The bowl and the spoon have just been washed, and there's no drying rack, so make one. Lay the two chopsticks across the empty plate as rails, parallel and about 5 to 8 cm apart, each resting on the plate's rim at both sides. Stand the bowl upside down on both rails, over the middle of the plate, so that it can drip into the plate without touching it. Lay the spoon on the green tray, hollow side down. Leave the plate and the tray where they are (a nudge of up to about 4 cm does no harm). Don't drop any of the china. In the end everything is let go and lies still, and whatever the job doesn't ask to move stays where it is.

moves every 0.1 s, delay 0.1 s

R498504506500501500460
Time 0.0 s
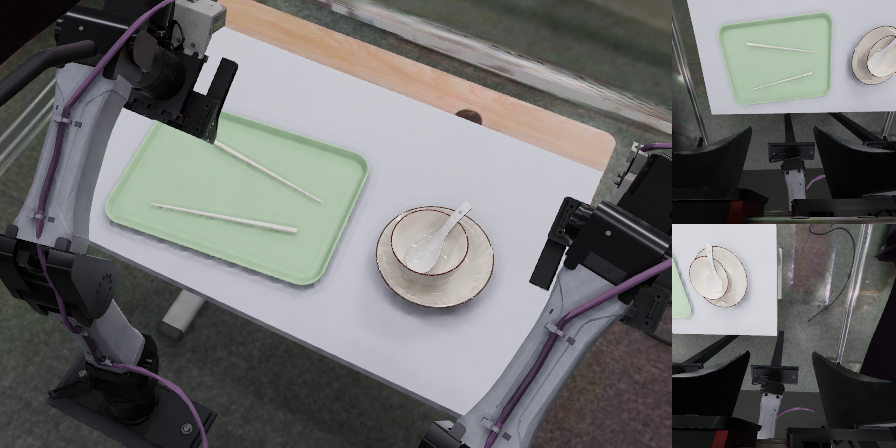C557 R572720367520588543589502454087 L451720431524587543589498454087

R495508511500502500460
R489518527499505501465
R484526539498507501487
R479536551497511502493
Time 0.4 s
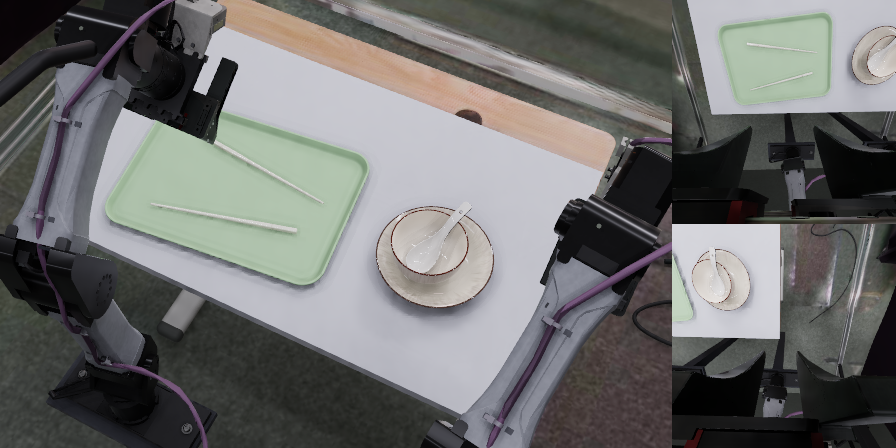C557 R570724373520588543589502454039 L451720431524587543589498454087

R477543557496515503500
R476546560496517502500
R477546560496518502500
R477545560497519501500
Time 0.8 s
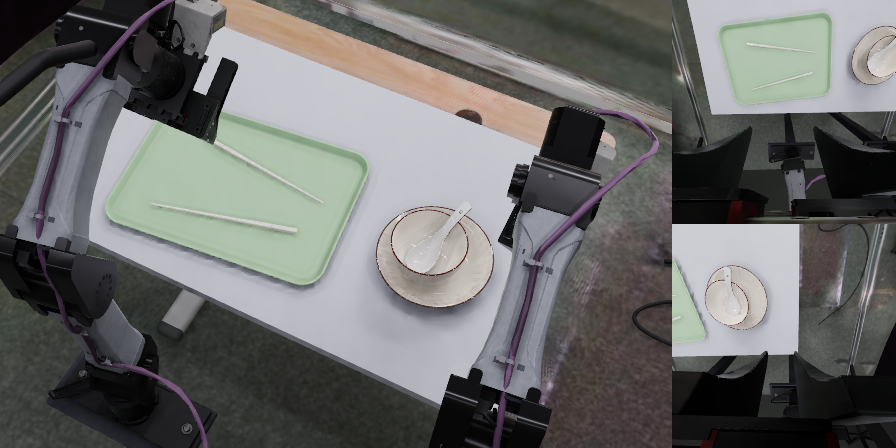C557 R560739396521591537584502447036 L451720431524587543589498454087

R478543562498519500500
R478537566501518499500
R478534568502518499500
R482531560502516499500
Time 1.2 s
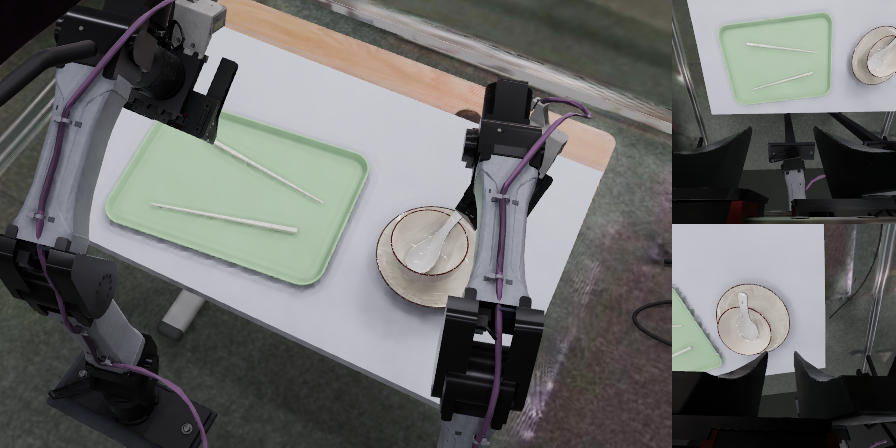C557 R552754413524593528577500437036 L451720431524587543589498454087

R486529551502514499500
R492520534502511499500
R497512524503508498500
R499503513502505498500
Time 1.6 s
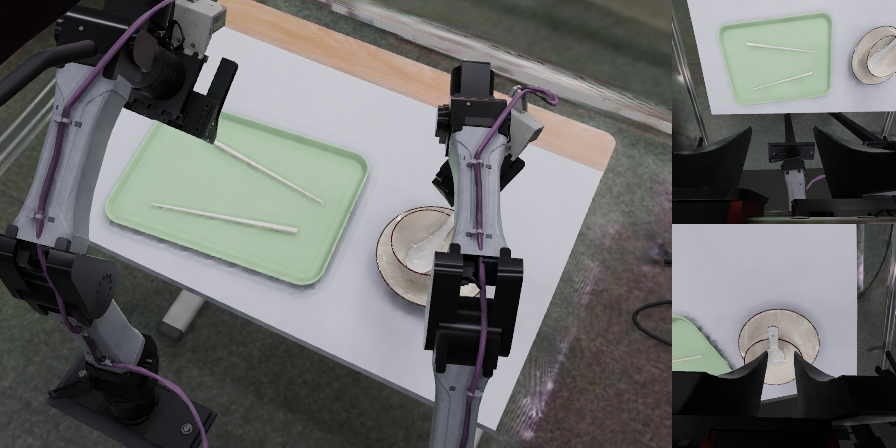C557 R548766428526593525569500428036 L451720431524587543589498454087

R499498508502503498500
R498497506
R498498505
R498498505
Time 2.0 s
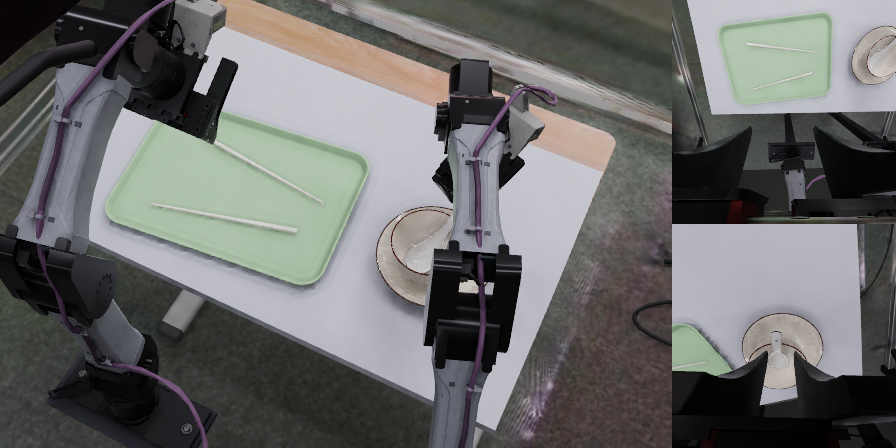C557 R548766429527593525568500426036 L451720431524587543589498454087

R498499504
R498500503
hold
hold
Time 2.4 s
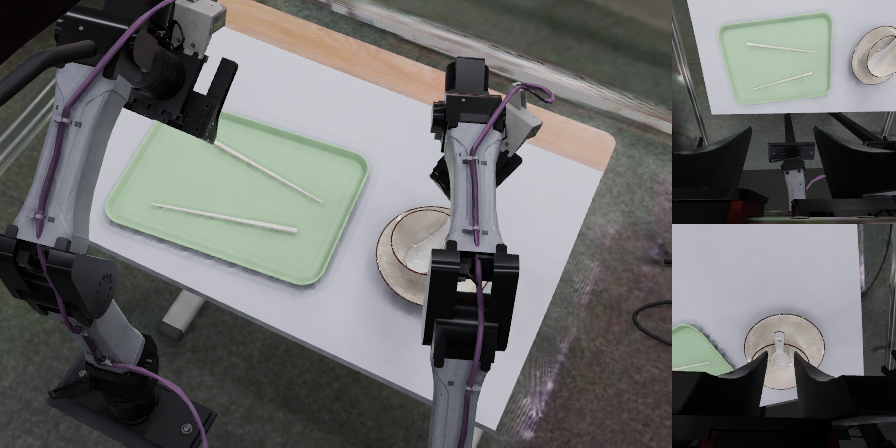C557 R548766430528593525567500426036 L451720431524587543589498454087

hold
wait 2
R501505502
R503510505
R505517507501499500500
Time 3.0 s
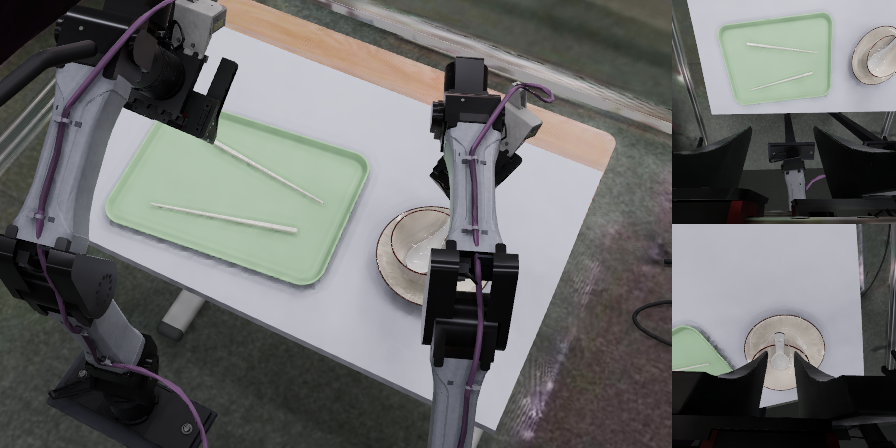C557 R548766431529592525567500426036 L451720431524587543589498454087

R507522509
R507520502
R506518498497499501500
R505513496
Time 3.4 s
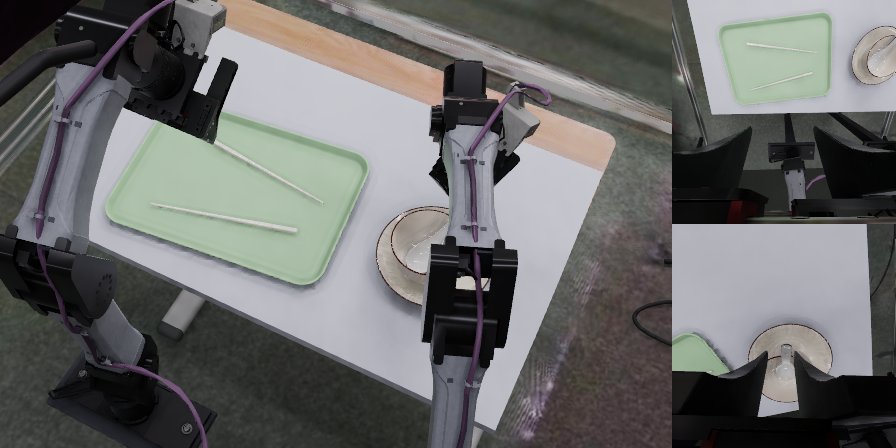C557 R548770434529591528567502426036 L451720431524587543589498454087

R504510496
R504508496
R504508496
R504507496
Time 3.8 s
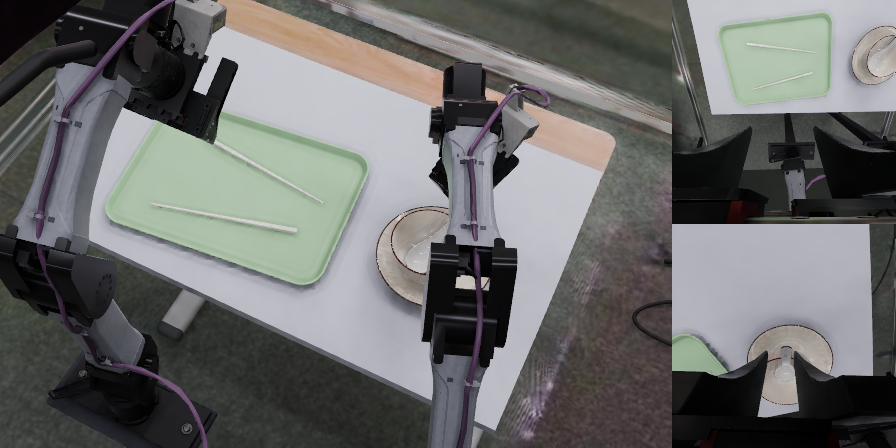C557 R548771434529592528567501426036 L451720431524587543589498454087

R503507496
R503506497
R503503498
R502501499
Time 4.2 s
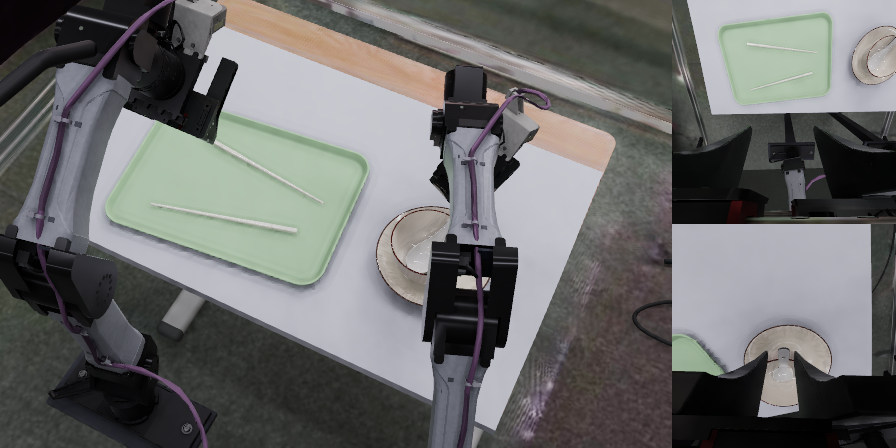C557 R549772433529592527568500427036 L451720431524587543589498454087

hold
hold
hold
hold
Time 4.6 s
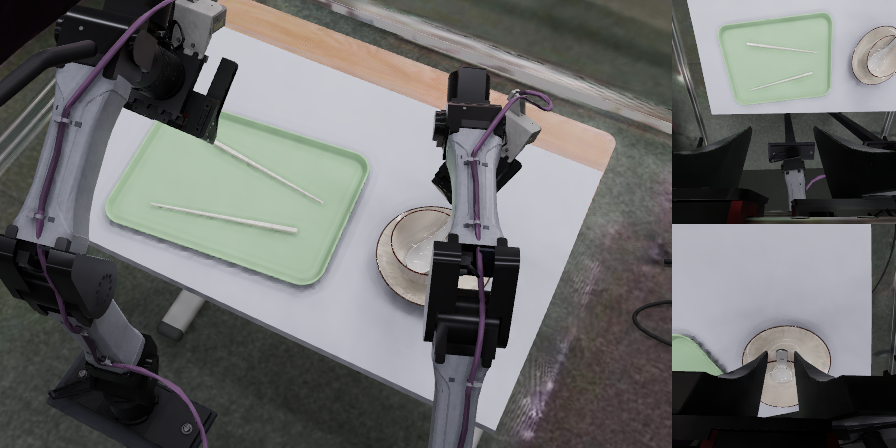C557 R549773433528592526568500427036 L451720431524587543589498454087

R500499500500501500464 L500500500500500500460
R500499500500501500464 L500500500500500500460
R500499501500501500483 L500500500500500500468
R500499501500500499485 L500500500500500500490
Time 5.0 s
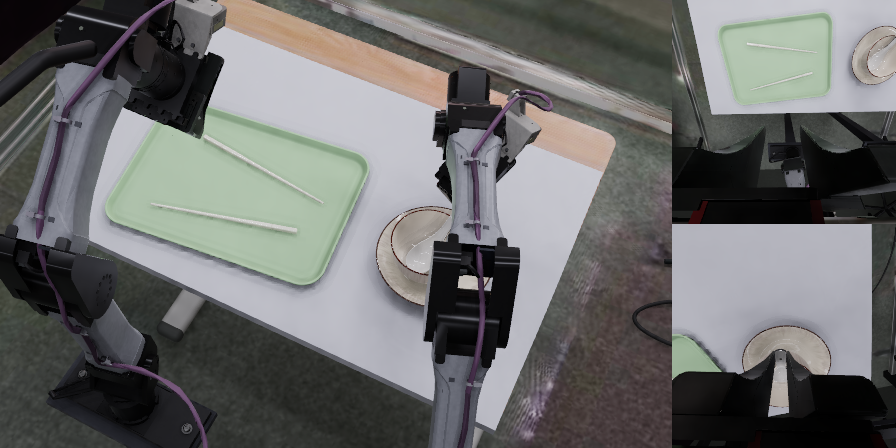C557 R549773433528592526568500427015 L451720431524587543589498454044

R500499501500500499485 L500500500500500500494
R500499501500500499485
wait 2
R500493501 L504501500498498498500
R500487500 L507503501495497495500
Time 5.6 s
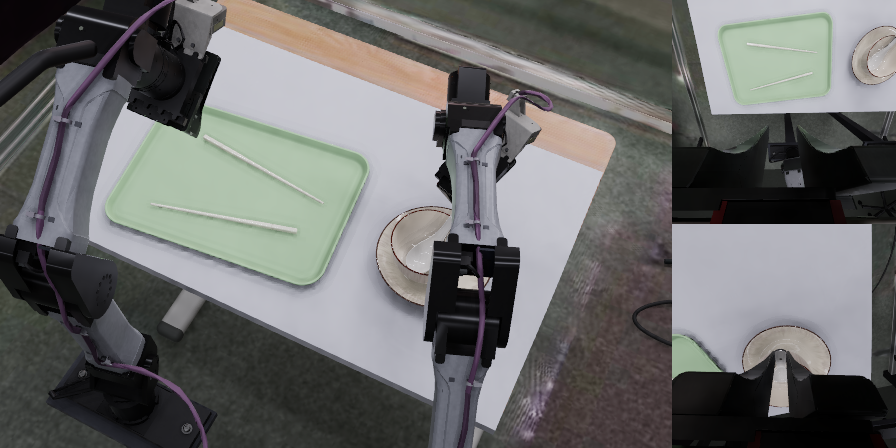C557 R549773433528593526568500427015 L451720431524587543589498454038

R501472501504500499490 L517507501488492490500
R501460503507501499490 L527509502482488484500
R500454502510499498490 L537509504477482479500
R499449503513498498490 L544508503473479476500
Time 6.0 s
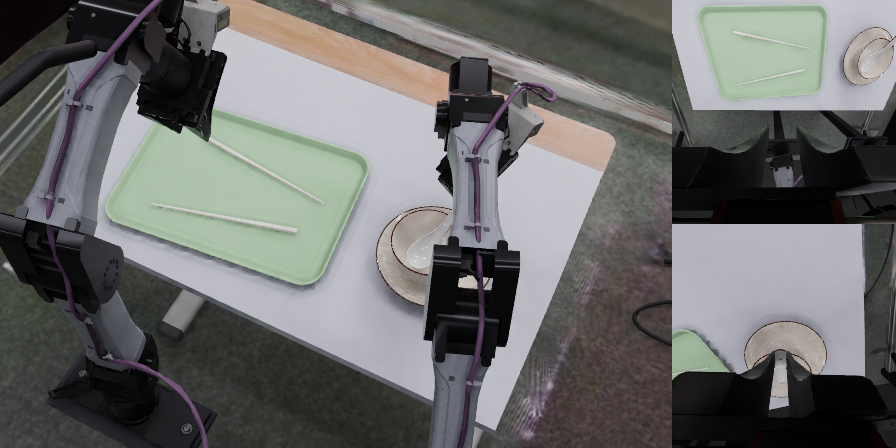C557 R549767433528592526568500427015 L455724431528591532591486462038

R494453500516493497490 L547508502469476476500
R490454499520489496490 L549507501467474476500
R483459491521481496490 L549506501466473478500
R474465487521475495490 L550505501465472479500
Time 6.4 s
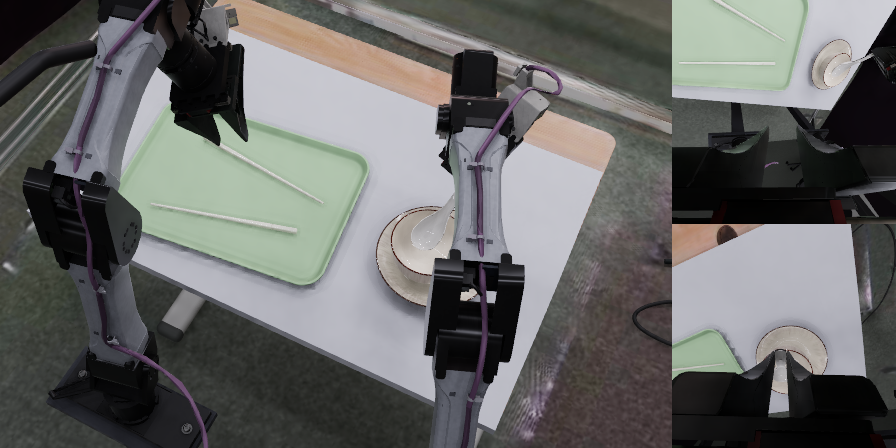C557 R550757435529585544571511431015 L467729432540591510591460493038

R467469485522470494490 L550504500463473482500
R464471485522467494490 L550504500461473484500
R463471484522466493490 L549504501460473486500
R463472484522465492490 L548503501460473488500
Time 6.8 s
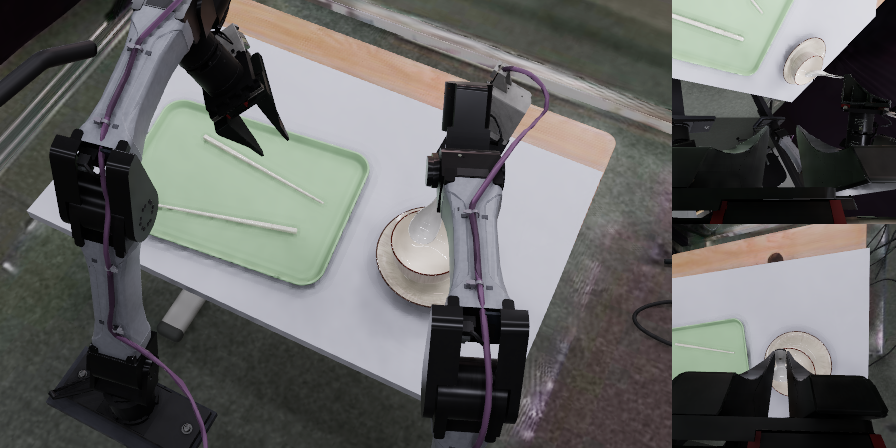C557 R543749434520567571587521456015 L481734433553584490581452533038

R462474484522465492490 L545504499463476490500
R461475485522465493490 L543507497466480492500
R460476484522465493490 L536508494473485495500
R461475484523464492490 L531508493478488496500
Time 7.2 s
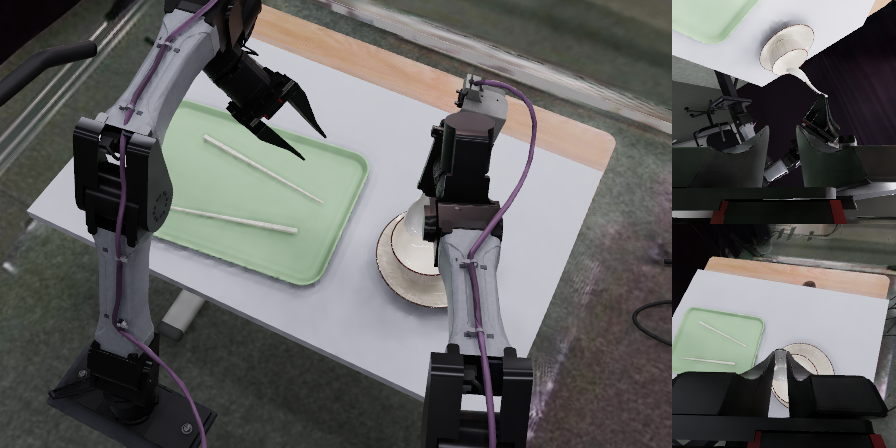C557 R535741432501545589597521489015 L494737433563574477567462564038

R462474482525464492490 L521504494485492497500
R461473481526464492490 L513502495489495498500
R463475480525464492490 L508499497494497498500
R463476479525464491490 L506499498496498498500
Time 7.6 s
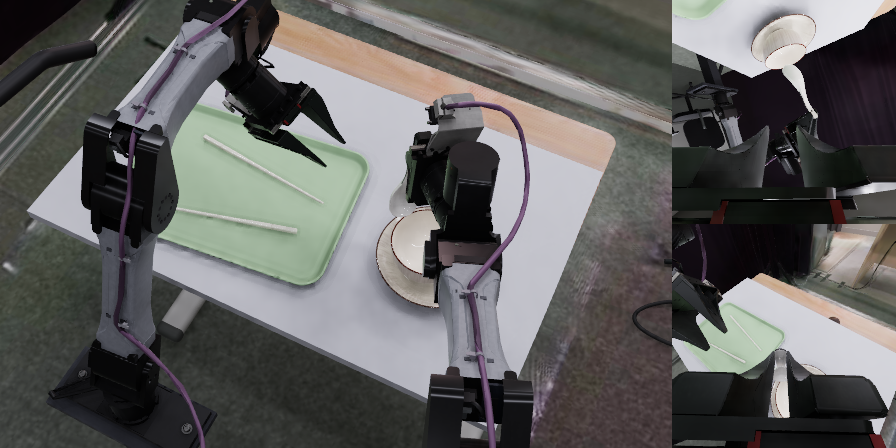C557 R525734431473520594596511525015 L499739431566570473562470573038

R463476477525464491490 L505499497496499498500
R462478476525464491490 L504498497497499498500
R464488477523465492490 L504499497497500498500
R466501478519467492490 L504499498
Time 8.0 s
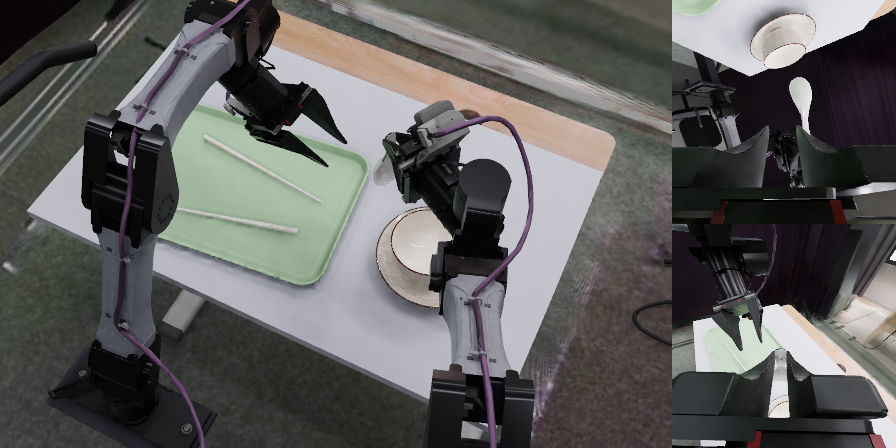C557 R515721428441490580581485557015 L500739431567569472561471574038

R473520480512472493490 L503498498
R478528482508478494490 L501499499
R486531485502485496490
R491530488498490498490
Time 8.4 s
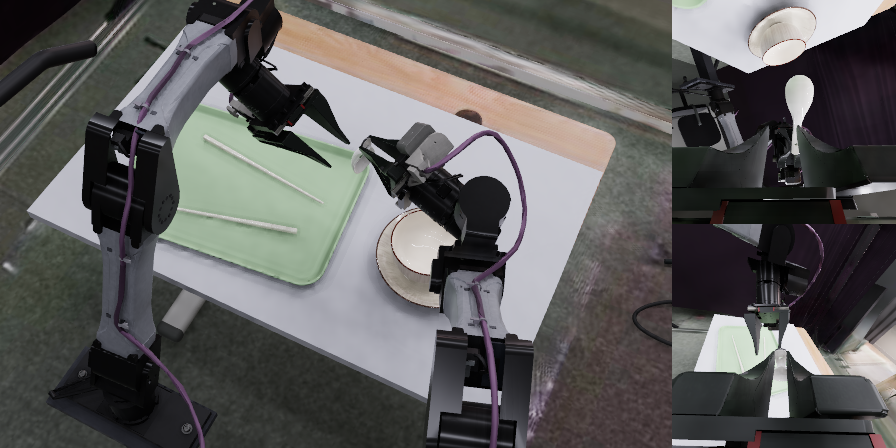C557 R509724426425484564566470569015 L501738431568568472560471574038

R495519490498494499490
R498511491498496500490
R499506492
R499505492
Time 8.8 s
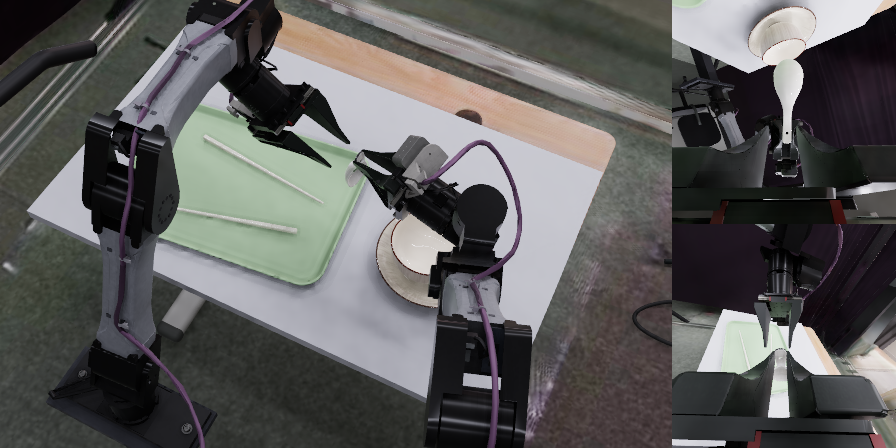C557 R507729425421485560561470573015 L501738431568568471560471574038

R499506493
R500506493
R500503495
R500501496
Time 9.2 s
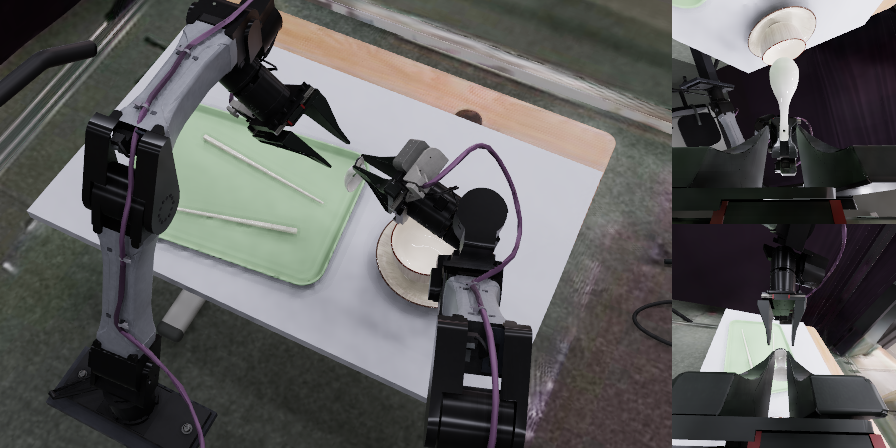C557 R507731424421486559561471574015 L501738431568568471560471574038

R500499498
R500498498
R500497499
R500497499
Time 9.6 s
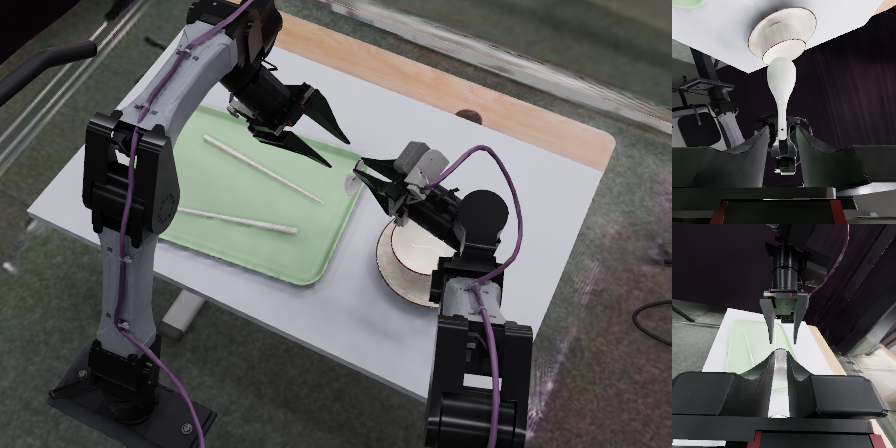C557 R507731423420486559560472575015 L501738431568568471560471574038

R500497499
R500497499
R500497499
R500497500
R500497500
R500497500 L505504497
R500497500 L510507494
R500498500 L516512488
L519512482
L513506484
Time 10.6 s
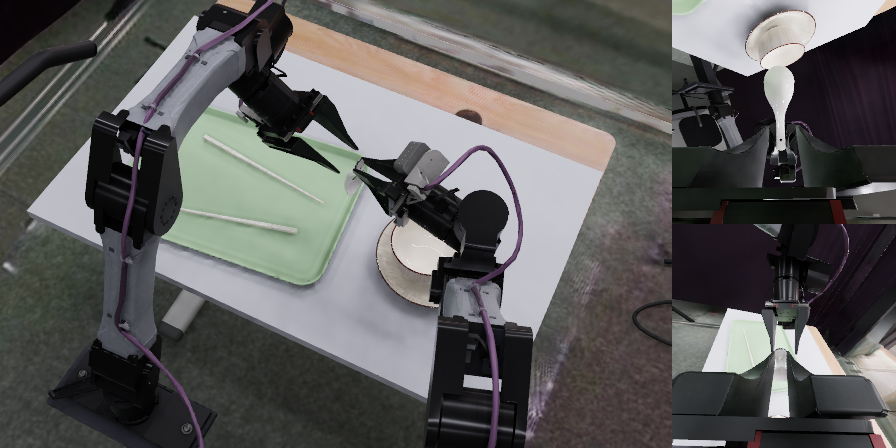C557 R507731423420486559560472575015 L506744430567568471561471573038

L507498487
L501493492
L499492494
L499492494
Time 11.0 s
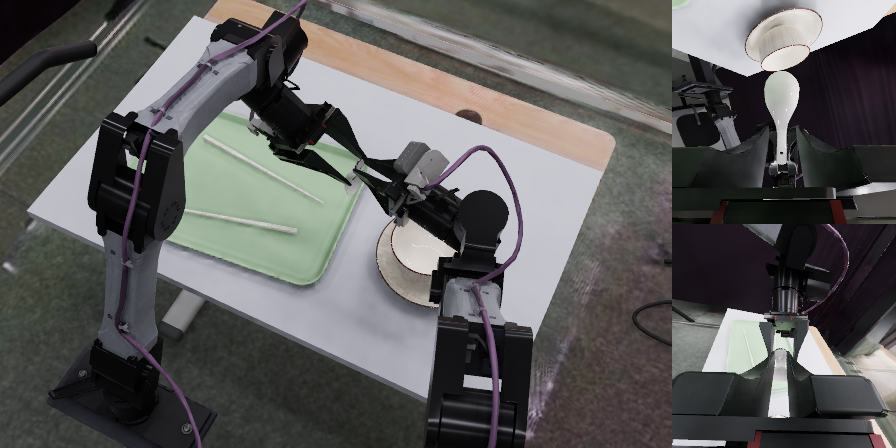C557 R507731423420486559560472575015 L508745428567568470561473575038

L499493494
L499493494
L499493494
L499494496
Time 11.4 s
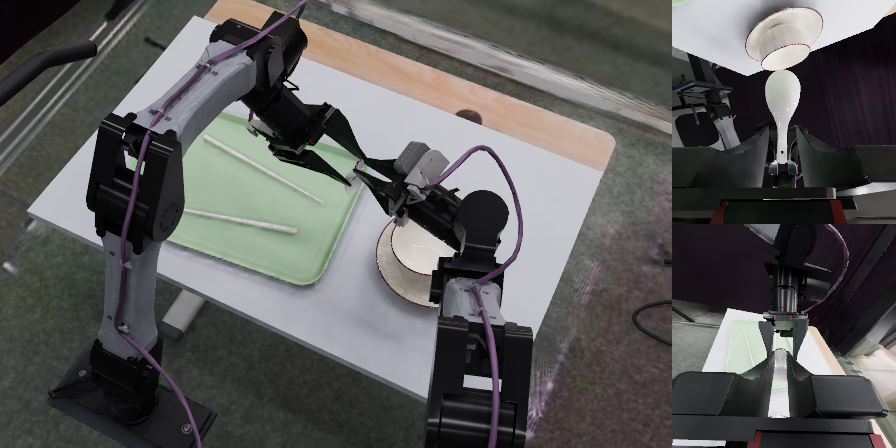C557 R507731423420486559560471575015 L508744427567568470561473575038

L499497498
hold
hold
hold
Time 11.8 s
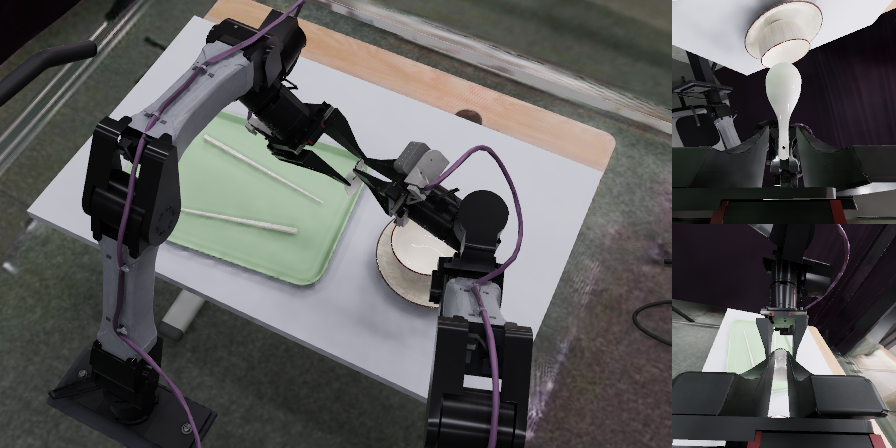C557 R507731423420486559560471575015 L507743426567568471561472574038

hold
hold
L500500500500500500462
L500500500500500500462
L500500500500500500483
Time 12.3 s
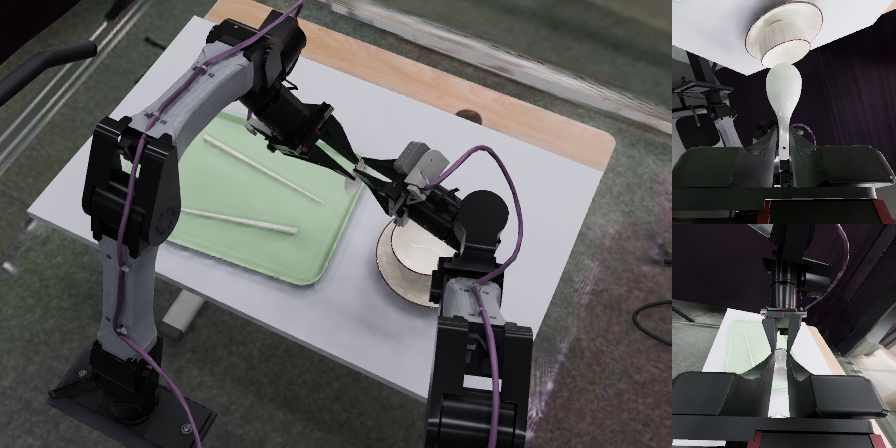C557 R507731423420486558560472575015 L507743426567568471560472574014

L500500500500500500487
L500500499500500500488
L500500499500500500488
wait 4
R501499501500501500519
R500499501500501500519
R500499501500501500516
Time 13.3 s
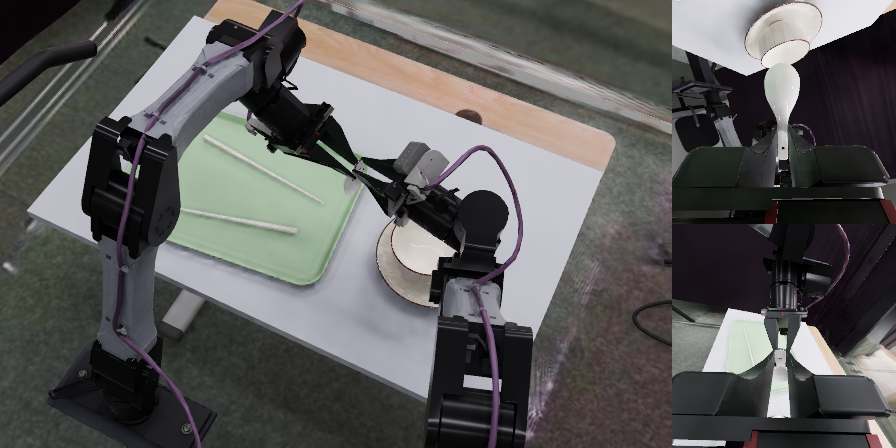C557 R507731423420486559560471575025 L507743426567568471560472575014

R499500499
R498501498
R498501498
R502502495 L496499503501500501490
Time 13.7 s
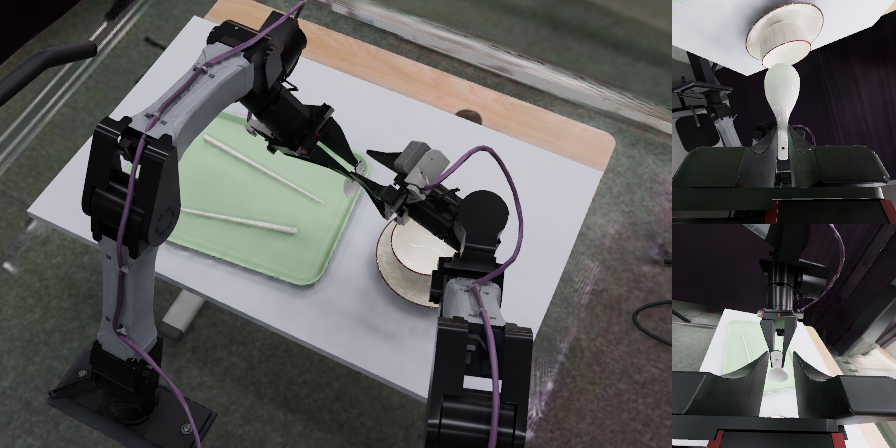C557 R508730423421485560561471573033 L507743426567568471560472575014

R506503493 L493499505502500502490
R511505489 L484507511506498509490
R514508486 L476513517510497515490
R515509488497500500500 L466524525515495523490
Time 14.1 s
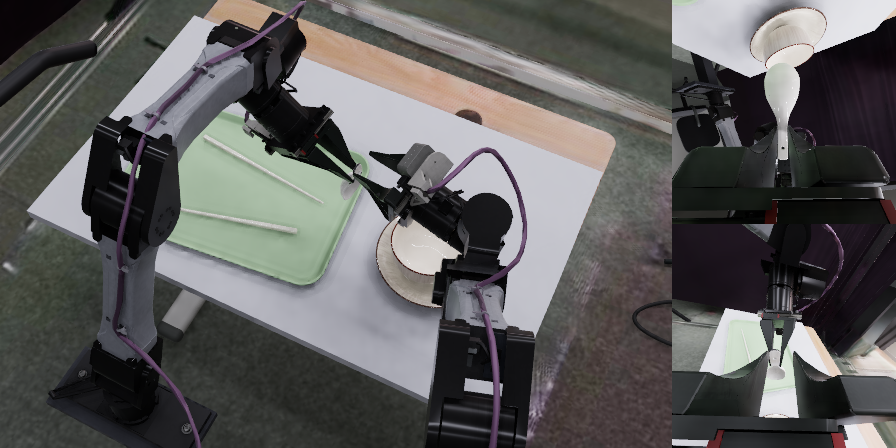C557 R510730422421485560561469573033 L506745426564572472562475575014

R510511489495500500500 L460530531519494528490
R504516491490504499500 L455537534522493533490
R502521493486508497500 L451544535522492537490
R504523497484514494500 L447550534521491540490
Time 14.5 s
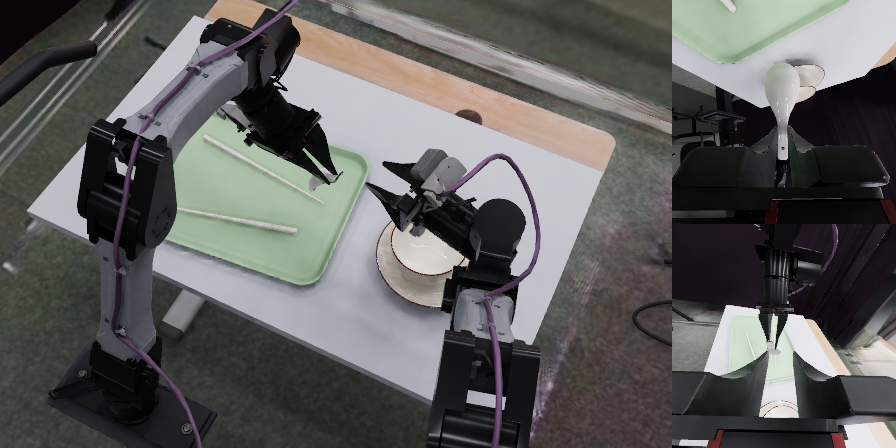C557 R513734419424493565565480574033 L495756434540591491565479573014

R507523501484519491500 L445552533520490542490
R506527503481523488500 L444550533521489543490
R508527506480526486500 L445548531521490543490
R512524510479528484500 L446546530521490542490
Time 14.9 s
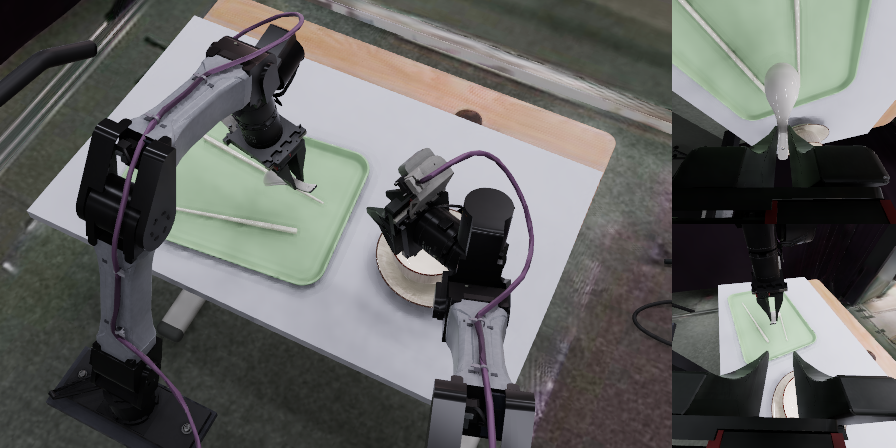C557 R514744416436517575575495565033 L483770441508599510565487575014

R515521512478530484500 L446545530520490542490
R517523511476531484500 L452543525516491536490
R517525510475532485500 L458542520513492531490
R516531511474532487500 L469533513508494523490
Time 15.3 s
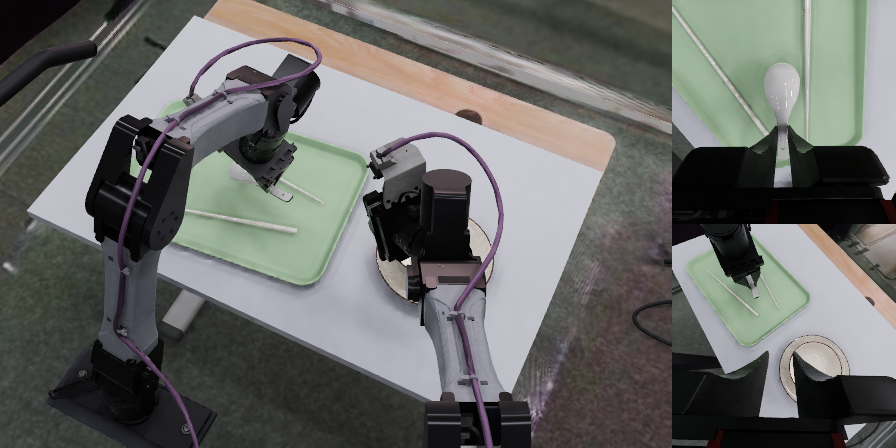C557 R516752415463550578590497544033 L471783449474592528563494578014

R515535509474531488500 L478526508505496516490
R513534509478528490500 L485519506503497511490
R511531510482524492500 L488516503501498508490
R507524509489518495500 L491513502500499507490
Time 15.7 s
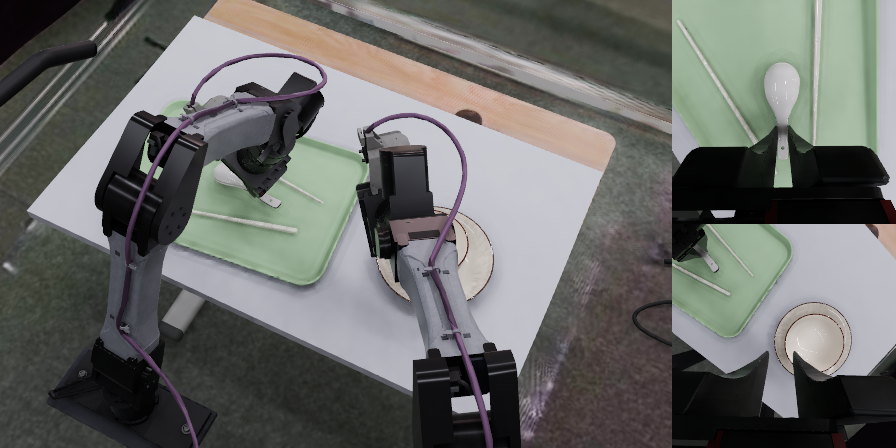C557 R519762416491575565598494520033 L467789451463587532561496579014

R503520509493512497500 L492512501500499506490
R499513506496507499500 L492511501499499506490
R497509505498504500500 L493511501499499506490
R495507503 L493511501499499506490
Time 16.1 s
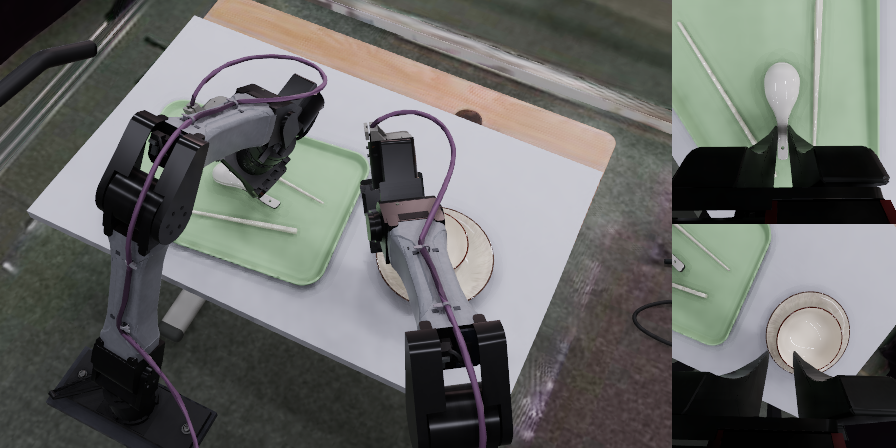C557 R522766417503580560599490508033 L466789452462586533560496580014

R494507503 L493510501499499505490
R493507503 L494507501500500504490
R493507503 L496503501
R495507502 L498502501
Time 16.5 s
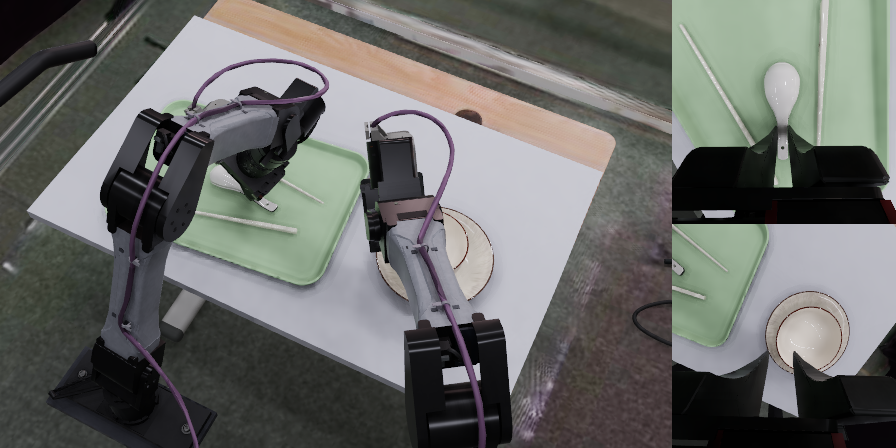C557 R522767417504580560599490507033 L465791452459585532560499580014

R497505501 L498502500
R499502502 L499502499
R499500502
L500502499
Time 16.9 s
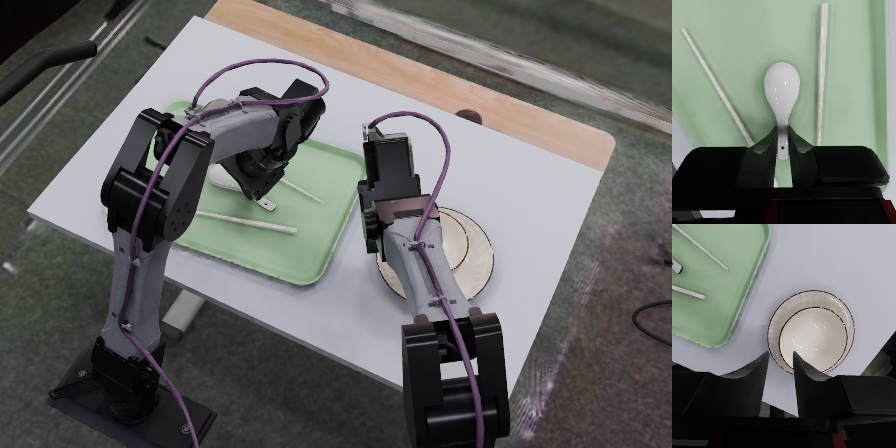C557 R521768417503581559599491507033 L464791452458585533560499580014

hold
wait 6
L500502499499500500514
L499502499499500500514
L500501499499500500512
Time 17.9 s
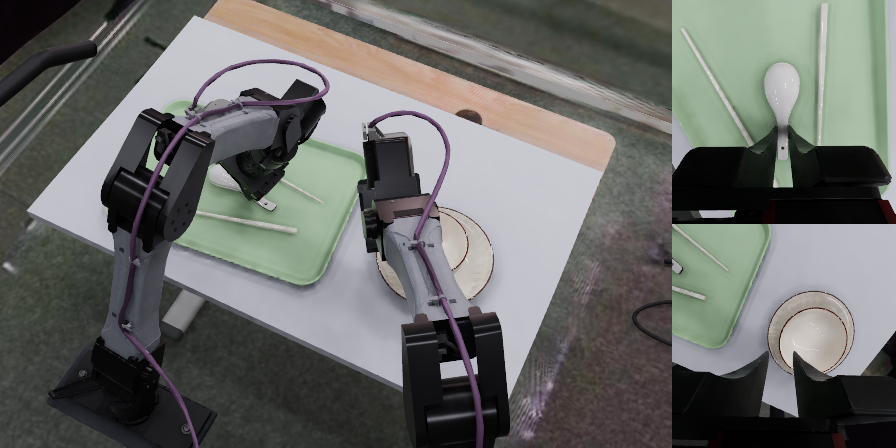C557 R521768418503581559599491507033 L464792452457584533560499580020

hold
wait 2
R500507502 L501495500
R500513505 L501489500
R501524506 L502480501
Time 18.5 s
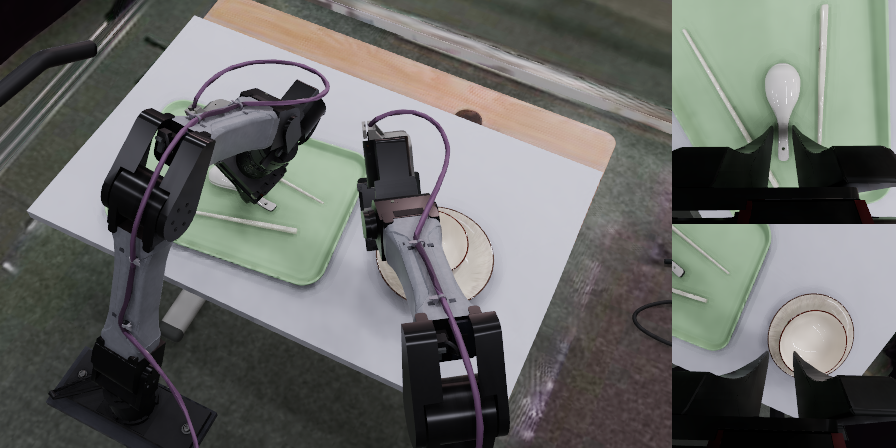C557 R521768419503580560599491507033 L464792452457584532560500580026

R502533504 L503472503
R503532499497499499500 L504468505503496496500
R504529493495500499500 L504467504504493494500
R505521491495500499500 L500471494504483489500
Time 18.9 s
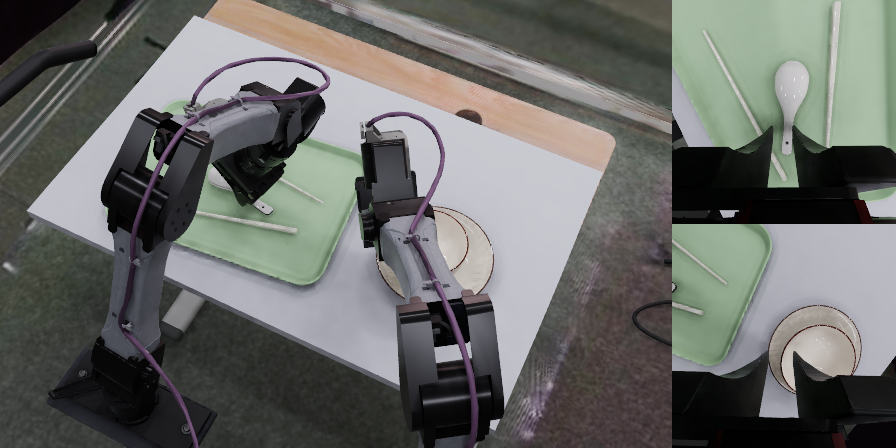C557 R520775423503578562599491507033 L463788448455585525559507580027

R505515492496500499500 L497474486504474485500
R505513491497500499500 L494478484504469483500
R505512491497500499500 L491485482503468483500
R505512490496500499500 L494491486502475487500
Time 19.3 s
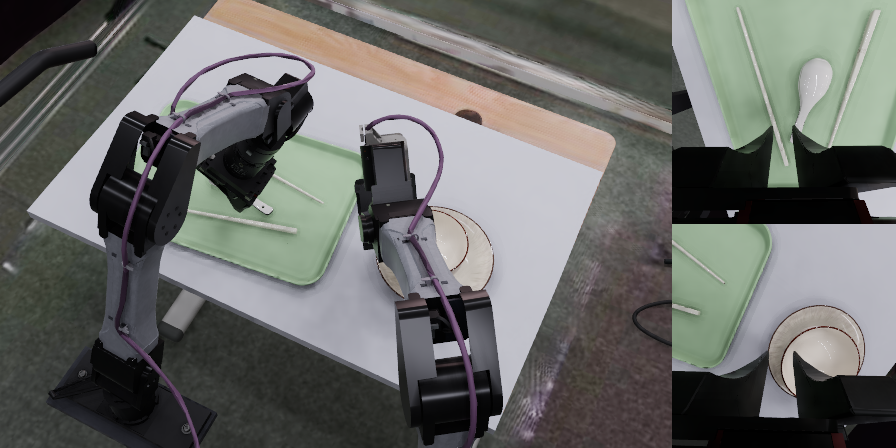C557 R520776424503578562599491506033 L461786442459590515542504591027

R505511491496500499500 L497493491502482490500
R504509492497500500500 L500491498504489493500
R503506494 L499488501504493495500
R501503497 L499486504505496497500
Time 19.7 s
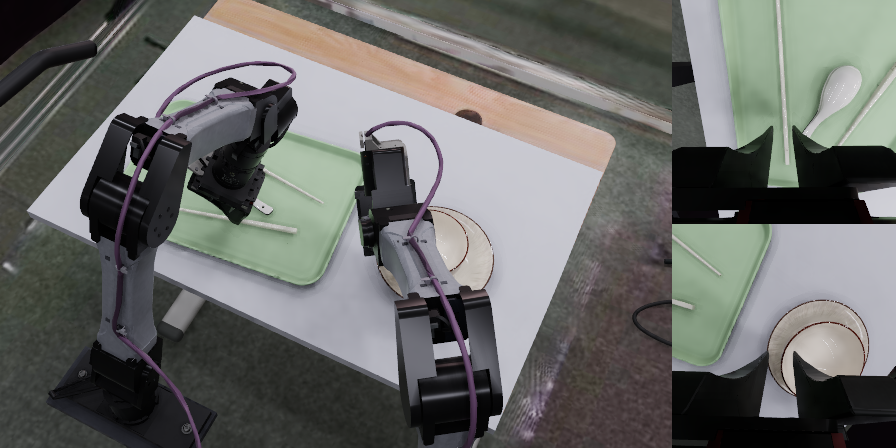C557 R520778422503580560599491507033 L461787438463593506527504596027

L498485505505497497500
L498485505505497497500
L498485505505497497500
R502499500 L498488504504498498500
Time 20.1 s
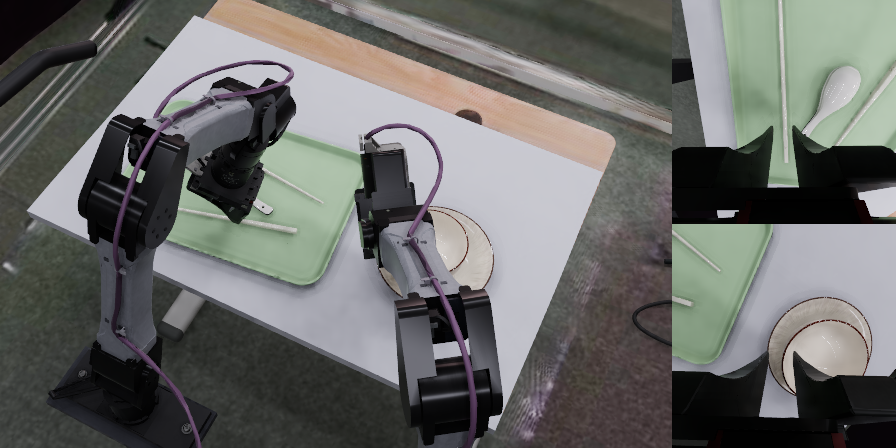C557 R520779421503580560599491508033 L461786439465593507525502597027

L499494502
hold
hold
hold
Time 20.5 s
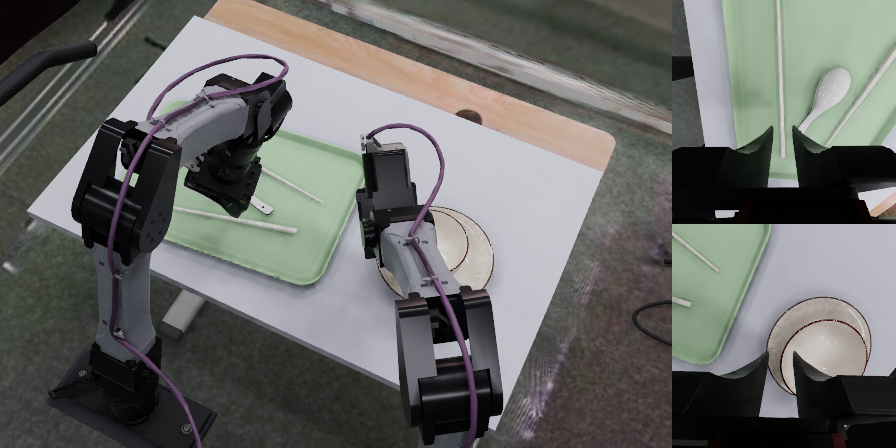C557 R520779421503580560599491507033 L460784439466594509524499597027

R500499500500500500466
R500499500500500500466
R500499500500500500484
hold
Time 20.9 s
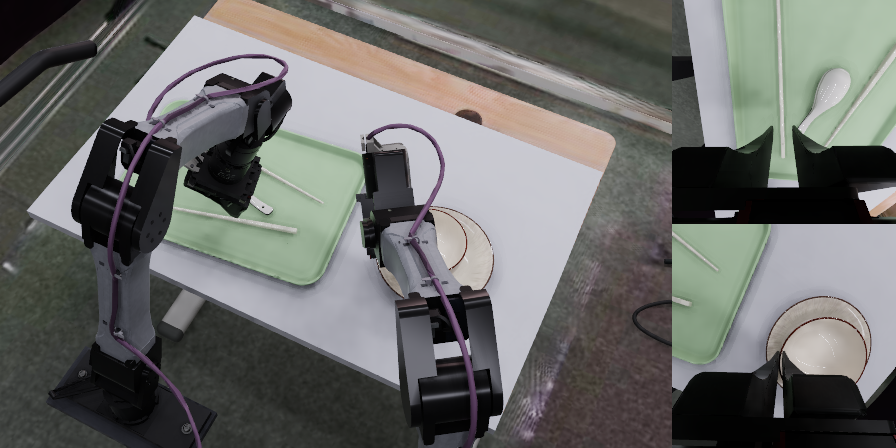C557 R521779421503580559599491507004 L460784439466594509524499597027

hold
hold
R500493500 L499506500
R500487500 L497513500
R500472501 L495522499
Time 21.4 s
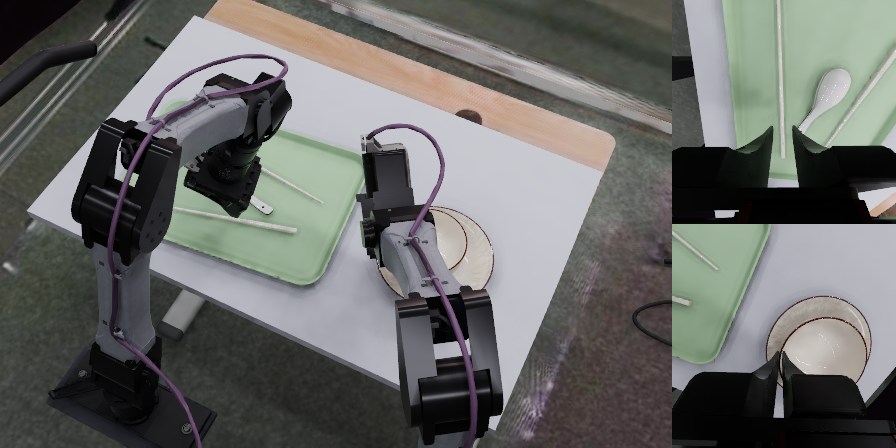C557 R521779421503581558599491508004 L460784439466594509524499597027

R499456504 L494528498
R502445508506501501496 L495524497
R504438513510501501496 L496519496496501502500
R518445506512504504496 L497515496496501502500
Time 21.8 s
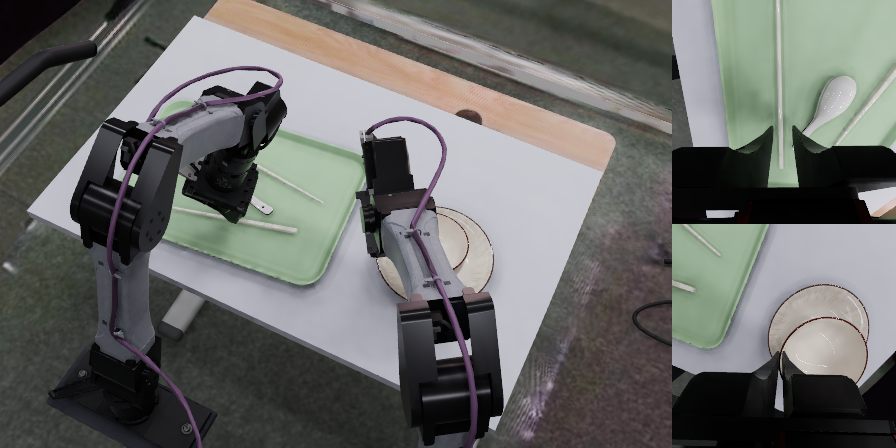C557 R521774418502586552599492509004 L459789440467594511522497597027

R530455499511506506496 L498513496496501502500
R550464487510509510496 L498512497497501502500
R561475475508510513496 L498512497497501502500
R566481468507510516496 L498512497497501502500
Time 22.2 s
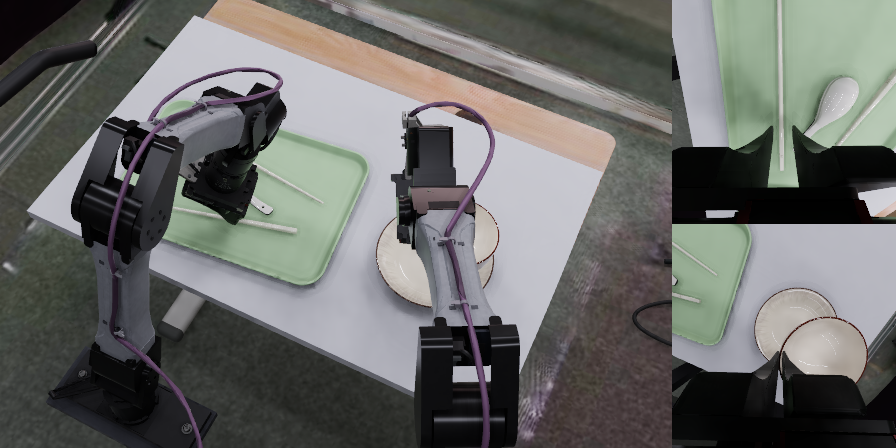C557 R533763415501582558600500499004 L459790440466594510522498598027

R565481469508509517496 L498509497497501501500
R559480471509507517496 L499505498
R554480472509505516496 L500502500
R546481476509503515496
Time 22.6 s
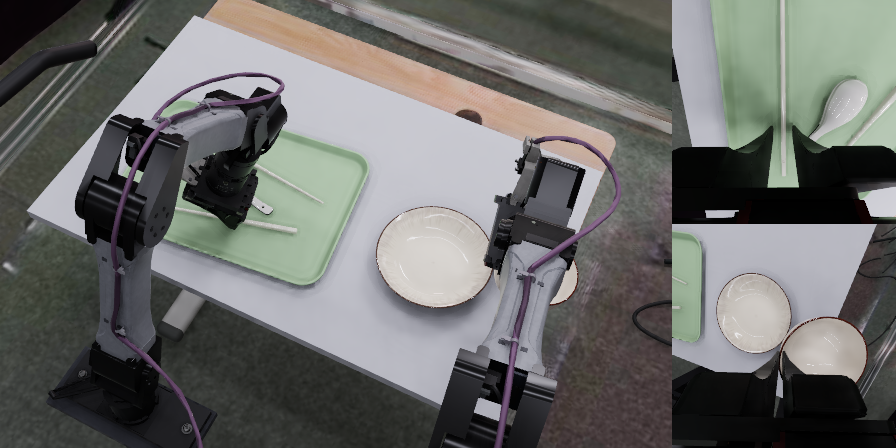C557 R562760402498579561595520478004 L458792439466594508523500597027

R542480480509502513496
R530479492510499509496
R522480501510498506496
R508484506508496503496 L500502499
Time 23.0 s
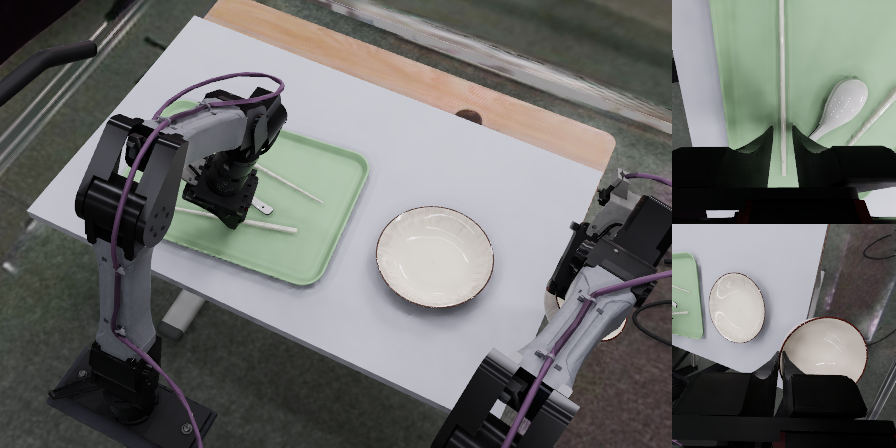C557 R575759394493577563590532471004 L458792439466594508523500597027

R500487508507496501496
R500487509506496500496
R501488509505497499496
R502488508505498499496
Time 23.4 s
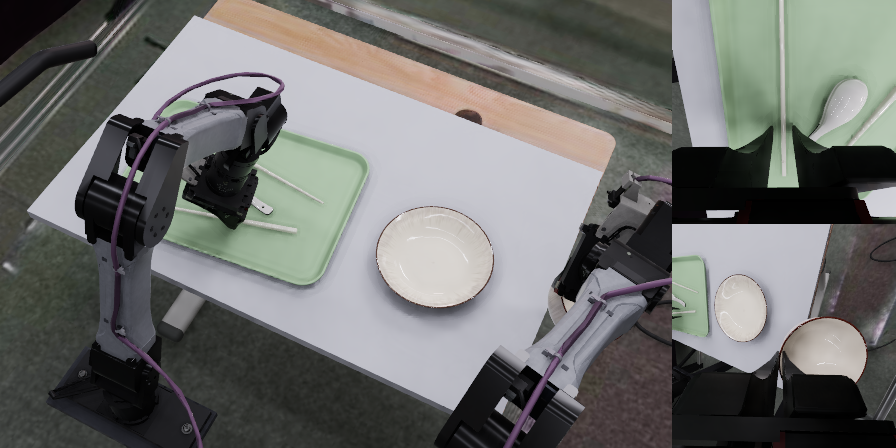C557 R575758393490575565590535474004 L458792439466594508523500597027

R502489508504498499496
R502491507504498499496
R501494505
R501498502
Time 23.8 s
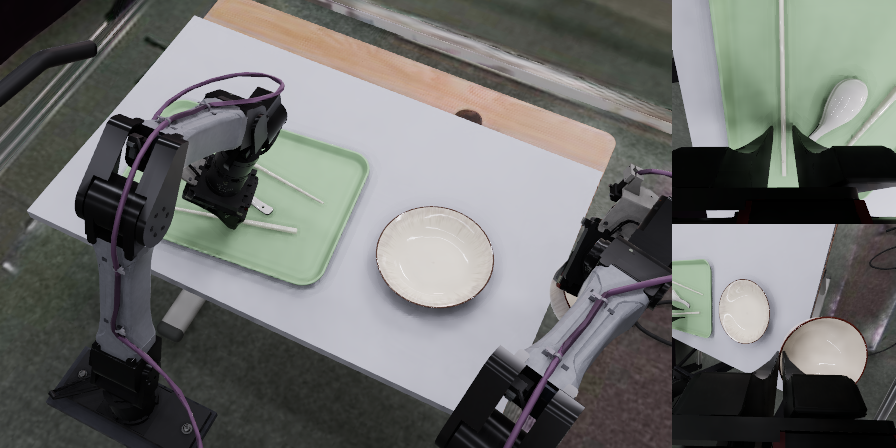C557 R576755395489573567590535476004 L458792439466594508523500597027

R501499501
R502499501
R501499501
hold
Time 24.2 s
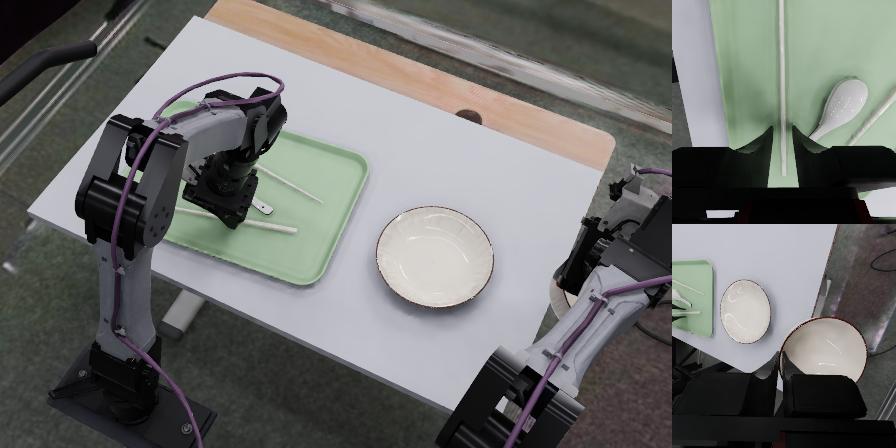C557 R576755395488573568591536477004 L458792439466594508523500597027

hold
hold
hold
L500502499500500500474
L500502499500500500474
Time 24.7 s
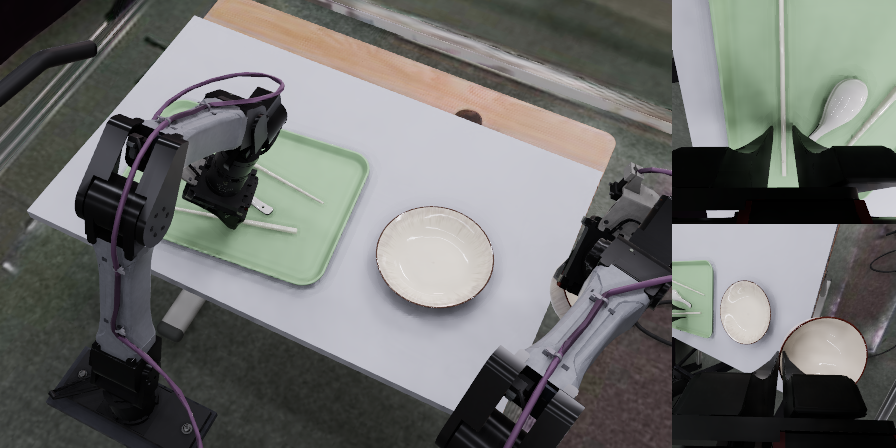C557 R576755395489572568591536477004 L459792440466594510523498597012

L499502496499500501489
L499502496
L499502497
L499502497
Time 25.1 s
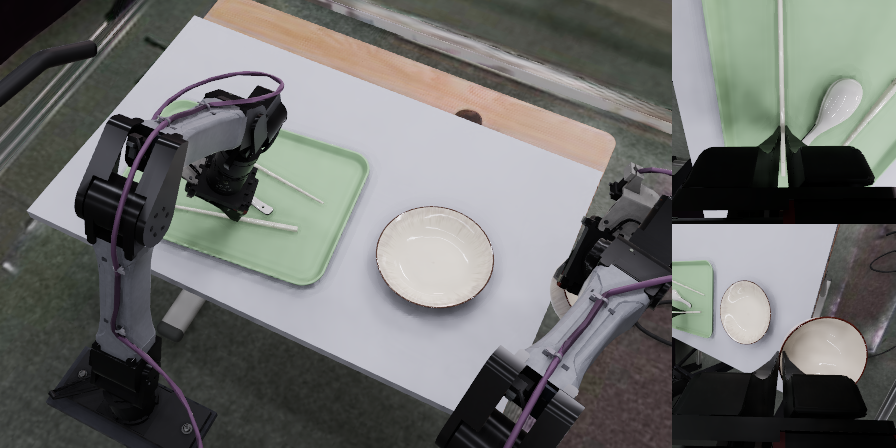C557 R576755395489572568591536477004 L459792440466594510523498597005

L499496497
L499490497
L499478497
L502467503
L511461509505503497496
L520457516509505495496
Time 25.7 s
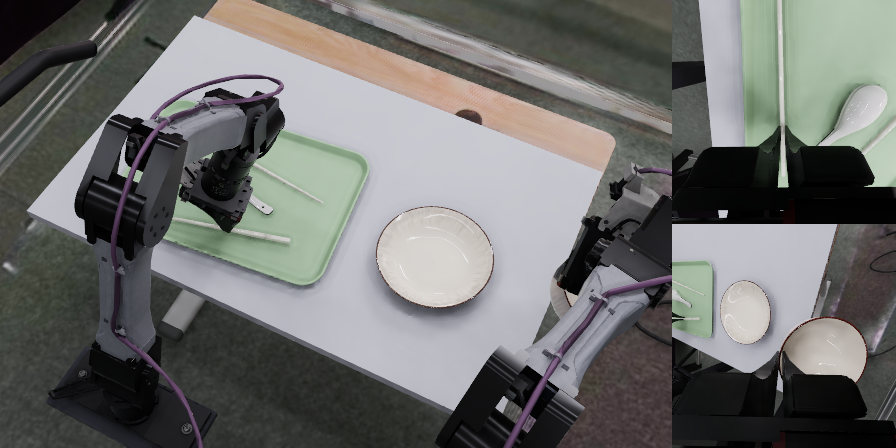C557 R576755395489572568591536477004 L456790435462592501523509597005

L538463510510512495496
L553469503509519494496
L571475494508527495496
L579476490507532495496
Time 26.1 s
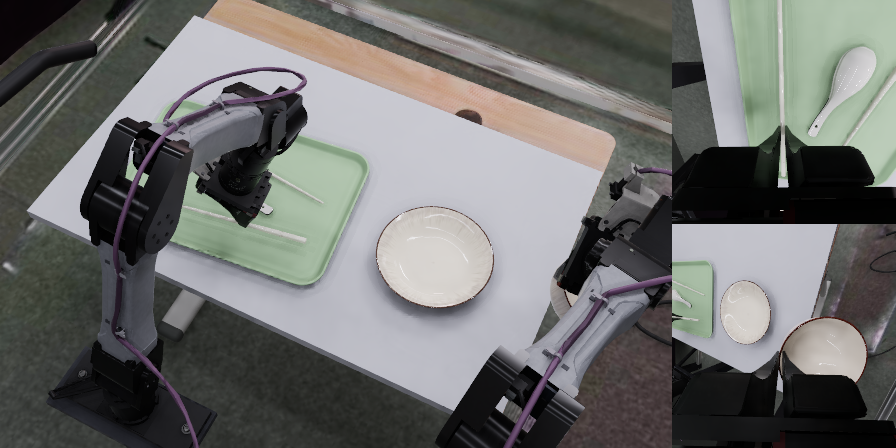C557 R576755395489572568591536477004 L465785433463593507535507593005

L589479486506536495496
L591484483505538496496
L590485482504537496496
L587484482504537496496
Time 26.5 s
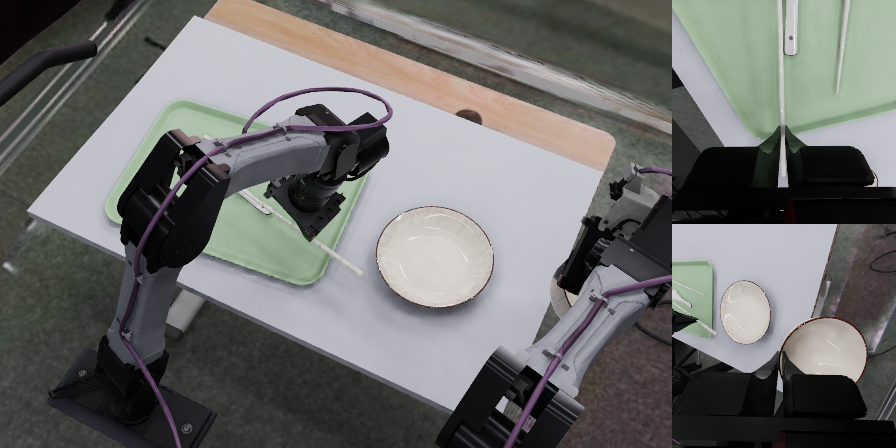C557 R576755395489572568591536477004 L492784425472594522568504573005

L584483483504536496496
L582484483503535496496
L570488486503530496496
L558491489503526496496
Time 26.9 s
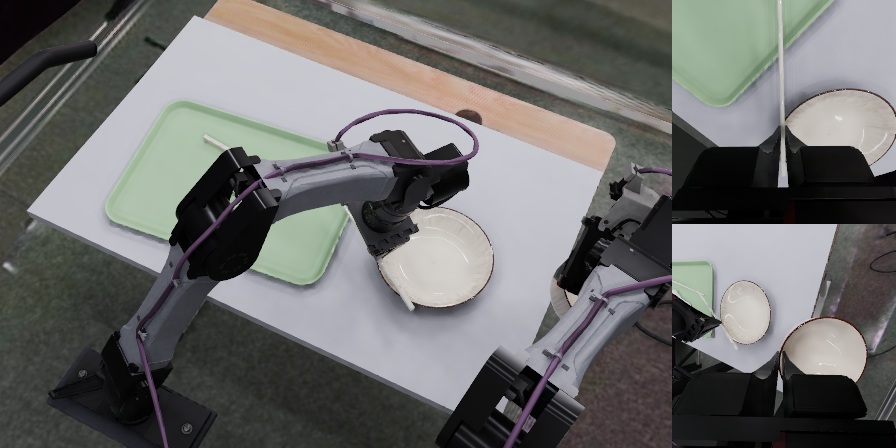C557 R576755395489572568591536477004 L520784417484594531592503539005

L539494494503517496496
L527496497503511496496
L517498499502507497496
L515499499502505497496
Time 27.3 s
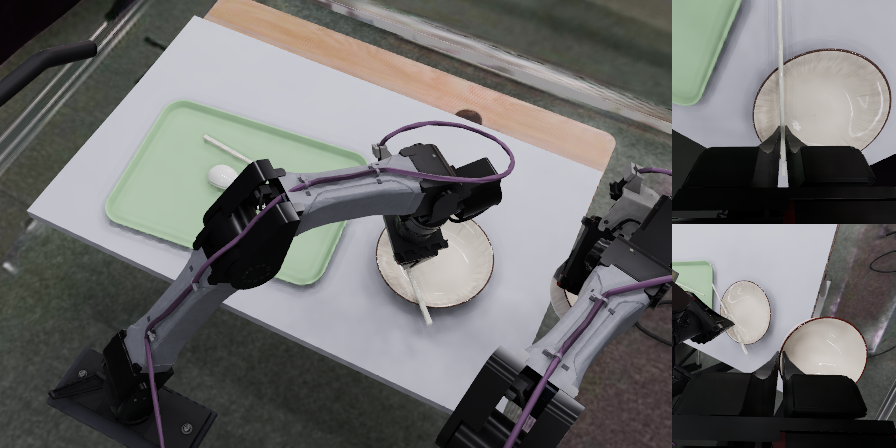C557 R576755395489572568591536477004 L526785415488594533596503528005

L514499499502503497496
L514499499502502497496
L513499499502502497496
L513499499502502497496
L513499499502502497496
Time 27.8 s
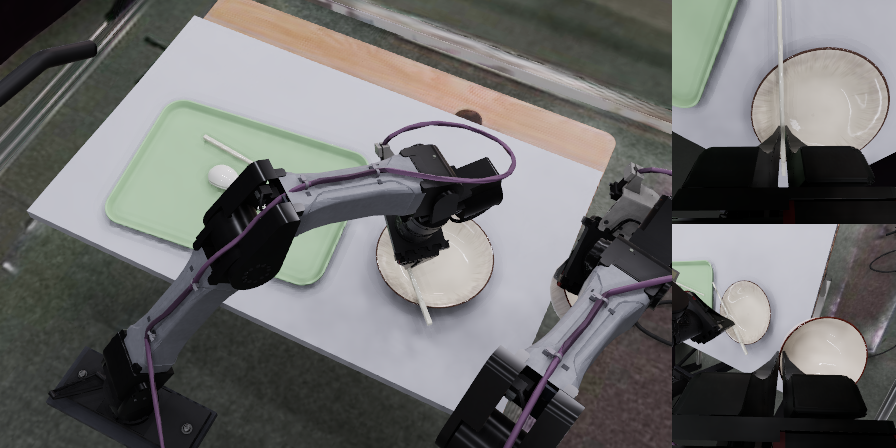C557 R576755395489572568591535477004 L527785416489594533597502526005

L511499499501502497496
L507499499
L504499499
L503499499
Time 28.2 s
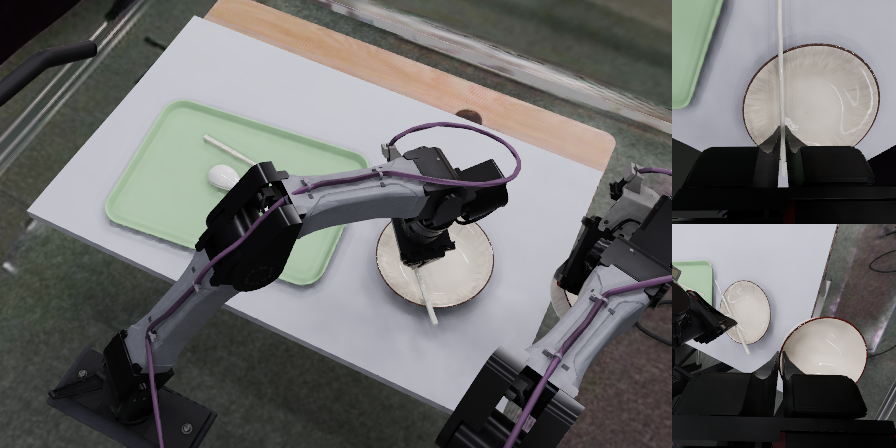C557 R576755395489572568591535477004 L529785416491593535597500524005

hold
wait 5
L501500499500500500523
L500500499500500500523
L500498500500499500517
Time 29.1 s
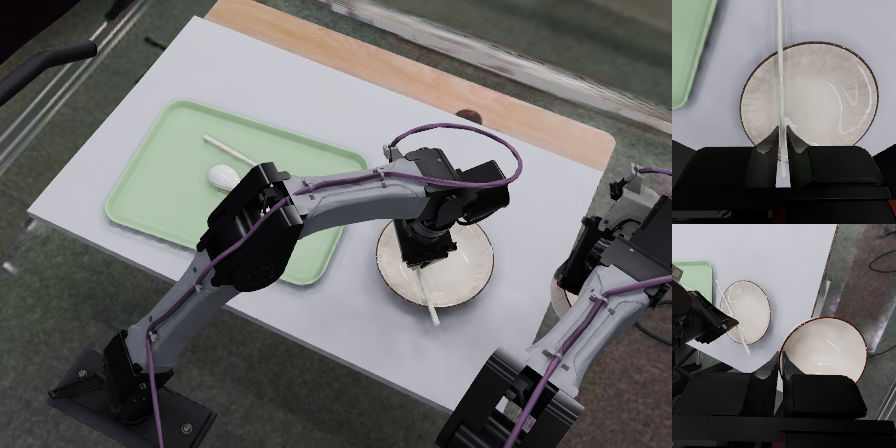C557 R576755395489572568591535477004 L530787414491594533597501523026

L499492503
L499491505
L499491504
L499485504
L500480504
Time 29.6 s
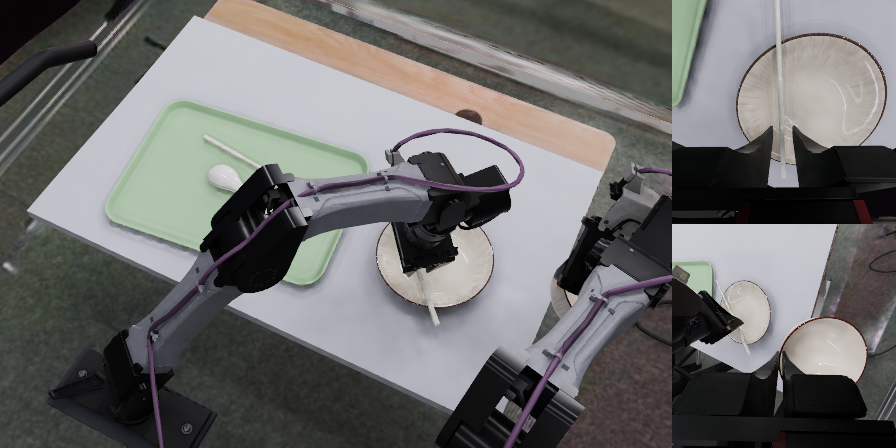C557 R576755395489572568591535477004 L530787414491594533597501523027

L500469504
L500462504
L496463508503498498500
L491467512503496498500
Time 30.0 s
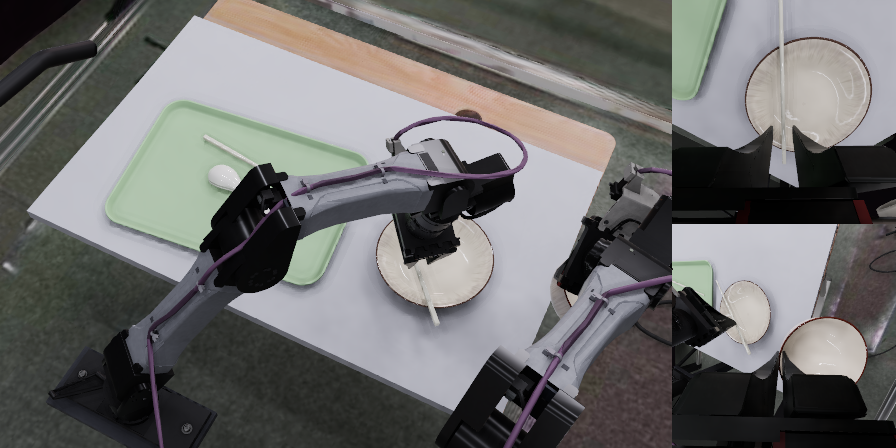C557 R576755395489572568591535477004 L530779414490594533597502524027

L474479524503491499500
L462486537504487498500
L442493549504481499500
L432501554503479501500
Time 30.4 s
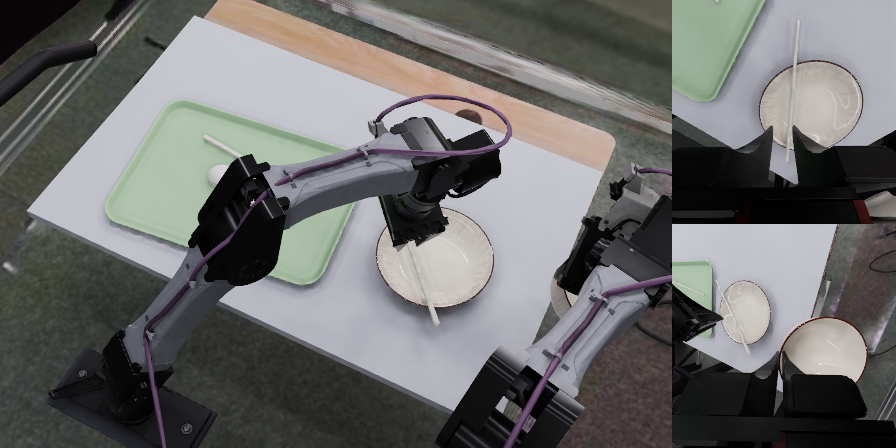C557 R576755395489572568591535477004 L523775421489594533595500532027

L427505554502478502500
L428506553502478503500
L428505551503478503500
L429505550503478502500
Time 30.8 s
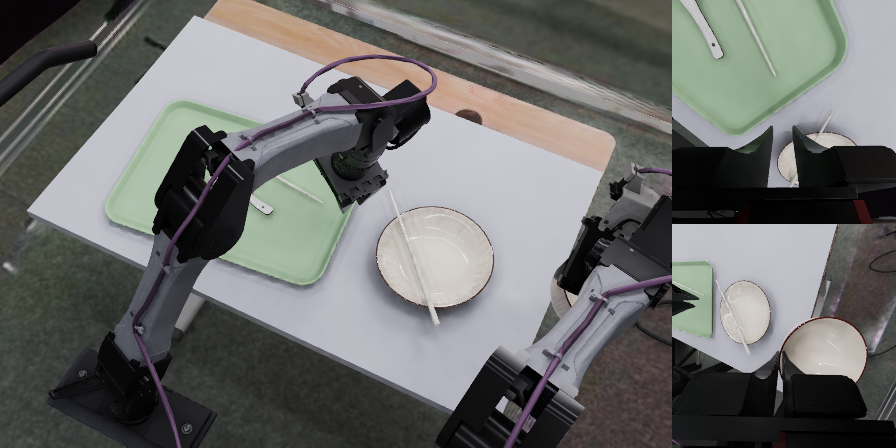C557 R576755395489572568591535477004 L500778441479593530582500557027

L427505550503478502500
L425506551503478503500
L434508544502481503500
L445513536501485503500
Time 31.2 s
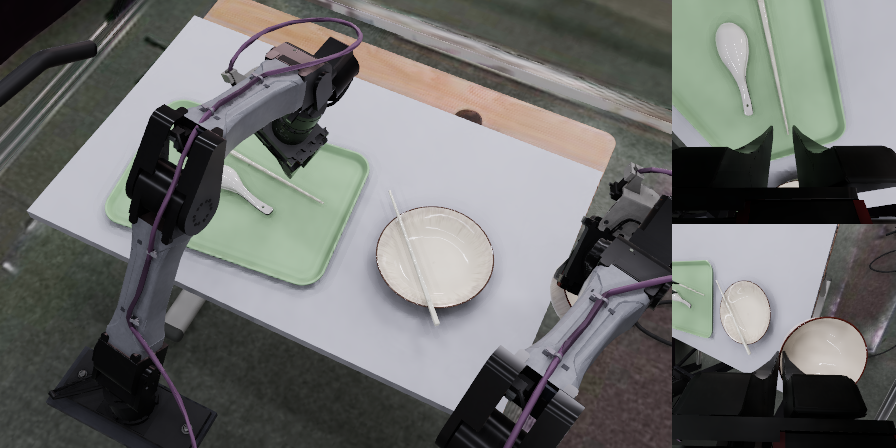C557 R576755395489572568591535477004 L480779457473592527567498574027

L465515525500490503500
L478515516500495503500
L488509509500498502500
L491506506
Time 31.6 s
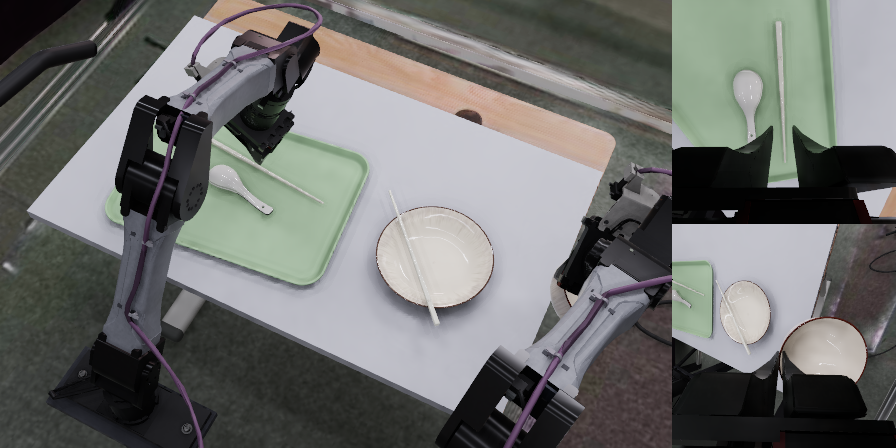C557 R576755395489572568591535477004 L470782464469592524558499581027

L491505504
L492505503
L492505503
L492505503
L493505503
L495503501
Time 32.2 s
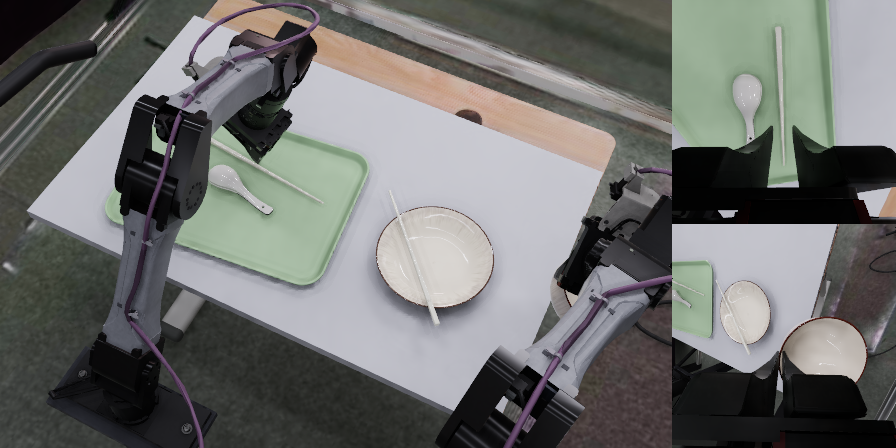C557 R576755395489572568591535477004 L469783465468592524557499582027

L498502501
hold
hold
hold
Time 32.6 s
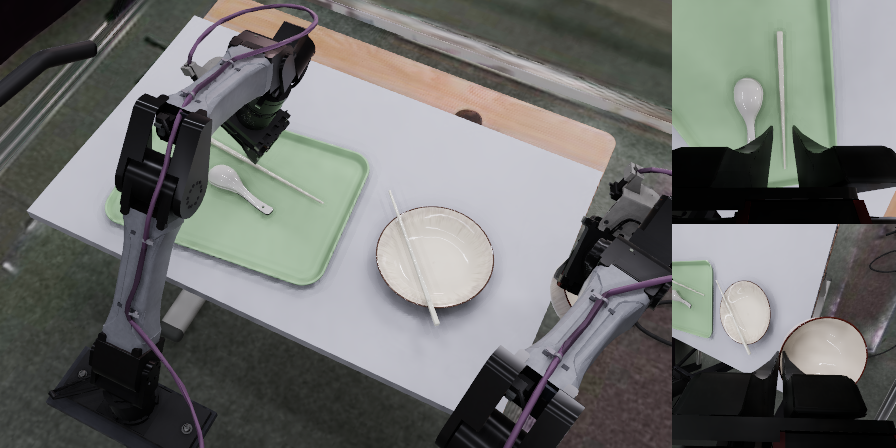C557 R576755395489572568591535477004 L468783465467591524558500582027

hold
L498506501
L496513503500499500500
L492522502
L489530498497498502500
L490527493496499502500
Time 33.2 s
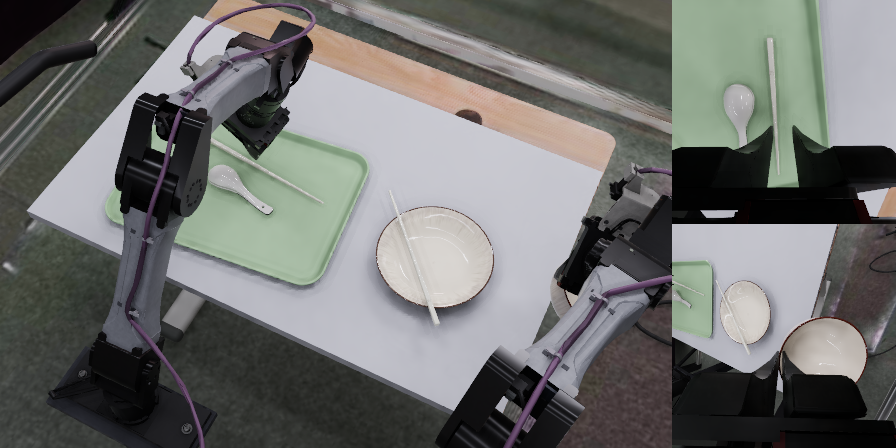C557 R576755395489572568591535477004 L467786469468591527557496582027

L493519492496499502500
L496510492497500501500
L497507493
L496507493
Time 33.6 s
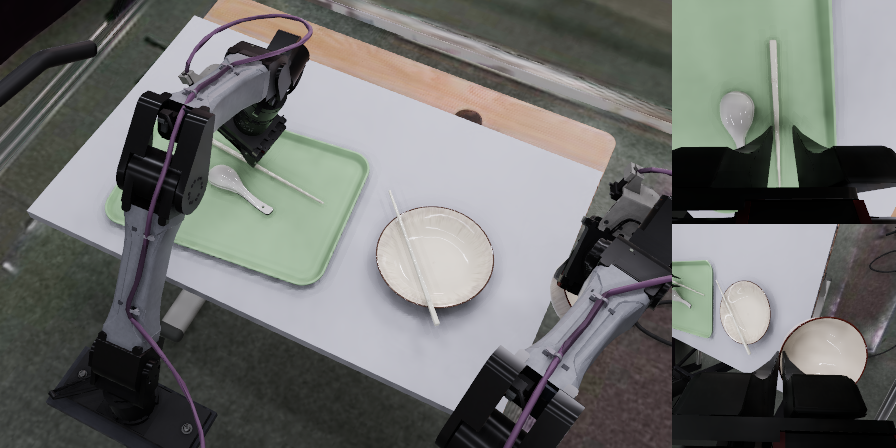C557 R576755395489572568591535477004 L466790469468591525556497583027

L496506492497500501500
L497506492
L497506492
L498504494
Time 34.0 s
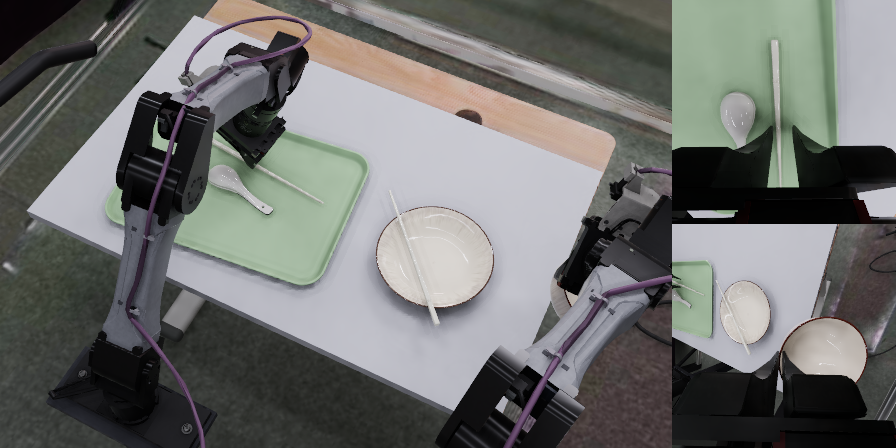C557 R576755395489572568591535477004 L466791468467591525556498583027

L499502497
L500500498
L500500498
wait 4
L500500499500500500473
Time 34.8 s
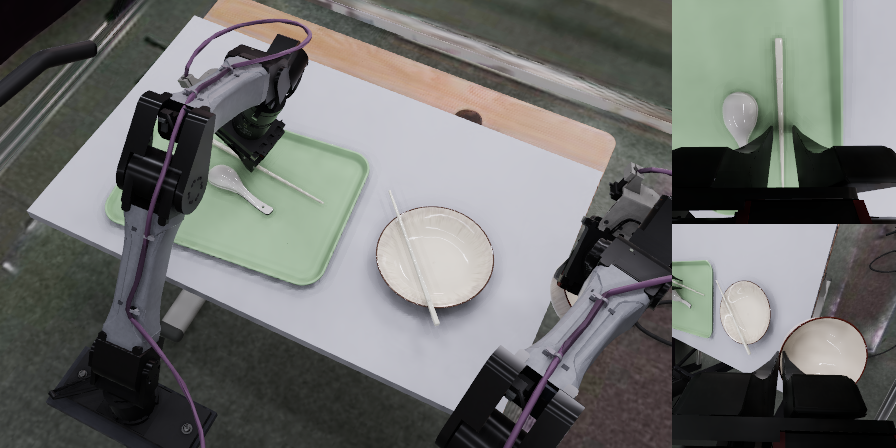C557 R576755395489572568591535477004 L465792468467591524556499583027

L500500499500500500473
L500501499500500500489
L500499499
hold
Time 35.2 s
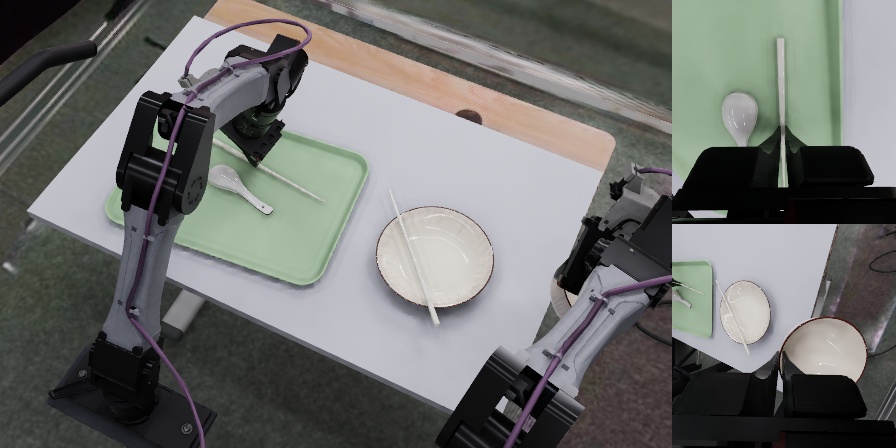C557 R576755395489572568591535477004 L465792468467591524556499583005

hold
L500494498
L500488498
L500476500
L502465503
L511458508505501497496
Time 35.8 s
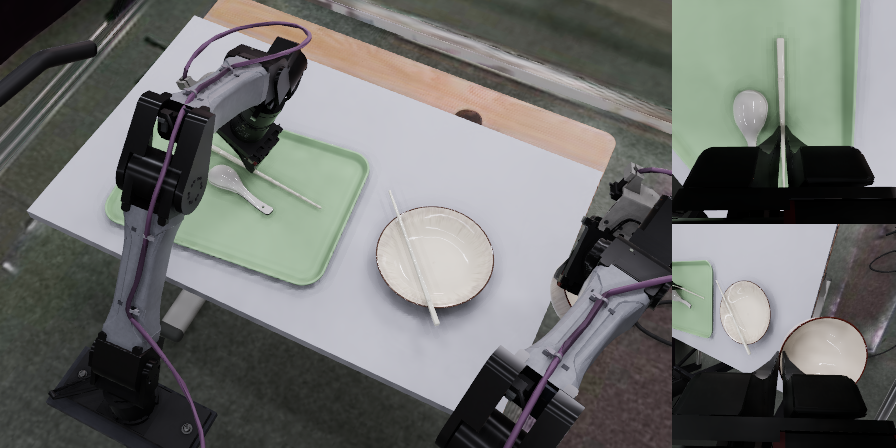C557 R576755395489572568591535477004 L464791464464592519556505583005

L518455511508503496496
L534463501509507495496
L549470493509511494496
L569475480509516493496
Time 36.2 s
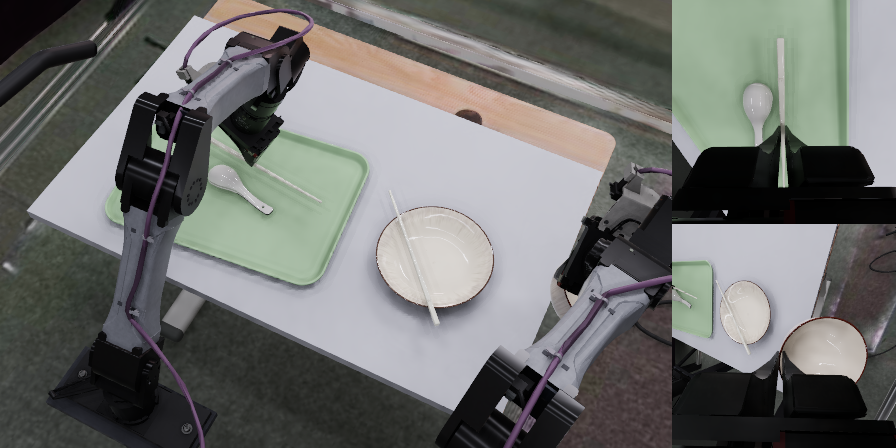C557 R576755395489572568591535477004 L466785463465592520558505581005

L578481470508518493496
L581484465507519492496
L581485464506519492496
L583484463506519491496
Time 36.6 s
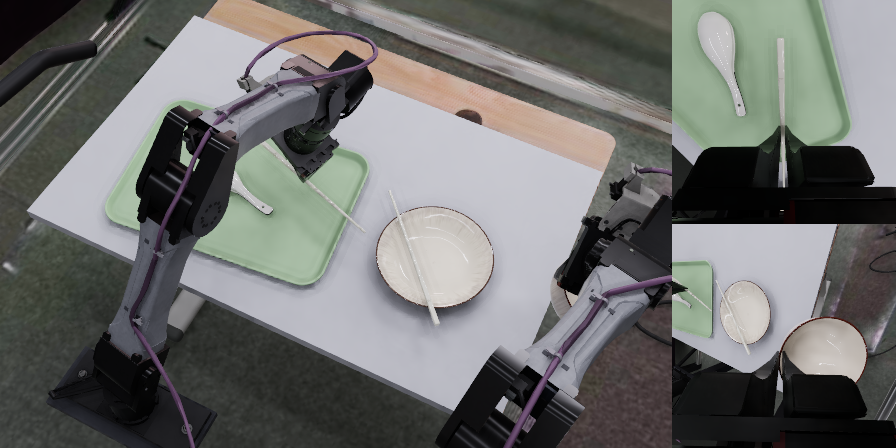C557 R576755395489572568591535477004 L489783452474592530575500566005

L587484462506519490496
L590483464506519490496
L590486466506519490496
L583493465504518492496
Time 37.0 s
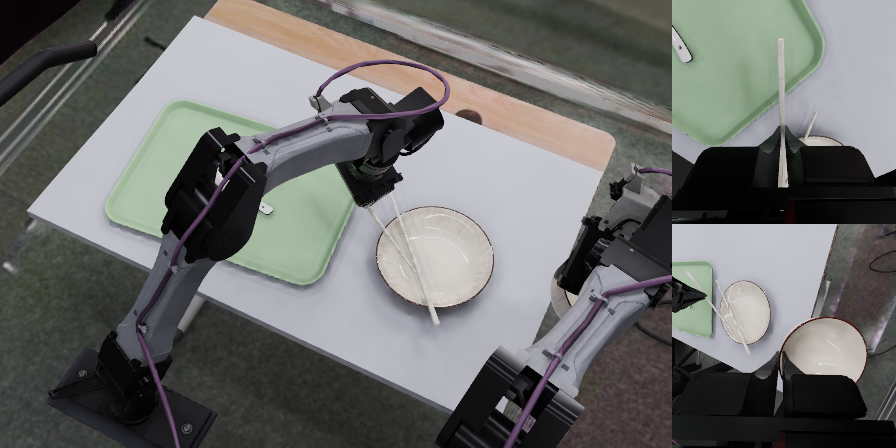C557 R576755395489572568591535477004 L515780439487591539588493546005

L578496464503517493496
L566498470503514494496
L555501475502512494496
L536504485502508496496
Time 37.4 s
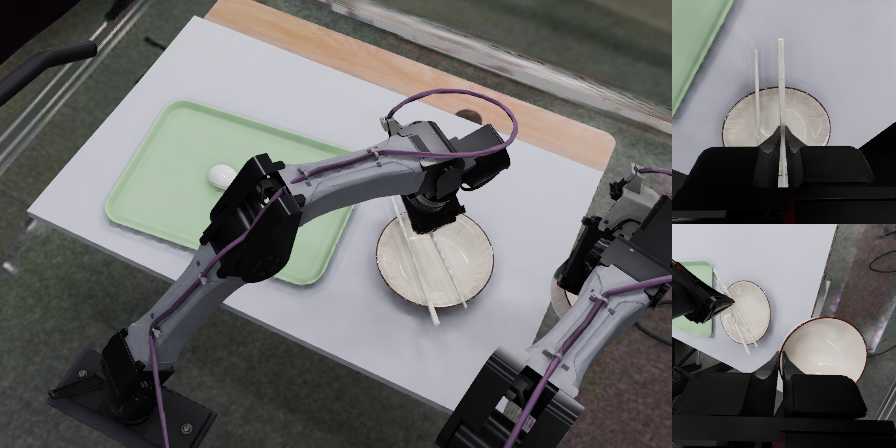C557 R576755395489572568591535477004 L537782428499590543595487530005

L524506491501505496496
L517503496501503496496
L514501498501503496496
L510501497501502498496
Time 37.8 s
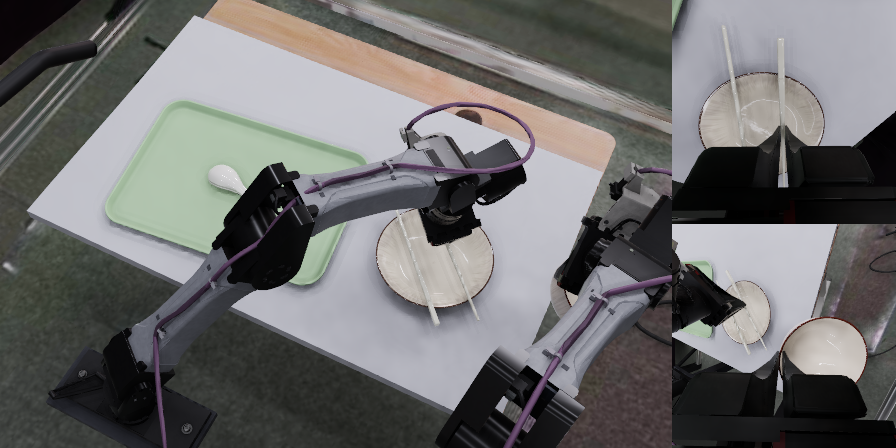C557 R576755395489572568591535477004 L542784426502590543595485526005

L508502495
L508501495
L508501496
L508501496
L508501495
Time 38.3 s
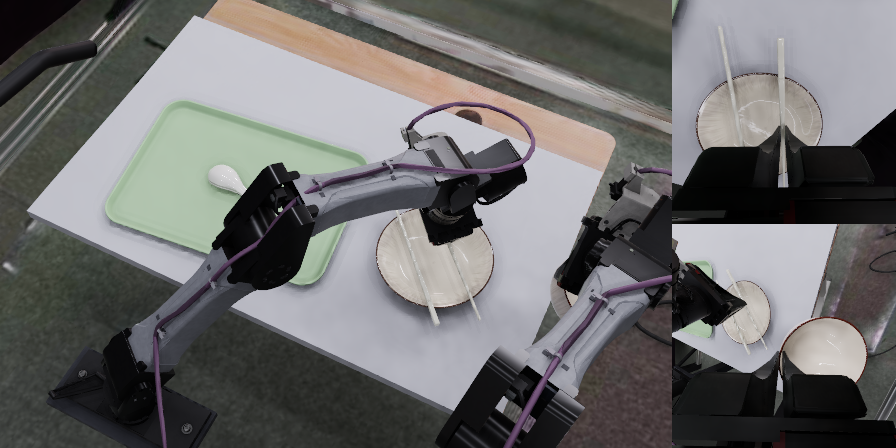C557 R576755395489572568591535477004 L542784426503590543595485525005

L508500496
L508498497
L506498499
L504498501
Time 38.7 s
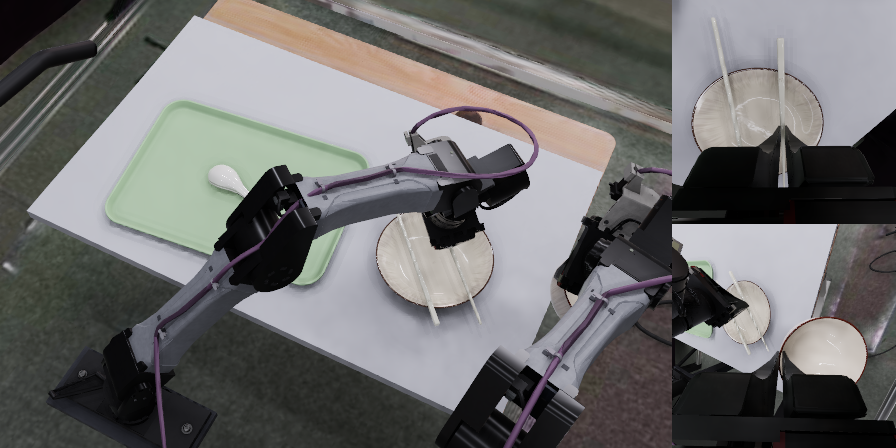C557 R576755395489572568591535477004 L543785425503590543596485524005

L503498501
L502498501
L501498501
L501498500
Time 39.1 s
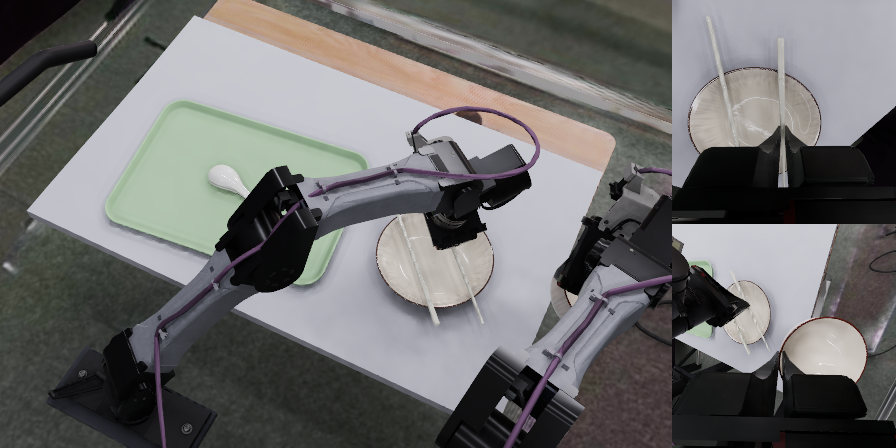C557 R576755395489572568591535477004 L544785425504590544596484524005

L501498500
L500498500
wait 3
L499499500499500500540
L500499500499500500540
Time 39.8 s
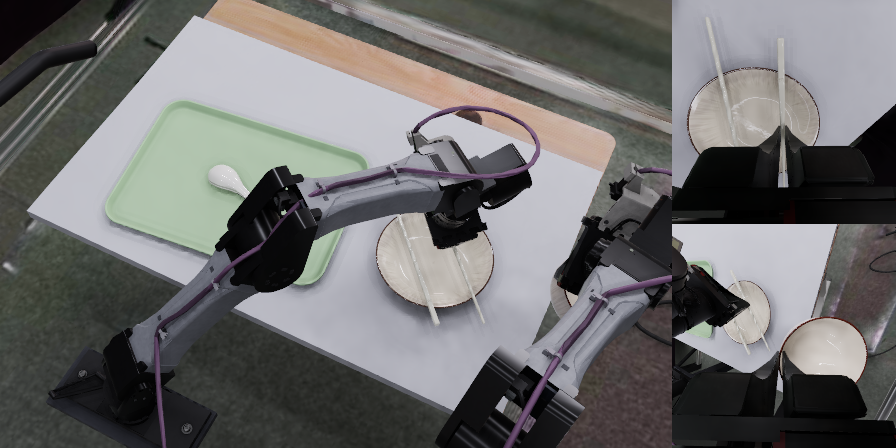C557 R576755395489572568591535477004 L544785425504590544596484524011

L500499500500500500540
L499499500500500500535
L499500500500500500528
L499500500500500500512
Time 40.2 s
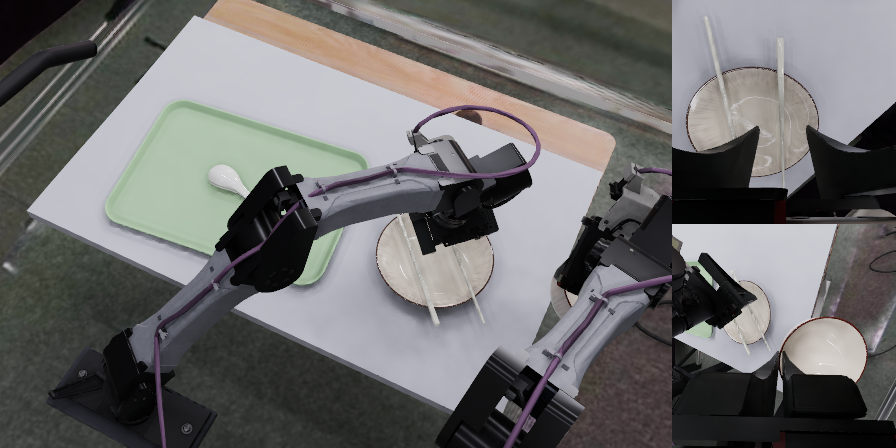C557 R576755395489572568591535477004 L544784425505590544596483524077

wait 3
L498495500
L498489500
R499500502499501502496 L498481500
R497499505498502505496 L501473501
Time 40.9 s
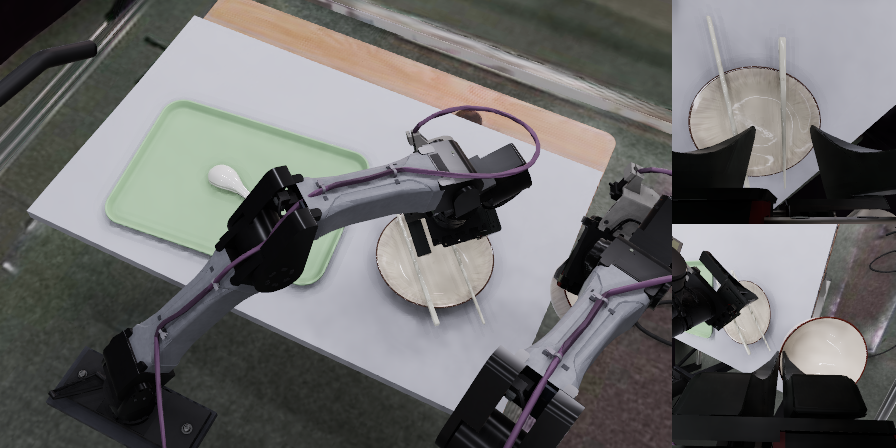C557 R576755395489572568591535477004 L543784424503590543596485524077

R492497512497504513496 L503470503501501496500
R488495519496505520496 L502473503501501495500
R480494529495506529496 L495477502500503491500
R472493534494507536496 L492473502499505486500
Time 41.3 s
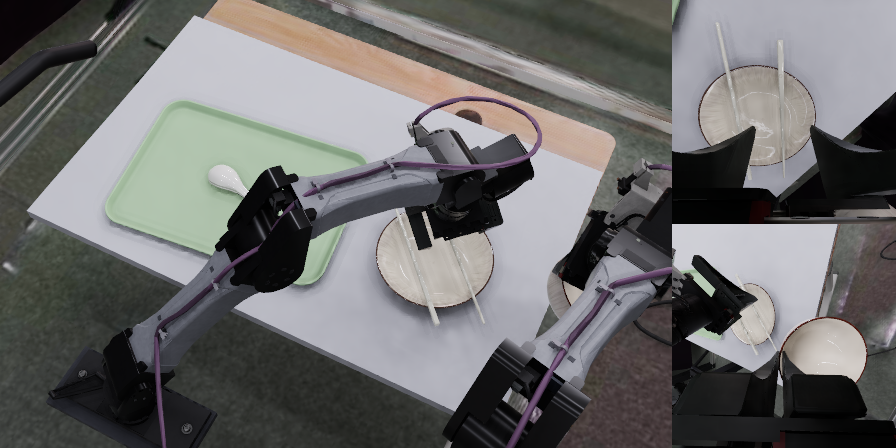C557 R574754398482574565583547470004 L545779424507590543596482523077

R468491538494508540496 L481467503498508478500
R466489538493509542496 L473467506497510474500
R466488537493509543496 L466469504496512472500
R466487535493509543496 L467472500495515471500
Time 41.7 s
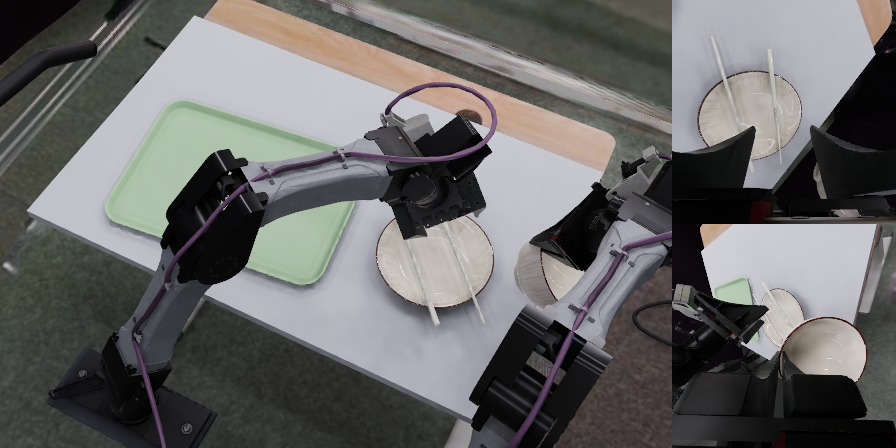C557 R567752409462568563558571459004 L540769428537582543587453516077

R465486535492509544496 L467473495494518468500
R464485535492509545496 L467473493493520465500
R465484537492509546496 L467471491493522463500
R465483535490509548496 L468470488493524461500
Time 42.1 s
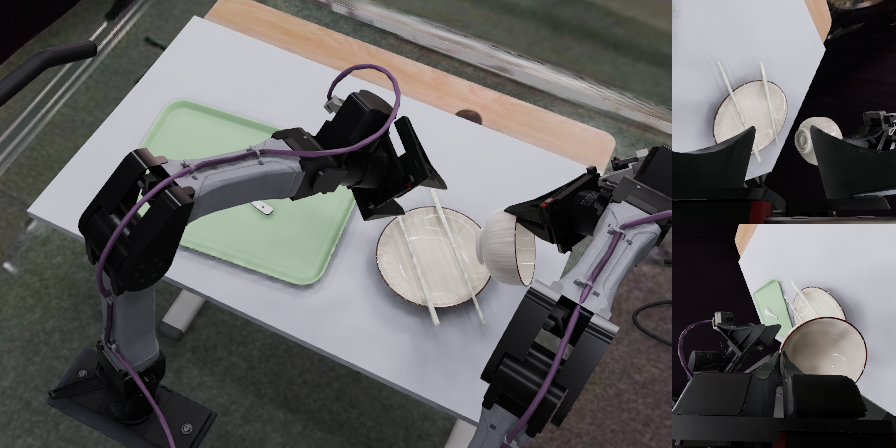C557 R560749419448555565529583453004 L531762431567564538567426508077

R466486529488507547496 L474472483493524463500
R466492522485505547496 L477473480492524465500
R472498514484503540496 L487479477491520473500
R477502508483502534496 L493486479490517480500
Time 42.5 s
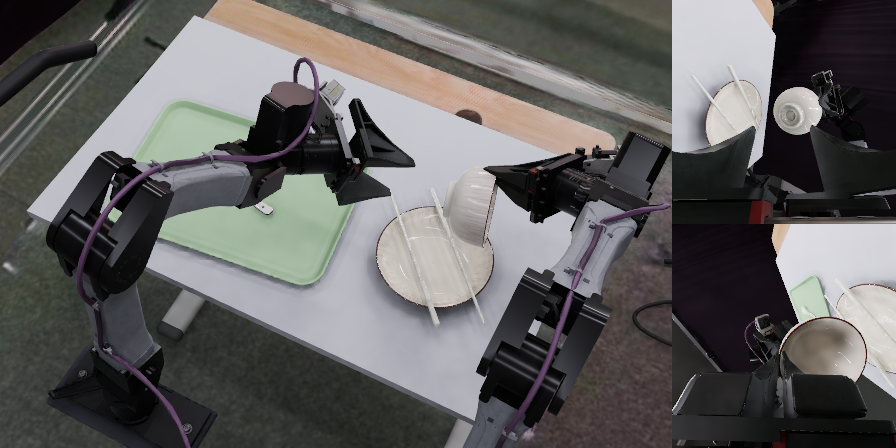C557 R553743430439535571496588453004 L524752433592530524532405496077

R485504503486500525496 L500498482489512490500
R489506500488499518496 L502506488489508496500
R491506498492498513496 L500507493492504499500
R492508499494497509496 L499505495495503499500
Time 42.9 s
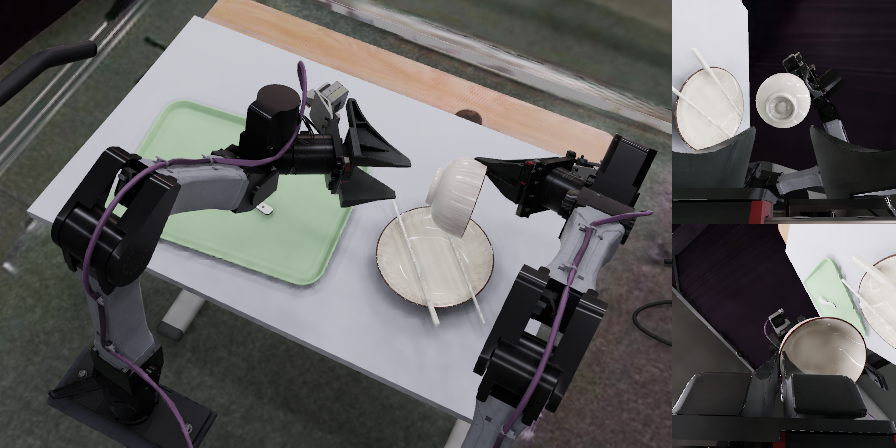C557 R550742432435529571479582447004 L524749429598518512519402499077

R492508498495497508496 L499504496496502499500
R492508498496496507496 L499506497496502500500
R493507499496497506496 L498507497496502501500
R495507499497498504496 L498507497497502501500
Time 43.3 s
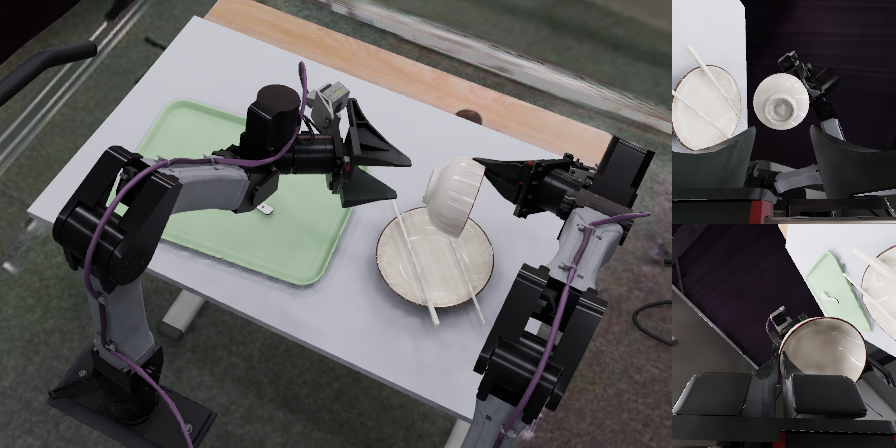C557 R549743432433528569475579444004 L524748429598517511517402500077

R497504499 L498505497
R499502499 L498505499
L499503500
L499502501
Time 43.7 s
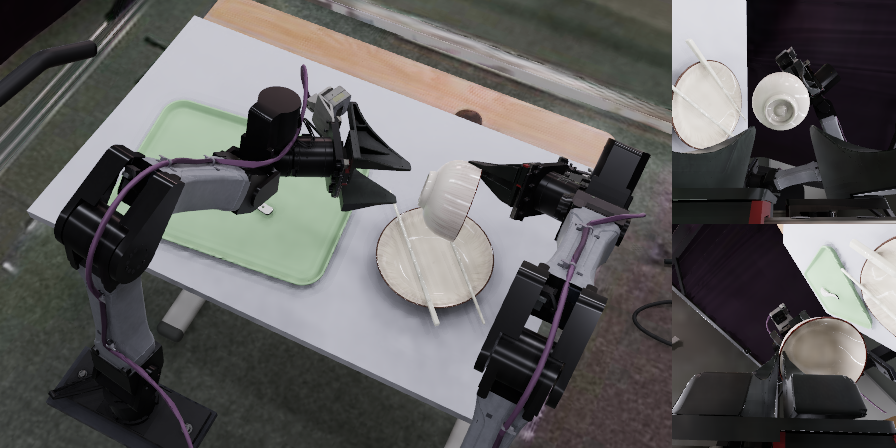C557 R548744432431527568474577442004 L524749428598518509518402501077

hold
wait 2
L506502501
L513503501
L522504501
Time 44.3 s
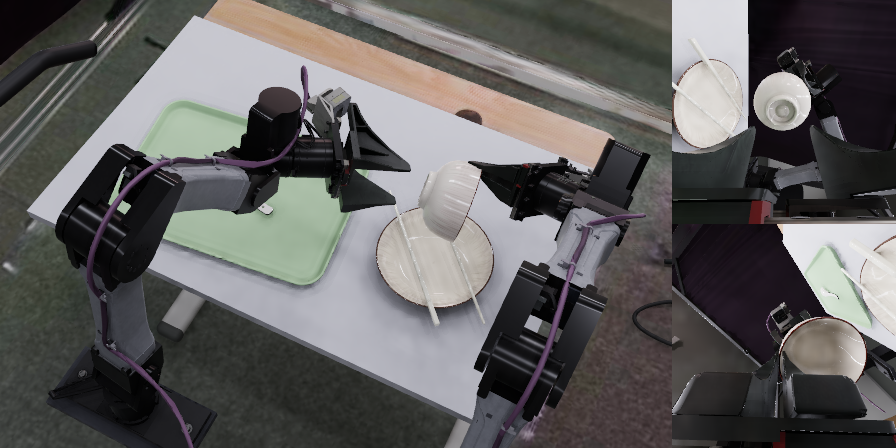C557 R548744432431527568474577442004 L524752428598519509519402504077

L530500501501499499500
L528492501503500498500
L521487503504499497500
L514485505504498496500
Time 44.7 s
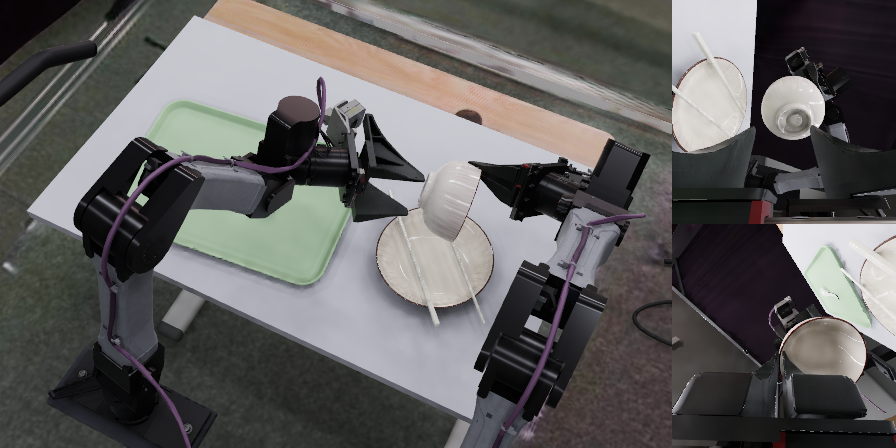C557 R548744432431527568474577442004 L530755427597521508521402506077

L511486504504499497500
L511487503504499497500
L510487502504500497500
L510487502504500498500
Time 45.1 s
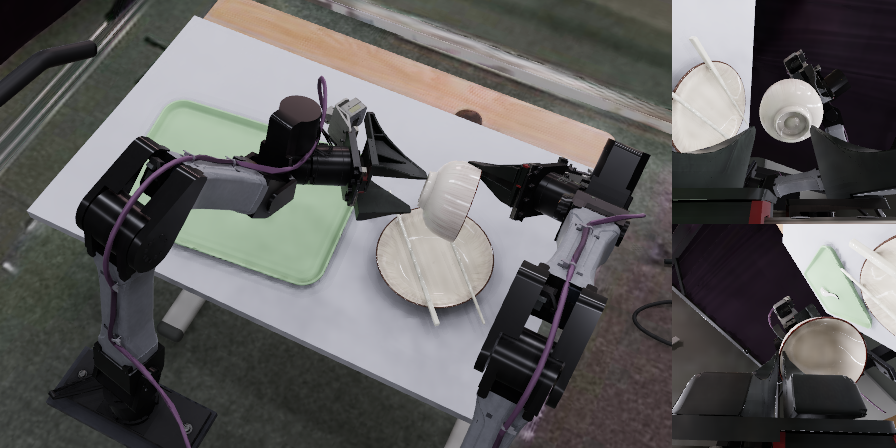C557 R548744432431527568474577442004 L530755428597521509520402506077

L510486502504500498500
L508488502504500498500
L504494501
L501498501
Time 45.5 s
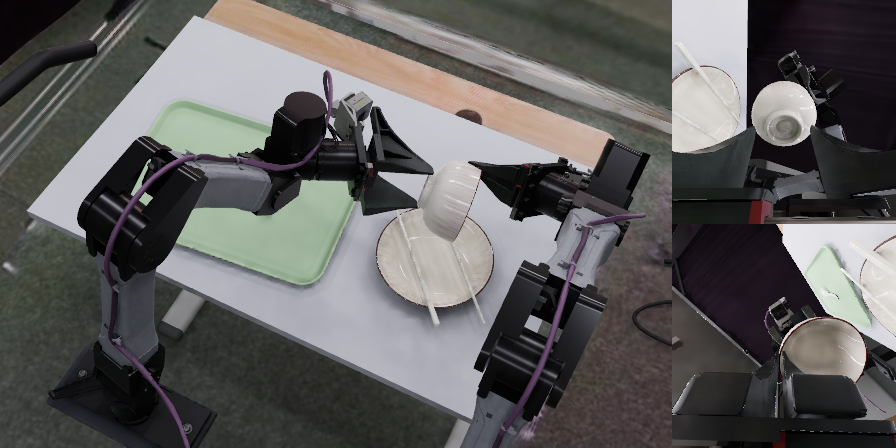C557 R548744432431527568474577442004 L532752428598519509518402504077

L501498500
L501498500
hold
hold
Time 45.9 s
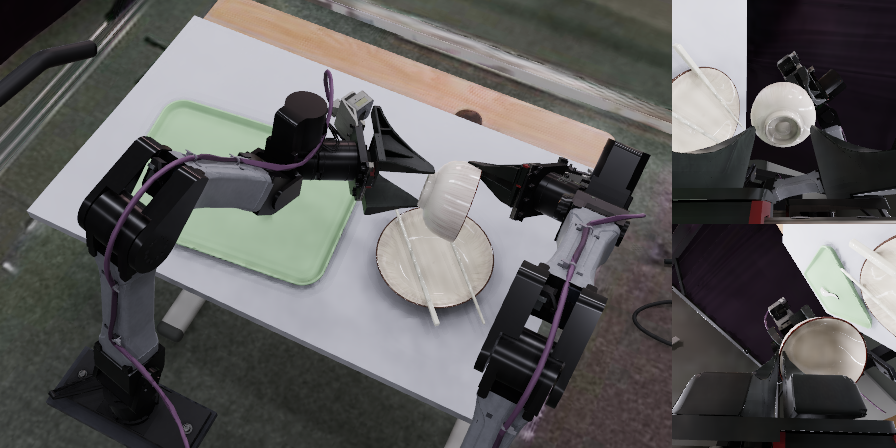C557 R548744432431527567474577442004 L533752428598518509518402503077

hold
hold
L500500500500500500460
L500500500500500500460
L500500500500500500460
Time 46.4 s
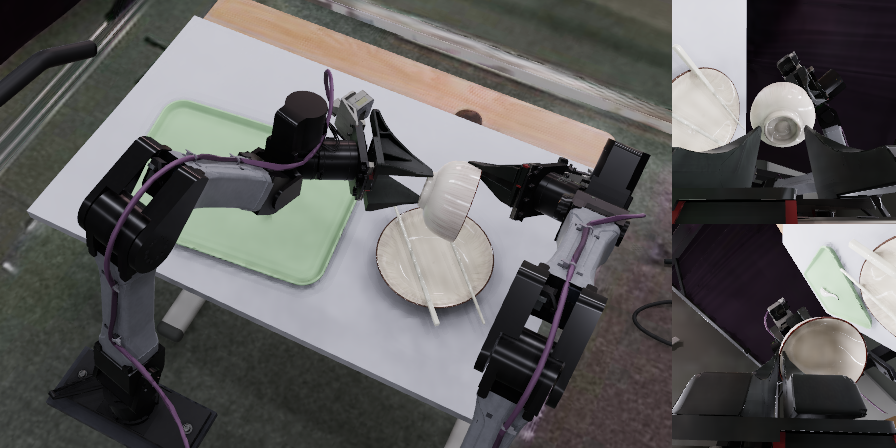C557 R548744432431527568474577442004 L533752428598518509518402503053

L500499500500500500460
L500499500500500500460
L500499500500500500460
hold
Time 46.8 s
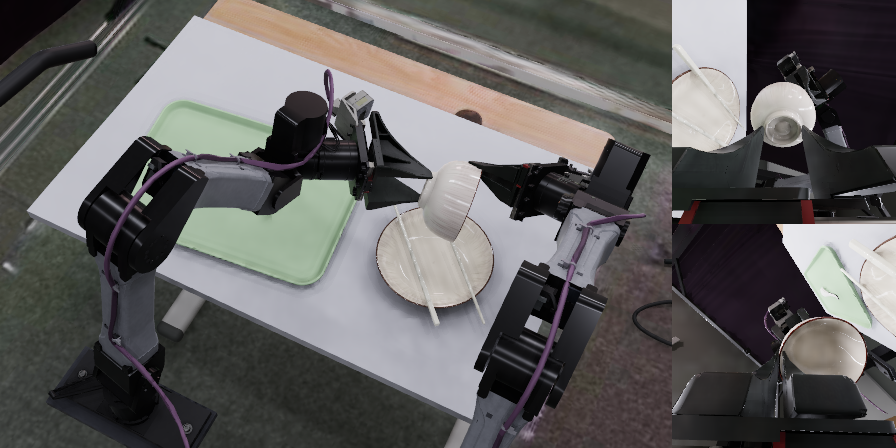C557 R548744432431527568474577442004 L533752428598519509518402503053

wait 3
R500500500500500500526
R500500500500500500526
R500500500500500500520
L500498499
L500498499
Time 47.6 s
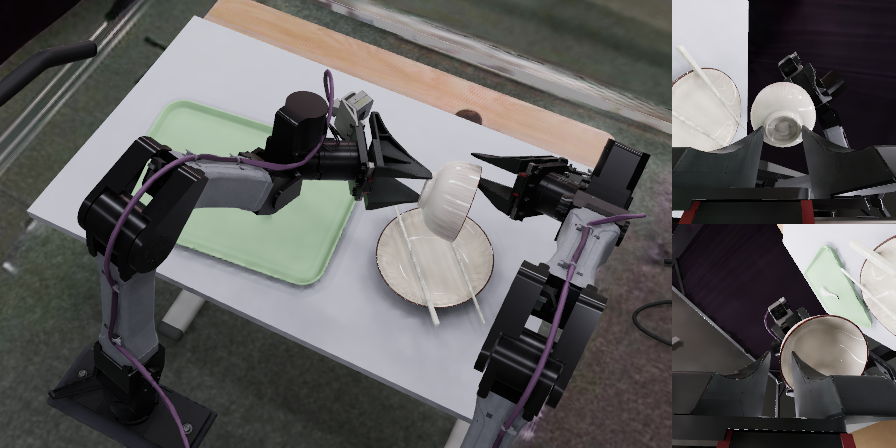C557 R548744432431527568474577442029 L533753429598519510519402503053

L500498499
R504499496 L500498499
R508497493 L500498499
R515494487 L498498499500501500490
R520490484503500498500 L496498498501501502490
R531486482506502495500 L495499496504502507490
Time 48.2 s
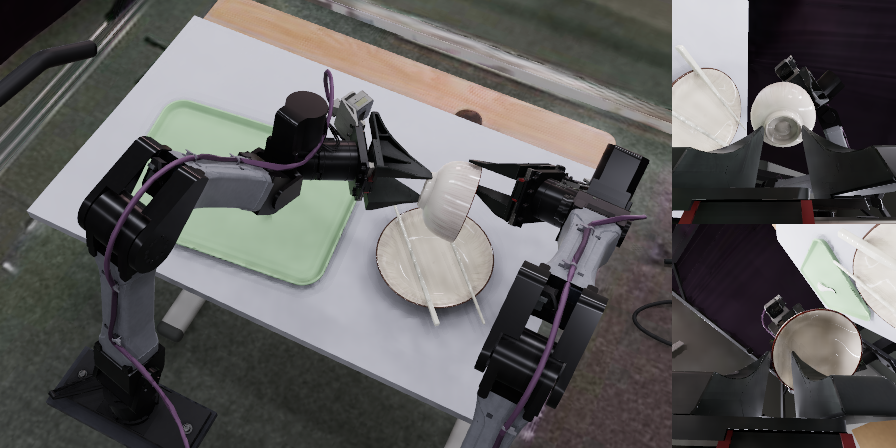C557 R548745429430529565471572437029 L532753429598520510520402504053

R536484482508504492500 L495496496509503511490
R542486478509507489500 L500489496517505516490
R548484475509509486500 L504490497523507520490
R547483474508510485500 L508490498527509522490
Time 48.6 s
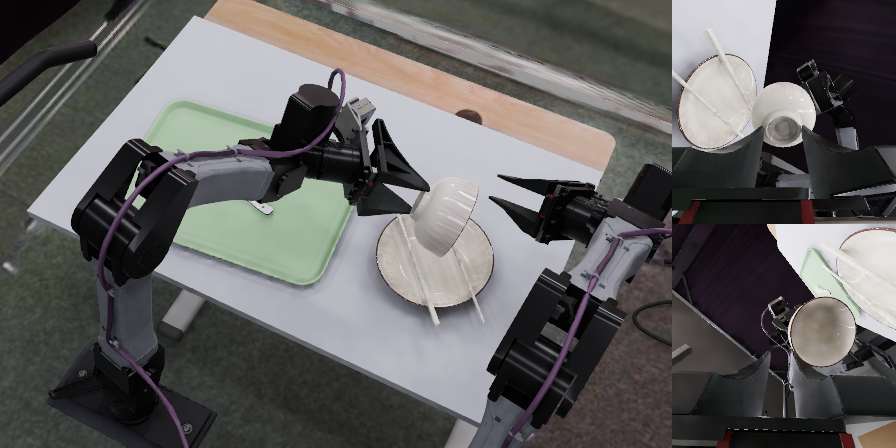C557 R558745422434530568469572438029 L531757426592539505539408505053

R543481476509509483500 L509491500529509523490
R530481484508506485500 L509495503529509523490
R518482490507504488500 L508501505527508524490
R510484495506502490500 L508510507525507527490
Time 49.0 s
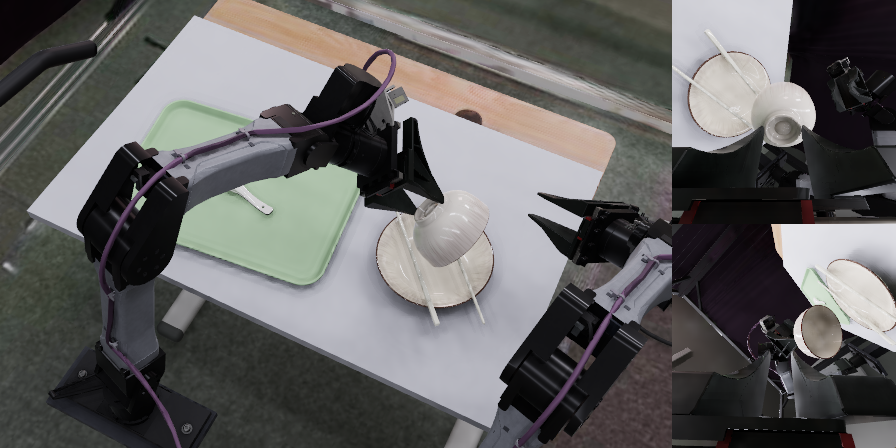C557 R569745416442533574469576443029 L534754422579561506561423481053

R507484496505501492500 L506516507523507530490
R507485497504502492500 L506516507523507531490
R507484497504502493500 L506513508524507531490
R507484497504502493500 L506513509524506530490
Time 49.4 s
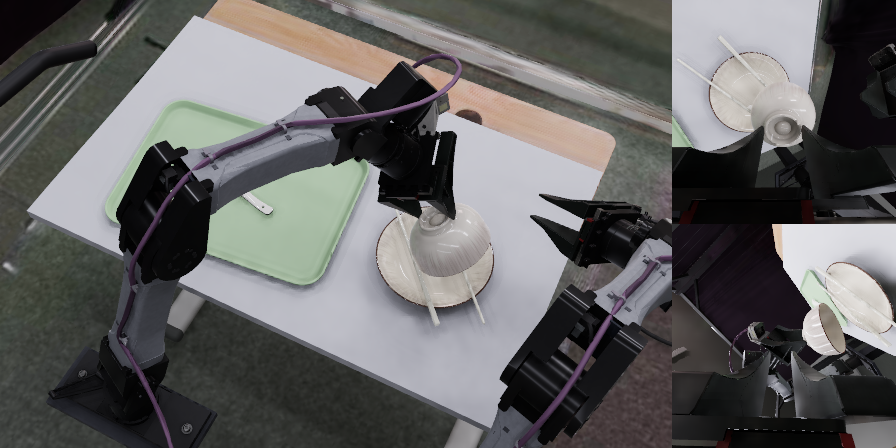C557 R570745415443533575471577443029 L537757419553583514580456459053

R507484497504502493500 L505513510523506530490
R506486498503502494500 L502516512521504527490
R505490499502501496500 L501517513519503523490
R502496500 L497516514514502517490
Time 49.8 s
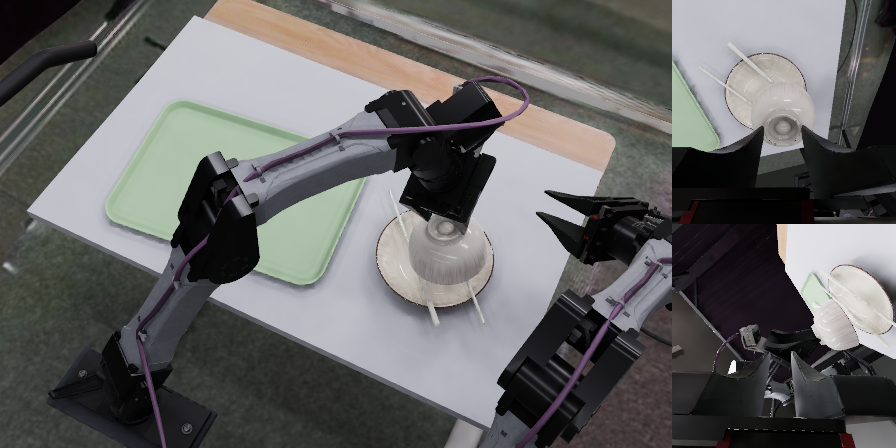C557 R571741415445534577475580446029 L540759418533591524584483448053

L495514513511501512490
R500502500 L494510511507500508490
L493506509505500506490
L494506506503500505490
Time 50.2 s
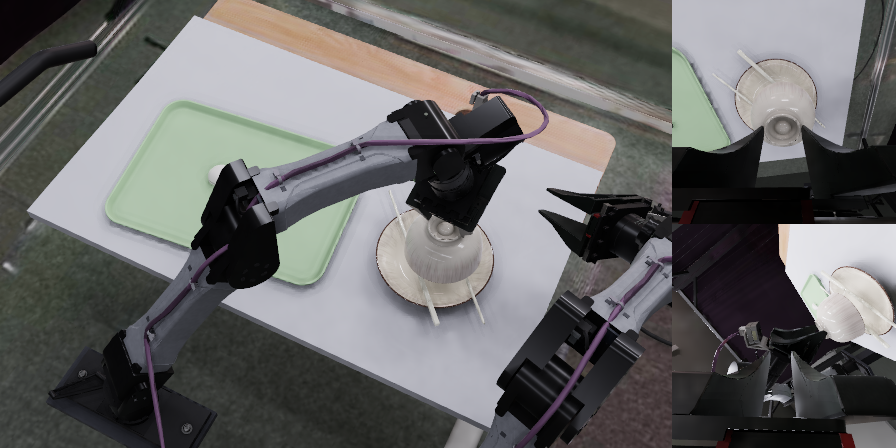C557 R571741415446534577476581447029 L540762420526591532584495446053

L494506505503500504490
L495506505502500504490
L494507504502500504490
L495506504502500504490
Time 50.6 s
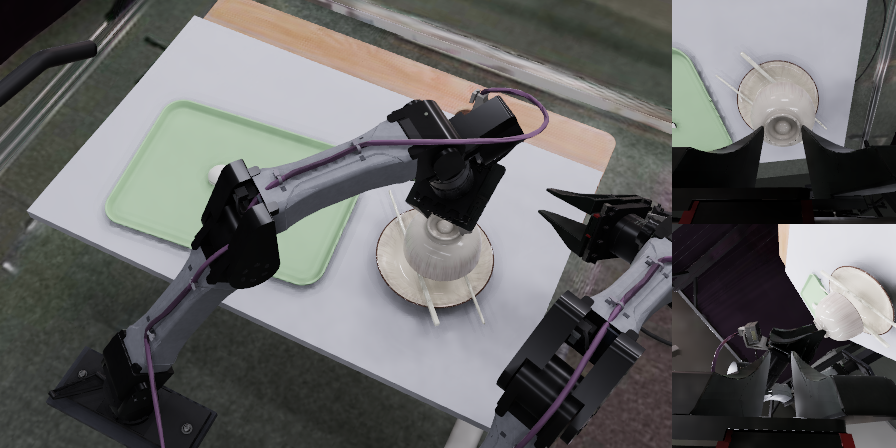C557 R571741415446534577476581447029 L540762420525591533584497446053

L496506503501500503490
L497506501
L498504500
L498503500
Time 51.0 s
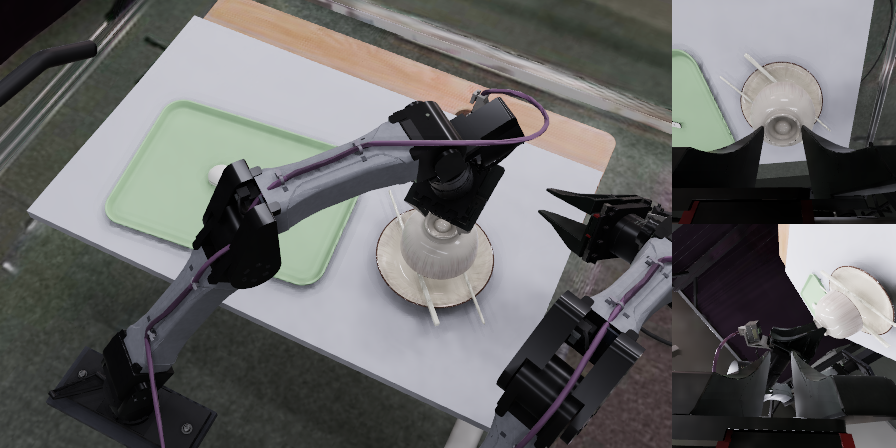C557 R571741415446534577476581447029 L539762421523591534584499446053

L498503499
L498503499
L498503499
hold
hold
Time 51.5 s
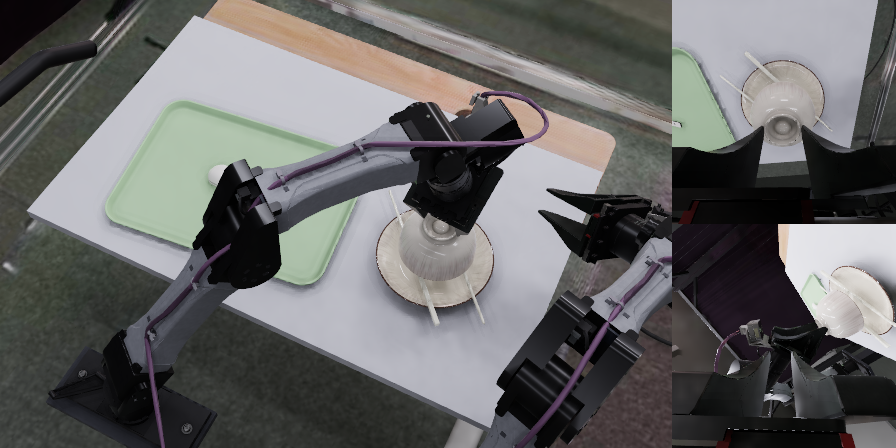C557 R571741415446534577476581447029 L539763421522591534584500446053

hold
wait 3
L501502501
L501507502
L500510502
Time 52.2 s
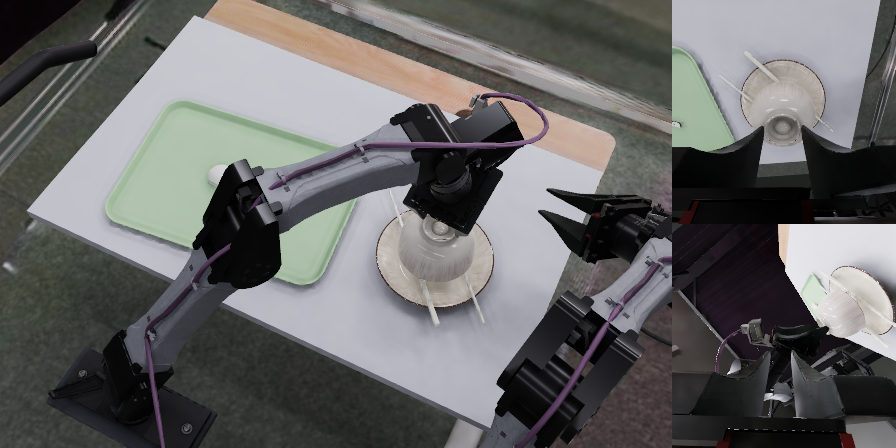C557 R571741415446534577476581447029 L539765421522592534584500446053

L500509501
L500504500
L500500500
hold
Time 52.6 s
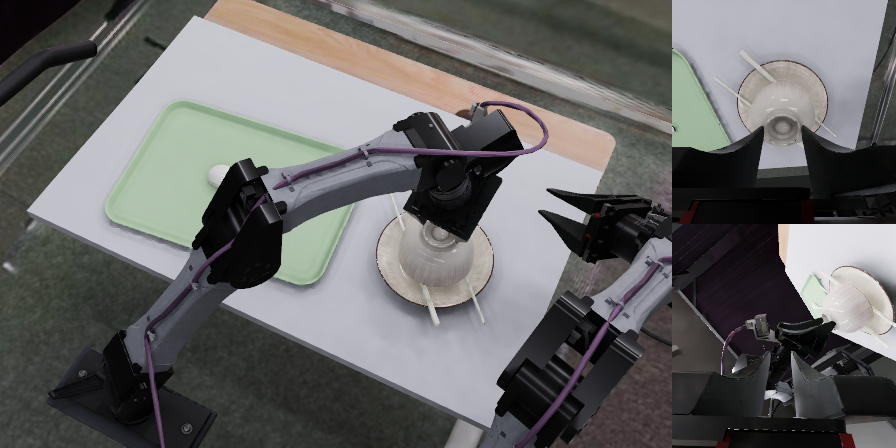C557 R571741415446534577476581447029 L539768421522592534584500445053

hold
hold
hold
L500500500500500500522
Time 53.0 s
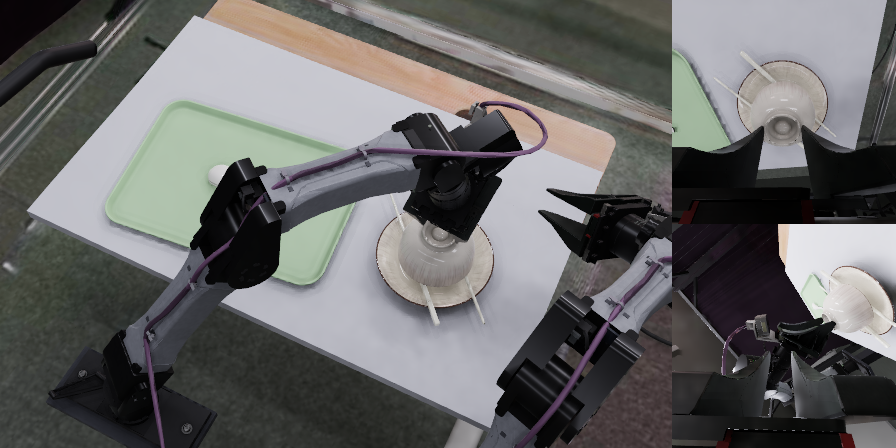C557 R571741415446534577476581447029 L539768421522591534584500445053

L500500500500500500522
L500500500500499500519
hold
hold
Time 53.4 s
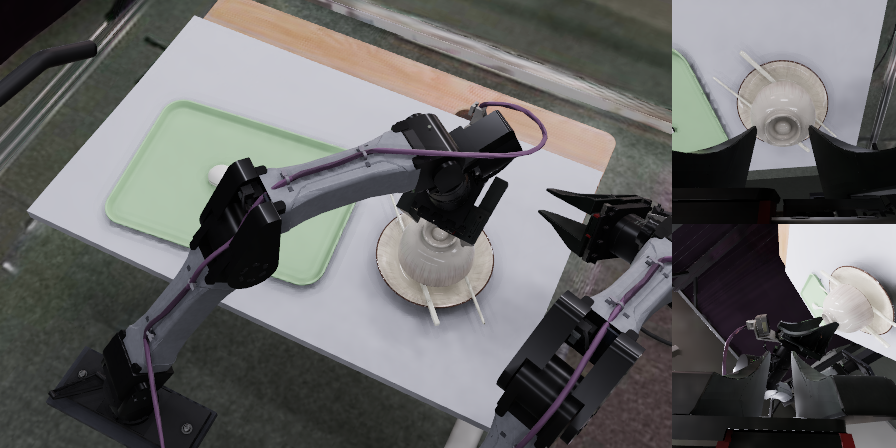C557 R571741415446534577476581447029 L539769421522591534584500445073

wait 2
L500494500
L500488500
L502482500
L506477502
L501479500
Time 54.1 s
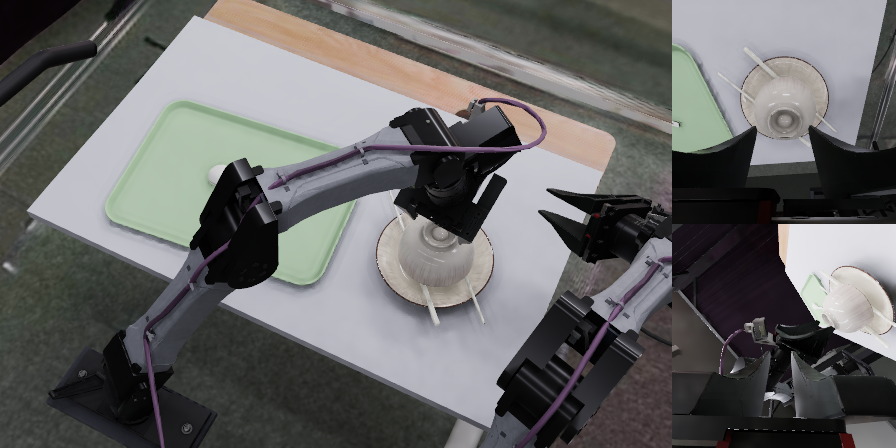C557 R571741415446534577476581447029 L538763420522592534584500445073

L496482498
L483479491
L473467486
L464457482
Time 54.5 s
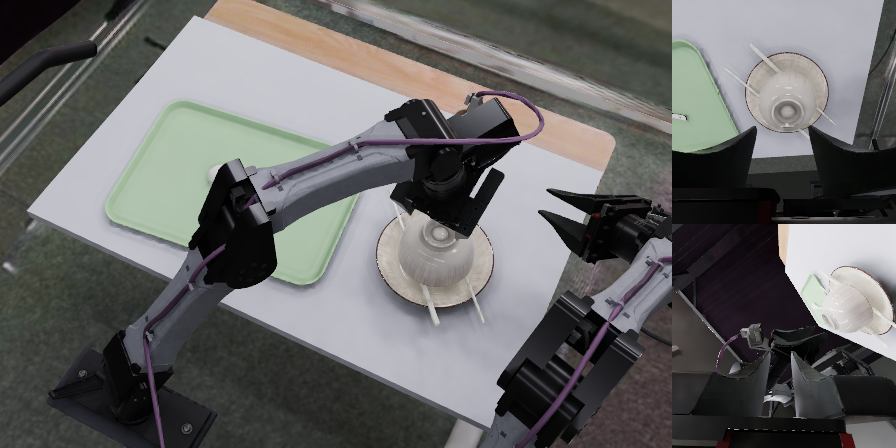C557 R571741415446534577476581446029 L535761419520592533584502446073

L462454480501500497500
L470466484
L478479487
L488493492
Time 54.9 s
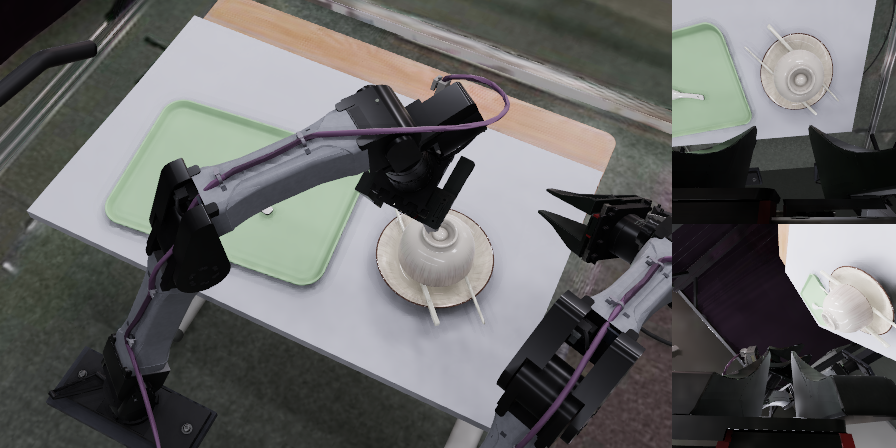C557 R571741415446534577476581446029 L524747414523591534584500446073

L494498494
L497499496
L498498496
L498498496
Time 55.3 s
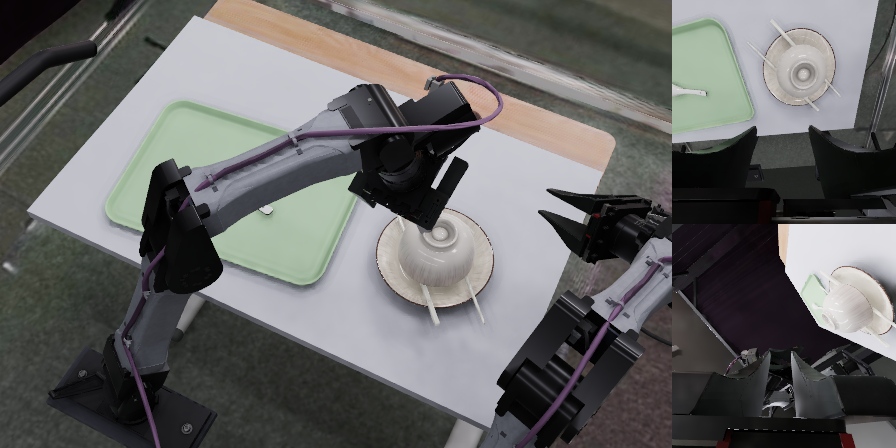C557 R571741415446534577476581446029 L522746413522591534584500446073

L498498496
L498498497
L499497498
L499498499
hold
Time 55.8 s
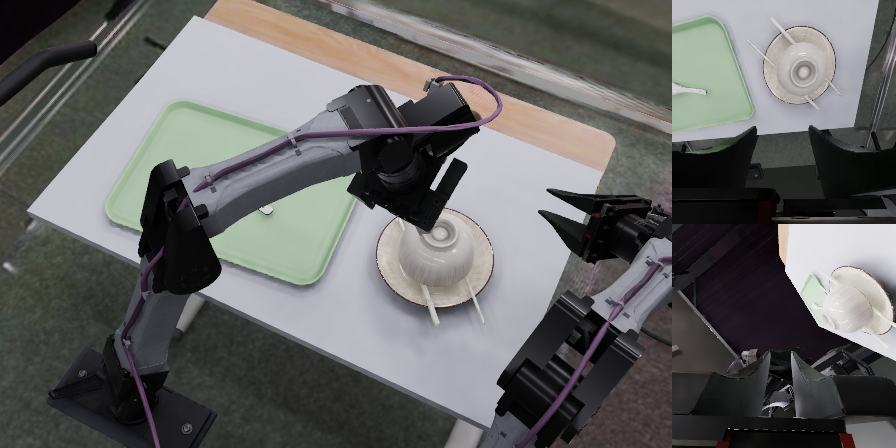C557 R571741415446534577475581446029 L521746412522592534584500446073

hold
hold
hold
hold
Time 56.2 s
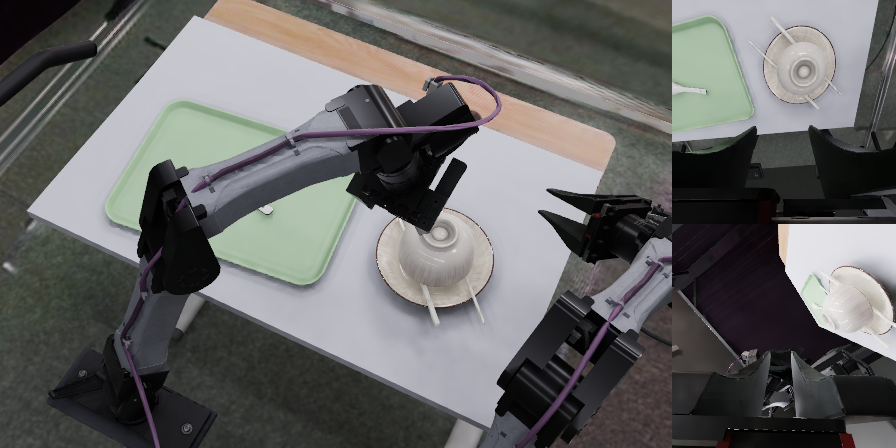C557 R571741415446534577475581446029 L521746412522592534584500446073

hold
hold
hold
hold
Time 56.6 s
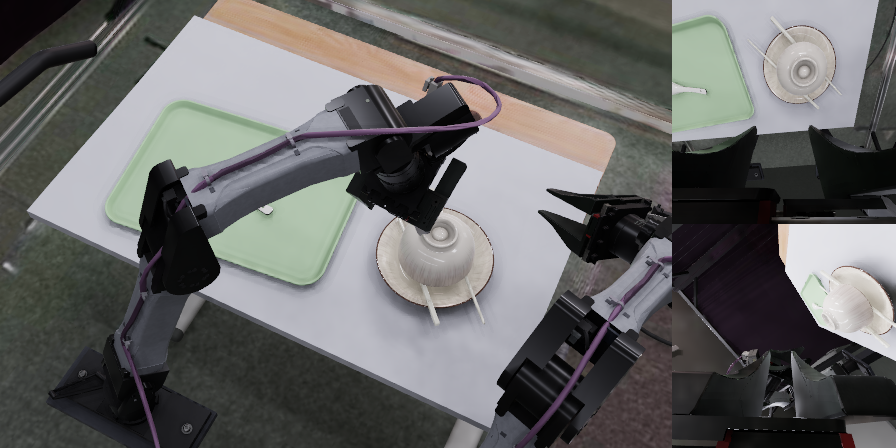C557 R571741415446534577475581446029 L521746412522592534584500446073

hold
hold
hold
hold
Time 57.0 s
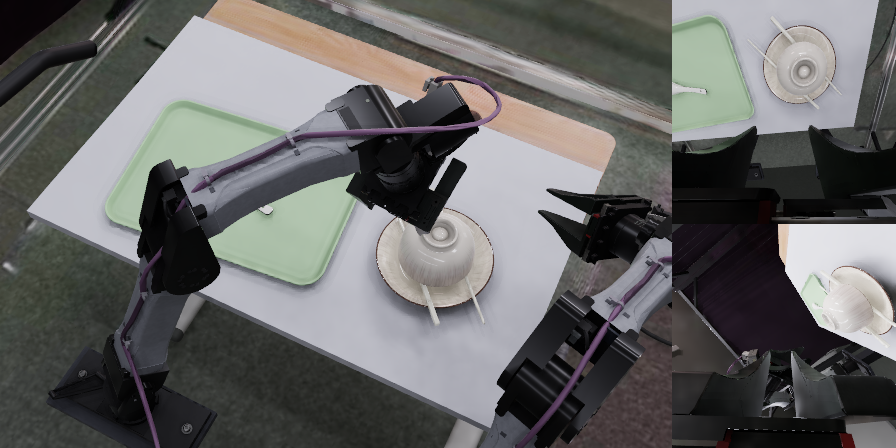C557 R571741415446534577475581446029 L521746412522592534584500446073

done
